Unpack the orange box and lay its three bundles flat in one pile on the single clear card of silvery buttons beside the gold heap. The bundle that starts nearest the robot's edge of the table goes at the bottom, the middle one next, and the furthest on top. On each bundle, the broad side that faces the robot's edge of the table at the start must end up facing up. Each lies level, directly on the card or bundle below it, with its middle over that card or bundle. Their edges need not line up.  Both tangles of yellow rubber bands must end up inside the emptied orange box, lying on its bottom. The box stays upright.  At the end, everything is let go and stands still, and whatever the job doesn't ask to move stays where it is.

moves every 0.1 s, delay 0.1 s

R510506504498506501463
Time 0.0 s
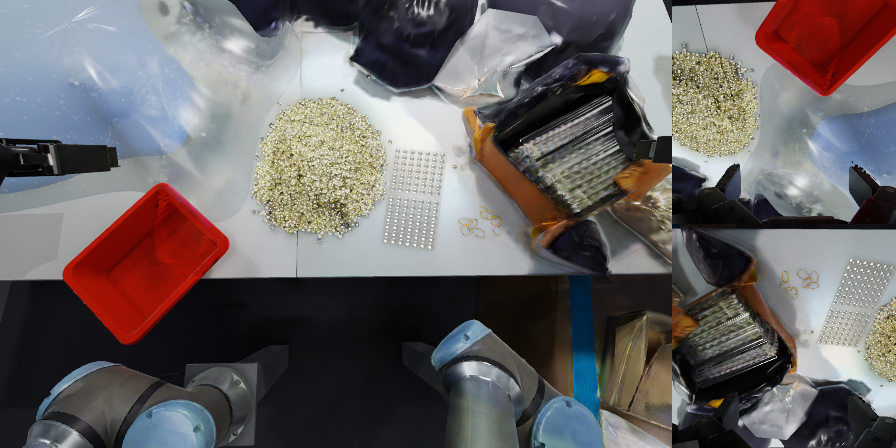C575 R600581301500587548400501499087 L419582298501587549400500502088

R519512509495511503463
R537523518490522506464
R548529523487528508480
R558535528485534508500
R560537528484535509500
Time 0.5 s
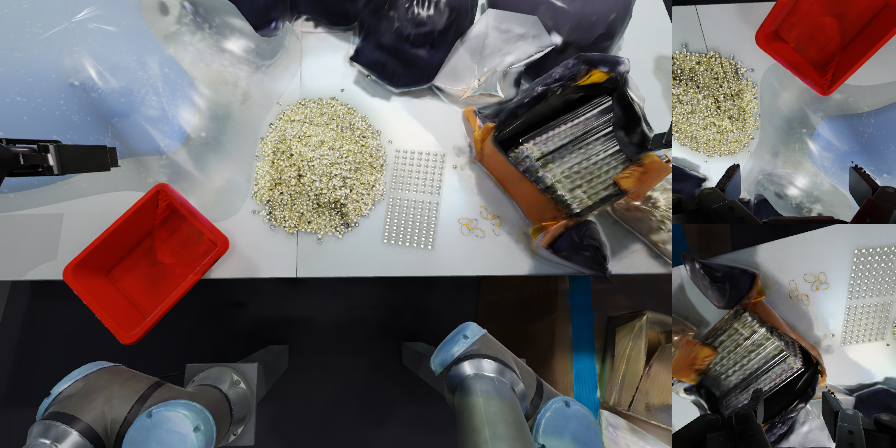C575 R617592308506594533406494532051 L419582298501587549400500502088

R559540528485535509500
R557541527485534509500
R550546523487530507500
R545548521488527506500
R535555516491521505500
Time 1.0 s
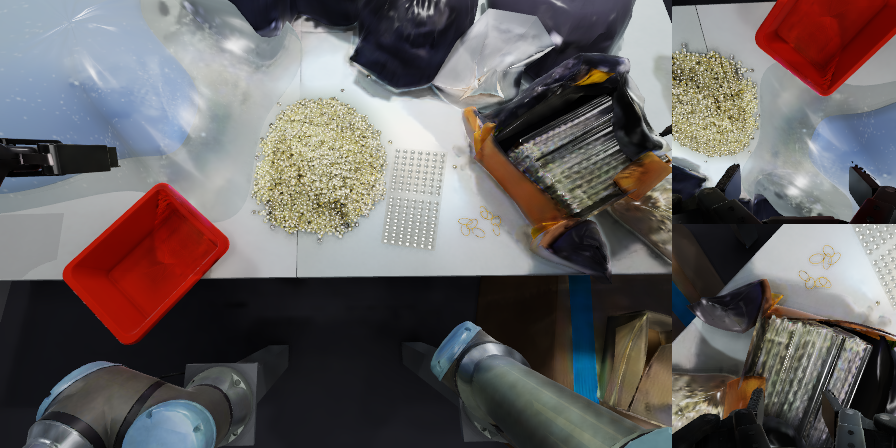C575 R641612319504600508434496575051 L419582298501587549400500502088

R530558514493517504500
R520562509495511503500
R514562506496508502500
R506550502498504501500
R503537501
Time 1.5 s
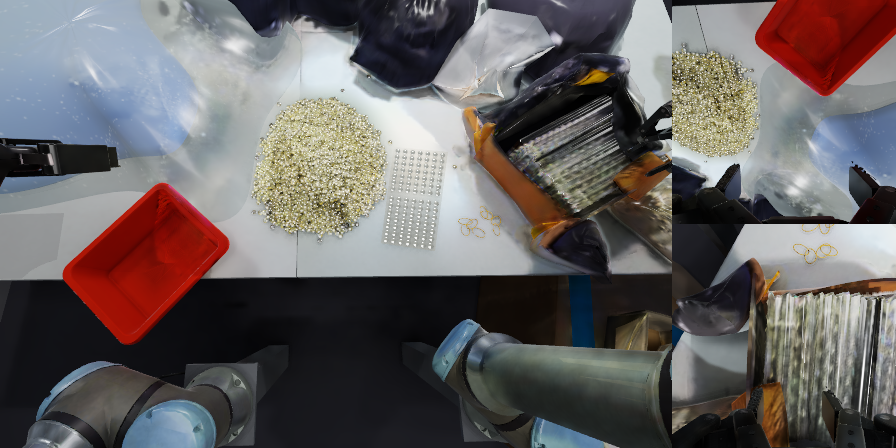C575 R649638323500600500449500586051 L419582298501587549400500502088

R501518499
R501508500
hold
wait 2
R503507498505500503500
R506513496510500506500
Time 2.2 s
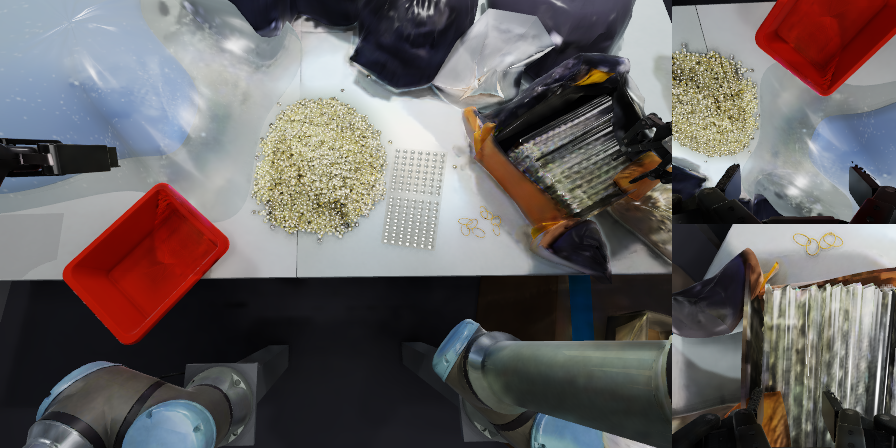C575 R650643323500600501449499586051 L419582298501587549400500502088

R509519494515499509500
R509519494516499510500
R506519496512499507500
R502519499506500504500
R499516501
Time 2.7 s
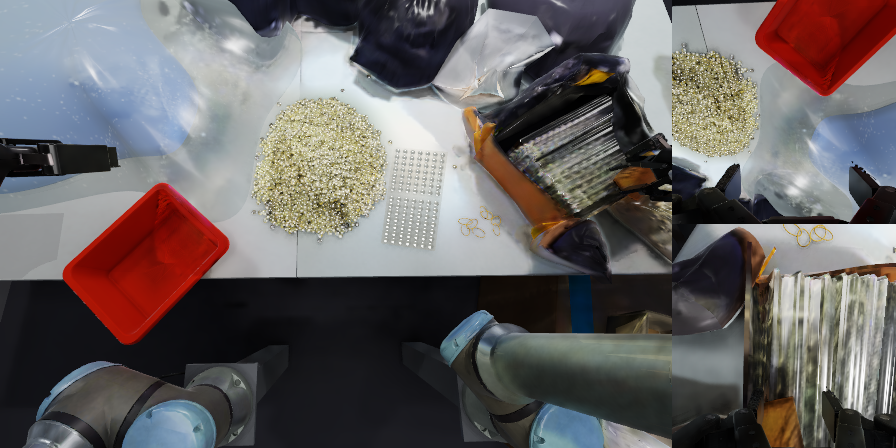C575 R653652321488597520450476583051 L419582298501587549400500502088

R499516501
R498509503
R496505506
R494500509498500498500
R494498511495500496500
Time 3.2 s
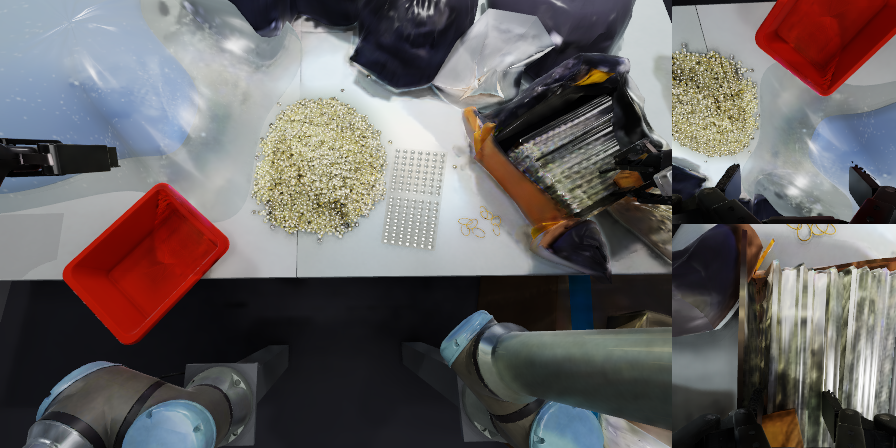C575 R652656323488597520450477584051 L419582298501587549400500502088

R493497513492499495500
R492497514491499494500
R491497514490499494500
R491496513490500494500
R493499509493500496510
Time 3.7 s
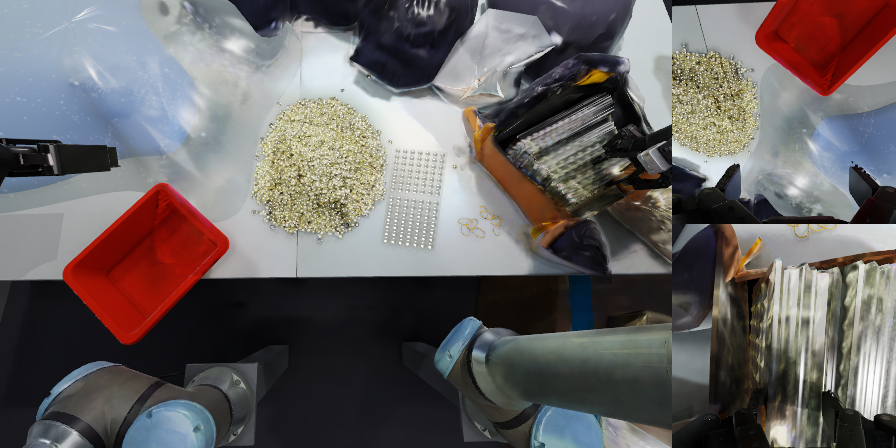C575 R649655328497600505448494585051 L419582298501587549400500502088

R495501507497500498510
R499504502501500500520
R500505499502500502511
R502507496503500502520
R502507496502500501510
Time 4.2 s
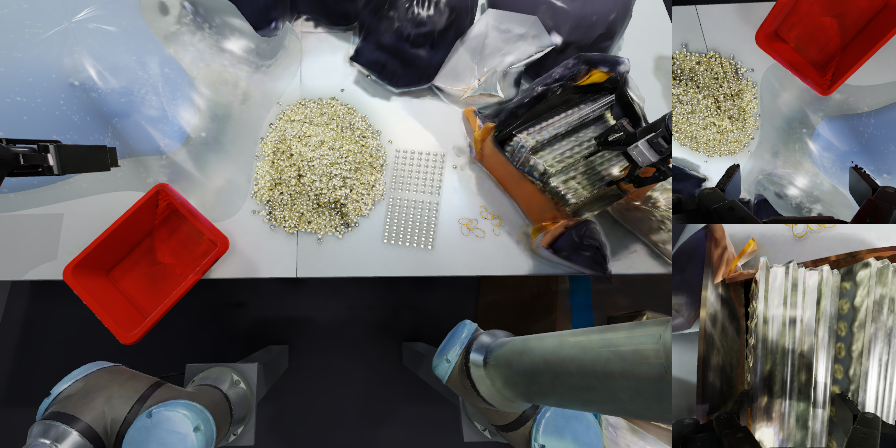C575 R648656329497600504449495586071 L419582298501587549400500502088

R503508495503500501509
R503507495503500502500
R503508494502500501500
R503508495499500499500
R503507495495499497494
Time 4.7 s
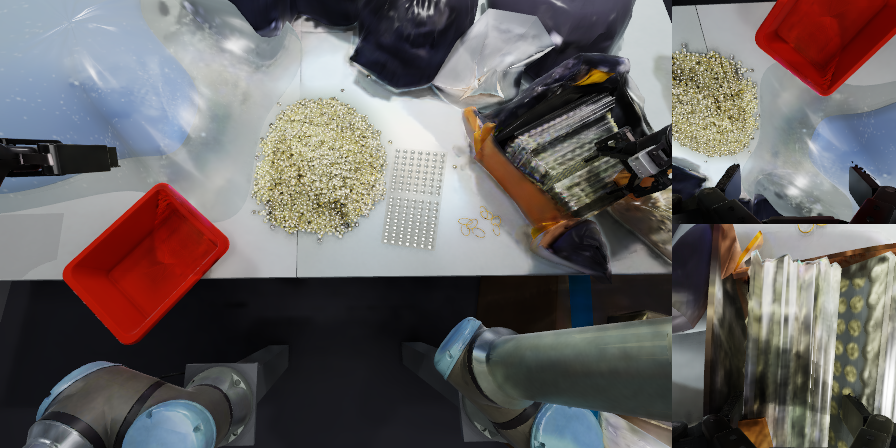C575 R650660326496600507449492586080 L419582298501587549400500502088

R503505495492499496494
R501501498494500497468
R500498500498500498474
R499497501500500500475
R499498501501500500483
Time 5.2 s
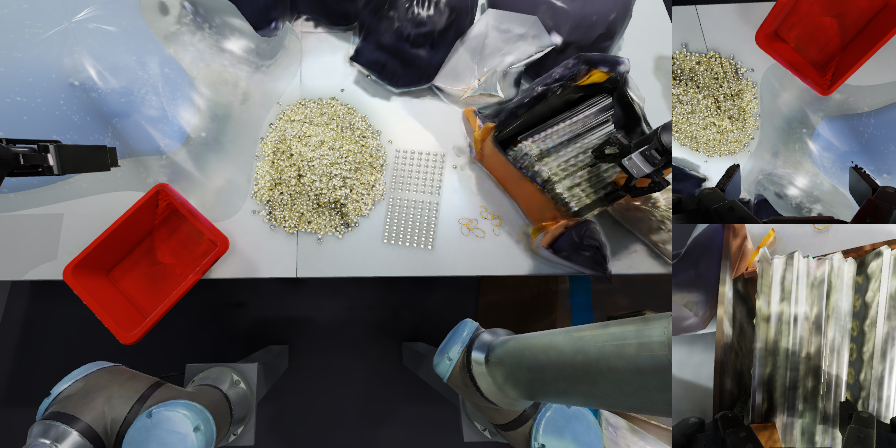C575 R651661325500600500448500586066 L419582298501587549400500502088

R499498501501500500483
R500498502501500499483
R500498502
R500498501
R500498502
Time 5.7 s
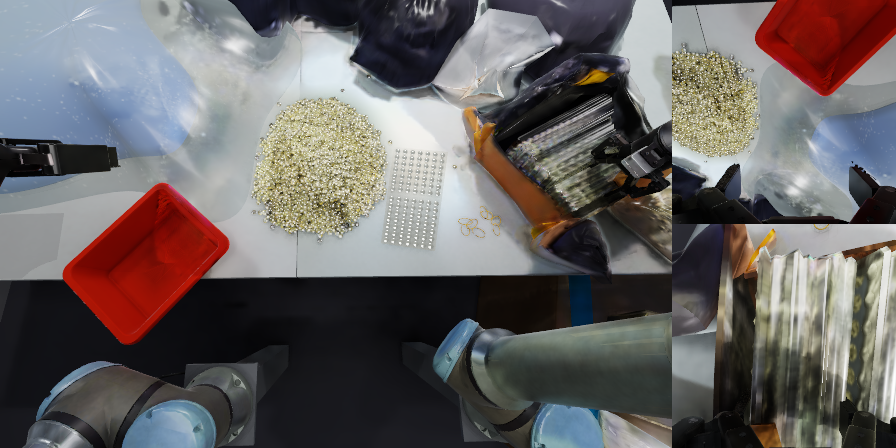C575 R651661324500600500449500586066 L419582298501587549400500502088

R500498502
hold
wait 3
R500491500
R500483500
R500474499
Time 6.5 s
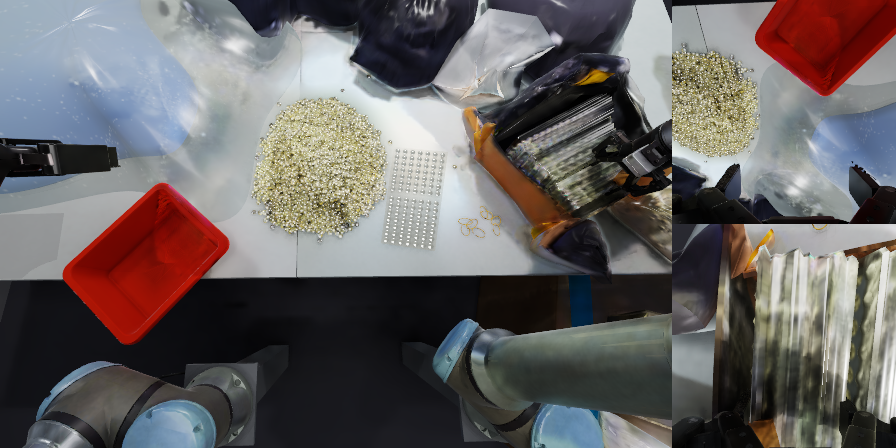C575 R651658325500600500448500586066 L419582298501587549400500502088

R500472499
R500459499
R500447499
R500436499
R500435499
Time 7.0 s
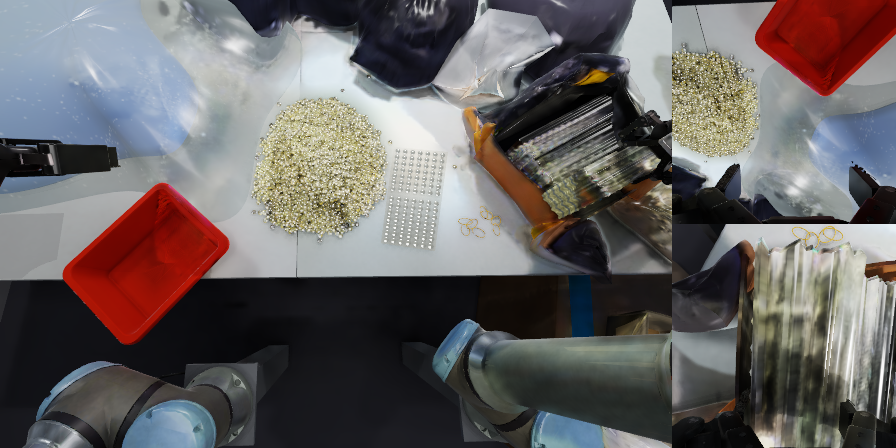C575 R651638325500600500448500586066 L419582298501587549400500502088

R498437499
R495440498499499500490
R488447498499497499490
R484452497499495499490
R474461497498493498490
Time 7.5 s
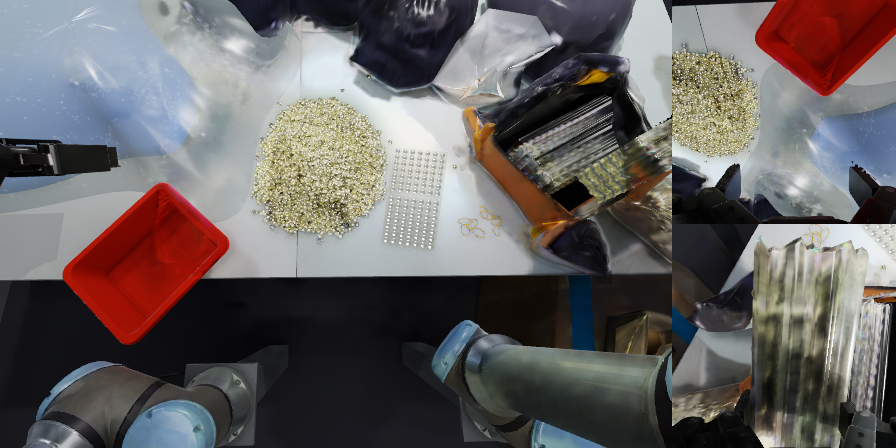C575 R647612325501600500446501584066 L419582298501587549400500502088

R468465496498491497490
R455476495497488495490
R448481494497486495490
R435494493495483494490
R429501492495482494490
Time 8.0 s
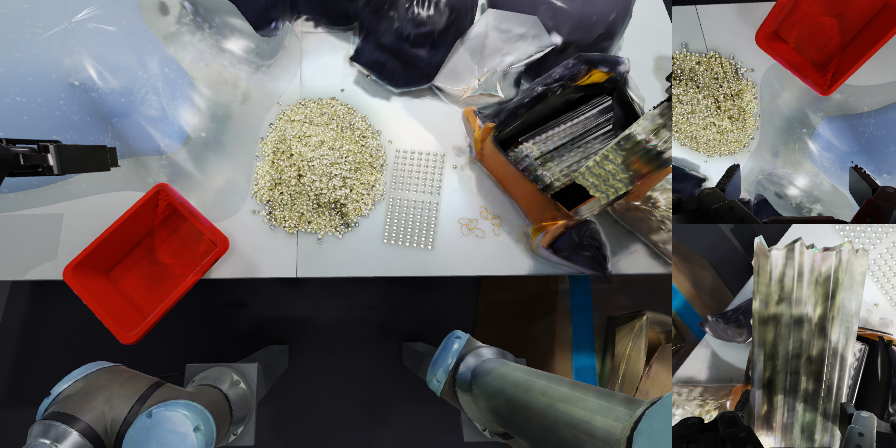C575 R627601323508600497431508572066 L419582298501587549400500502088

R423508491494480493490
R423508492495480493490
R422510492495480493490
R424511492495480493490
R431516493495482493490
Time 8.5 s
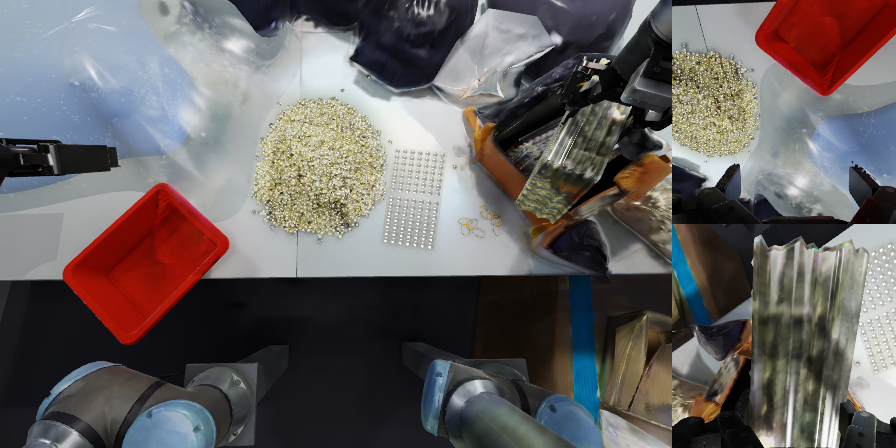C575 R591604321521598494414521546066 L419582298501587549400500502088

R437521493495483493490
R447531494495486494490
R453535495496486495490
R464544495497489496490
R470549495497491497490
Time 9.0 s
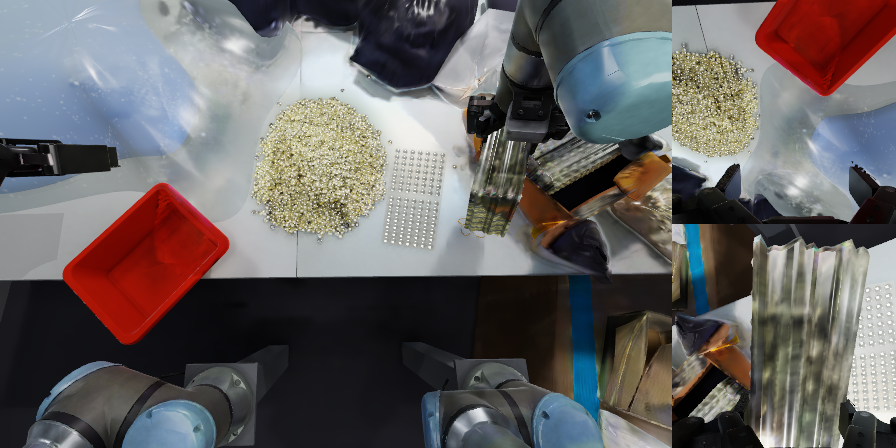C575 R567616319530595494408531523066 L419582298501587549400500502088

R481559496497494497490
R487563497498495498490
R496565496499497498490
R501562497
R507552497
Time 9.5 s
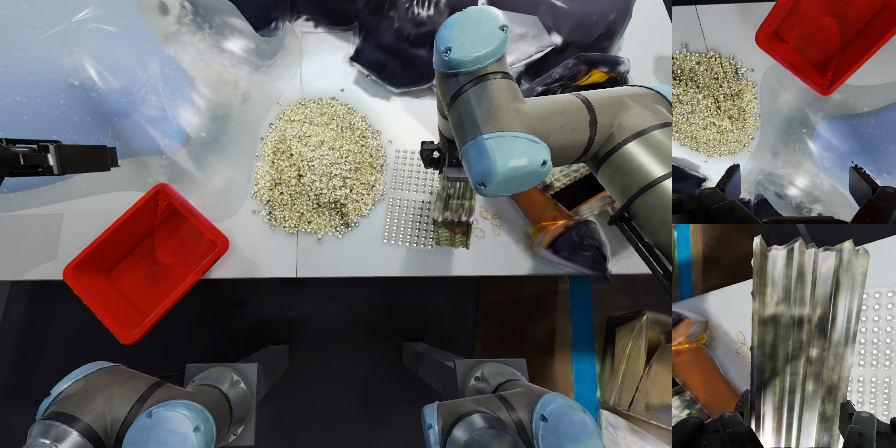C575 R561643318534594495407534516066 L419582298501587549400500502088

R510543497
R510531497499500498490
R507527497498500497490
R495517500497500486490
R483512501495500476490
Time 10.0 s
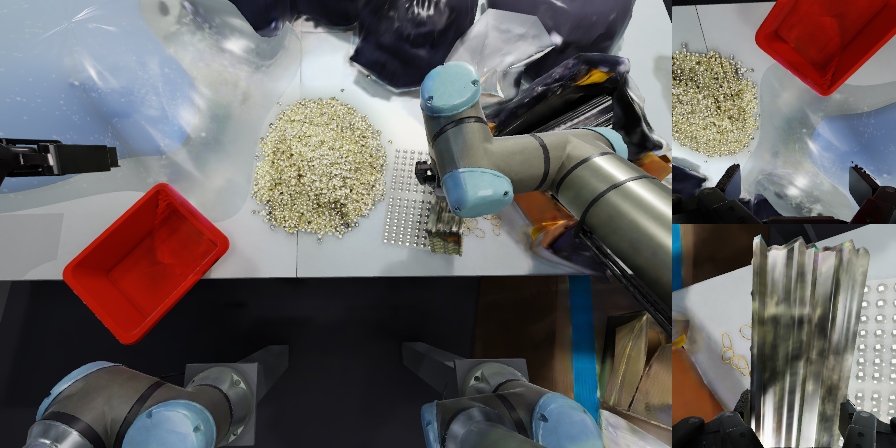C575 R563657317538592494409539516066 L419582298501587549400500502088

R475509503495500469490
R477510503495500470490
R481511503495500473490
R483510503495500475490
R490507501497500485490
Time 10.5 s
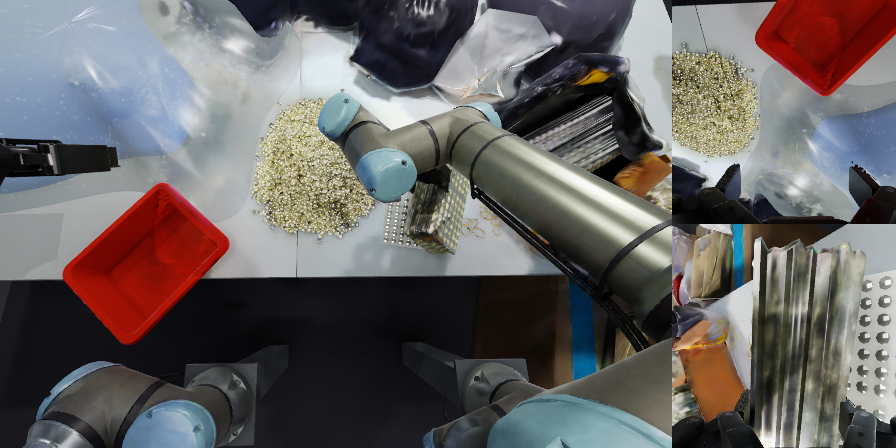C575 R553661319574566487435575511066 L419582298501587549400500502088

R496504500499500494490
R502501499
R502500499
R502500499
R502500499
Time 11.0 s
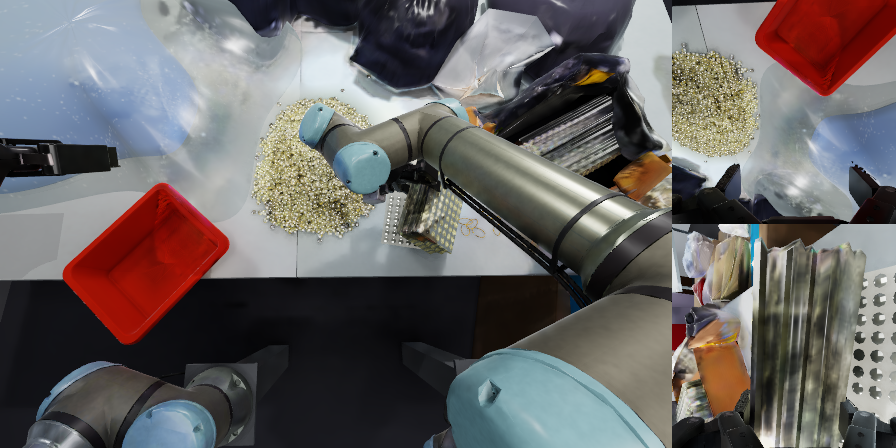C575 R551662319577562487439578510066 L419582298501587549400500502088

R502500499
hold
hold
hold
R502505500500500499522
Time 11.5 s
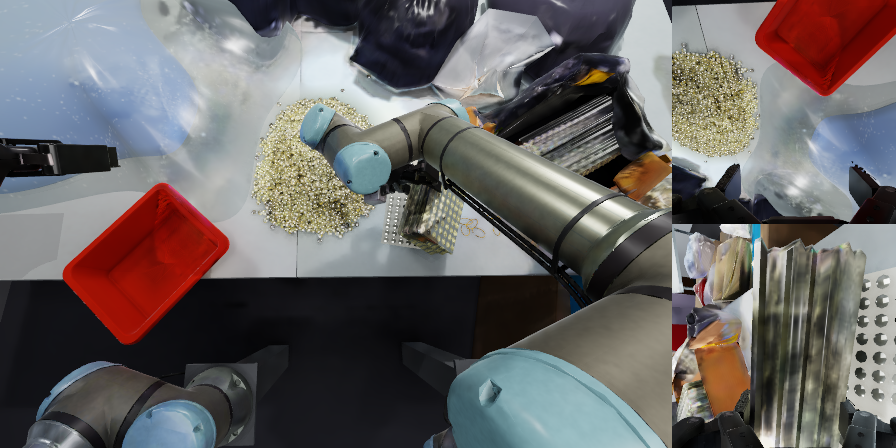C575 R552662319577562487439579510066 L419582298501587549400500502088

R503510500500500500522
R498516501500500500522
R492519500499500500513
R488520501
R488519501
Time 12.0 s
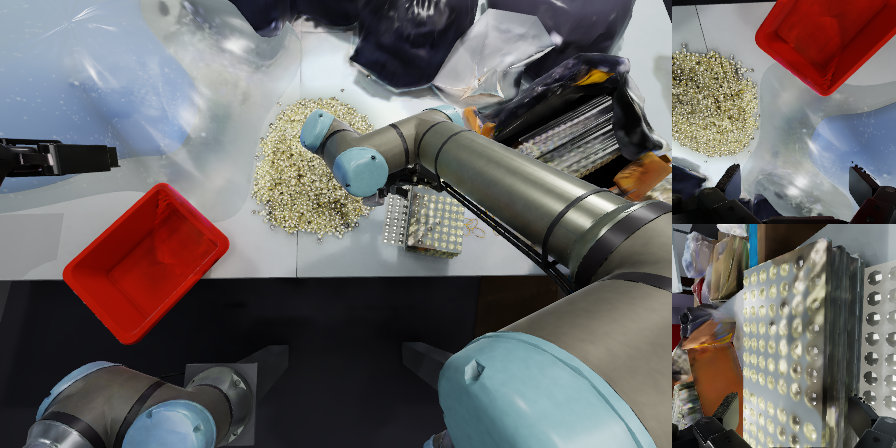C575 R551668319578561487440579510087 L419582298501587549400500502088

R489517502
R489515501
R490511501
R491507501
R490503501
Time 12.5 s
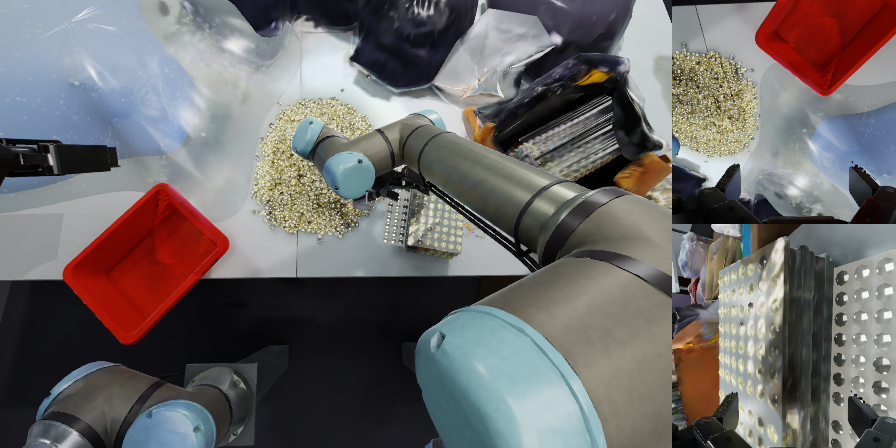C575 R547673320578561487440579510087 L419582298501587549400500502088

R489501501
R487494501
R488488501
R489479501
R491473501
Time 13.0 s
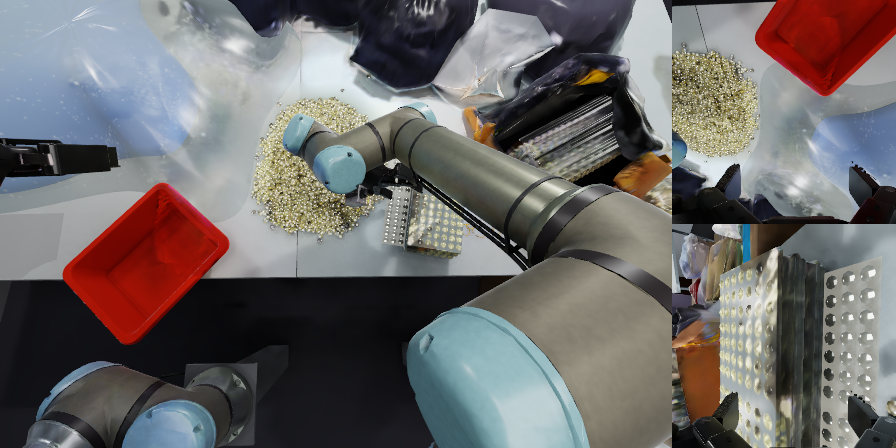C575 R542669320578561486440579510087 L419582298501587549400500502088

R493481501
R496492500
R498501500
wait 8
R501489499501501501500
R501479499
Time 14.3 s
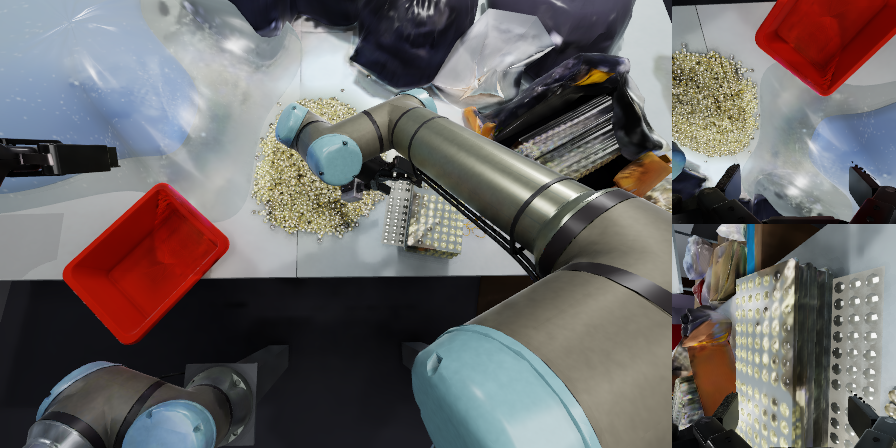C575 R541664321578561486439579510087 L419582298501587549400500502088

R507471499504508504473
R513472499506513507473
R523482497511524512473
R528491496513529515490
R532499495515535517500
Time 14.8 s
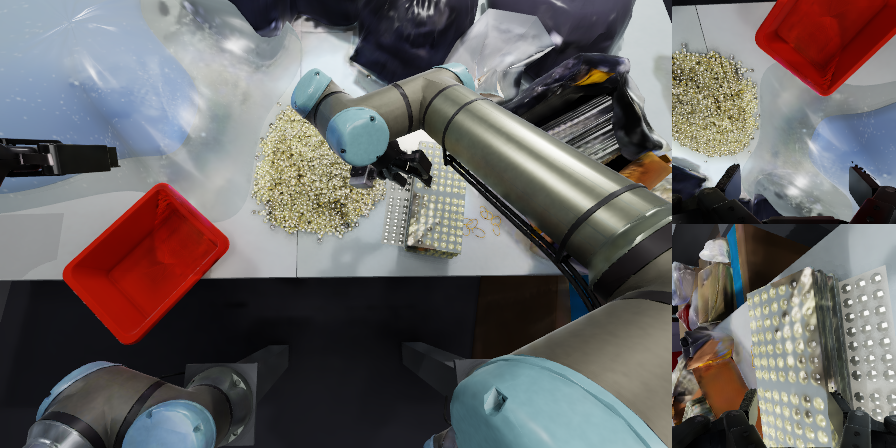C575 R547654320564573476435568535061 L419582298501587549400500502088

R532498495516535517500
R532498495516536517500
R533498496516536517500
R533499496516536518500
R533499496516535518500
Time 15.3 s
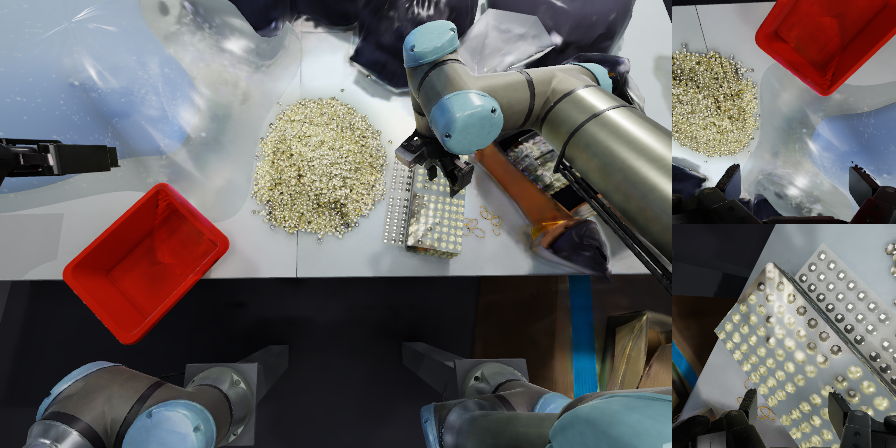C575 R561654318525593472454537581061 L419582298501587549400500502088

R532498496516535518500
R532498497516535518500
R529503497514533516500
R527509497513530514500
R519515498509521510500
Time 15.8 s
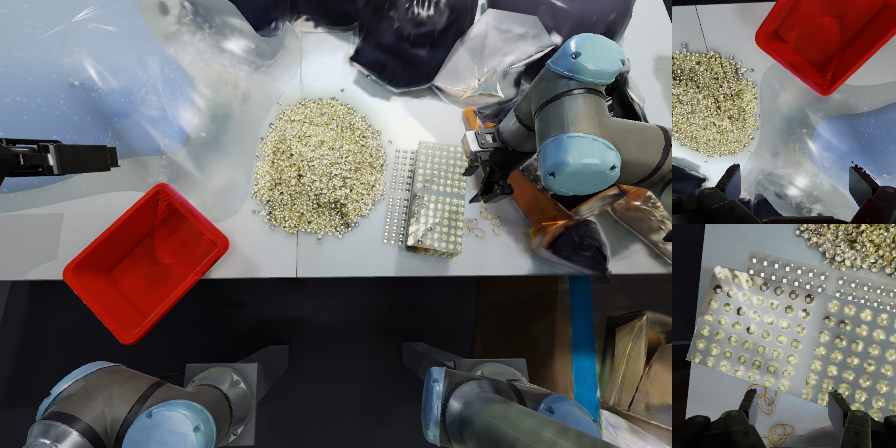C575 R574655317489599492497508600061 L419582298501587549400500502088

R514517498507515507500
R508519499504508504500
R507519498503507503500
R505521499502505503500
R504524499501504502500
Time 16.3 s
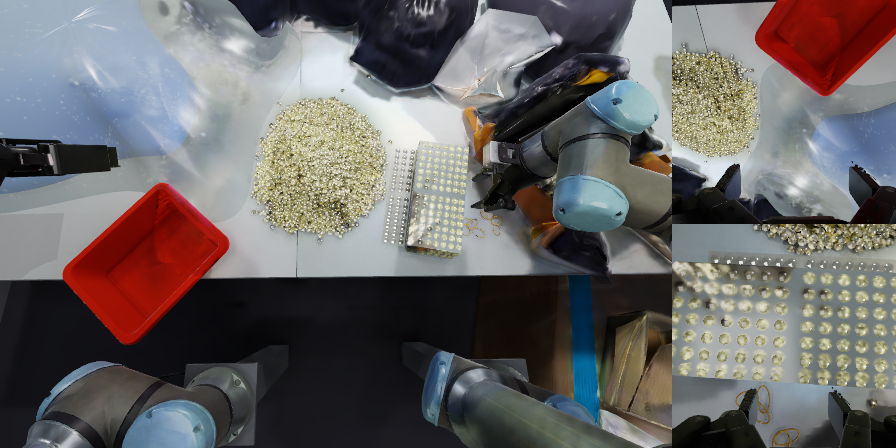C575 R579663316481598502513500599061 L419582298501587549400500502088

R503527499500503502500
R502529498
R501529498
R499529499
R496519500
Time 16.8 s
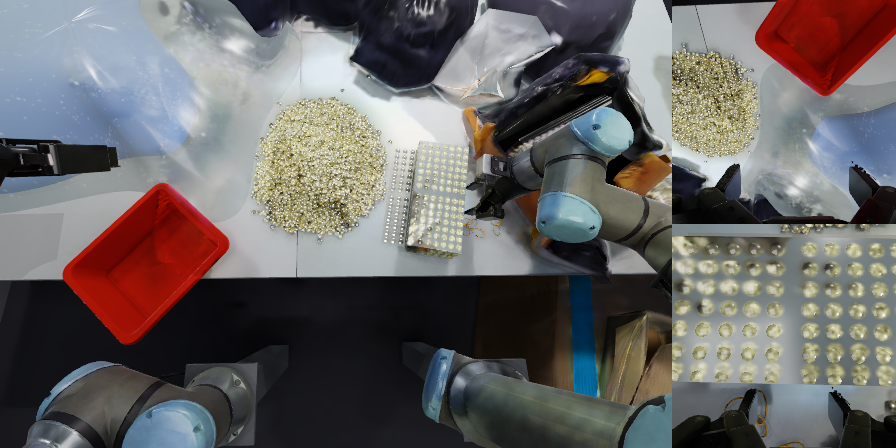C575 R579675316479598503516500599061 L419582298501587549400500502088

R493511500
R489502500
R488502500
R487501500
R488501501
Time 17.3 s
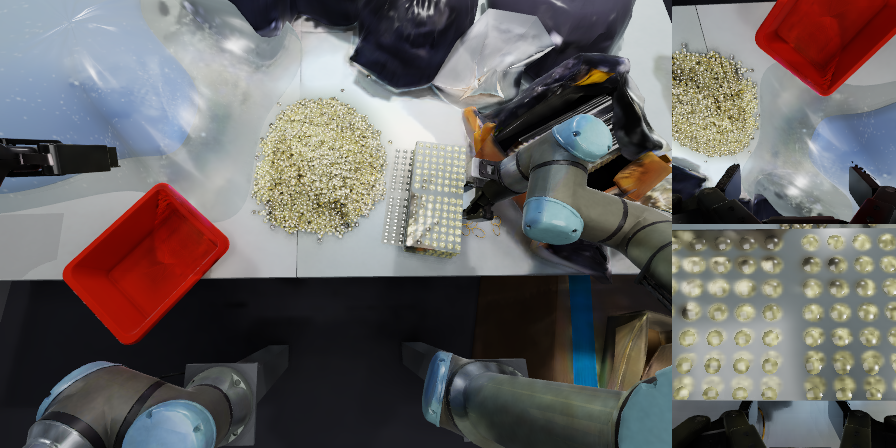C575 R575678317479598503516500599061 L419582298501587549400500502088

R492500500
R497500500
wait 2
R496500500
R492500501
R489500502
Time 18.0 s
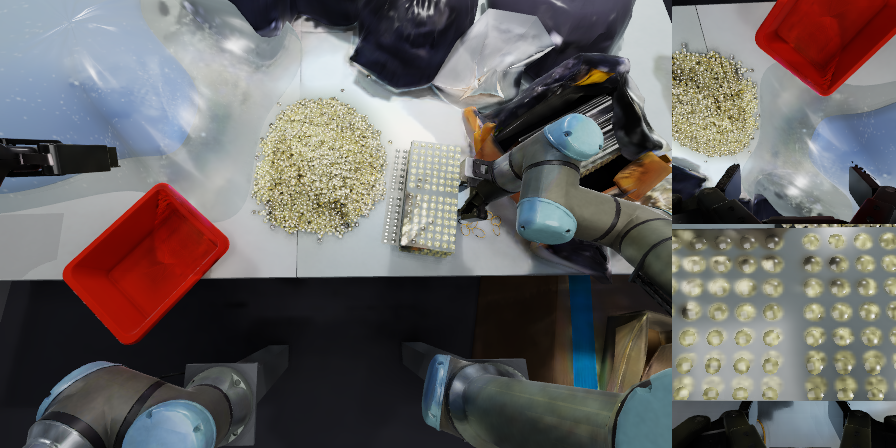C575 R572678317479598503516501599061 L419582298501587549400500502088

R489500502
R490498502
R491497501
R496485500
R501475499
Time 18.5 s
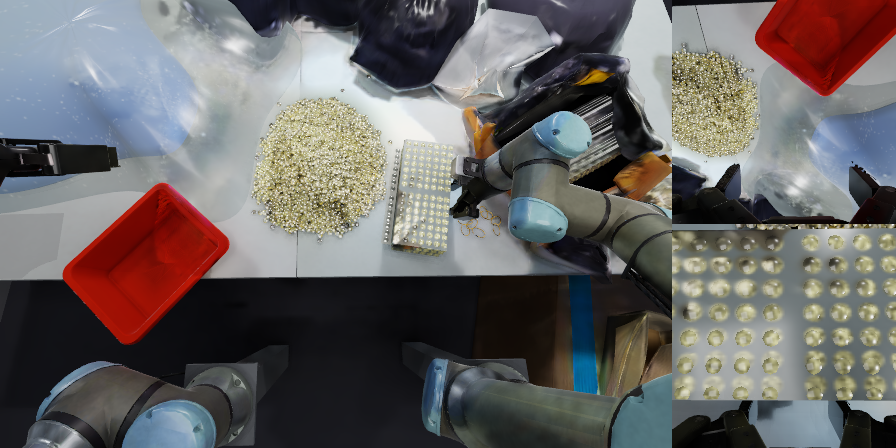C575 R568677318479598502516501599061 L419582298501587549400500502088

R504465500
R506464500
R505467500
R505471500
R503484500
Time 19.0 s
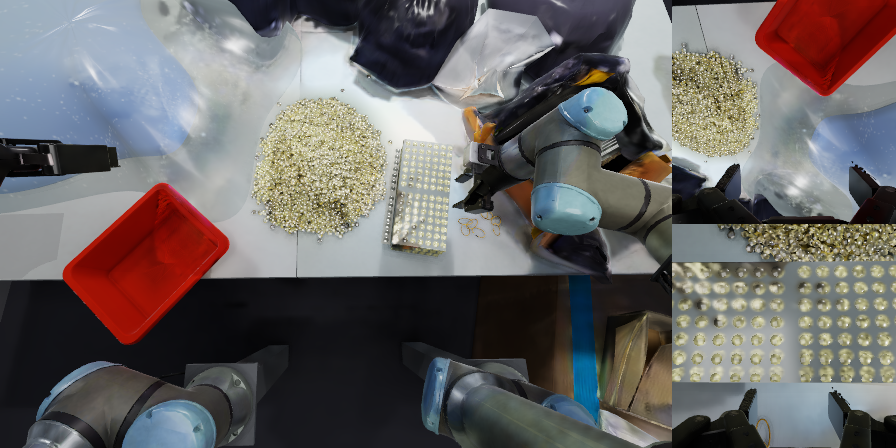C575 R570662318479598502516501599061 L419582298501587549400500502088

R502493500
hold
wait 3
R502489500
R504479501501499499500
R515470505501496499490
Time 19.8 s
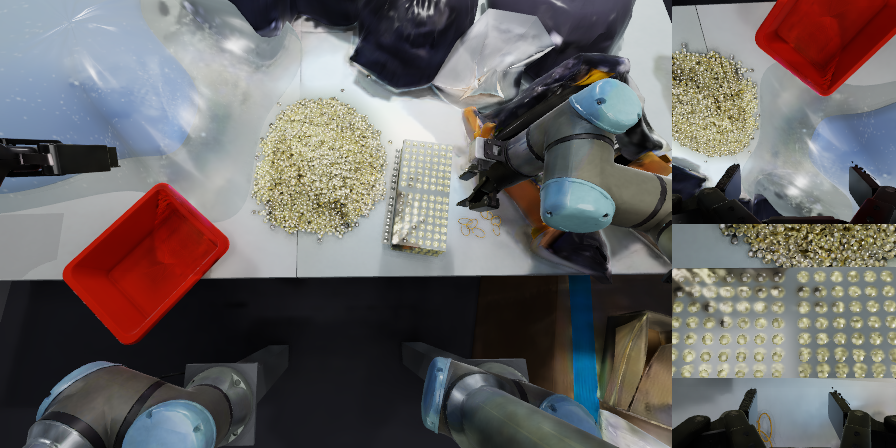C575 R571658318479598503516501599061 L419582298501587549400500502088

R524470508501494498490
R543477514501489497490
R554485518501486495500
R568492522501482494500
R571492523501481494500
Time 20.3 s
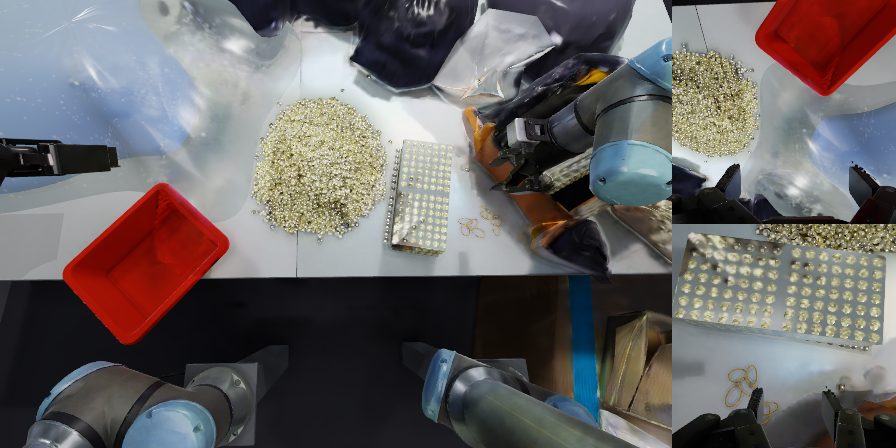C575 R590648324485599501498499600051 L419582298501587549400500502088

R575492523501480494500
R574492523501480494500
R575492524501481494500
R574492524501481494500
R571492522501482495500
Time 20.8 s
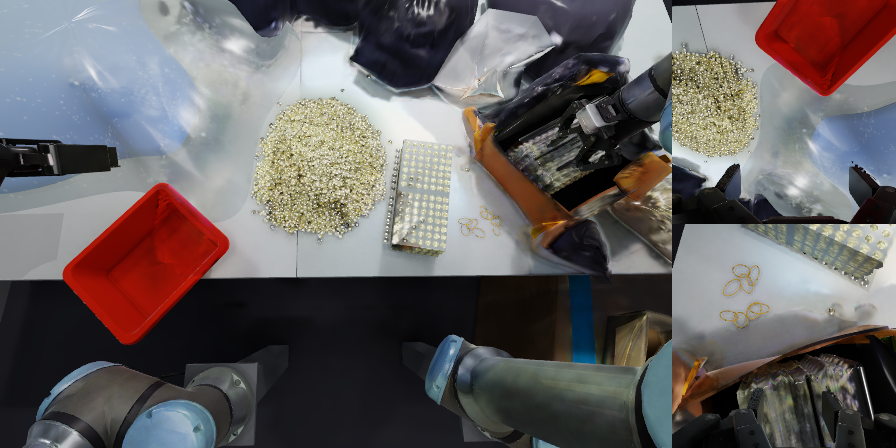C575 R624645334494600500467498594051 L419582298501587549400500502088

R566493521501482495500
R550495516501487496500
R536497512500490497500
R517499505500496499500
R508499503
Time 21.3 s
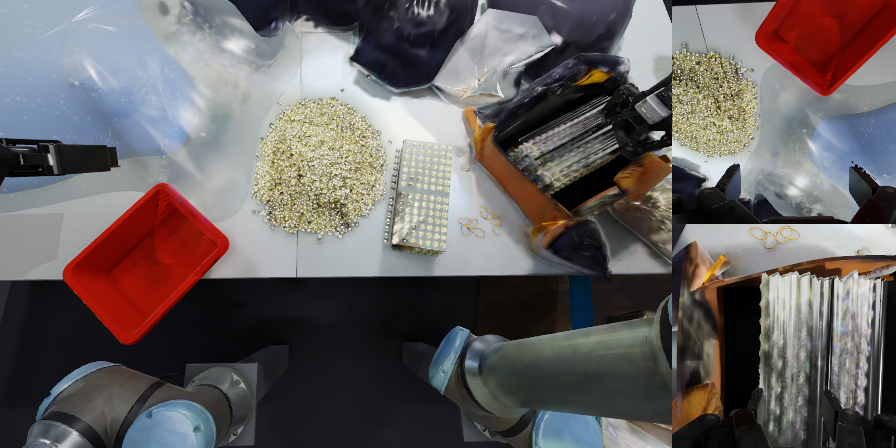C575 R645643340500600500449500586051 L419582298501587549400500502088

hold
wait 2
R503507499505500503500
R507513498510500506500
R510519495515500509500
R511519495516501509500
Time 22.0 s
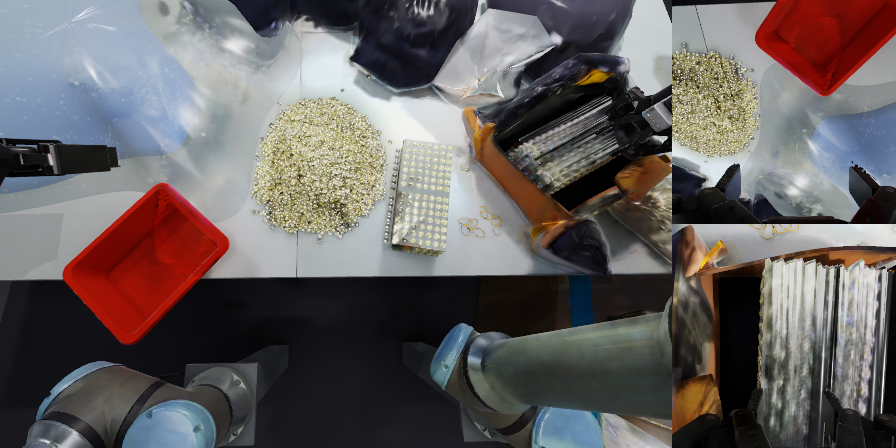C575 R647646340494599510450488586051 L419582298501587549400500502088

R507520497512501507500
R503520499506500503500
R499517501
R499517500
R497510504
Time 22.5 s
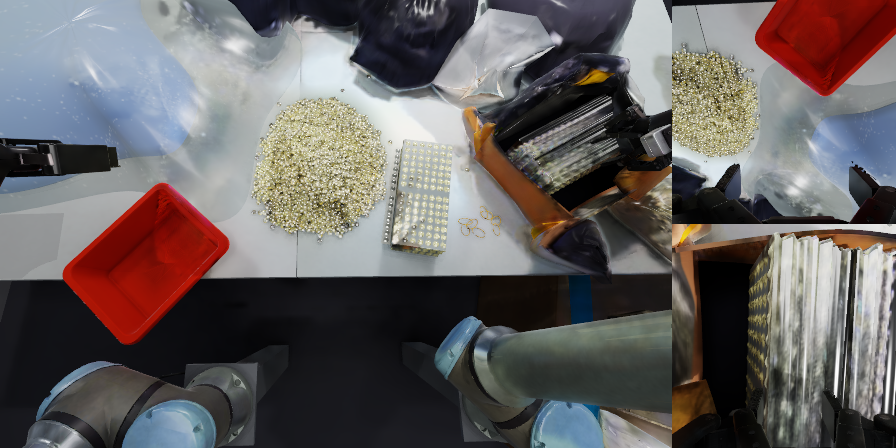C575 R649654339488597521451476584051 L419582298501587549400500502088

R495505507
R492500511498500499500
R492499513495500497500
R491498515492500495500
R491498514490500495500
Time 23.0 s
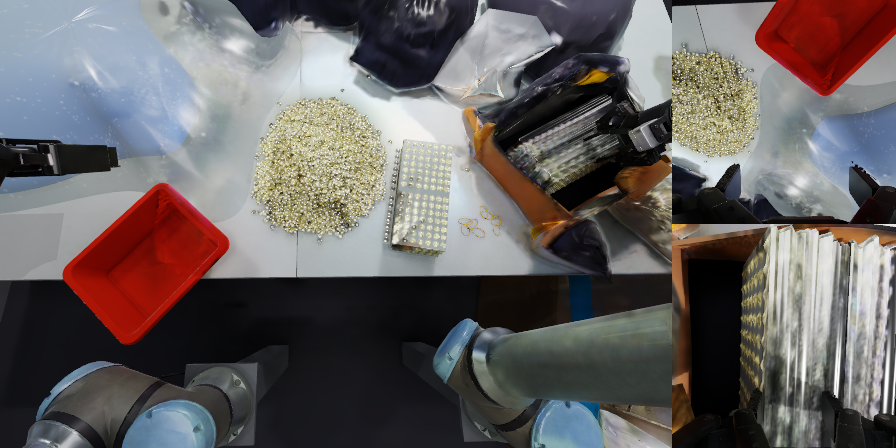C575 R647655344491598516451482585051 L419582298501587549400500502088

R491498513490500494500
R491498512489500494500
R493500509493500496510
R495502507496500498510
R499505501501500500520
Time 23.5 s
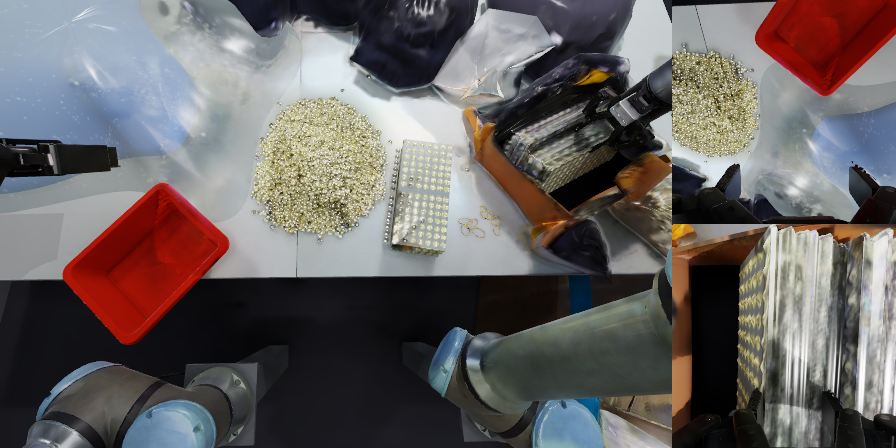C575 R644655348498600503450497587060 L419582298501587549400500502088

R500505499502499501511
R502508495503499502520
R503507494502500501510
R504508492502500501509
R504507492503500502500
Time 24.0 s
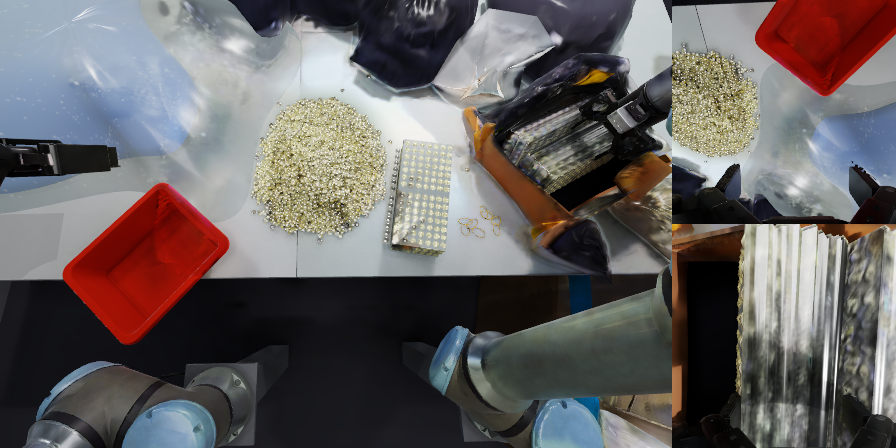C575 R645658346497600505450494586081 L419582298501587549400500502088

R504508493502500501500
R503508495500500500500
R502507495495500497494
R502506495492500496494
R501502496494500496468
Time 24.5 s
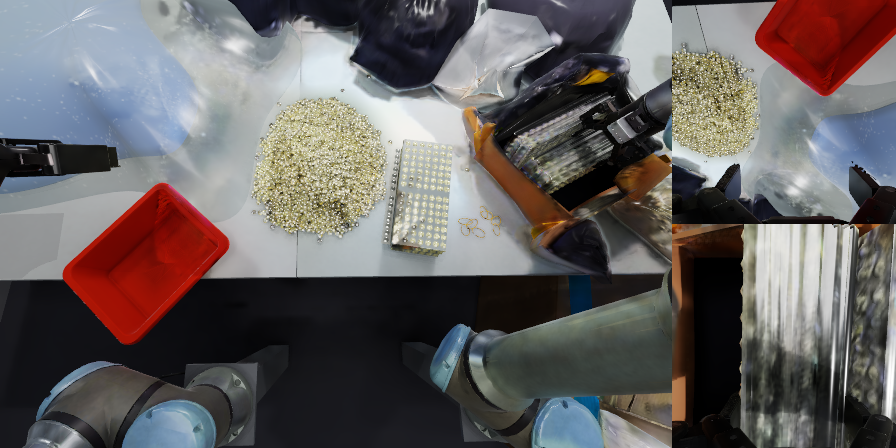C575 R647661343499600502450497587075 L419582298501587549400500502088

R501498497498500498474
R500498498500500500475
R500498499500500500483
R501498500500500500483
R501498501500500500483
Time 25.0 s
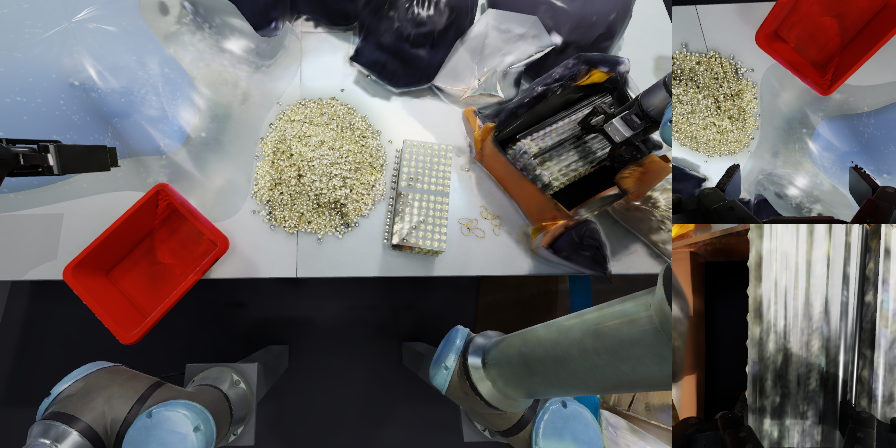C575 R647661342500600500450500587066 L419582298501587549400500502088

R500498501
R500499502
R500499501
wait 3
R501492499
R502484497
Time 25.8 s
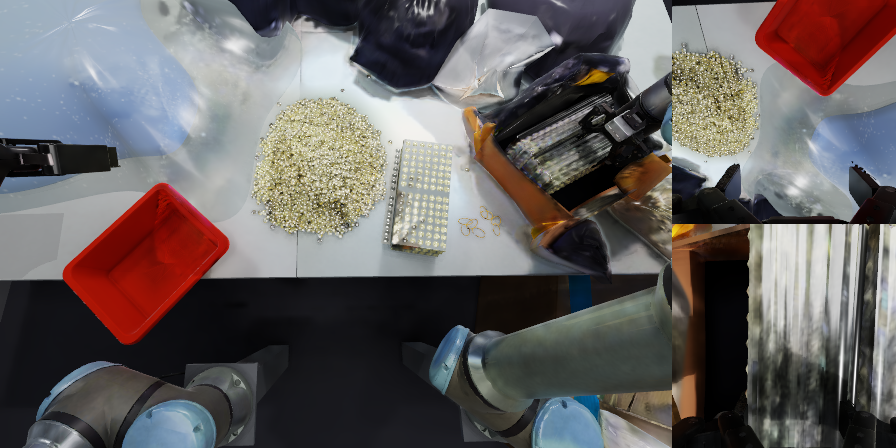C575 R647661343500600500450500587066 L419582298501587549400500502088

R502475497
R502472497
R502459498
R502447497
R498439497500499499490
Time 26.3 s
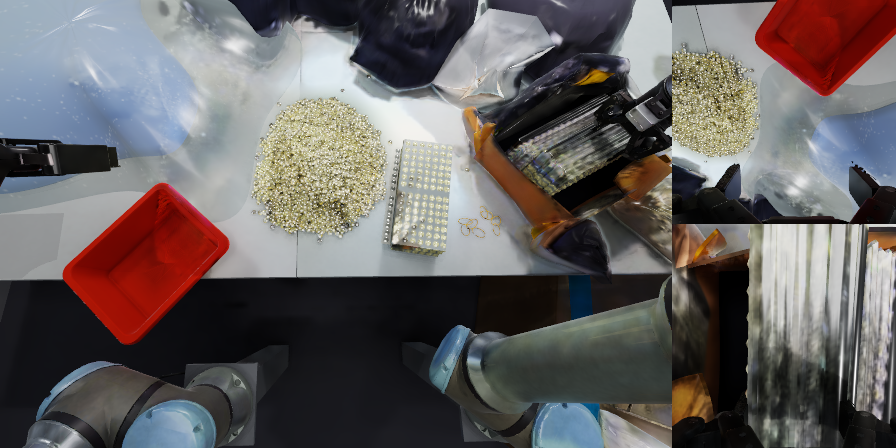C575 R648645341500600500450500587066 L419582298501587549400500502088

R493442496499498498490
R481451494497495495490
R471457493495493492490
R451471489492489488490
R440478487490486485490
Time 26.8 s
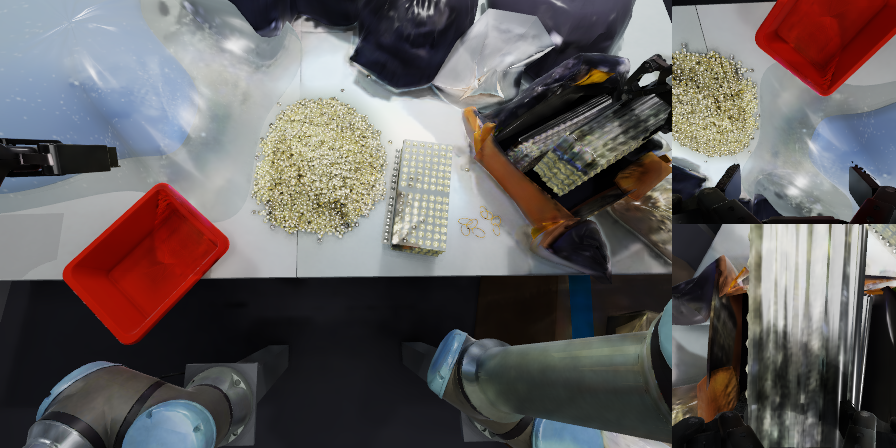C575 R638624339509599494444510582066 L419582298501587549400500502088

R428489484488483482490
R427491483487483481490
R424493483487483481490
R425492483487483481490
R425493483487482481490
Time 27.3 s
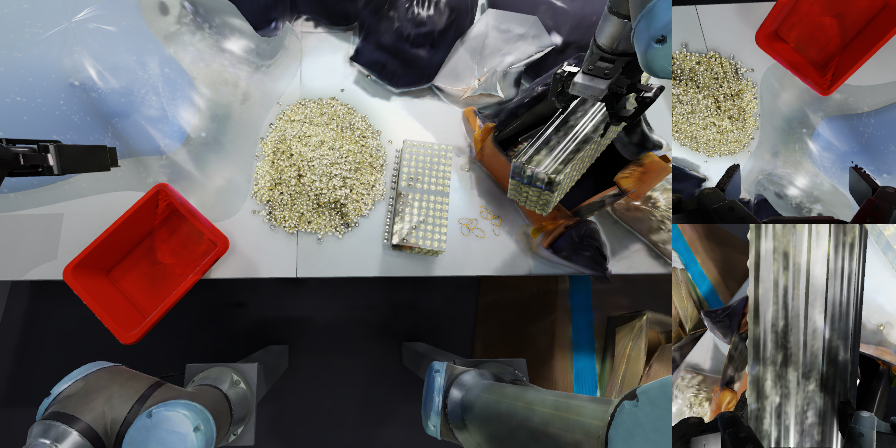C575 R604619332539590482432542560066 L419582298501587549400500502088

R425493484487482481490
R425493485487483481490
R425493485488483481490
R431500486488484483490
R437506488489485484490
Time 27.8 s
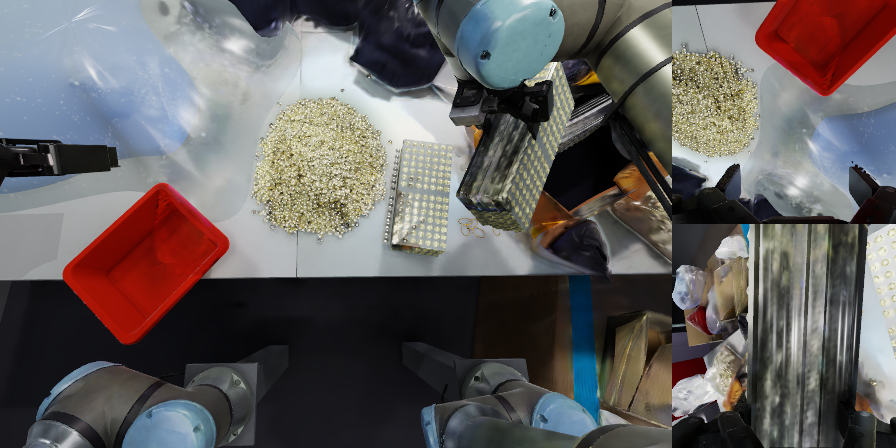C575 R570616325568570481436571530066 L419582298501587549400500502088

R448518490491488486490
R454525492492489488490
R465538493494492491490
R471546495495493493490
R483552496497496495490
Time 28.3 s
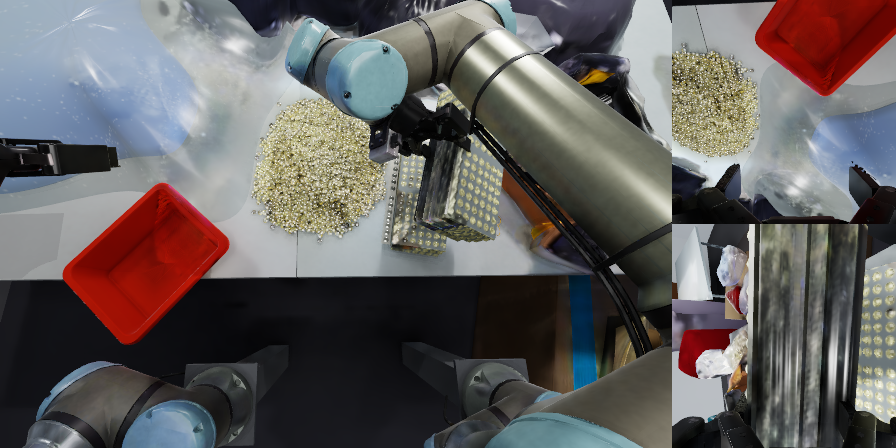C575 R550628322582556485445583512066 L419582298501587549400500502088

R490553498497497497490
R498542499
R499530499
R501518499
R501515499
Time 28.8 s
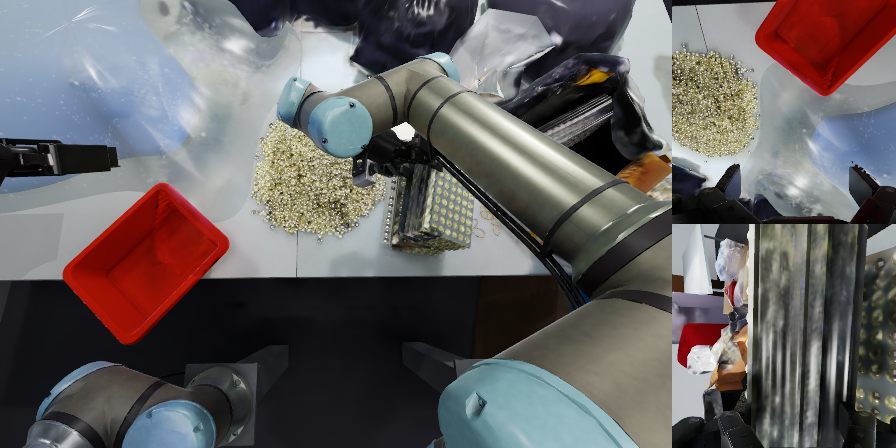C575 R547645322583554486447584509066 L419582298501587549400500502088

R501509499
R501504499
hold
hold
hold
R502504499500500499522
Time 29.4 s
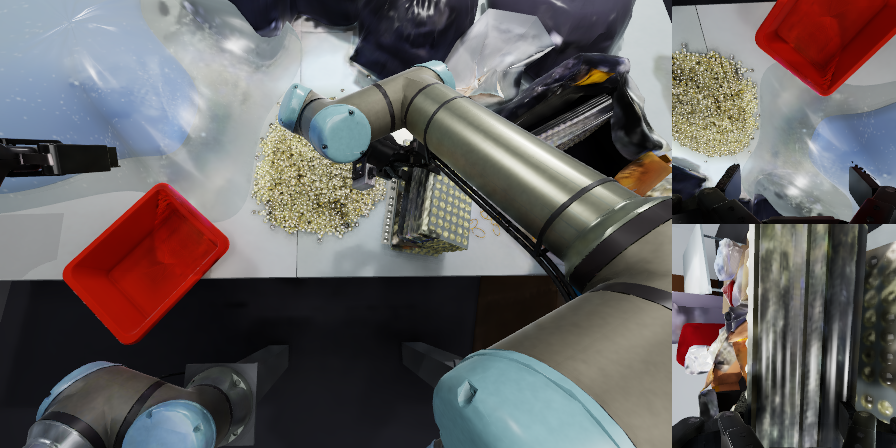C575 R548647322583553486447585508066 L419582298501587549400500502088

R504507499500500499522
R499512500500500500522
R493515501500500500513
R489516502
R489514502
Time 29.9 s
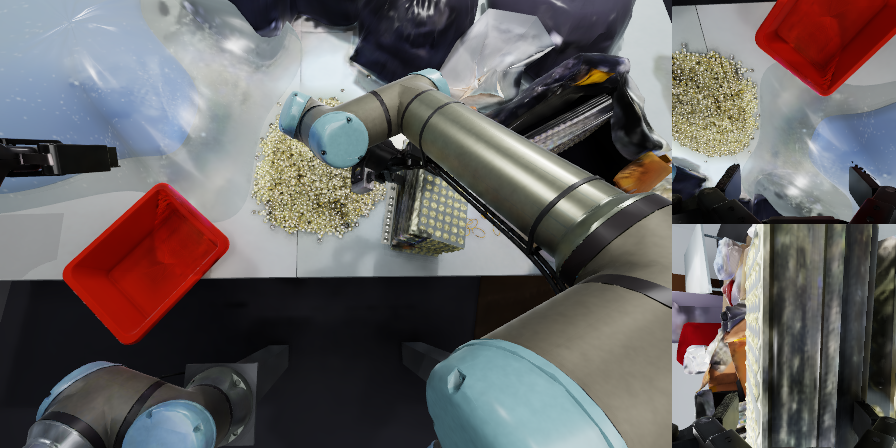C575 R546652322584552486448585508088 L419582298501587549400500502088

R492512502
R493512502
R493508502
R493504501
R492500501
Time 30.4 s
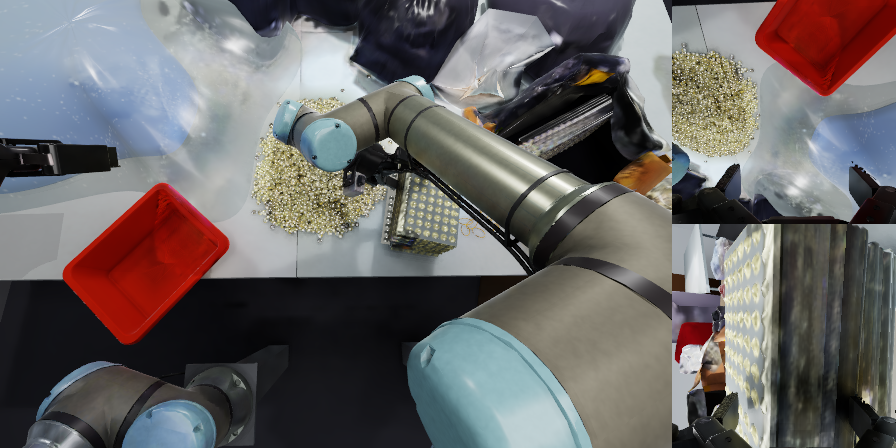C575 R543657322584553486448585508088 L419582298501587549400500502088

R491498501
R489492502
R489486502
R490478502
R491473501
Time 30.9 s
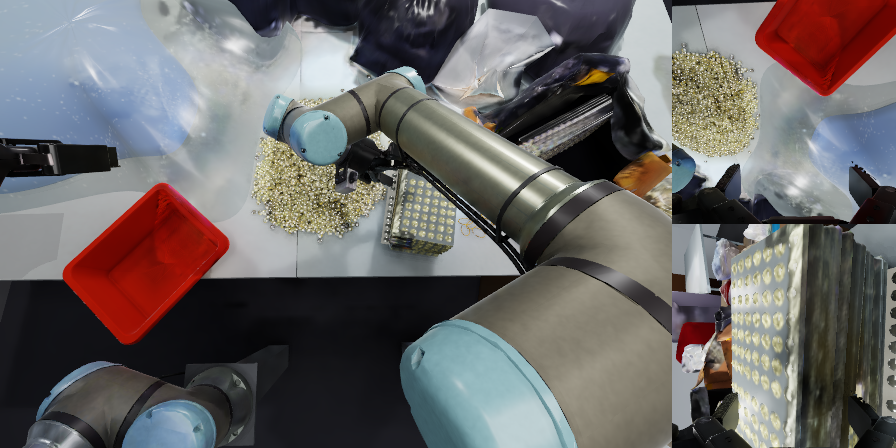C575 R539652323584552486448585508088 L419582298501587549400500502088

R495480501
R497490501
hold
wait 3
R501489500
R502478500
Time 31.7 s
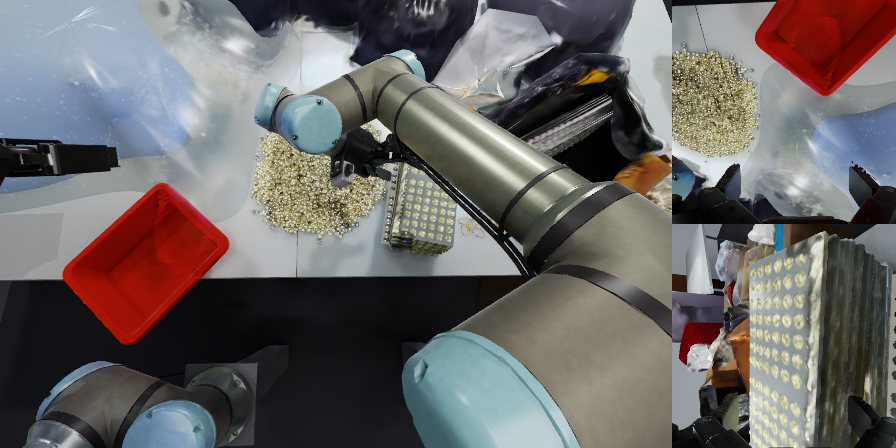C575 R538647323584553486448585508088 L419582298501587549400500502088

R510466503502502503500
R518463507503504505500
R535472512506508509500
R545483516508511511500
R561496520510514515500
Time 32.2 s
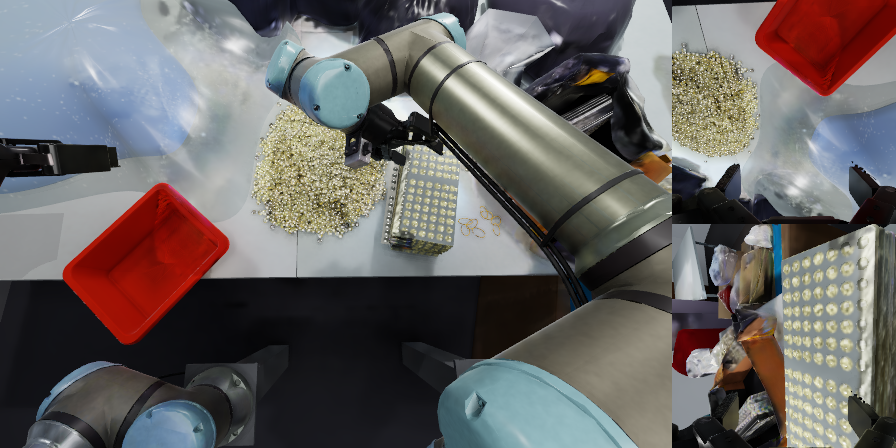C575 R548634327577561483441579518088 L419582298501587549400500502088

R567500523511516517500
R573504524512517518500
R572504524512517518500
R573505524512516518500
R573504524512516518500
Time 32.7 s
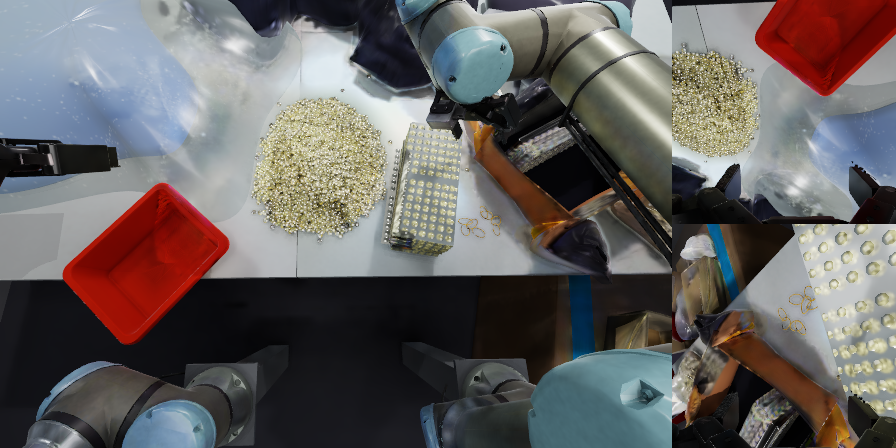C575 R580635338552583480431555548088 L419582298501587549400500502088

R572504525512517518500
R572504525512517518500
R572504525512517518500
R573503526513516518500
R570503525512516517500
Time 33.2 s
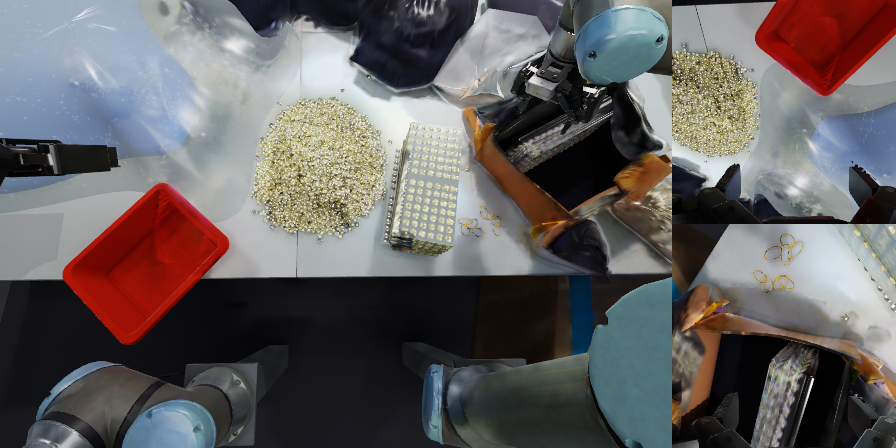C575 R612636349522597488436523574088 L419582298501587549400500502088

R568504525511515517500
R554506520509513514500
R543508516507510511500
R523515508504506506500
R514519505502503503500
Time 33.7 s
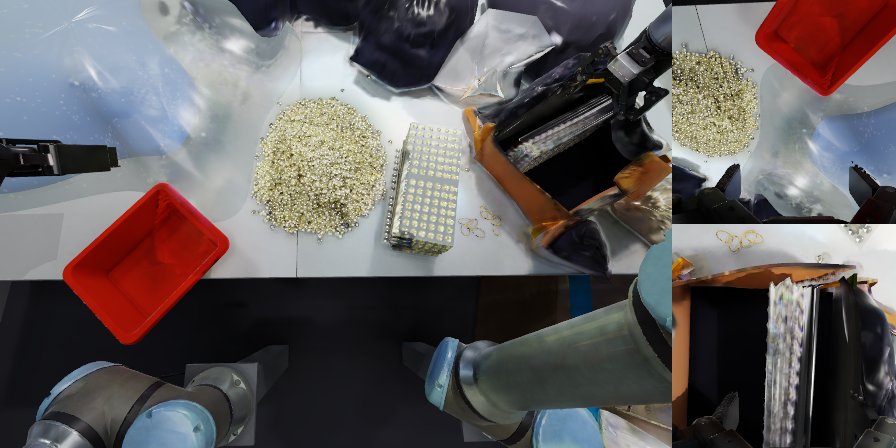C575 R635639357501600500449501586088 L419582298501587549400500502088

R504515501
R502508500
R500502499
R500502499
R500502499
hold
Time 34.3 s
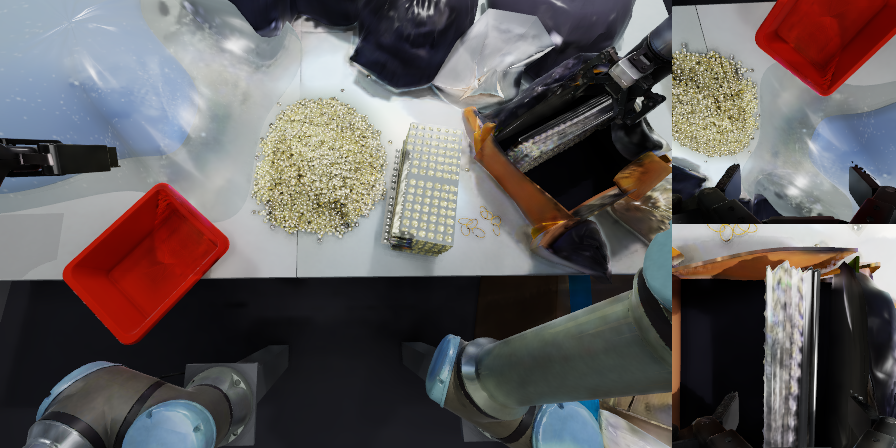C575 R636642357500600500449500586088 L419582298501587549400500502088

hold
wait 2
R502510502500499500500
R504520503
R506530505500497500500
R506533504
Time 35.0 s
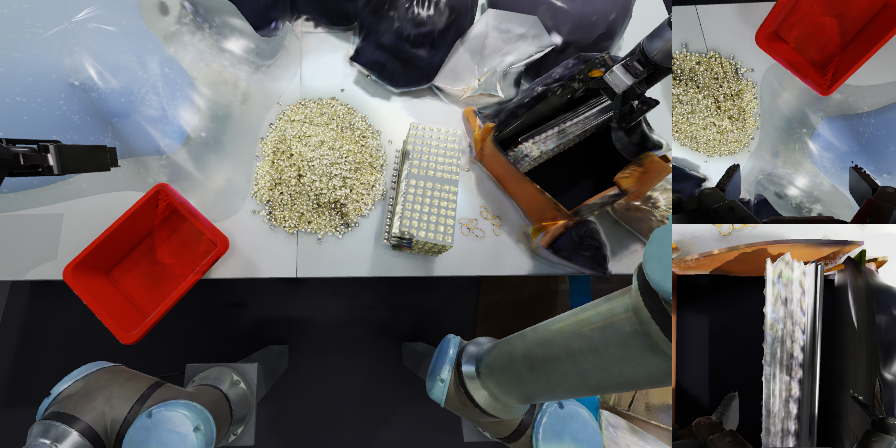C575 R637648358500600500448500586088 L419582298501587549400500502088

R504534503
R501532501
R500524500500500500493
R500518500500500500493
R500510500500500500461
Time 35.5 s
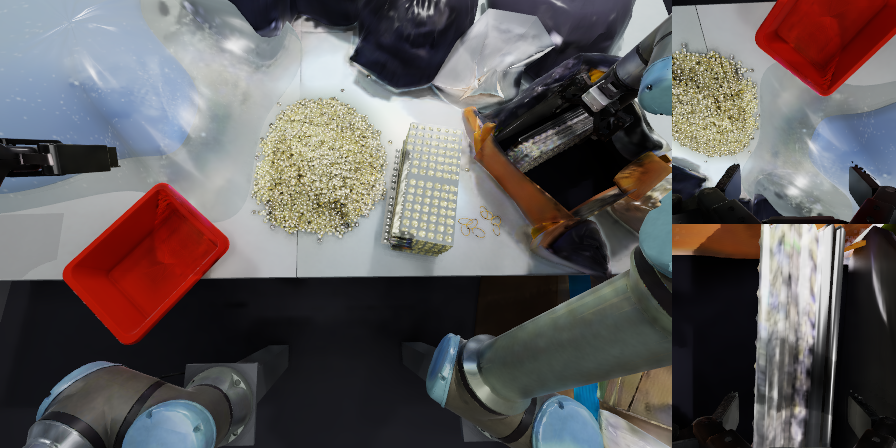C575 R638661359500600500447500585081 L419582298501587549400500502088

R500506500500500500468
R500502500500500500469
R500501501500500500482
R500501501500499500482
R500501501500499500482
R501493498
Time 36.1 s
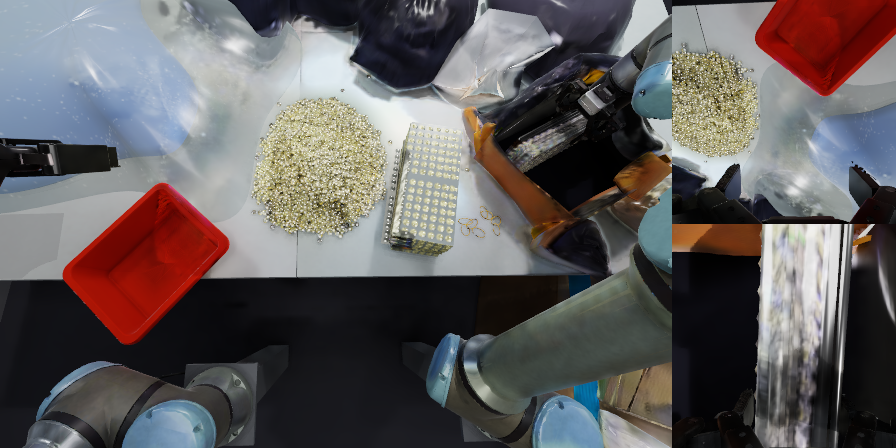C575 R638662359500600500447500585067 L419582298501587549400500502088

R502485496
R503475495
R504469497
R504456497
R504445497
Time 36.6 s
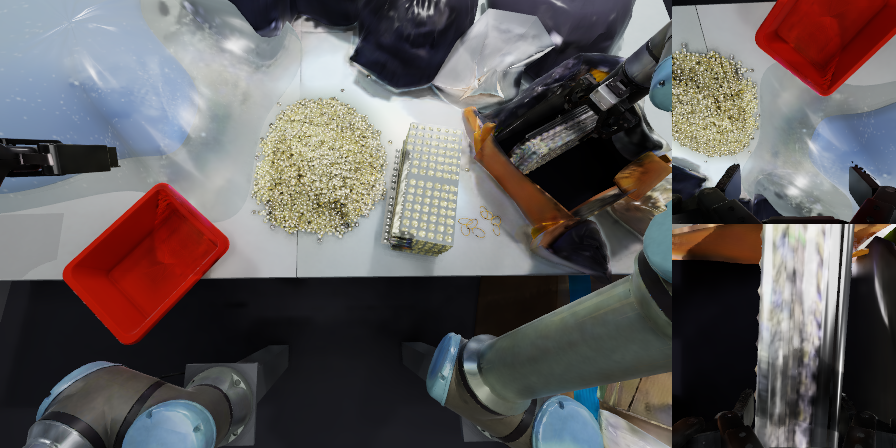C575 R639654356499600499446500584066 L419582298501587549400500502088

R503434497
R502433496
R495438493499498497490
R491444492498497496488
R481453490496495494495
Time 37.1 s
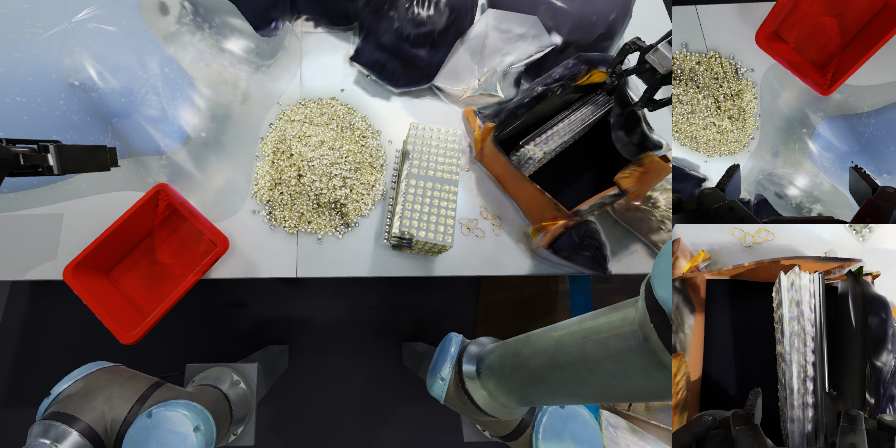C575 R639627354502600498445503584047 L419582298501587549400500502088

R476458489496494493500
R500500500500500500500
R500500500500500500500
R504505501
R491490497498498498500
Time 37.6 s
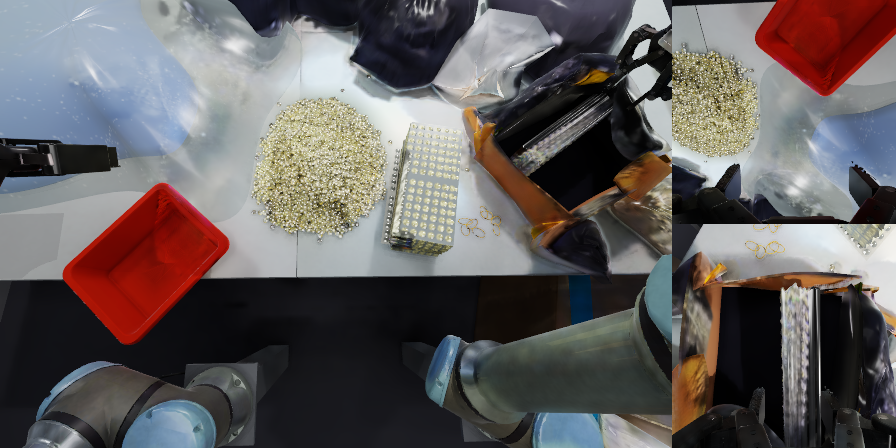C575 R635620352505600495443507581049 L419582298501587549400500502088

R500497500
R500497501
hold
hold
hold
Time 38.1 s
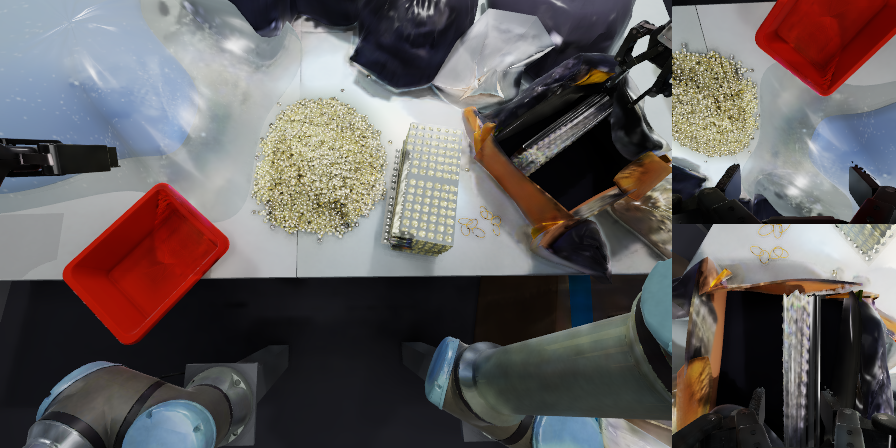C575 R635620352506600495443508582049 L419582298501587549400500502088

hold
R503505506503498502540
R506511511505496504540
R507526511505496505539
R505535508503497504525
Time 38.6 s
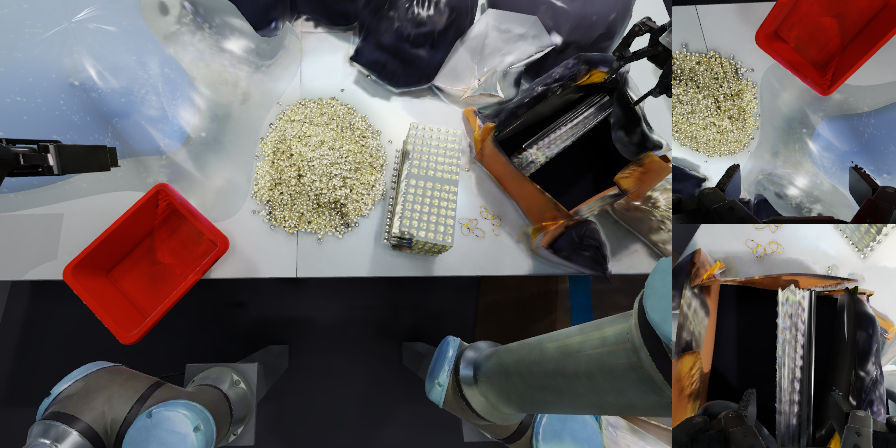C575 R636623355502600500439502580075 L419582298501587549400500502088

R503545503501499502512
R502547501
R501540499
R501530500
R501514500
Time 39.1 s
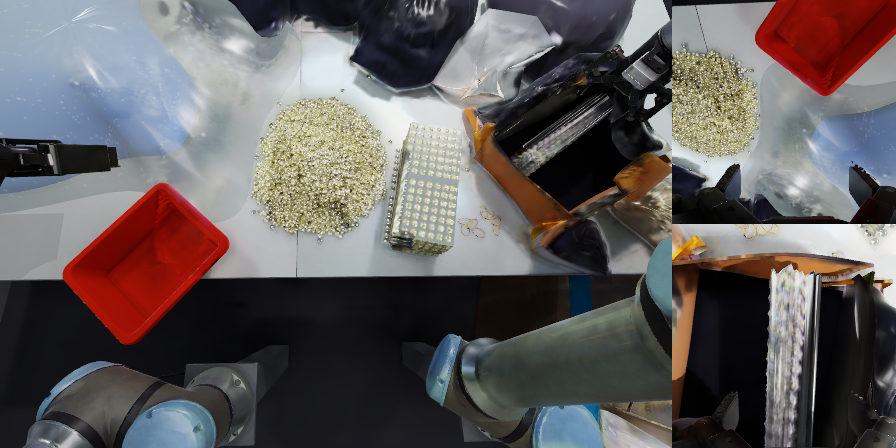C575 R637640356501600501439500579088 L419582298501587549400500502088

R500507499
hold
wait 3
R502510501
R504520503
R505531505
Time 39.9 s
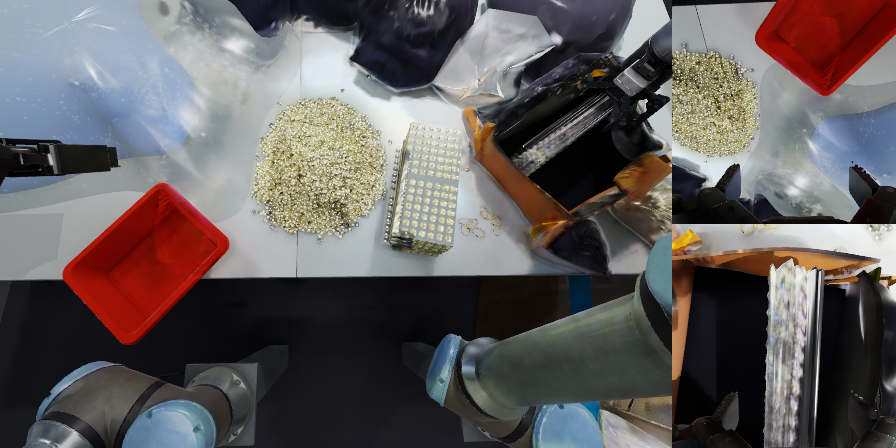C575 R637645356501600501439500579088 L419582298501587549400500502088

R504536505
R503535503
R501533501
R501525500499499501493
R500520500499499501493
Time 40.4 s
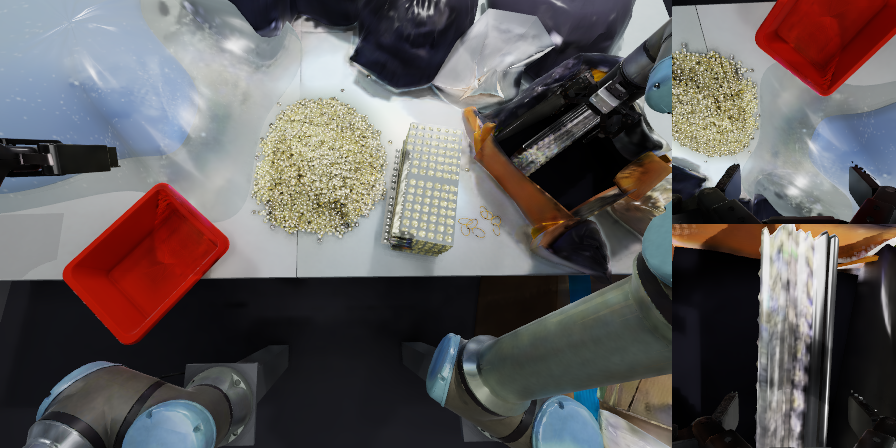C575 R638659358500600501439500579088 L419582298501587549400500502088

R500512500500500501461
R500507500500500500468
R500504500500500500469
R500502500500500500483
R500502500500500500482
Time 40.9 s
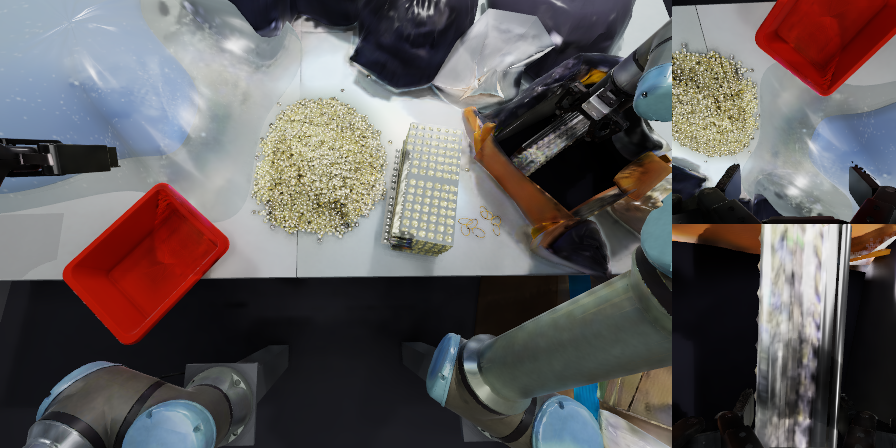C575 R639662358500600500438500579066 L419582298501587549400500502088

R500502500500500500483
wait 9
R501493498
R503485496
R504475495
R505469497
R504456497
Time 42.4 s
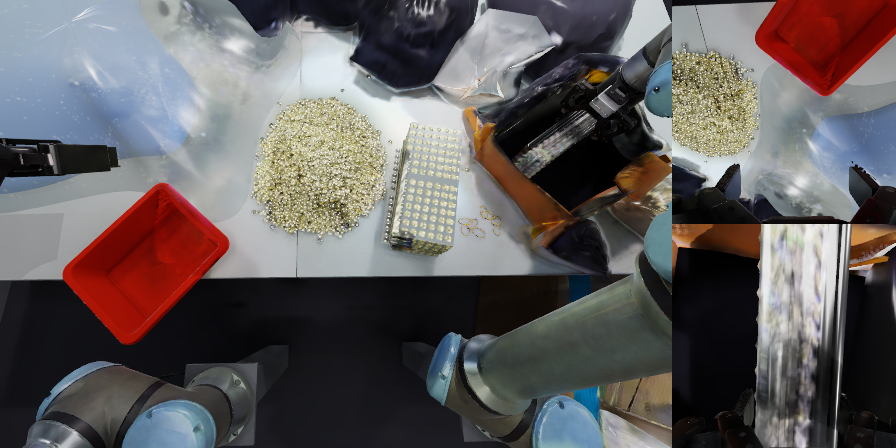C575 R639656356500600500438500579066 L419582298501587549400500502088

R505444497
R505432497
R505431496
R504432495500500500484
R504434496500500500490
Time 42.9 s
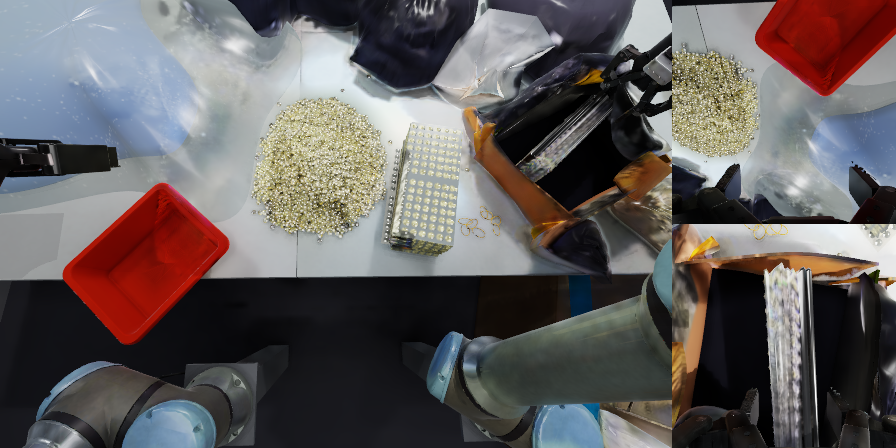C575 R641629354500600500438500579052 L419582298501587549400500502088

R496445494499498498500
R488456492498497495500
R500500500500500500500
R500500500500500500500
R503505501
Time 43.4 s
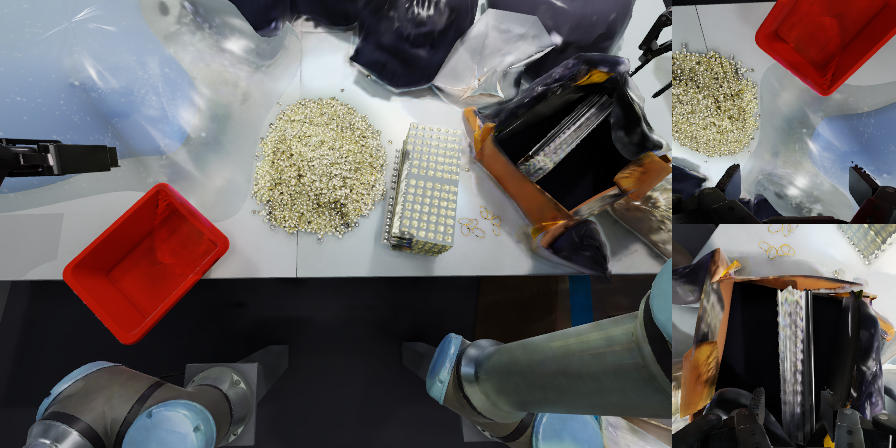C575 R641617353501600499438501578049 L419582298501587549400500502088

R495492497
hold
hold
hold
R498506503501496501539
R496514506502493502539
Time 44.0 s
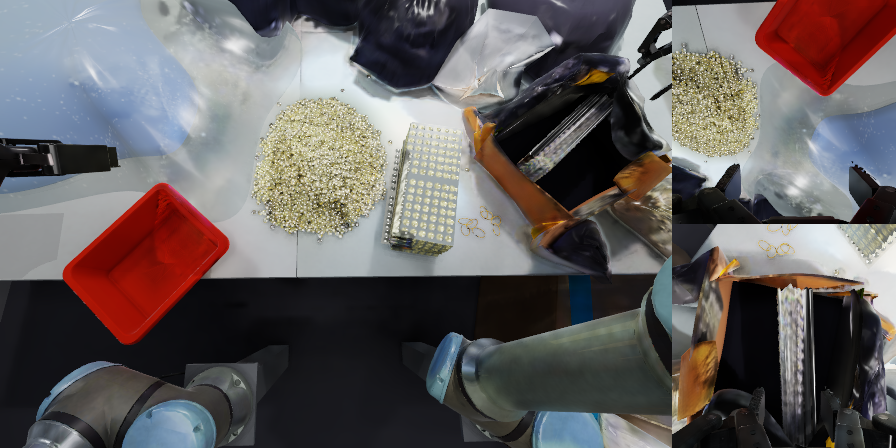C575 R640615352502600499436502577049 L419582298501587549400500502088

R496533506502493502539
R498547504501496501525
R500557501500498501512
R500556500
R500545500
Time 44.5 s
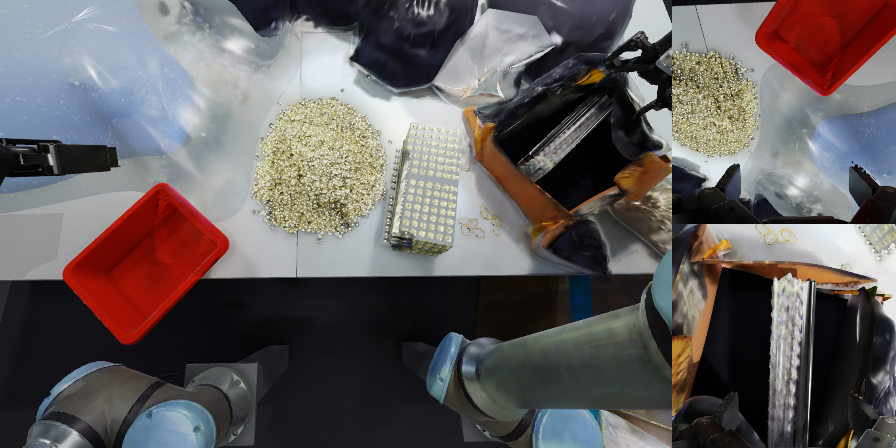C575 R639634354500600501431499572088 L419582298501587549400500502088

R500533500
R500516500
R500508499
hold
hold
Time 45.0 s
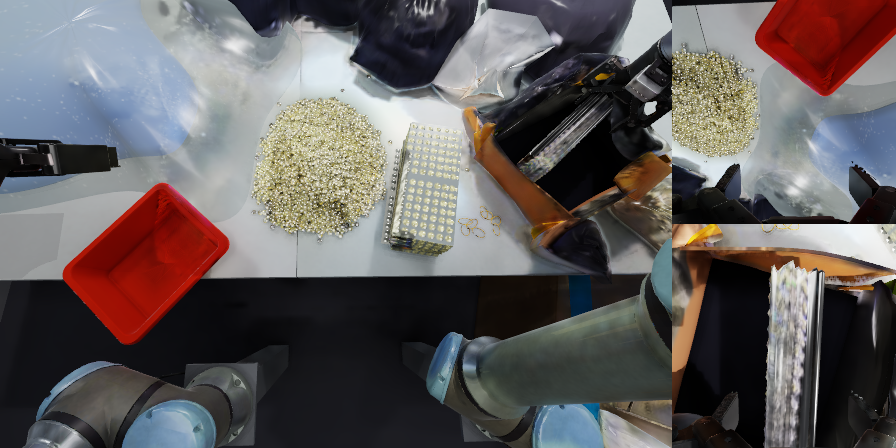C575 R639642354500600501431499572088 L419582298501587549400500502088

hold
R501512502
R503523504
R504536505
R504540505499500499500
R502539503
R500535502
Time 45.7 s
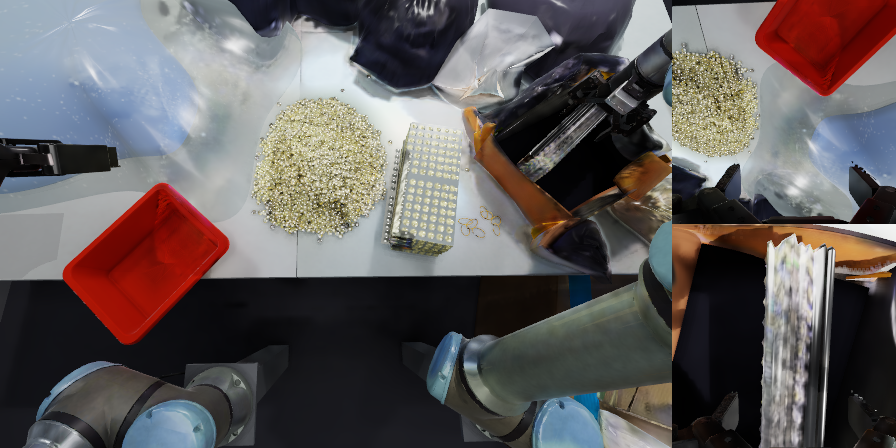C575 R640656355500600500431500572088 L419582298501587549400500502088

R499526501500500500493
R499521501500500501493
R499511500500500500461
R499507500500500500467
R500502500500500500468
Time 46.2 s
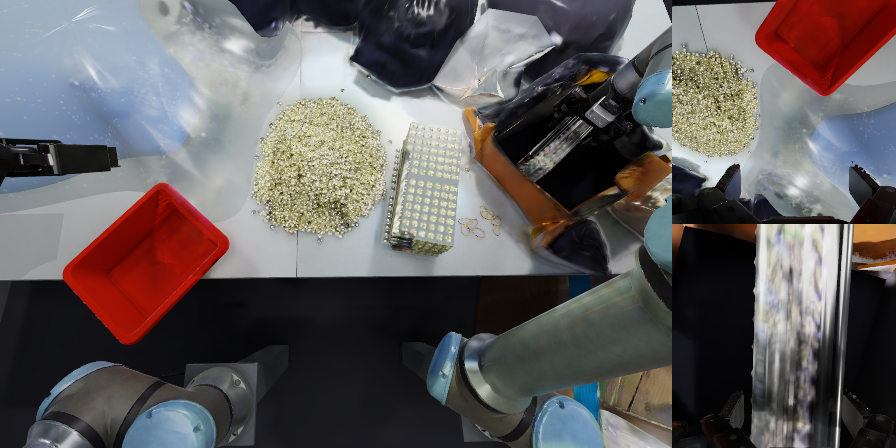C575 R640664355500600500431500573066 L419582298501587549400500502088

R499501501500500500483
R499501501500500500483
R499501501500500500483
R500497500500501500490
R500493499500502500490
R501491494500508500490
R503490491501513500490
R505492489501516500490
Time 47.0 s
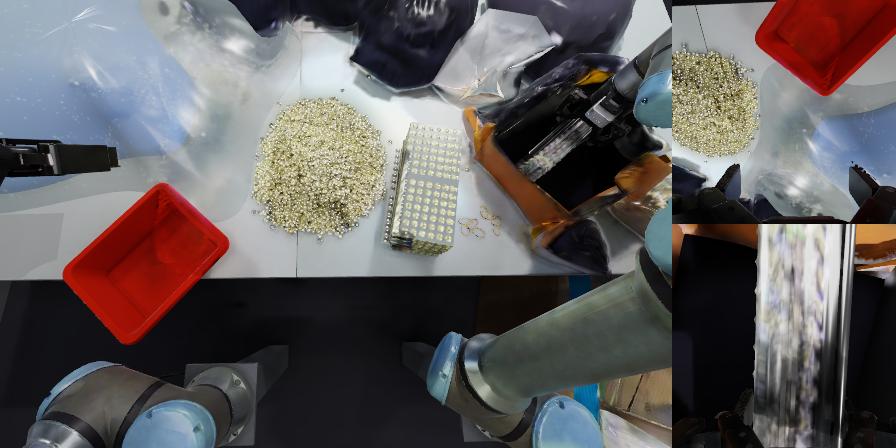C575 R640663354500600499437500578066 L419582298501587549400500502088

R504494489501516500490
R503495493500510500490
R501496497500504500490
R501497501
R501497502
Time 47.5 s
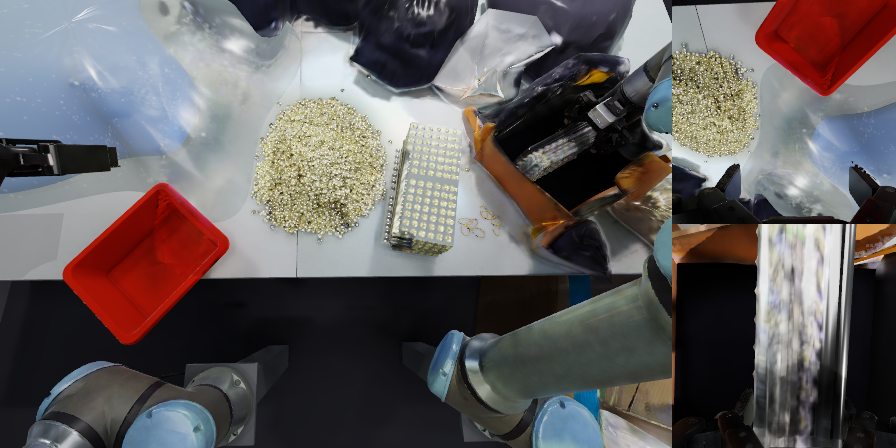C575 R641662350499600499448500586066 L419582298501587549400500502088

R501497502
R501498501
R501498501
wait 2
R500492501
R500485500
R500480500
R500480500
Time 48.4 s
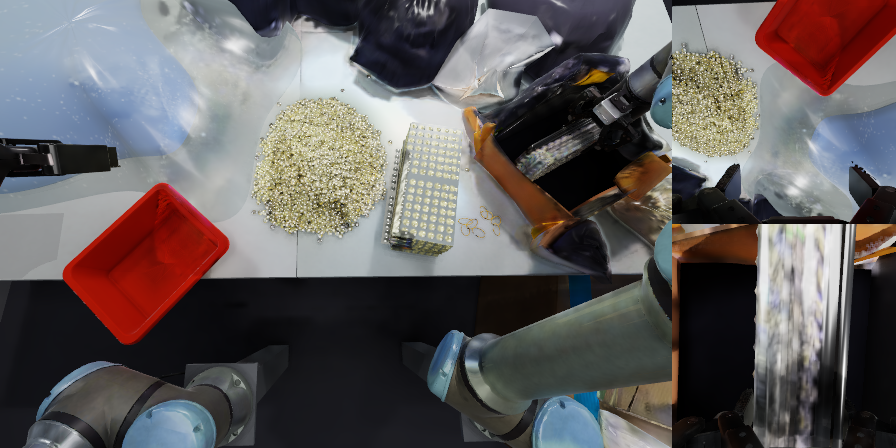C575 R641658351500600500448500586066 L419582298501587549400500502088

R500479500
R500479500
R500480500
R500481500
R500488500
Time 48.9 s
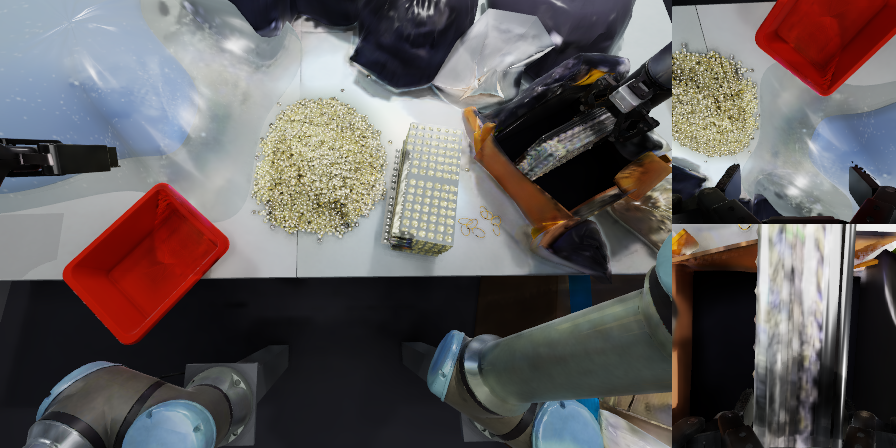C575 R641649351500600500448500586066 L419582298501587549400500502088

R500495500
hold
hold
R500488500
R500476500
R500462500
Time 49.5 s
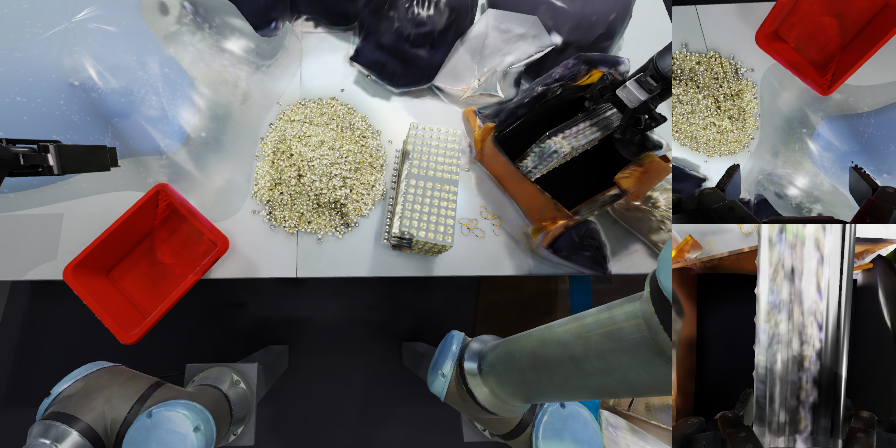C575 R642644351500600499448500586066 L419582298501587549400500502088

R500458500
R497454499500500499490
R494453498500499498490
R487458496498498496490
R483462495497496496490
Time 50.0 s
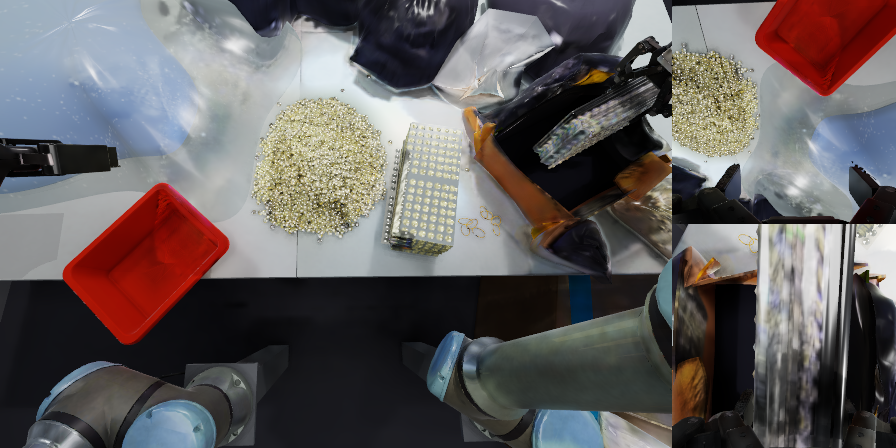C575 R640624350502600499448502585066 L419582298501587549400500502088

R475470492495494494490
R470473490495492492490
R457482486493490489490
R451488484492489487490
R442498480489487485490
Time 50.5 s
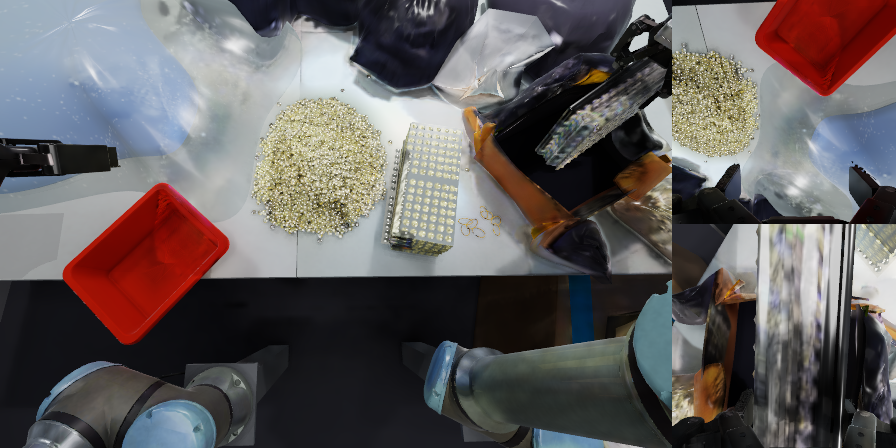C575 R625613345516598491439517577066 L419582298501587549400500502088

R439503479488485484490
R435506478488484483490
R435506478488485483490
R436506478488485483490
R436506478488485483490
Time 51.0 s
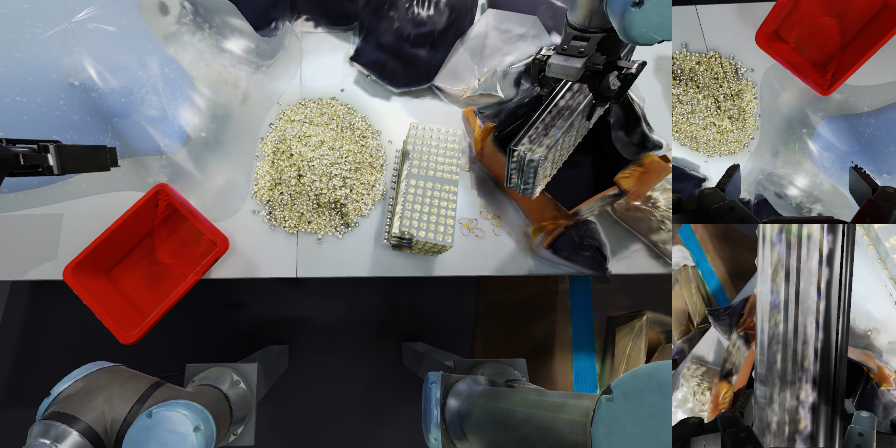C575 R596614336544588480432547556066 L419582298501587549400500502088

R436508478488484483490
R436508479488485483490
R436507479488485483490
R436506480488485483490
R439509481489485483490
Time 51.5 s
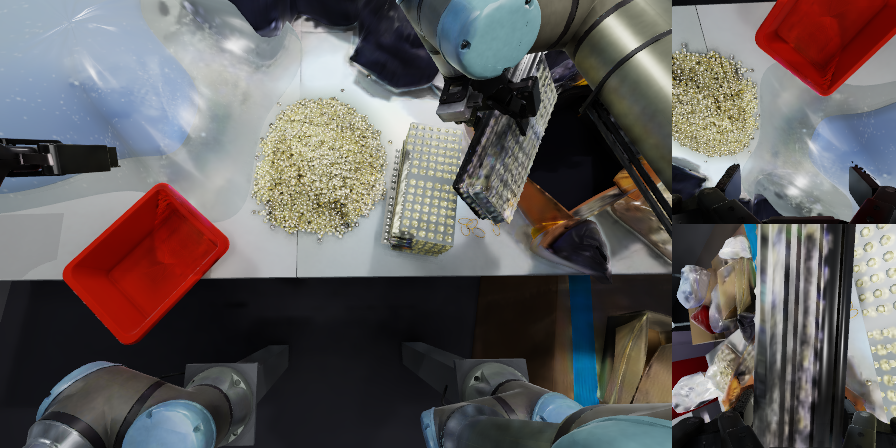C575 R567617327570569479437572528066 L419582298501587549400500502088

R443512483489486484490
R458523487492490488490
R470532491494493492490
R487534495497496496490
R493530497498498498490
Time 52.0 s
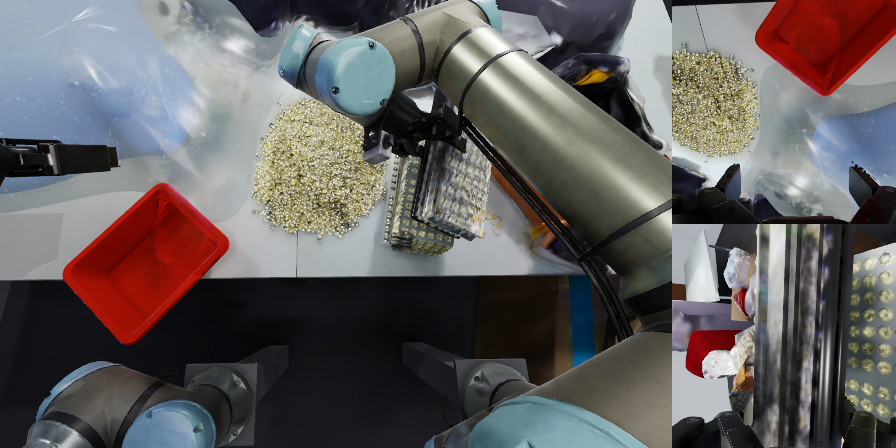C575 R549627322583554484447584511066 L419582298501587549400500502088

R499521499
R499517499
R500509499
R500506499
R500503499
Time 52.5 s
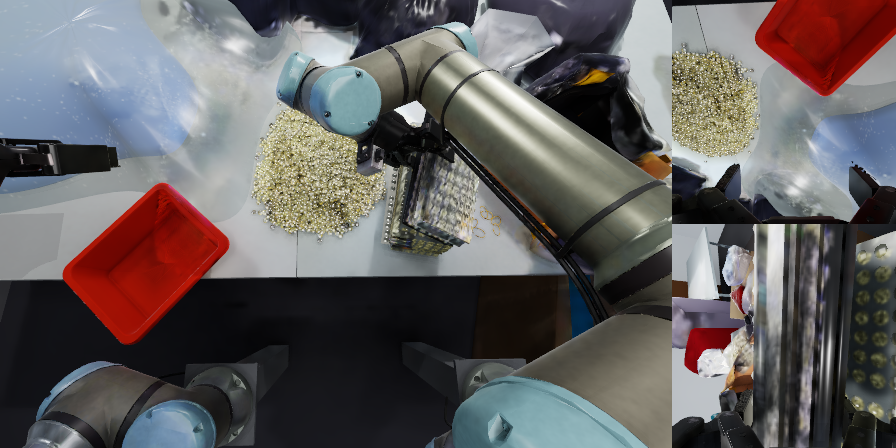C575 R549633322583553484448585510066 L419582298501587549400500502088

R500502499
R500502499
R500502499
hold
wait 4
R501503499500500500522
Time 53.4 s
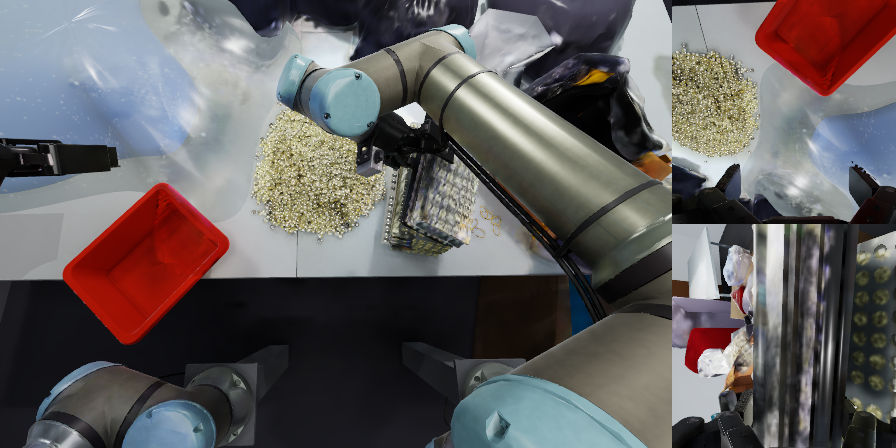C575 R549634321583553483448585510066 L419582298501587549400500502088

R502506499500500500522
R496510500501500500522
R489511502500500500513
R485512503
R485510504
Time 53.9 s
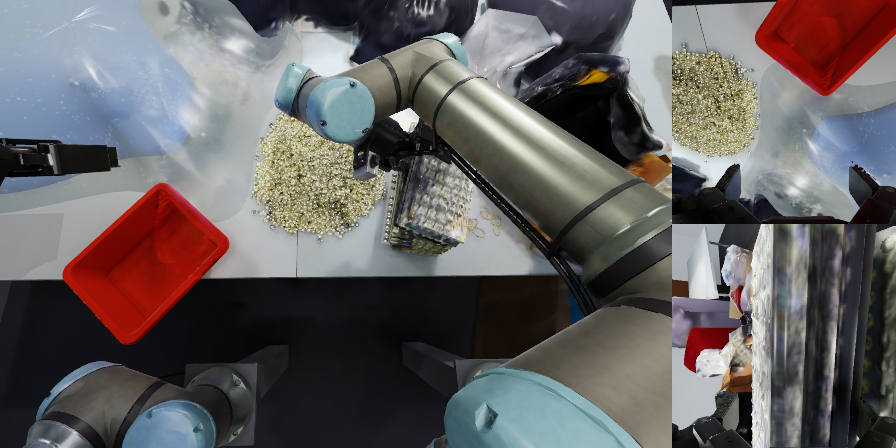C575 R546638322583553484448585510087 L419582298501587549400500502088

R486508503
R486506503
R489504503
R491502503
R492499502
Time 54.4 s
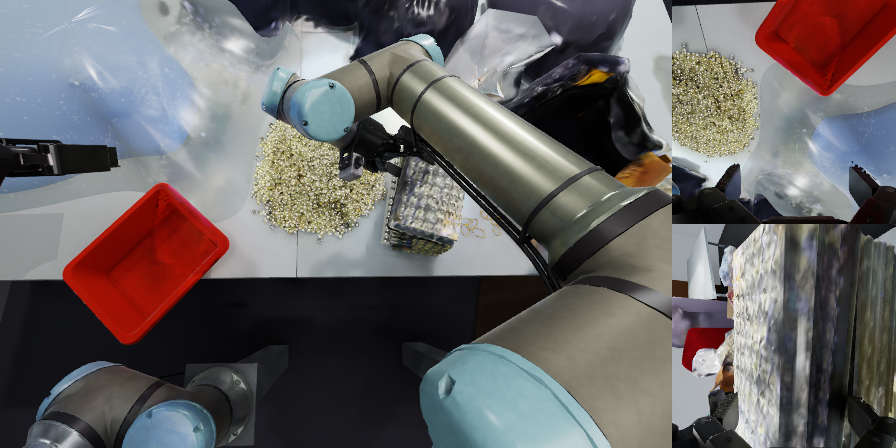C575 R541641323583553484448585510087 L419582298501587549400500502088

R491497502
R490491502
R489485503
R490477502
R492473502
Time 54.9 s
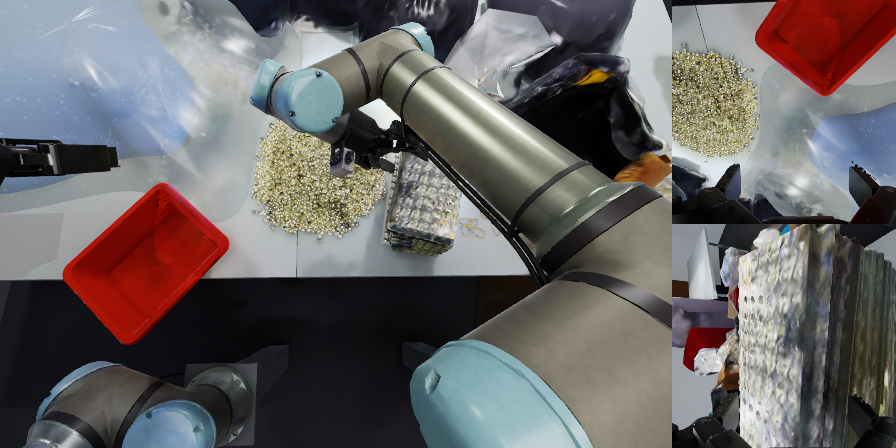C575 R537636324583553484448585510087 L419582298501587549400500502088

R495481501
R498489501
R500498500
R500498501
hold
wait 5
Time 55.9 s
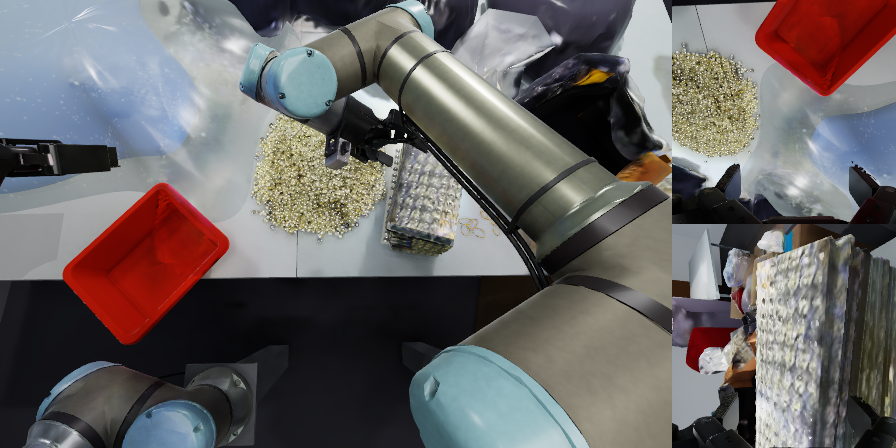C575 R536631324583553484448585510087 L419582298501587549400500502088

hold
R501488499
R502476499500499501500
R511465495500496506500
R519464493499493511500
R536477485497488520500
R545491481496485527500
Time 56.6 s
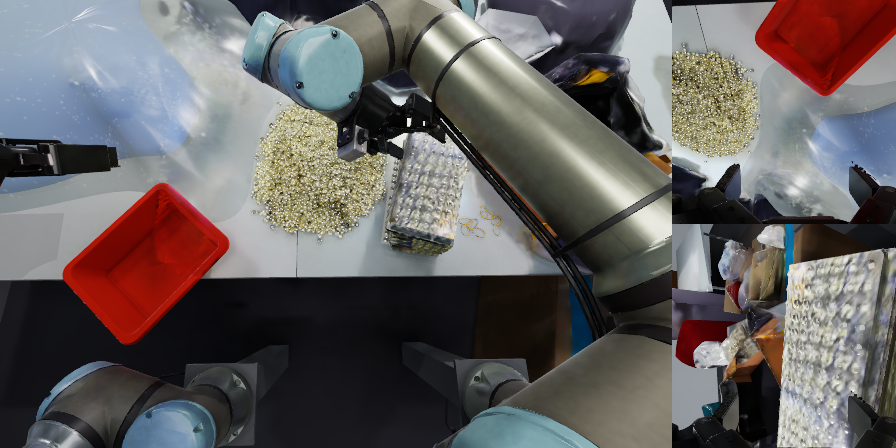C575 R542618322577563489437578505087 L419582298501587549400500502088

R558505475495481533500
R560509475495479535500
R559517475495479534500
R554522477495481532500
R547531480496484528500
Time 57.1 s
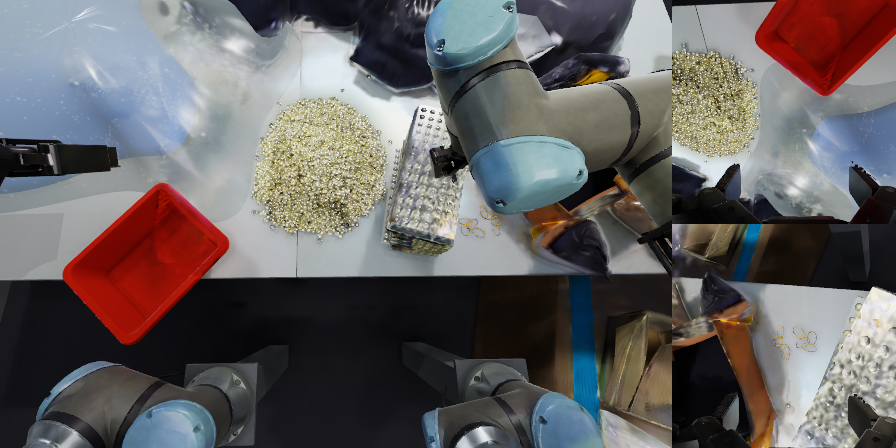C575 R567623311536593501409535476087 L419582298501587549400500502088

R542536481496486525500
R533546485497488520500
R528551487497490516500
R520562491498493512500
R516566492498495509500
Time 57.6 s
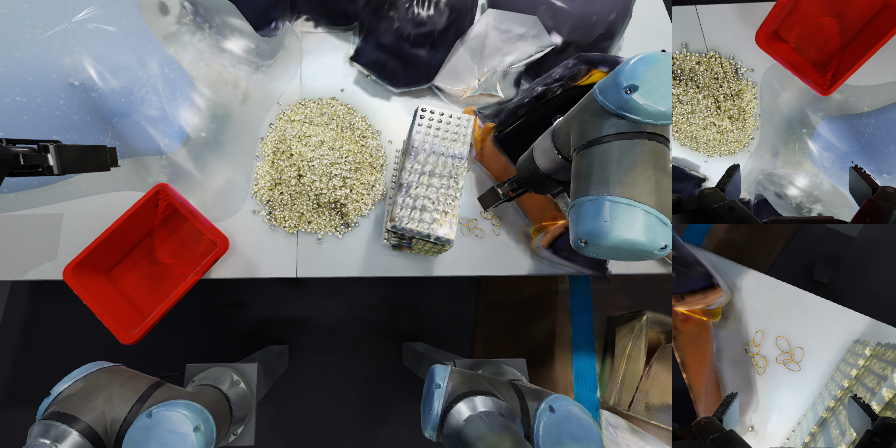C575 R583643304505600501409505458087 L419582298501587549400500502088

R508572495499497505500
R504573497499498502500
R500559498
R500544498
R500521498
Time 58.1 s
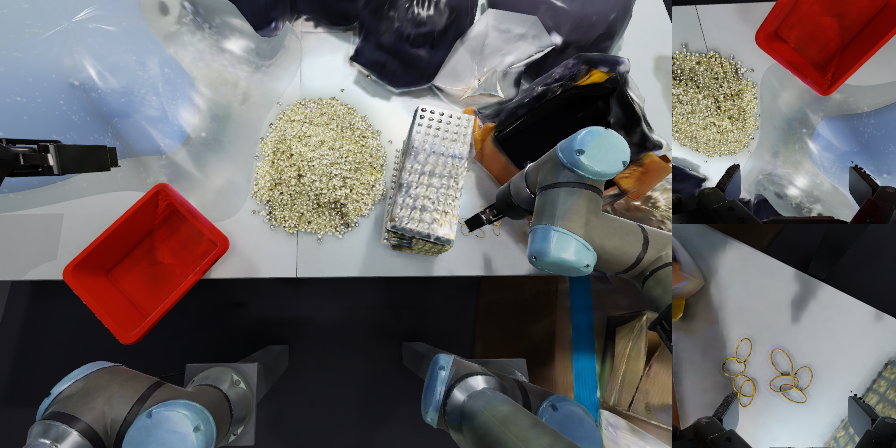C575 R585671303500600501410501456087 L419582298501587549400500502088

R500511498
R500502499
R499502499
hold
hold
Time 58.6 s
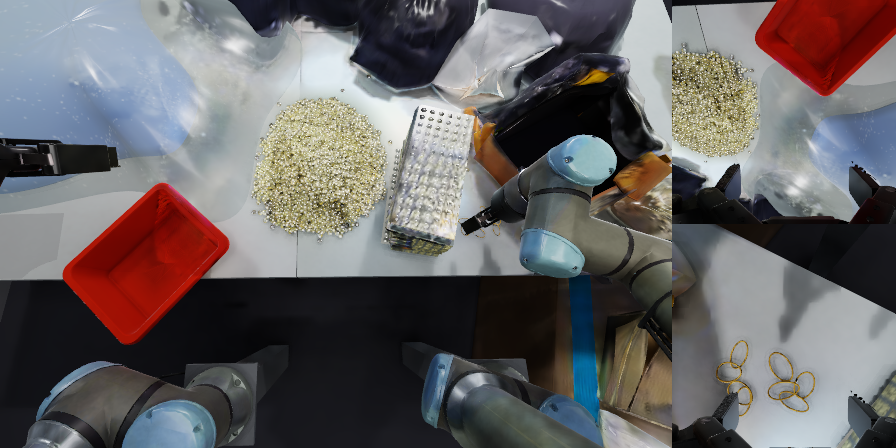C575 R585673303500600500410500456087 L419582298501587549400500502088

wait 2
R500500500500490500475
R500500500500479500475
R500499500500465500475
R500498501500460500492
R500498501500456500500
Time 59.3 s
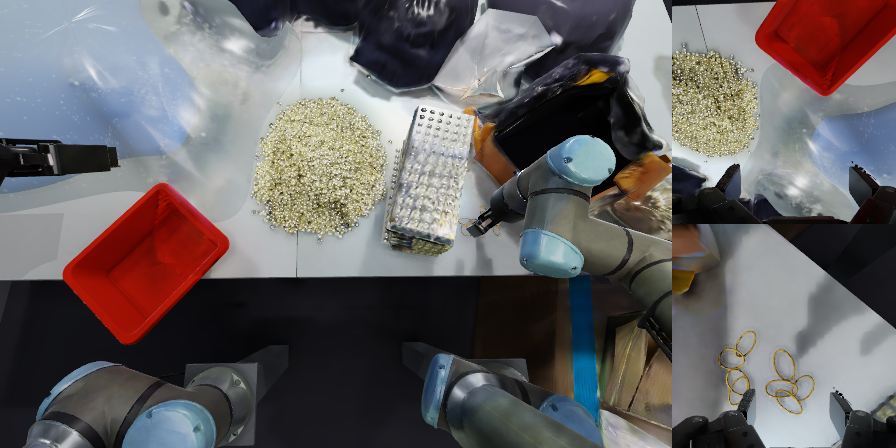C575 R585673303500600500432500427063 L419582298501587549400500502088

R500498502500456500500
R500503502500462500500
R500509502500468500500
R500516501500479500500
R500519500500486500500
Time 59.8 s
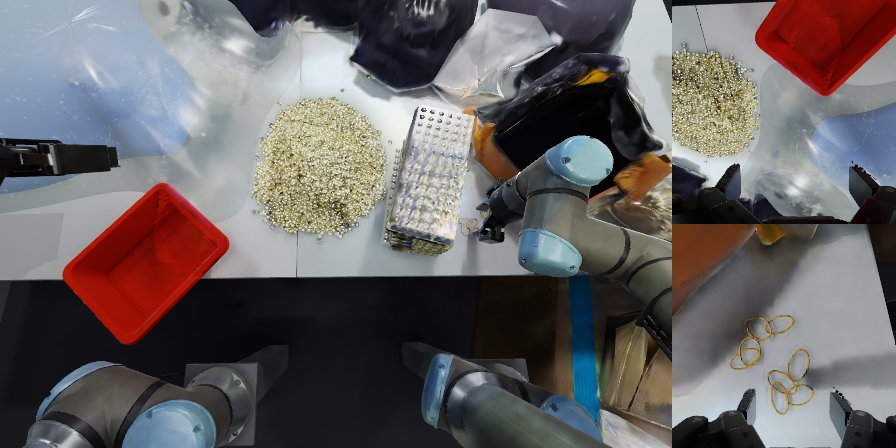C575 R585676303500600500482500402063 L419582298501587549400500502088

R500523500500493501500
R500526501500495501500
R500522500
R500515500
R500506500
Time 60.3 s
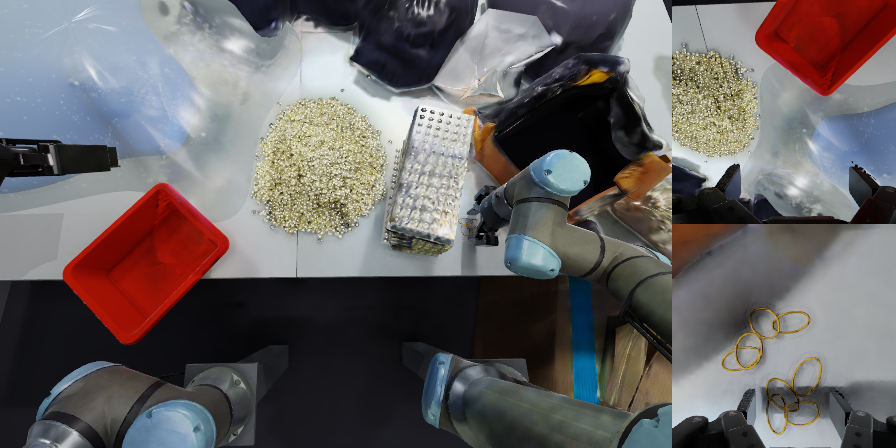C575 R584685303500600500489500401063 L419582298501587549400500502088

R501503500
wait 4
R500500501
R500499501
hold
hold
hold
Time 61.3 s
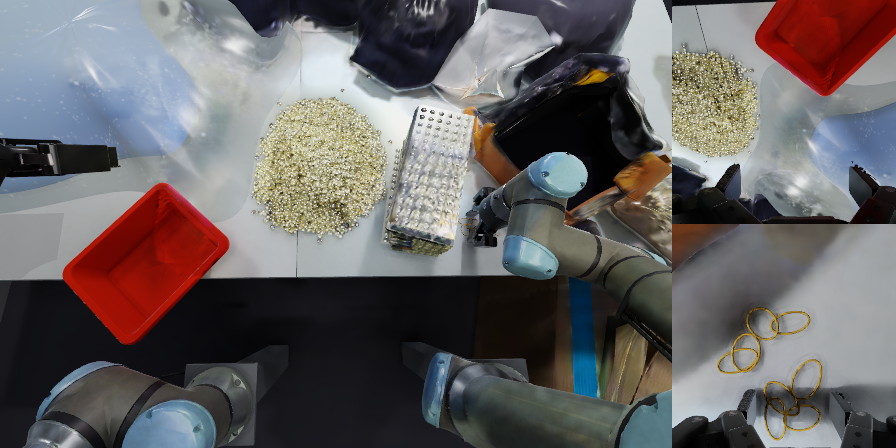C575 R585686303499600500489499401063 L419582298501587549400500502088

hold
R500499500500500499474
R500500500500500499474
R500500500500500500475
R500500500500500500491
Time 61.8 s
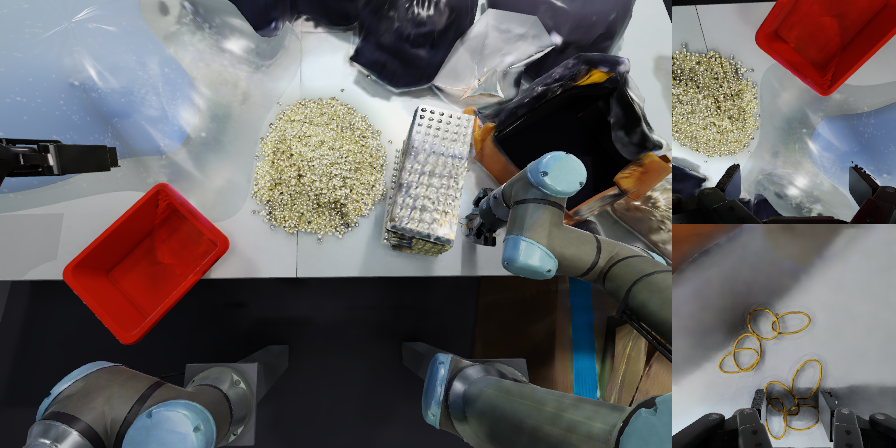C575 R585686304500600500489500401046 L419582298501587549400500502088

R500500499500500500491
R500500500500500500491
hold
hold
hold
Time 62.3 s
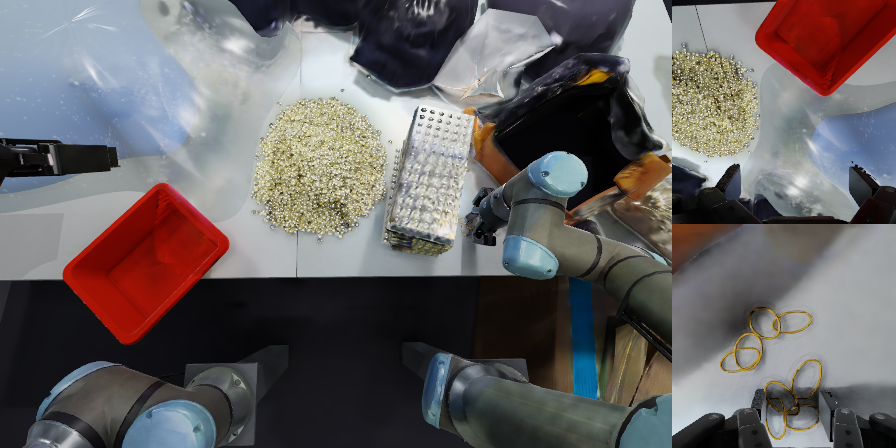C575 R584686304500600500489500401046 L419582298501587549400500502088

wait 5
R500489500
R500478500
R503458504501502500490
R505447507501504500490
R512442515501508499490
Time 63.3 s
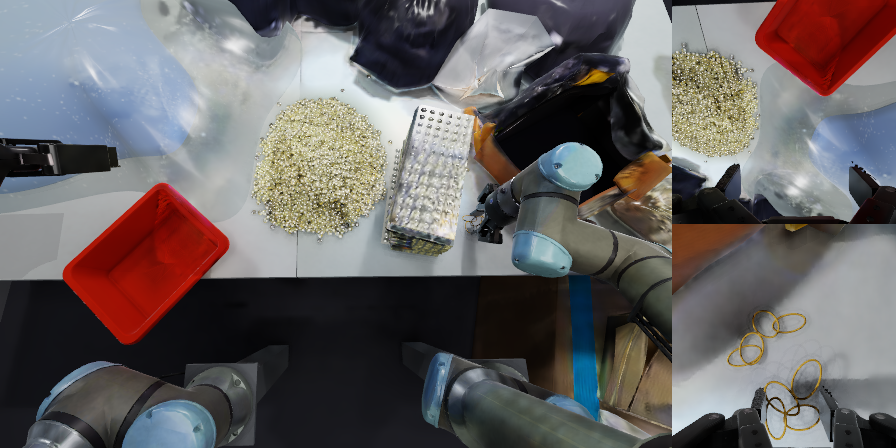C575 R585674304499600500487500401046 L419582298501587549400500502088

R516446520500511499490
R525455529500516500490
R529461534500519500490
R537472544500524500490
R540479550500528500490
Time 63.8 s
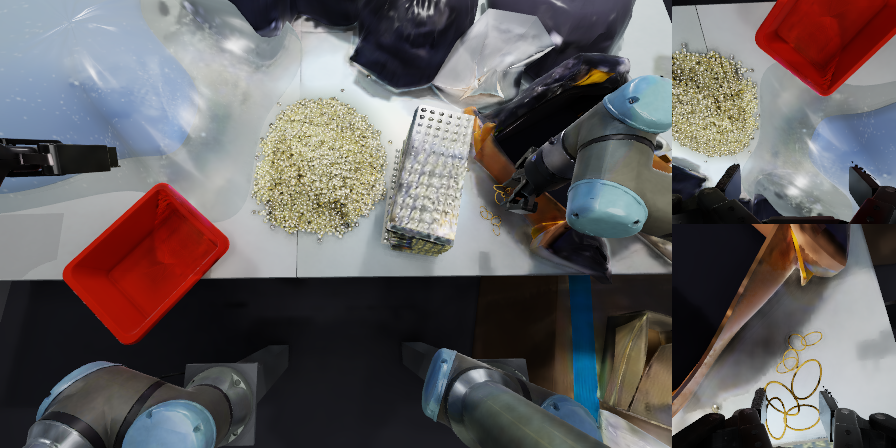C575 R596654317500600500463500407046 L419582298501587549400500502088

R546487555500531500490
R547490557500532500490
R545498554500530500490
R542504550500528500490
R535516542500524500490
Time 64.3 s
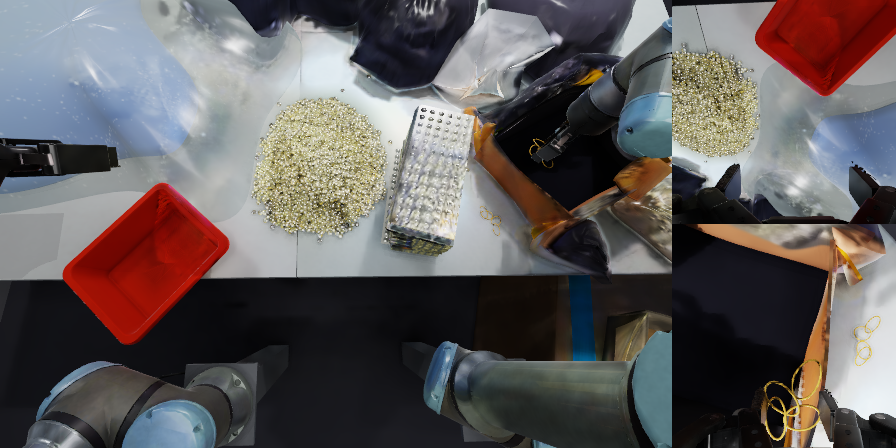C575 R617651342500600500424500435046 L419582298501587549400500502088

R532522538500521500490
R525534530500517500490
R522540526500514500490
R515551518500510500490
R511554514501507500490
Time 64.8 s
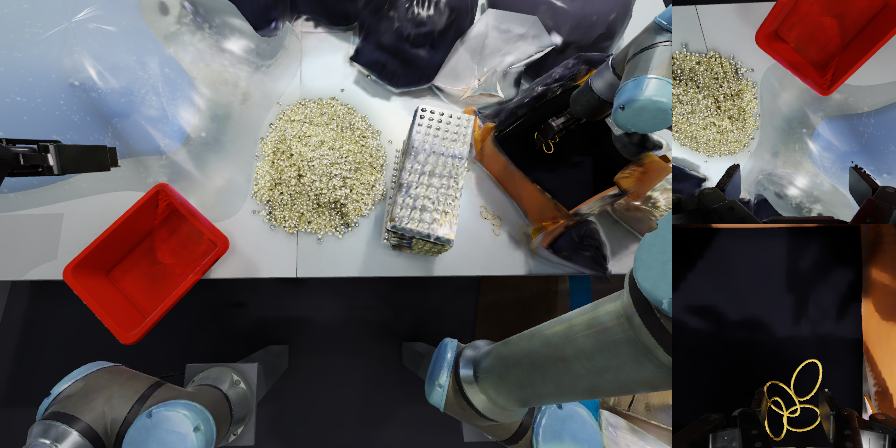C575 R629666355500600500410499457046 L419582298501587549400500502088

R505550506500503500490
R502541502
R500527500
R500519500
R499509500
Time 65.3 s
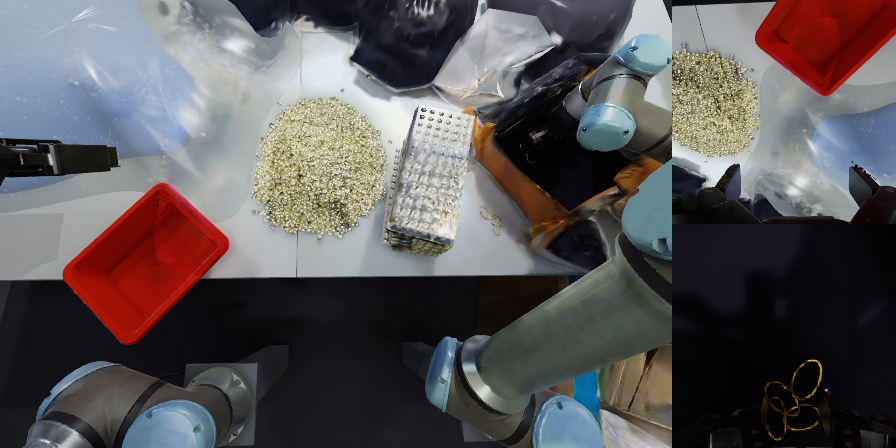C575 R630683357500600500408499460046 L419582298501587549400500502088

R499505499
hold
hold
hold
R500500500500500500517
R500500500500500500517
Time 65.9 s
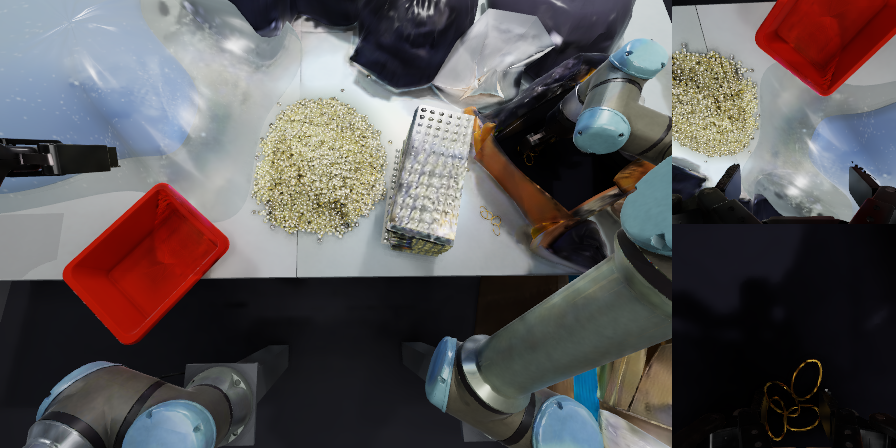C575 R630684357499600500408499460046 L419582298501587549400500502088

R500490500500500500517
R500480500500500500507
R500464500
R500456501
R500459501
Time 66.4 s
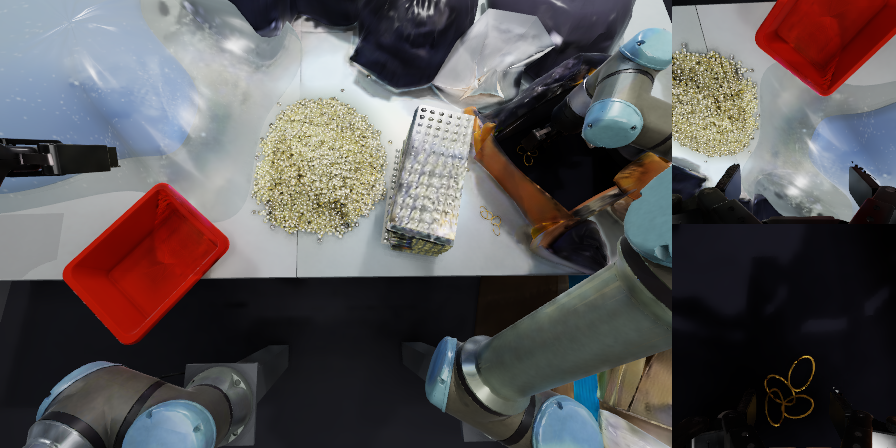C575 R630675356499600499408499460063 L419582298501587549400500502088

R501468502
R501483501
R501491501
R500498501
hold
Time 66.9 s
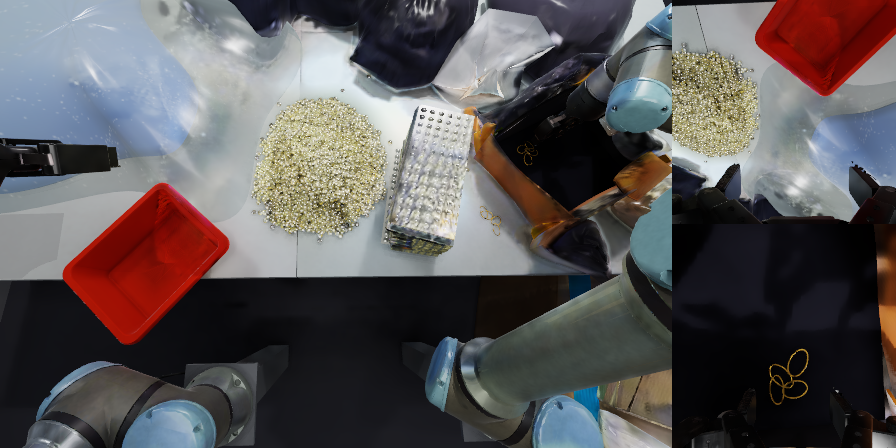C575 R630667357499600500408499460063 L419582298501587549400500502088

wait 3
R499487500
R499475498
R493463488500499500490
R488460479500498500490
R477469461500497500490
R470480450500496500500
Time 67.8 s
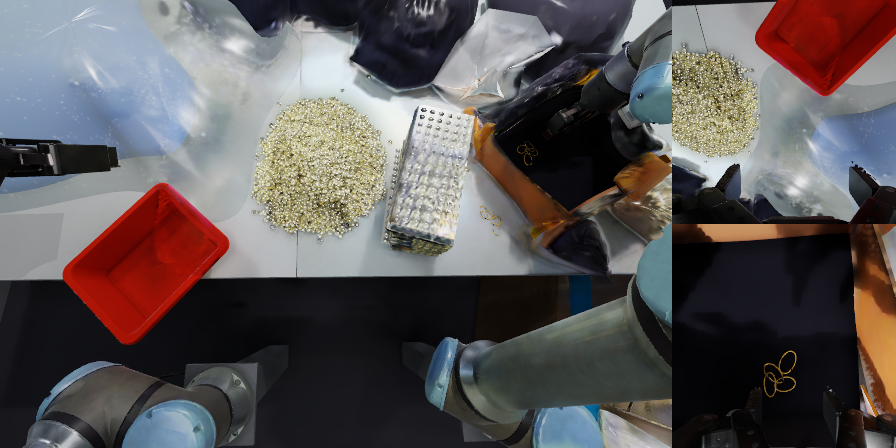C575 R626652350500600500409500458053 L419582298501587549400500502088

R462492436500495500500
R460494432500494500500
R460501432500495500500
R463505436500495500500
R469520447500496500500
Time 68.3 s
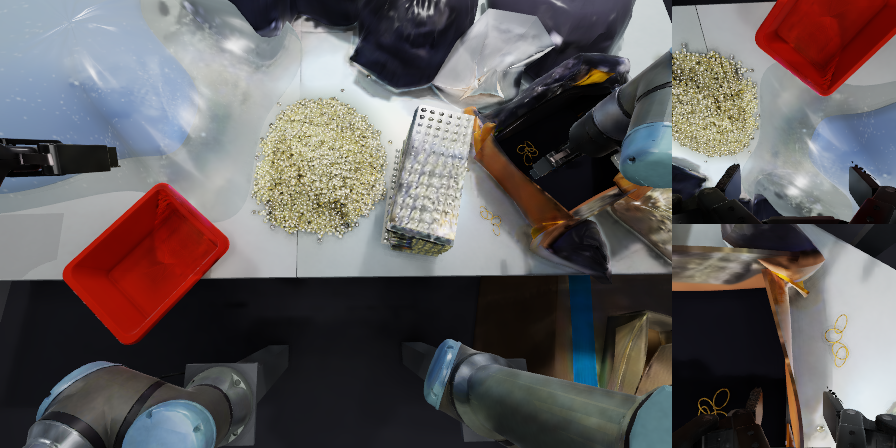C575 R609650321500600500413500452052 L419582298501587549400500502088

R474530456500496500500
R482545471
R487551479
R494547489
R497538494
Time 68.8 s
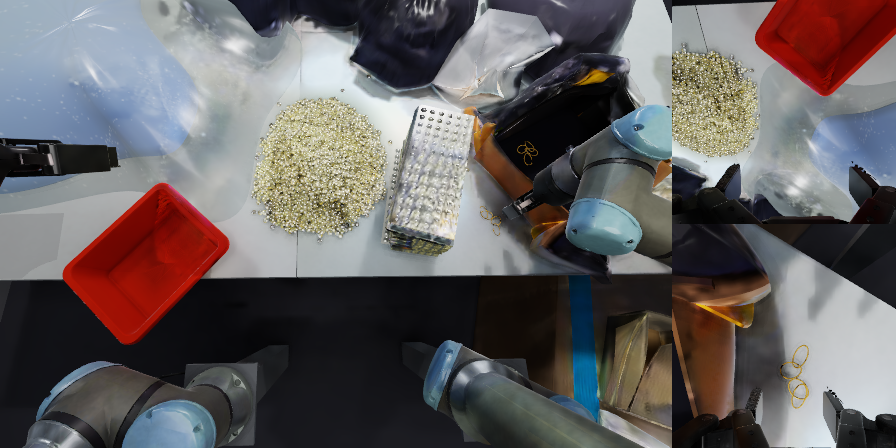C575 R601668308500600501414500449052 L419582298501587549400500502088

R499520498
R499510498
R499502499
R499502499
R499502499
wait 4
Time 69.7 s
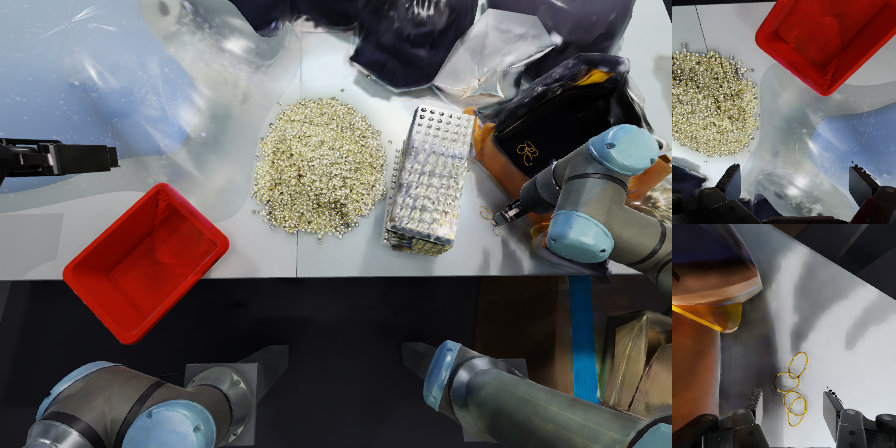C575 R600673307500600500414500448052 L419582298501587549400500502088

R500511499
R500522499500499500500
R500530499
R501529500
R501522500
R501515500
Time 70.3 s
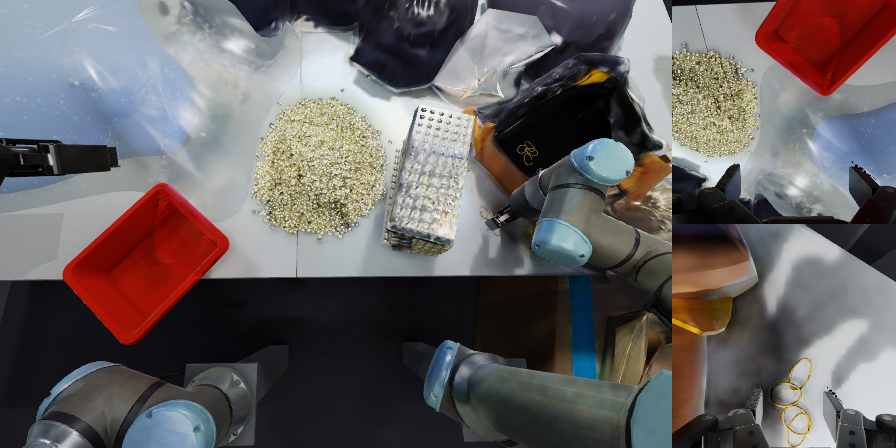C575 R600684307500600500415500448052 L419582298501587549400500502088

R501506500
R501502499
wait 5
R500499500
hold
hold
hold
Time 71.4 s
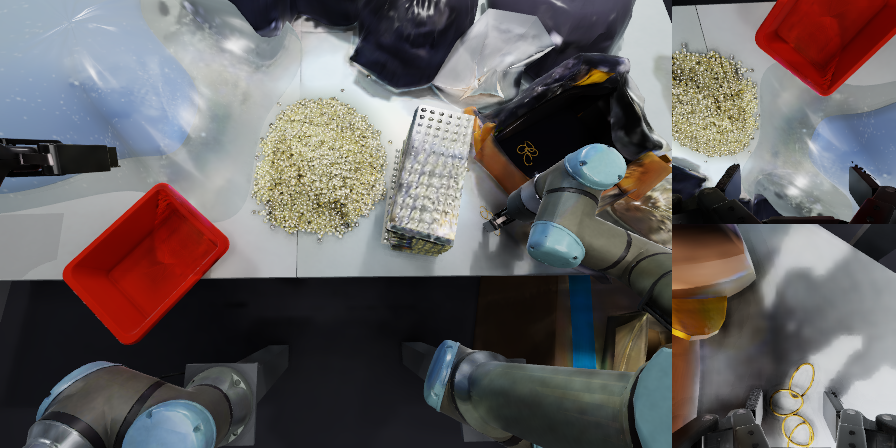C575 R601686307500600500415500448052 L419582298501587549400500502088

hold
R500500501500500500474
R500500501500500500474
R500500501500500500475
R500500500500500500491
R500500500500500500491
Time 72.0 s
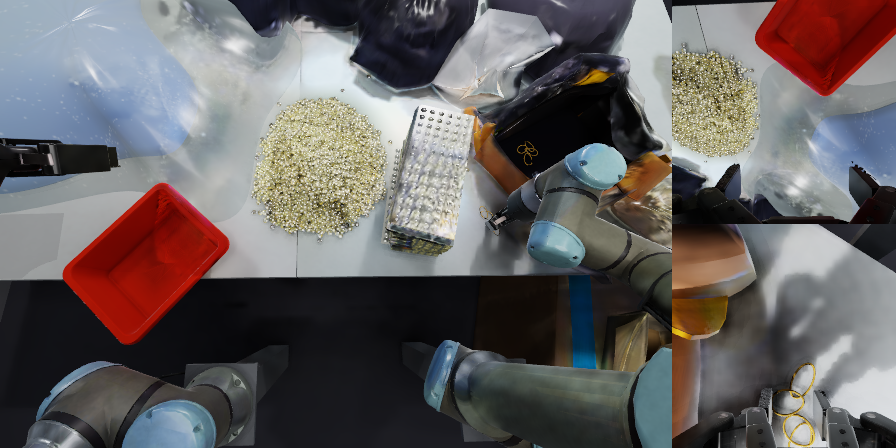C575 R601686307500600500415500448036 L419582298501587549400500502088

R500500500500500500491
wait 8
R500488500
R500476500
R501453501
R501440501
R509434506
R515439509
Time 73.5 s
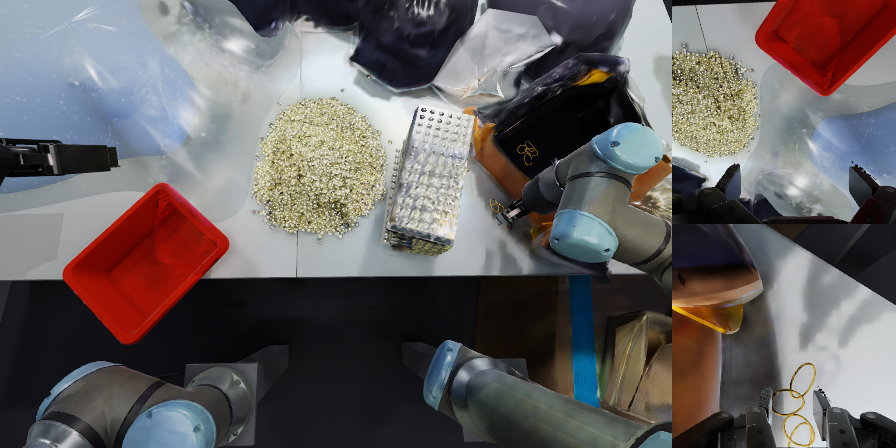C575 R601666307500600500415500448036 L419582298501587549400500502088

R529453516
R536462520
R550479528
R556489533
R559506534
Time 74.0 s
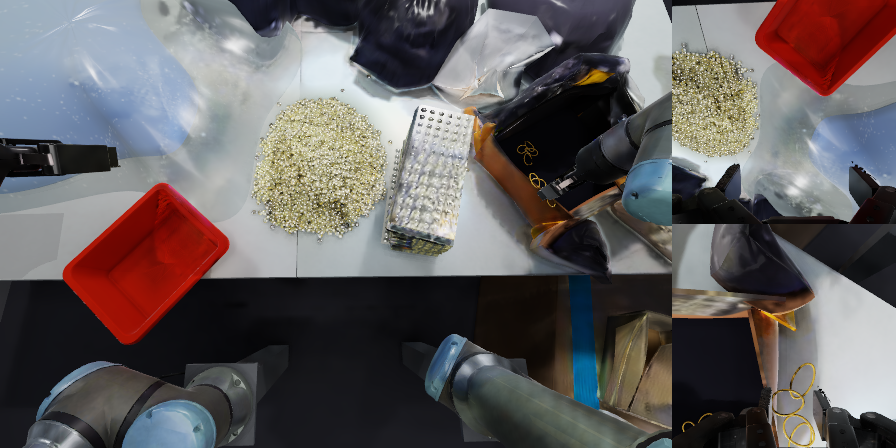C575 R619651318500600500415500448036 L419582298501587549400500502088

R556514532
R546530526
R538539522
R523554513
R516560508
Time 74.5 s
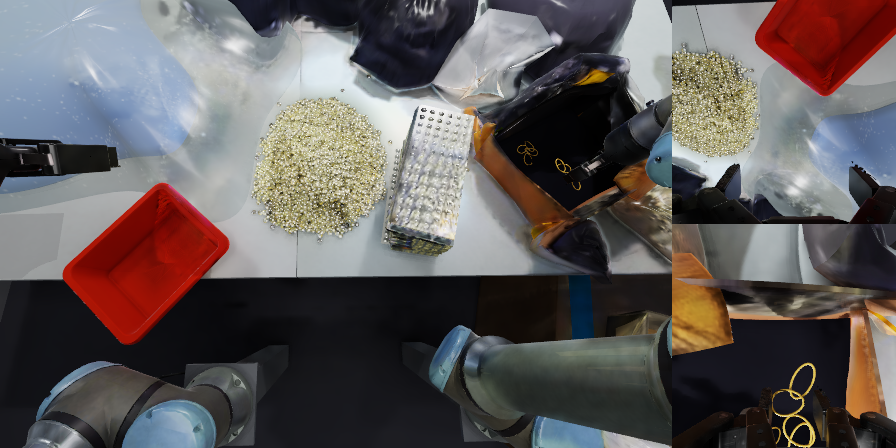C575 R639664329500600500415500448036 L419582298501587549400500502088

R506555502
R502546500
R500530499
R499521499
R500509499
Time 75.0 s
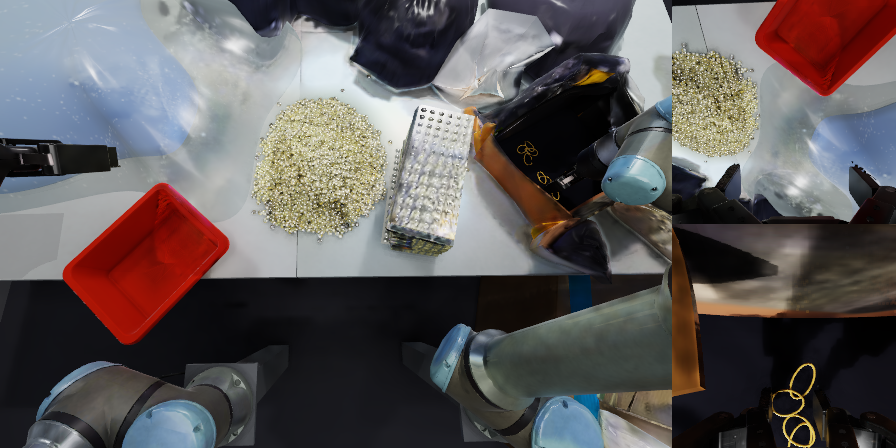C575 R640683330500600500415500448036 L419582298501587549400500502088

R500505499
hold
hold
R500500499500500500517
R500500499500500500517
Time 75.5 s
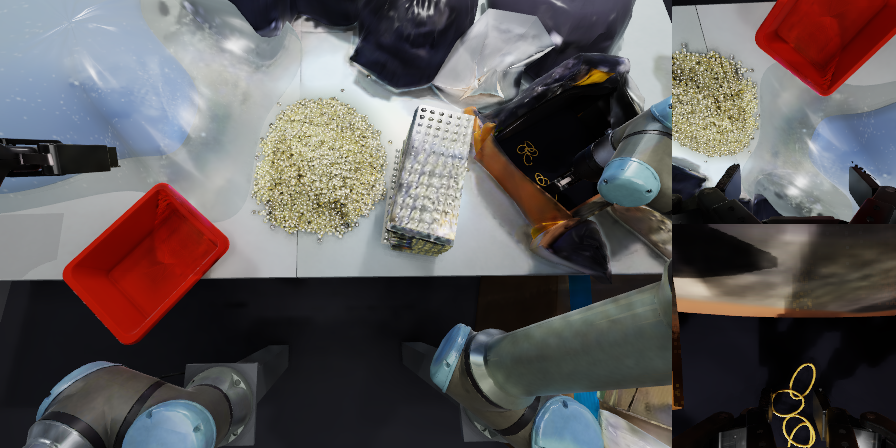C575 R640684330500600500415500448036 L419582298501587549400500502088

R500490499500500500517
R500479500500500500507
R500458501
R501445501
R501432501
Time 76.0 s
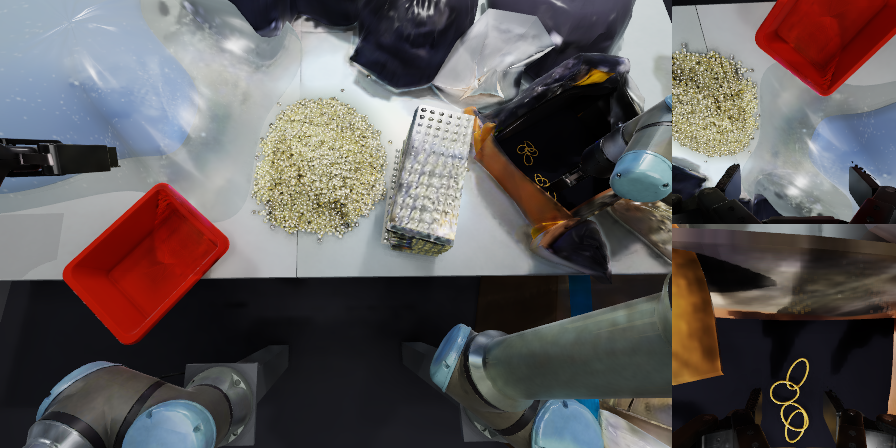C575 R640672329500600500415500448053 L419582298501587549400500502088

R500429501
R500426501500500500535
R500426501500500500535
R500432500500500500534
R500437500501500499521
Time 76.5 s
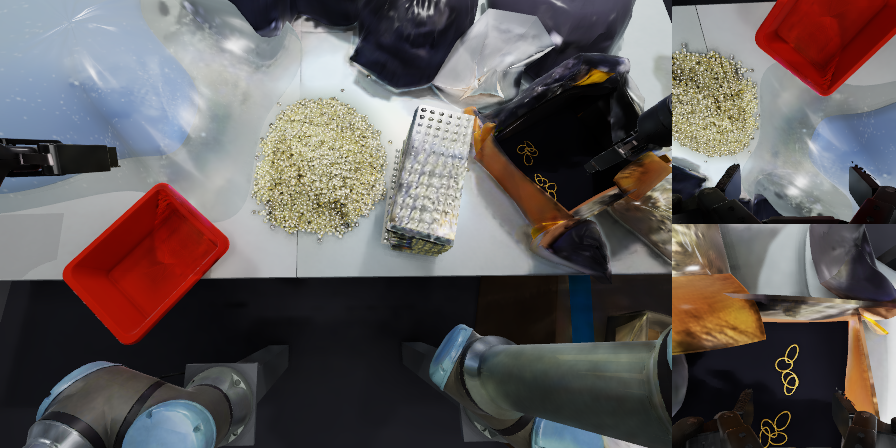C575 R640640329499600500415499448080 L419582298501587549400500502088

R500453500500500500508
R500465501
R500484501
R500493500
hold
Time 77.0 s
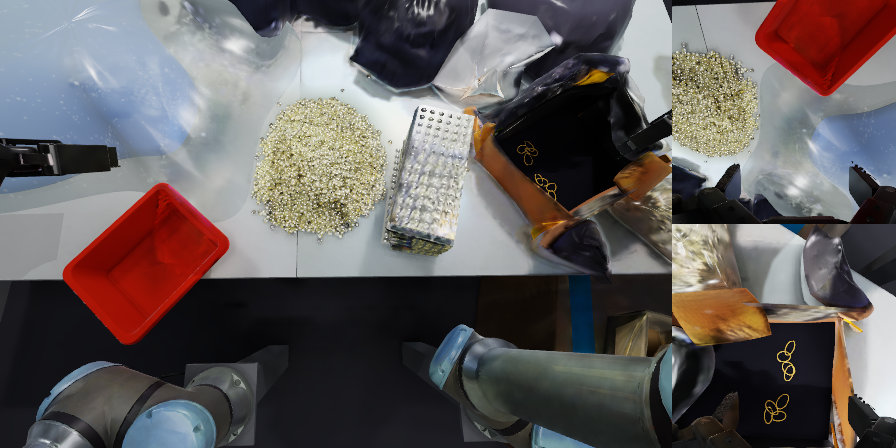C575 R640627330499600499415499448088 L419582298501587549400500502088

hold
hold
hold
hold
hold
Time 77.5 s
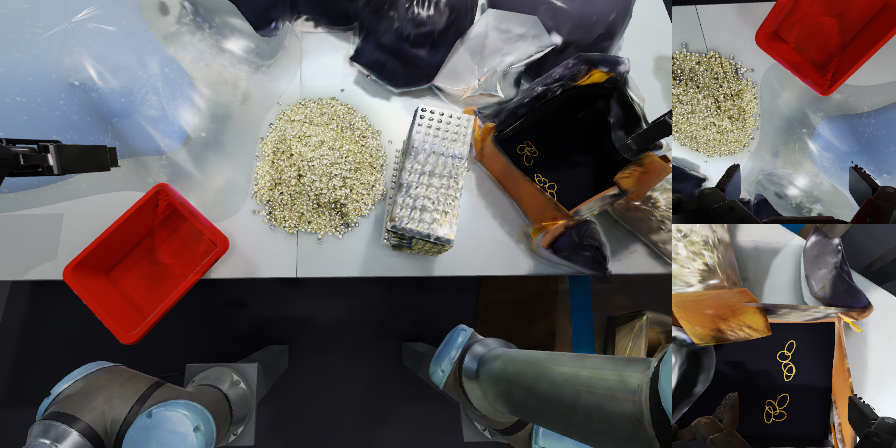C575 R640626330499600500415499448088 L419582298501587549400500502088

hold
hold
hold
hold
hold
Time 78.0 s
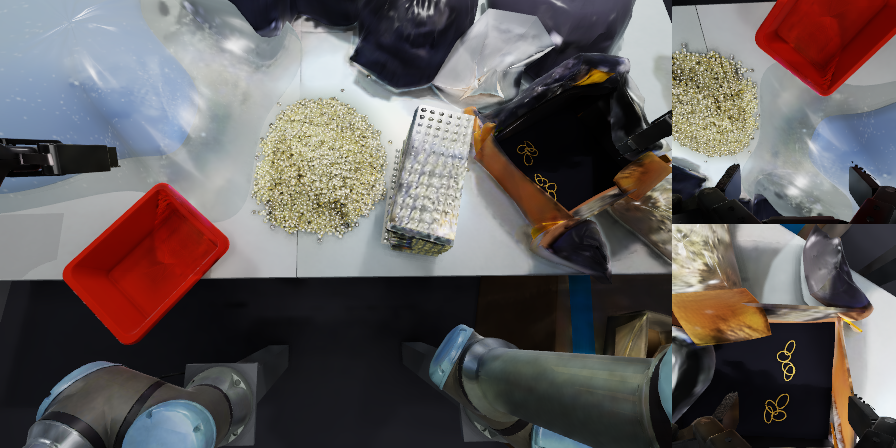C575 R640626329499600500415499448088 L419582298501587549400500502088

hold
hold
hold
hold
hold
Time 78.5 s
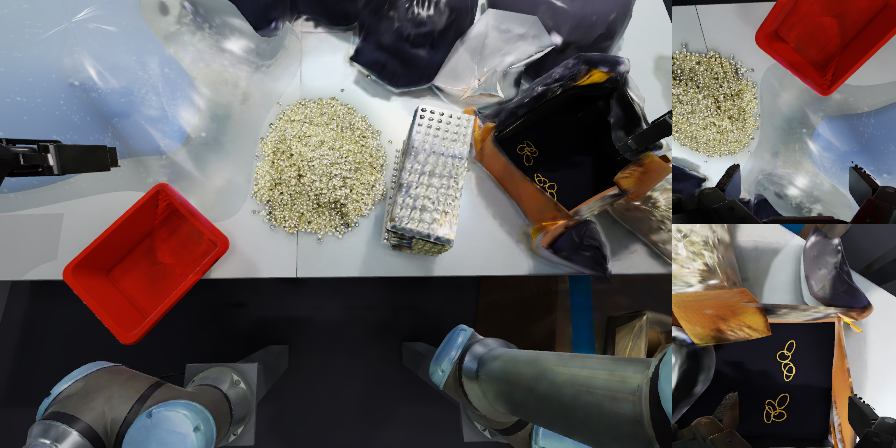C575 R640626329499600500415499448088 L419582298501587549400500502088

done
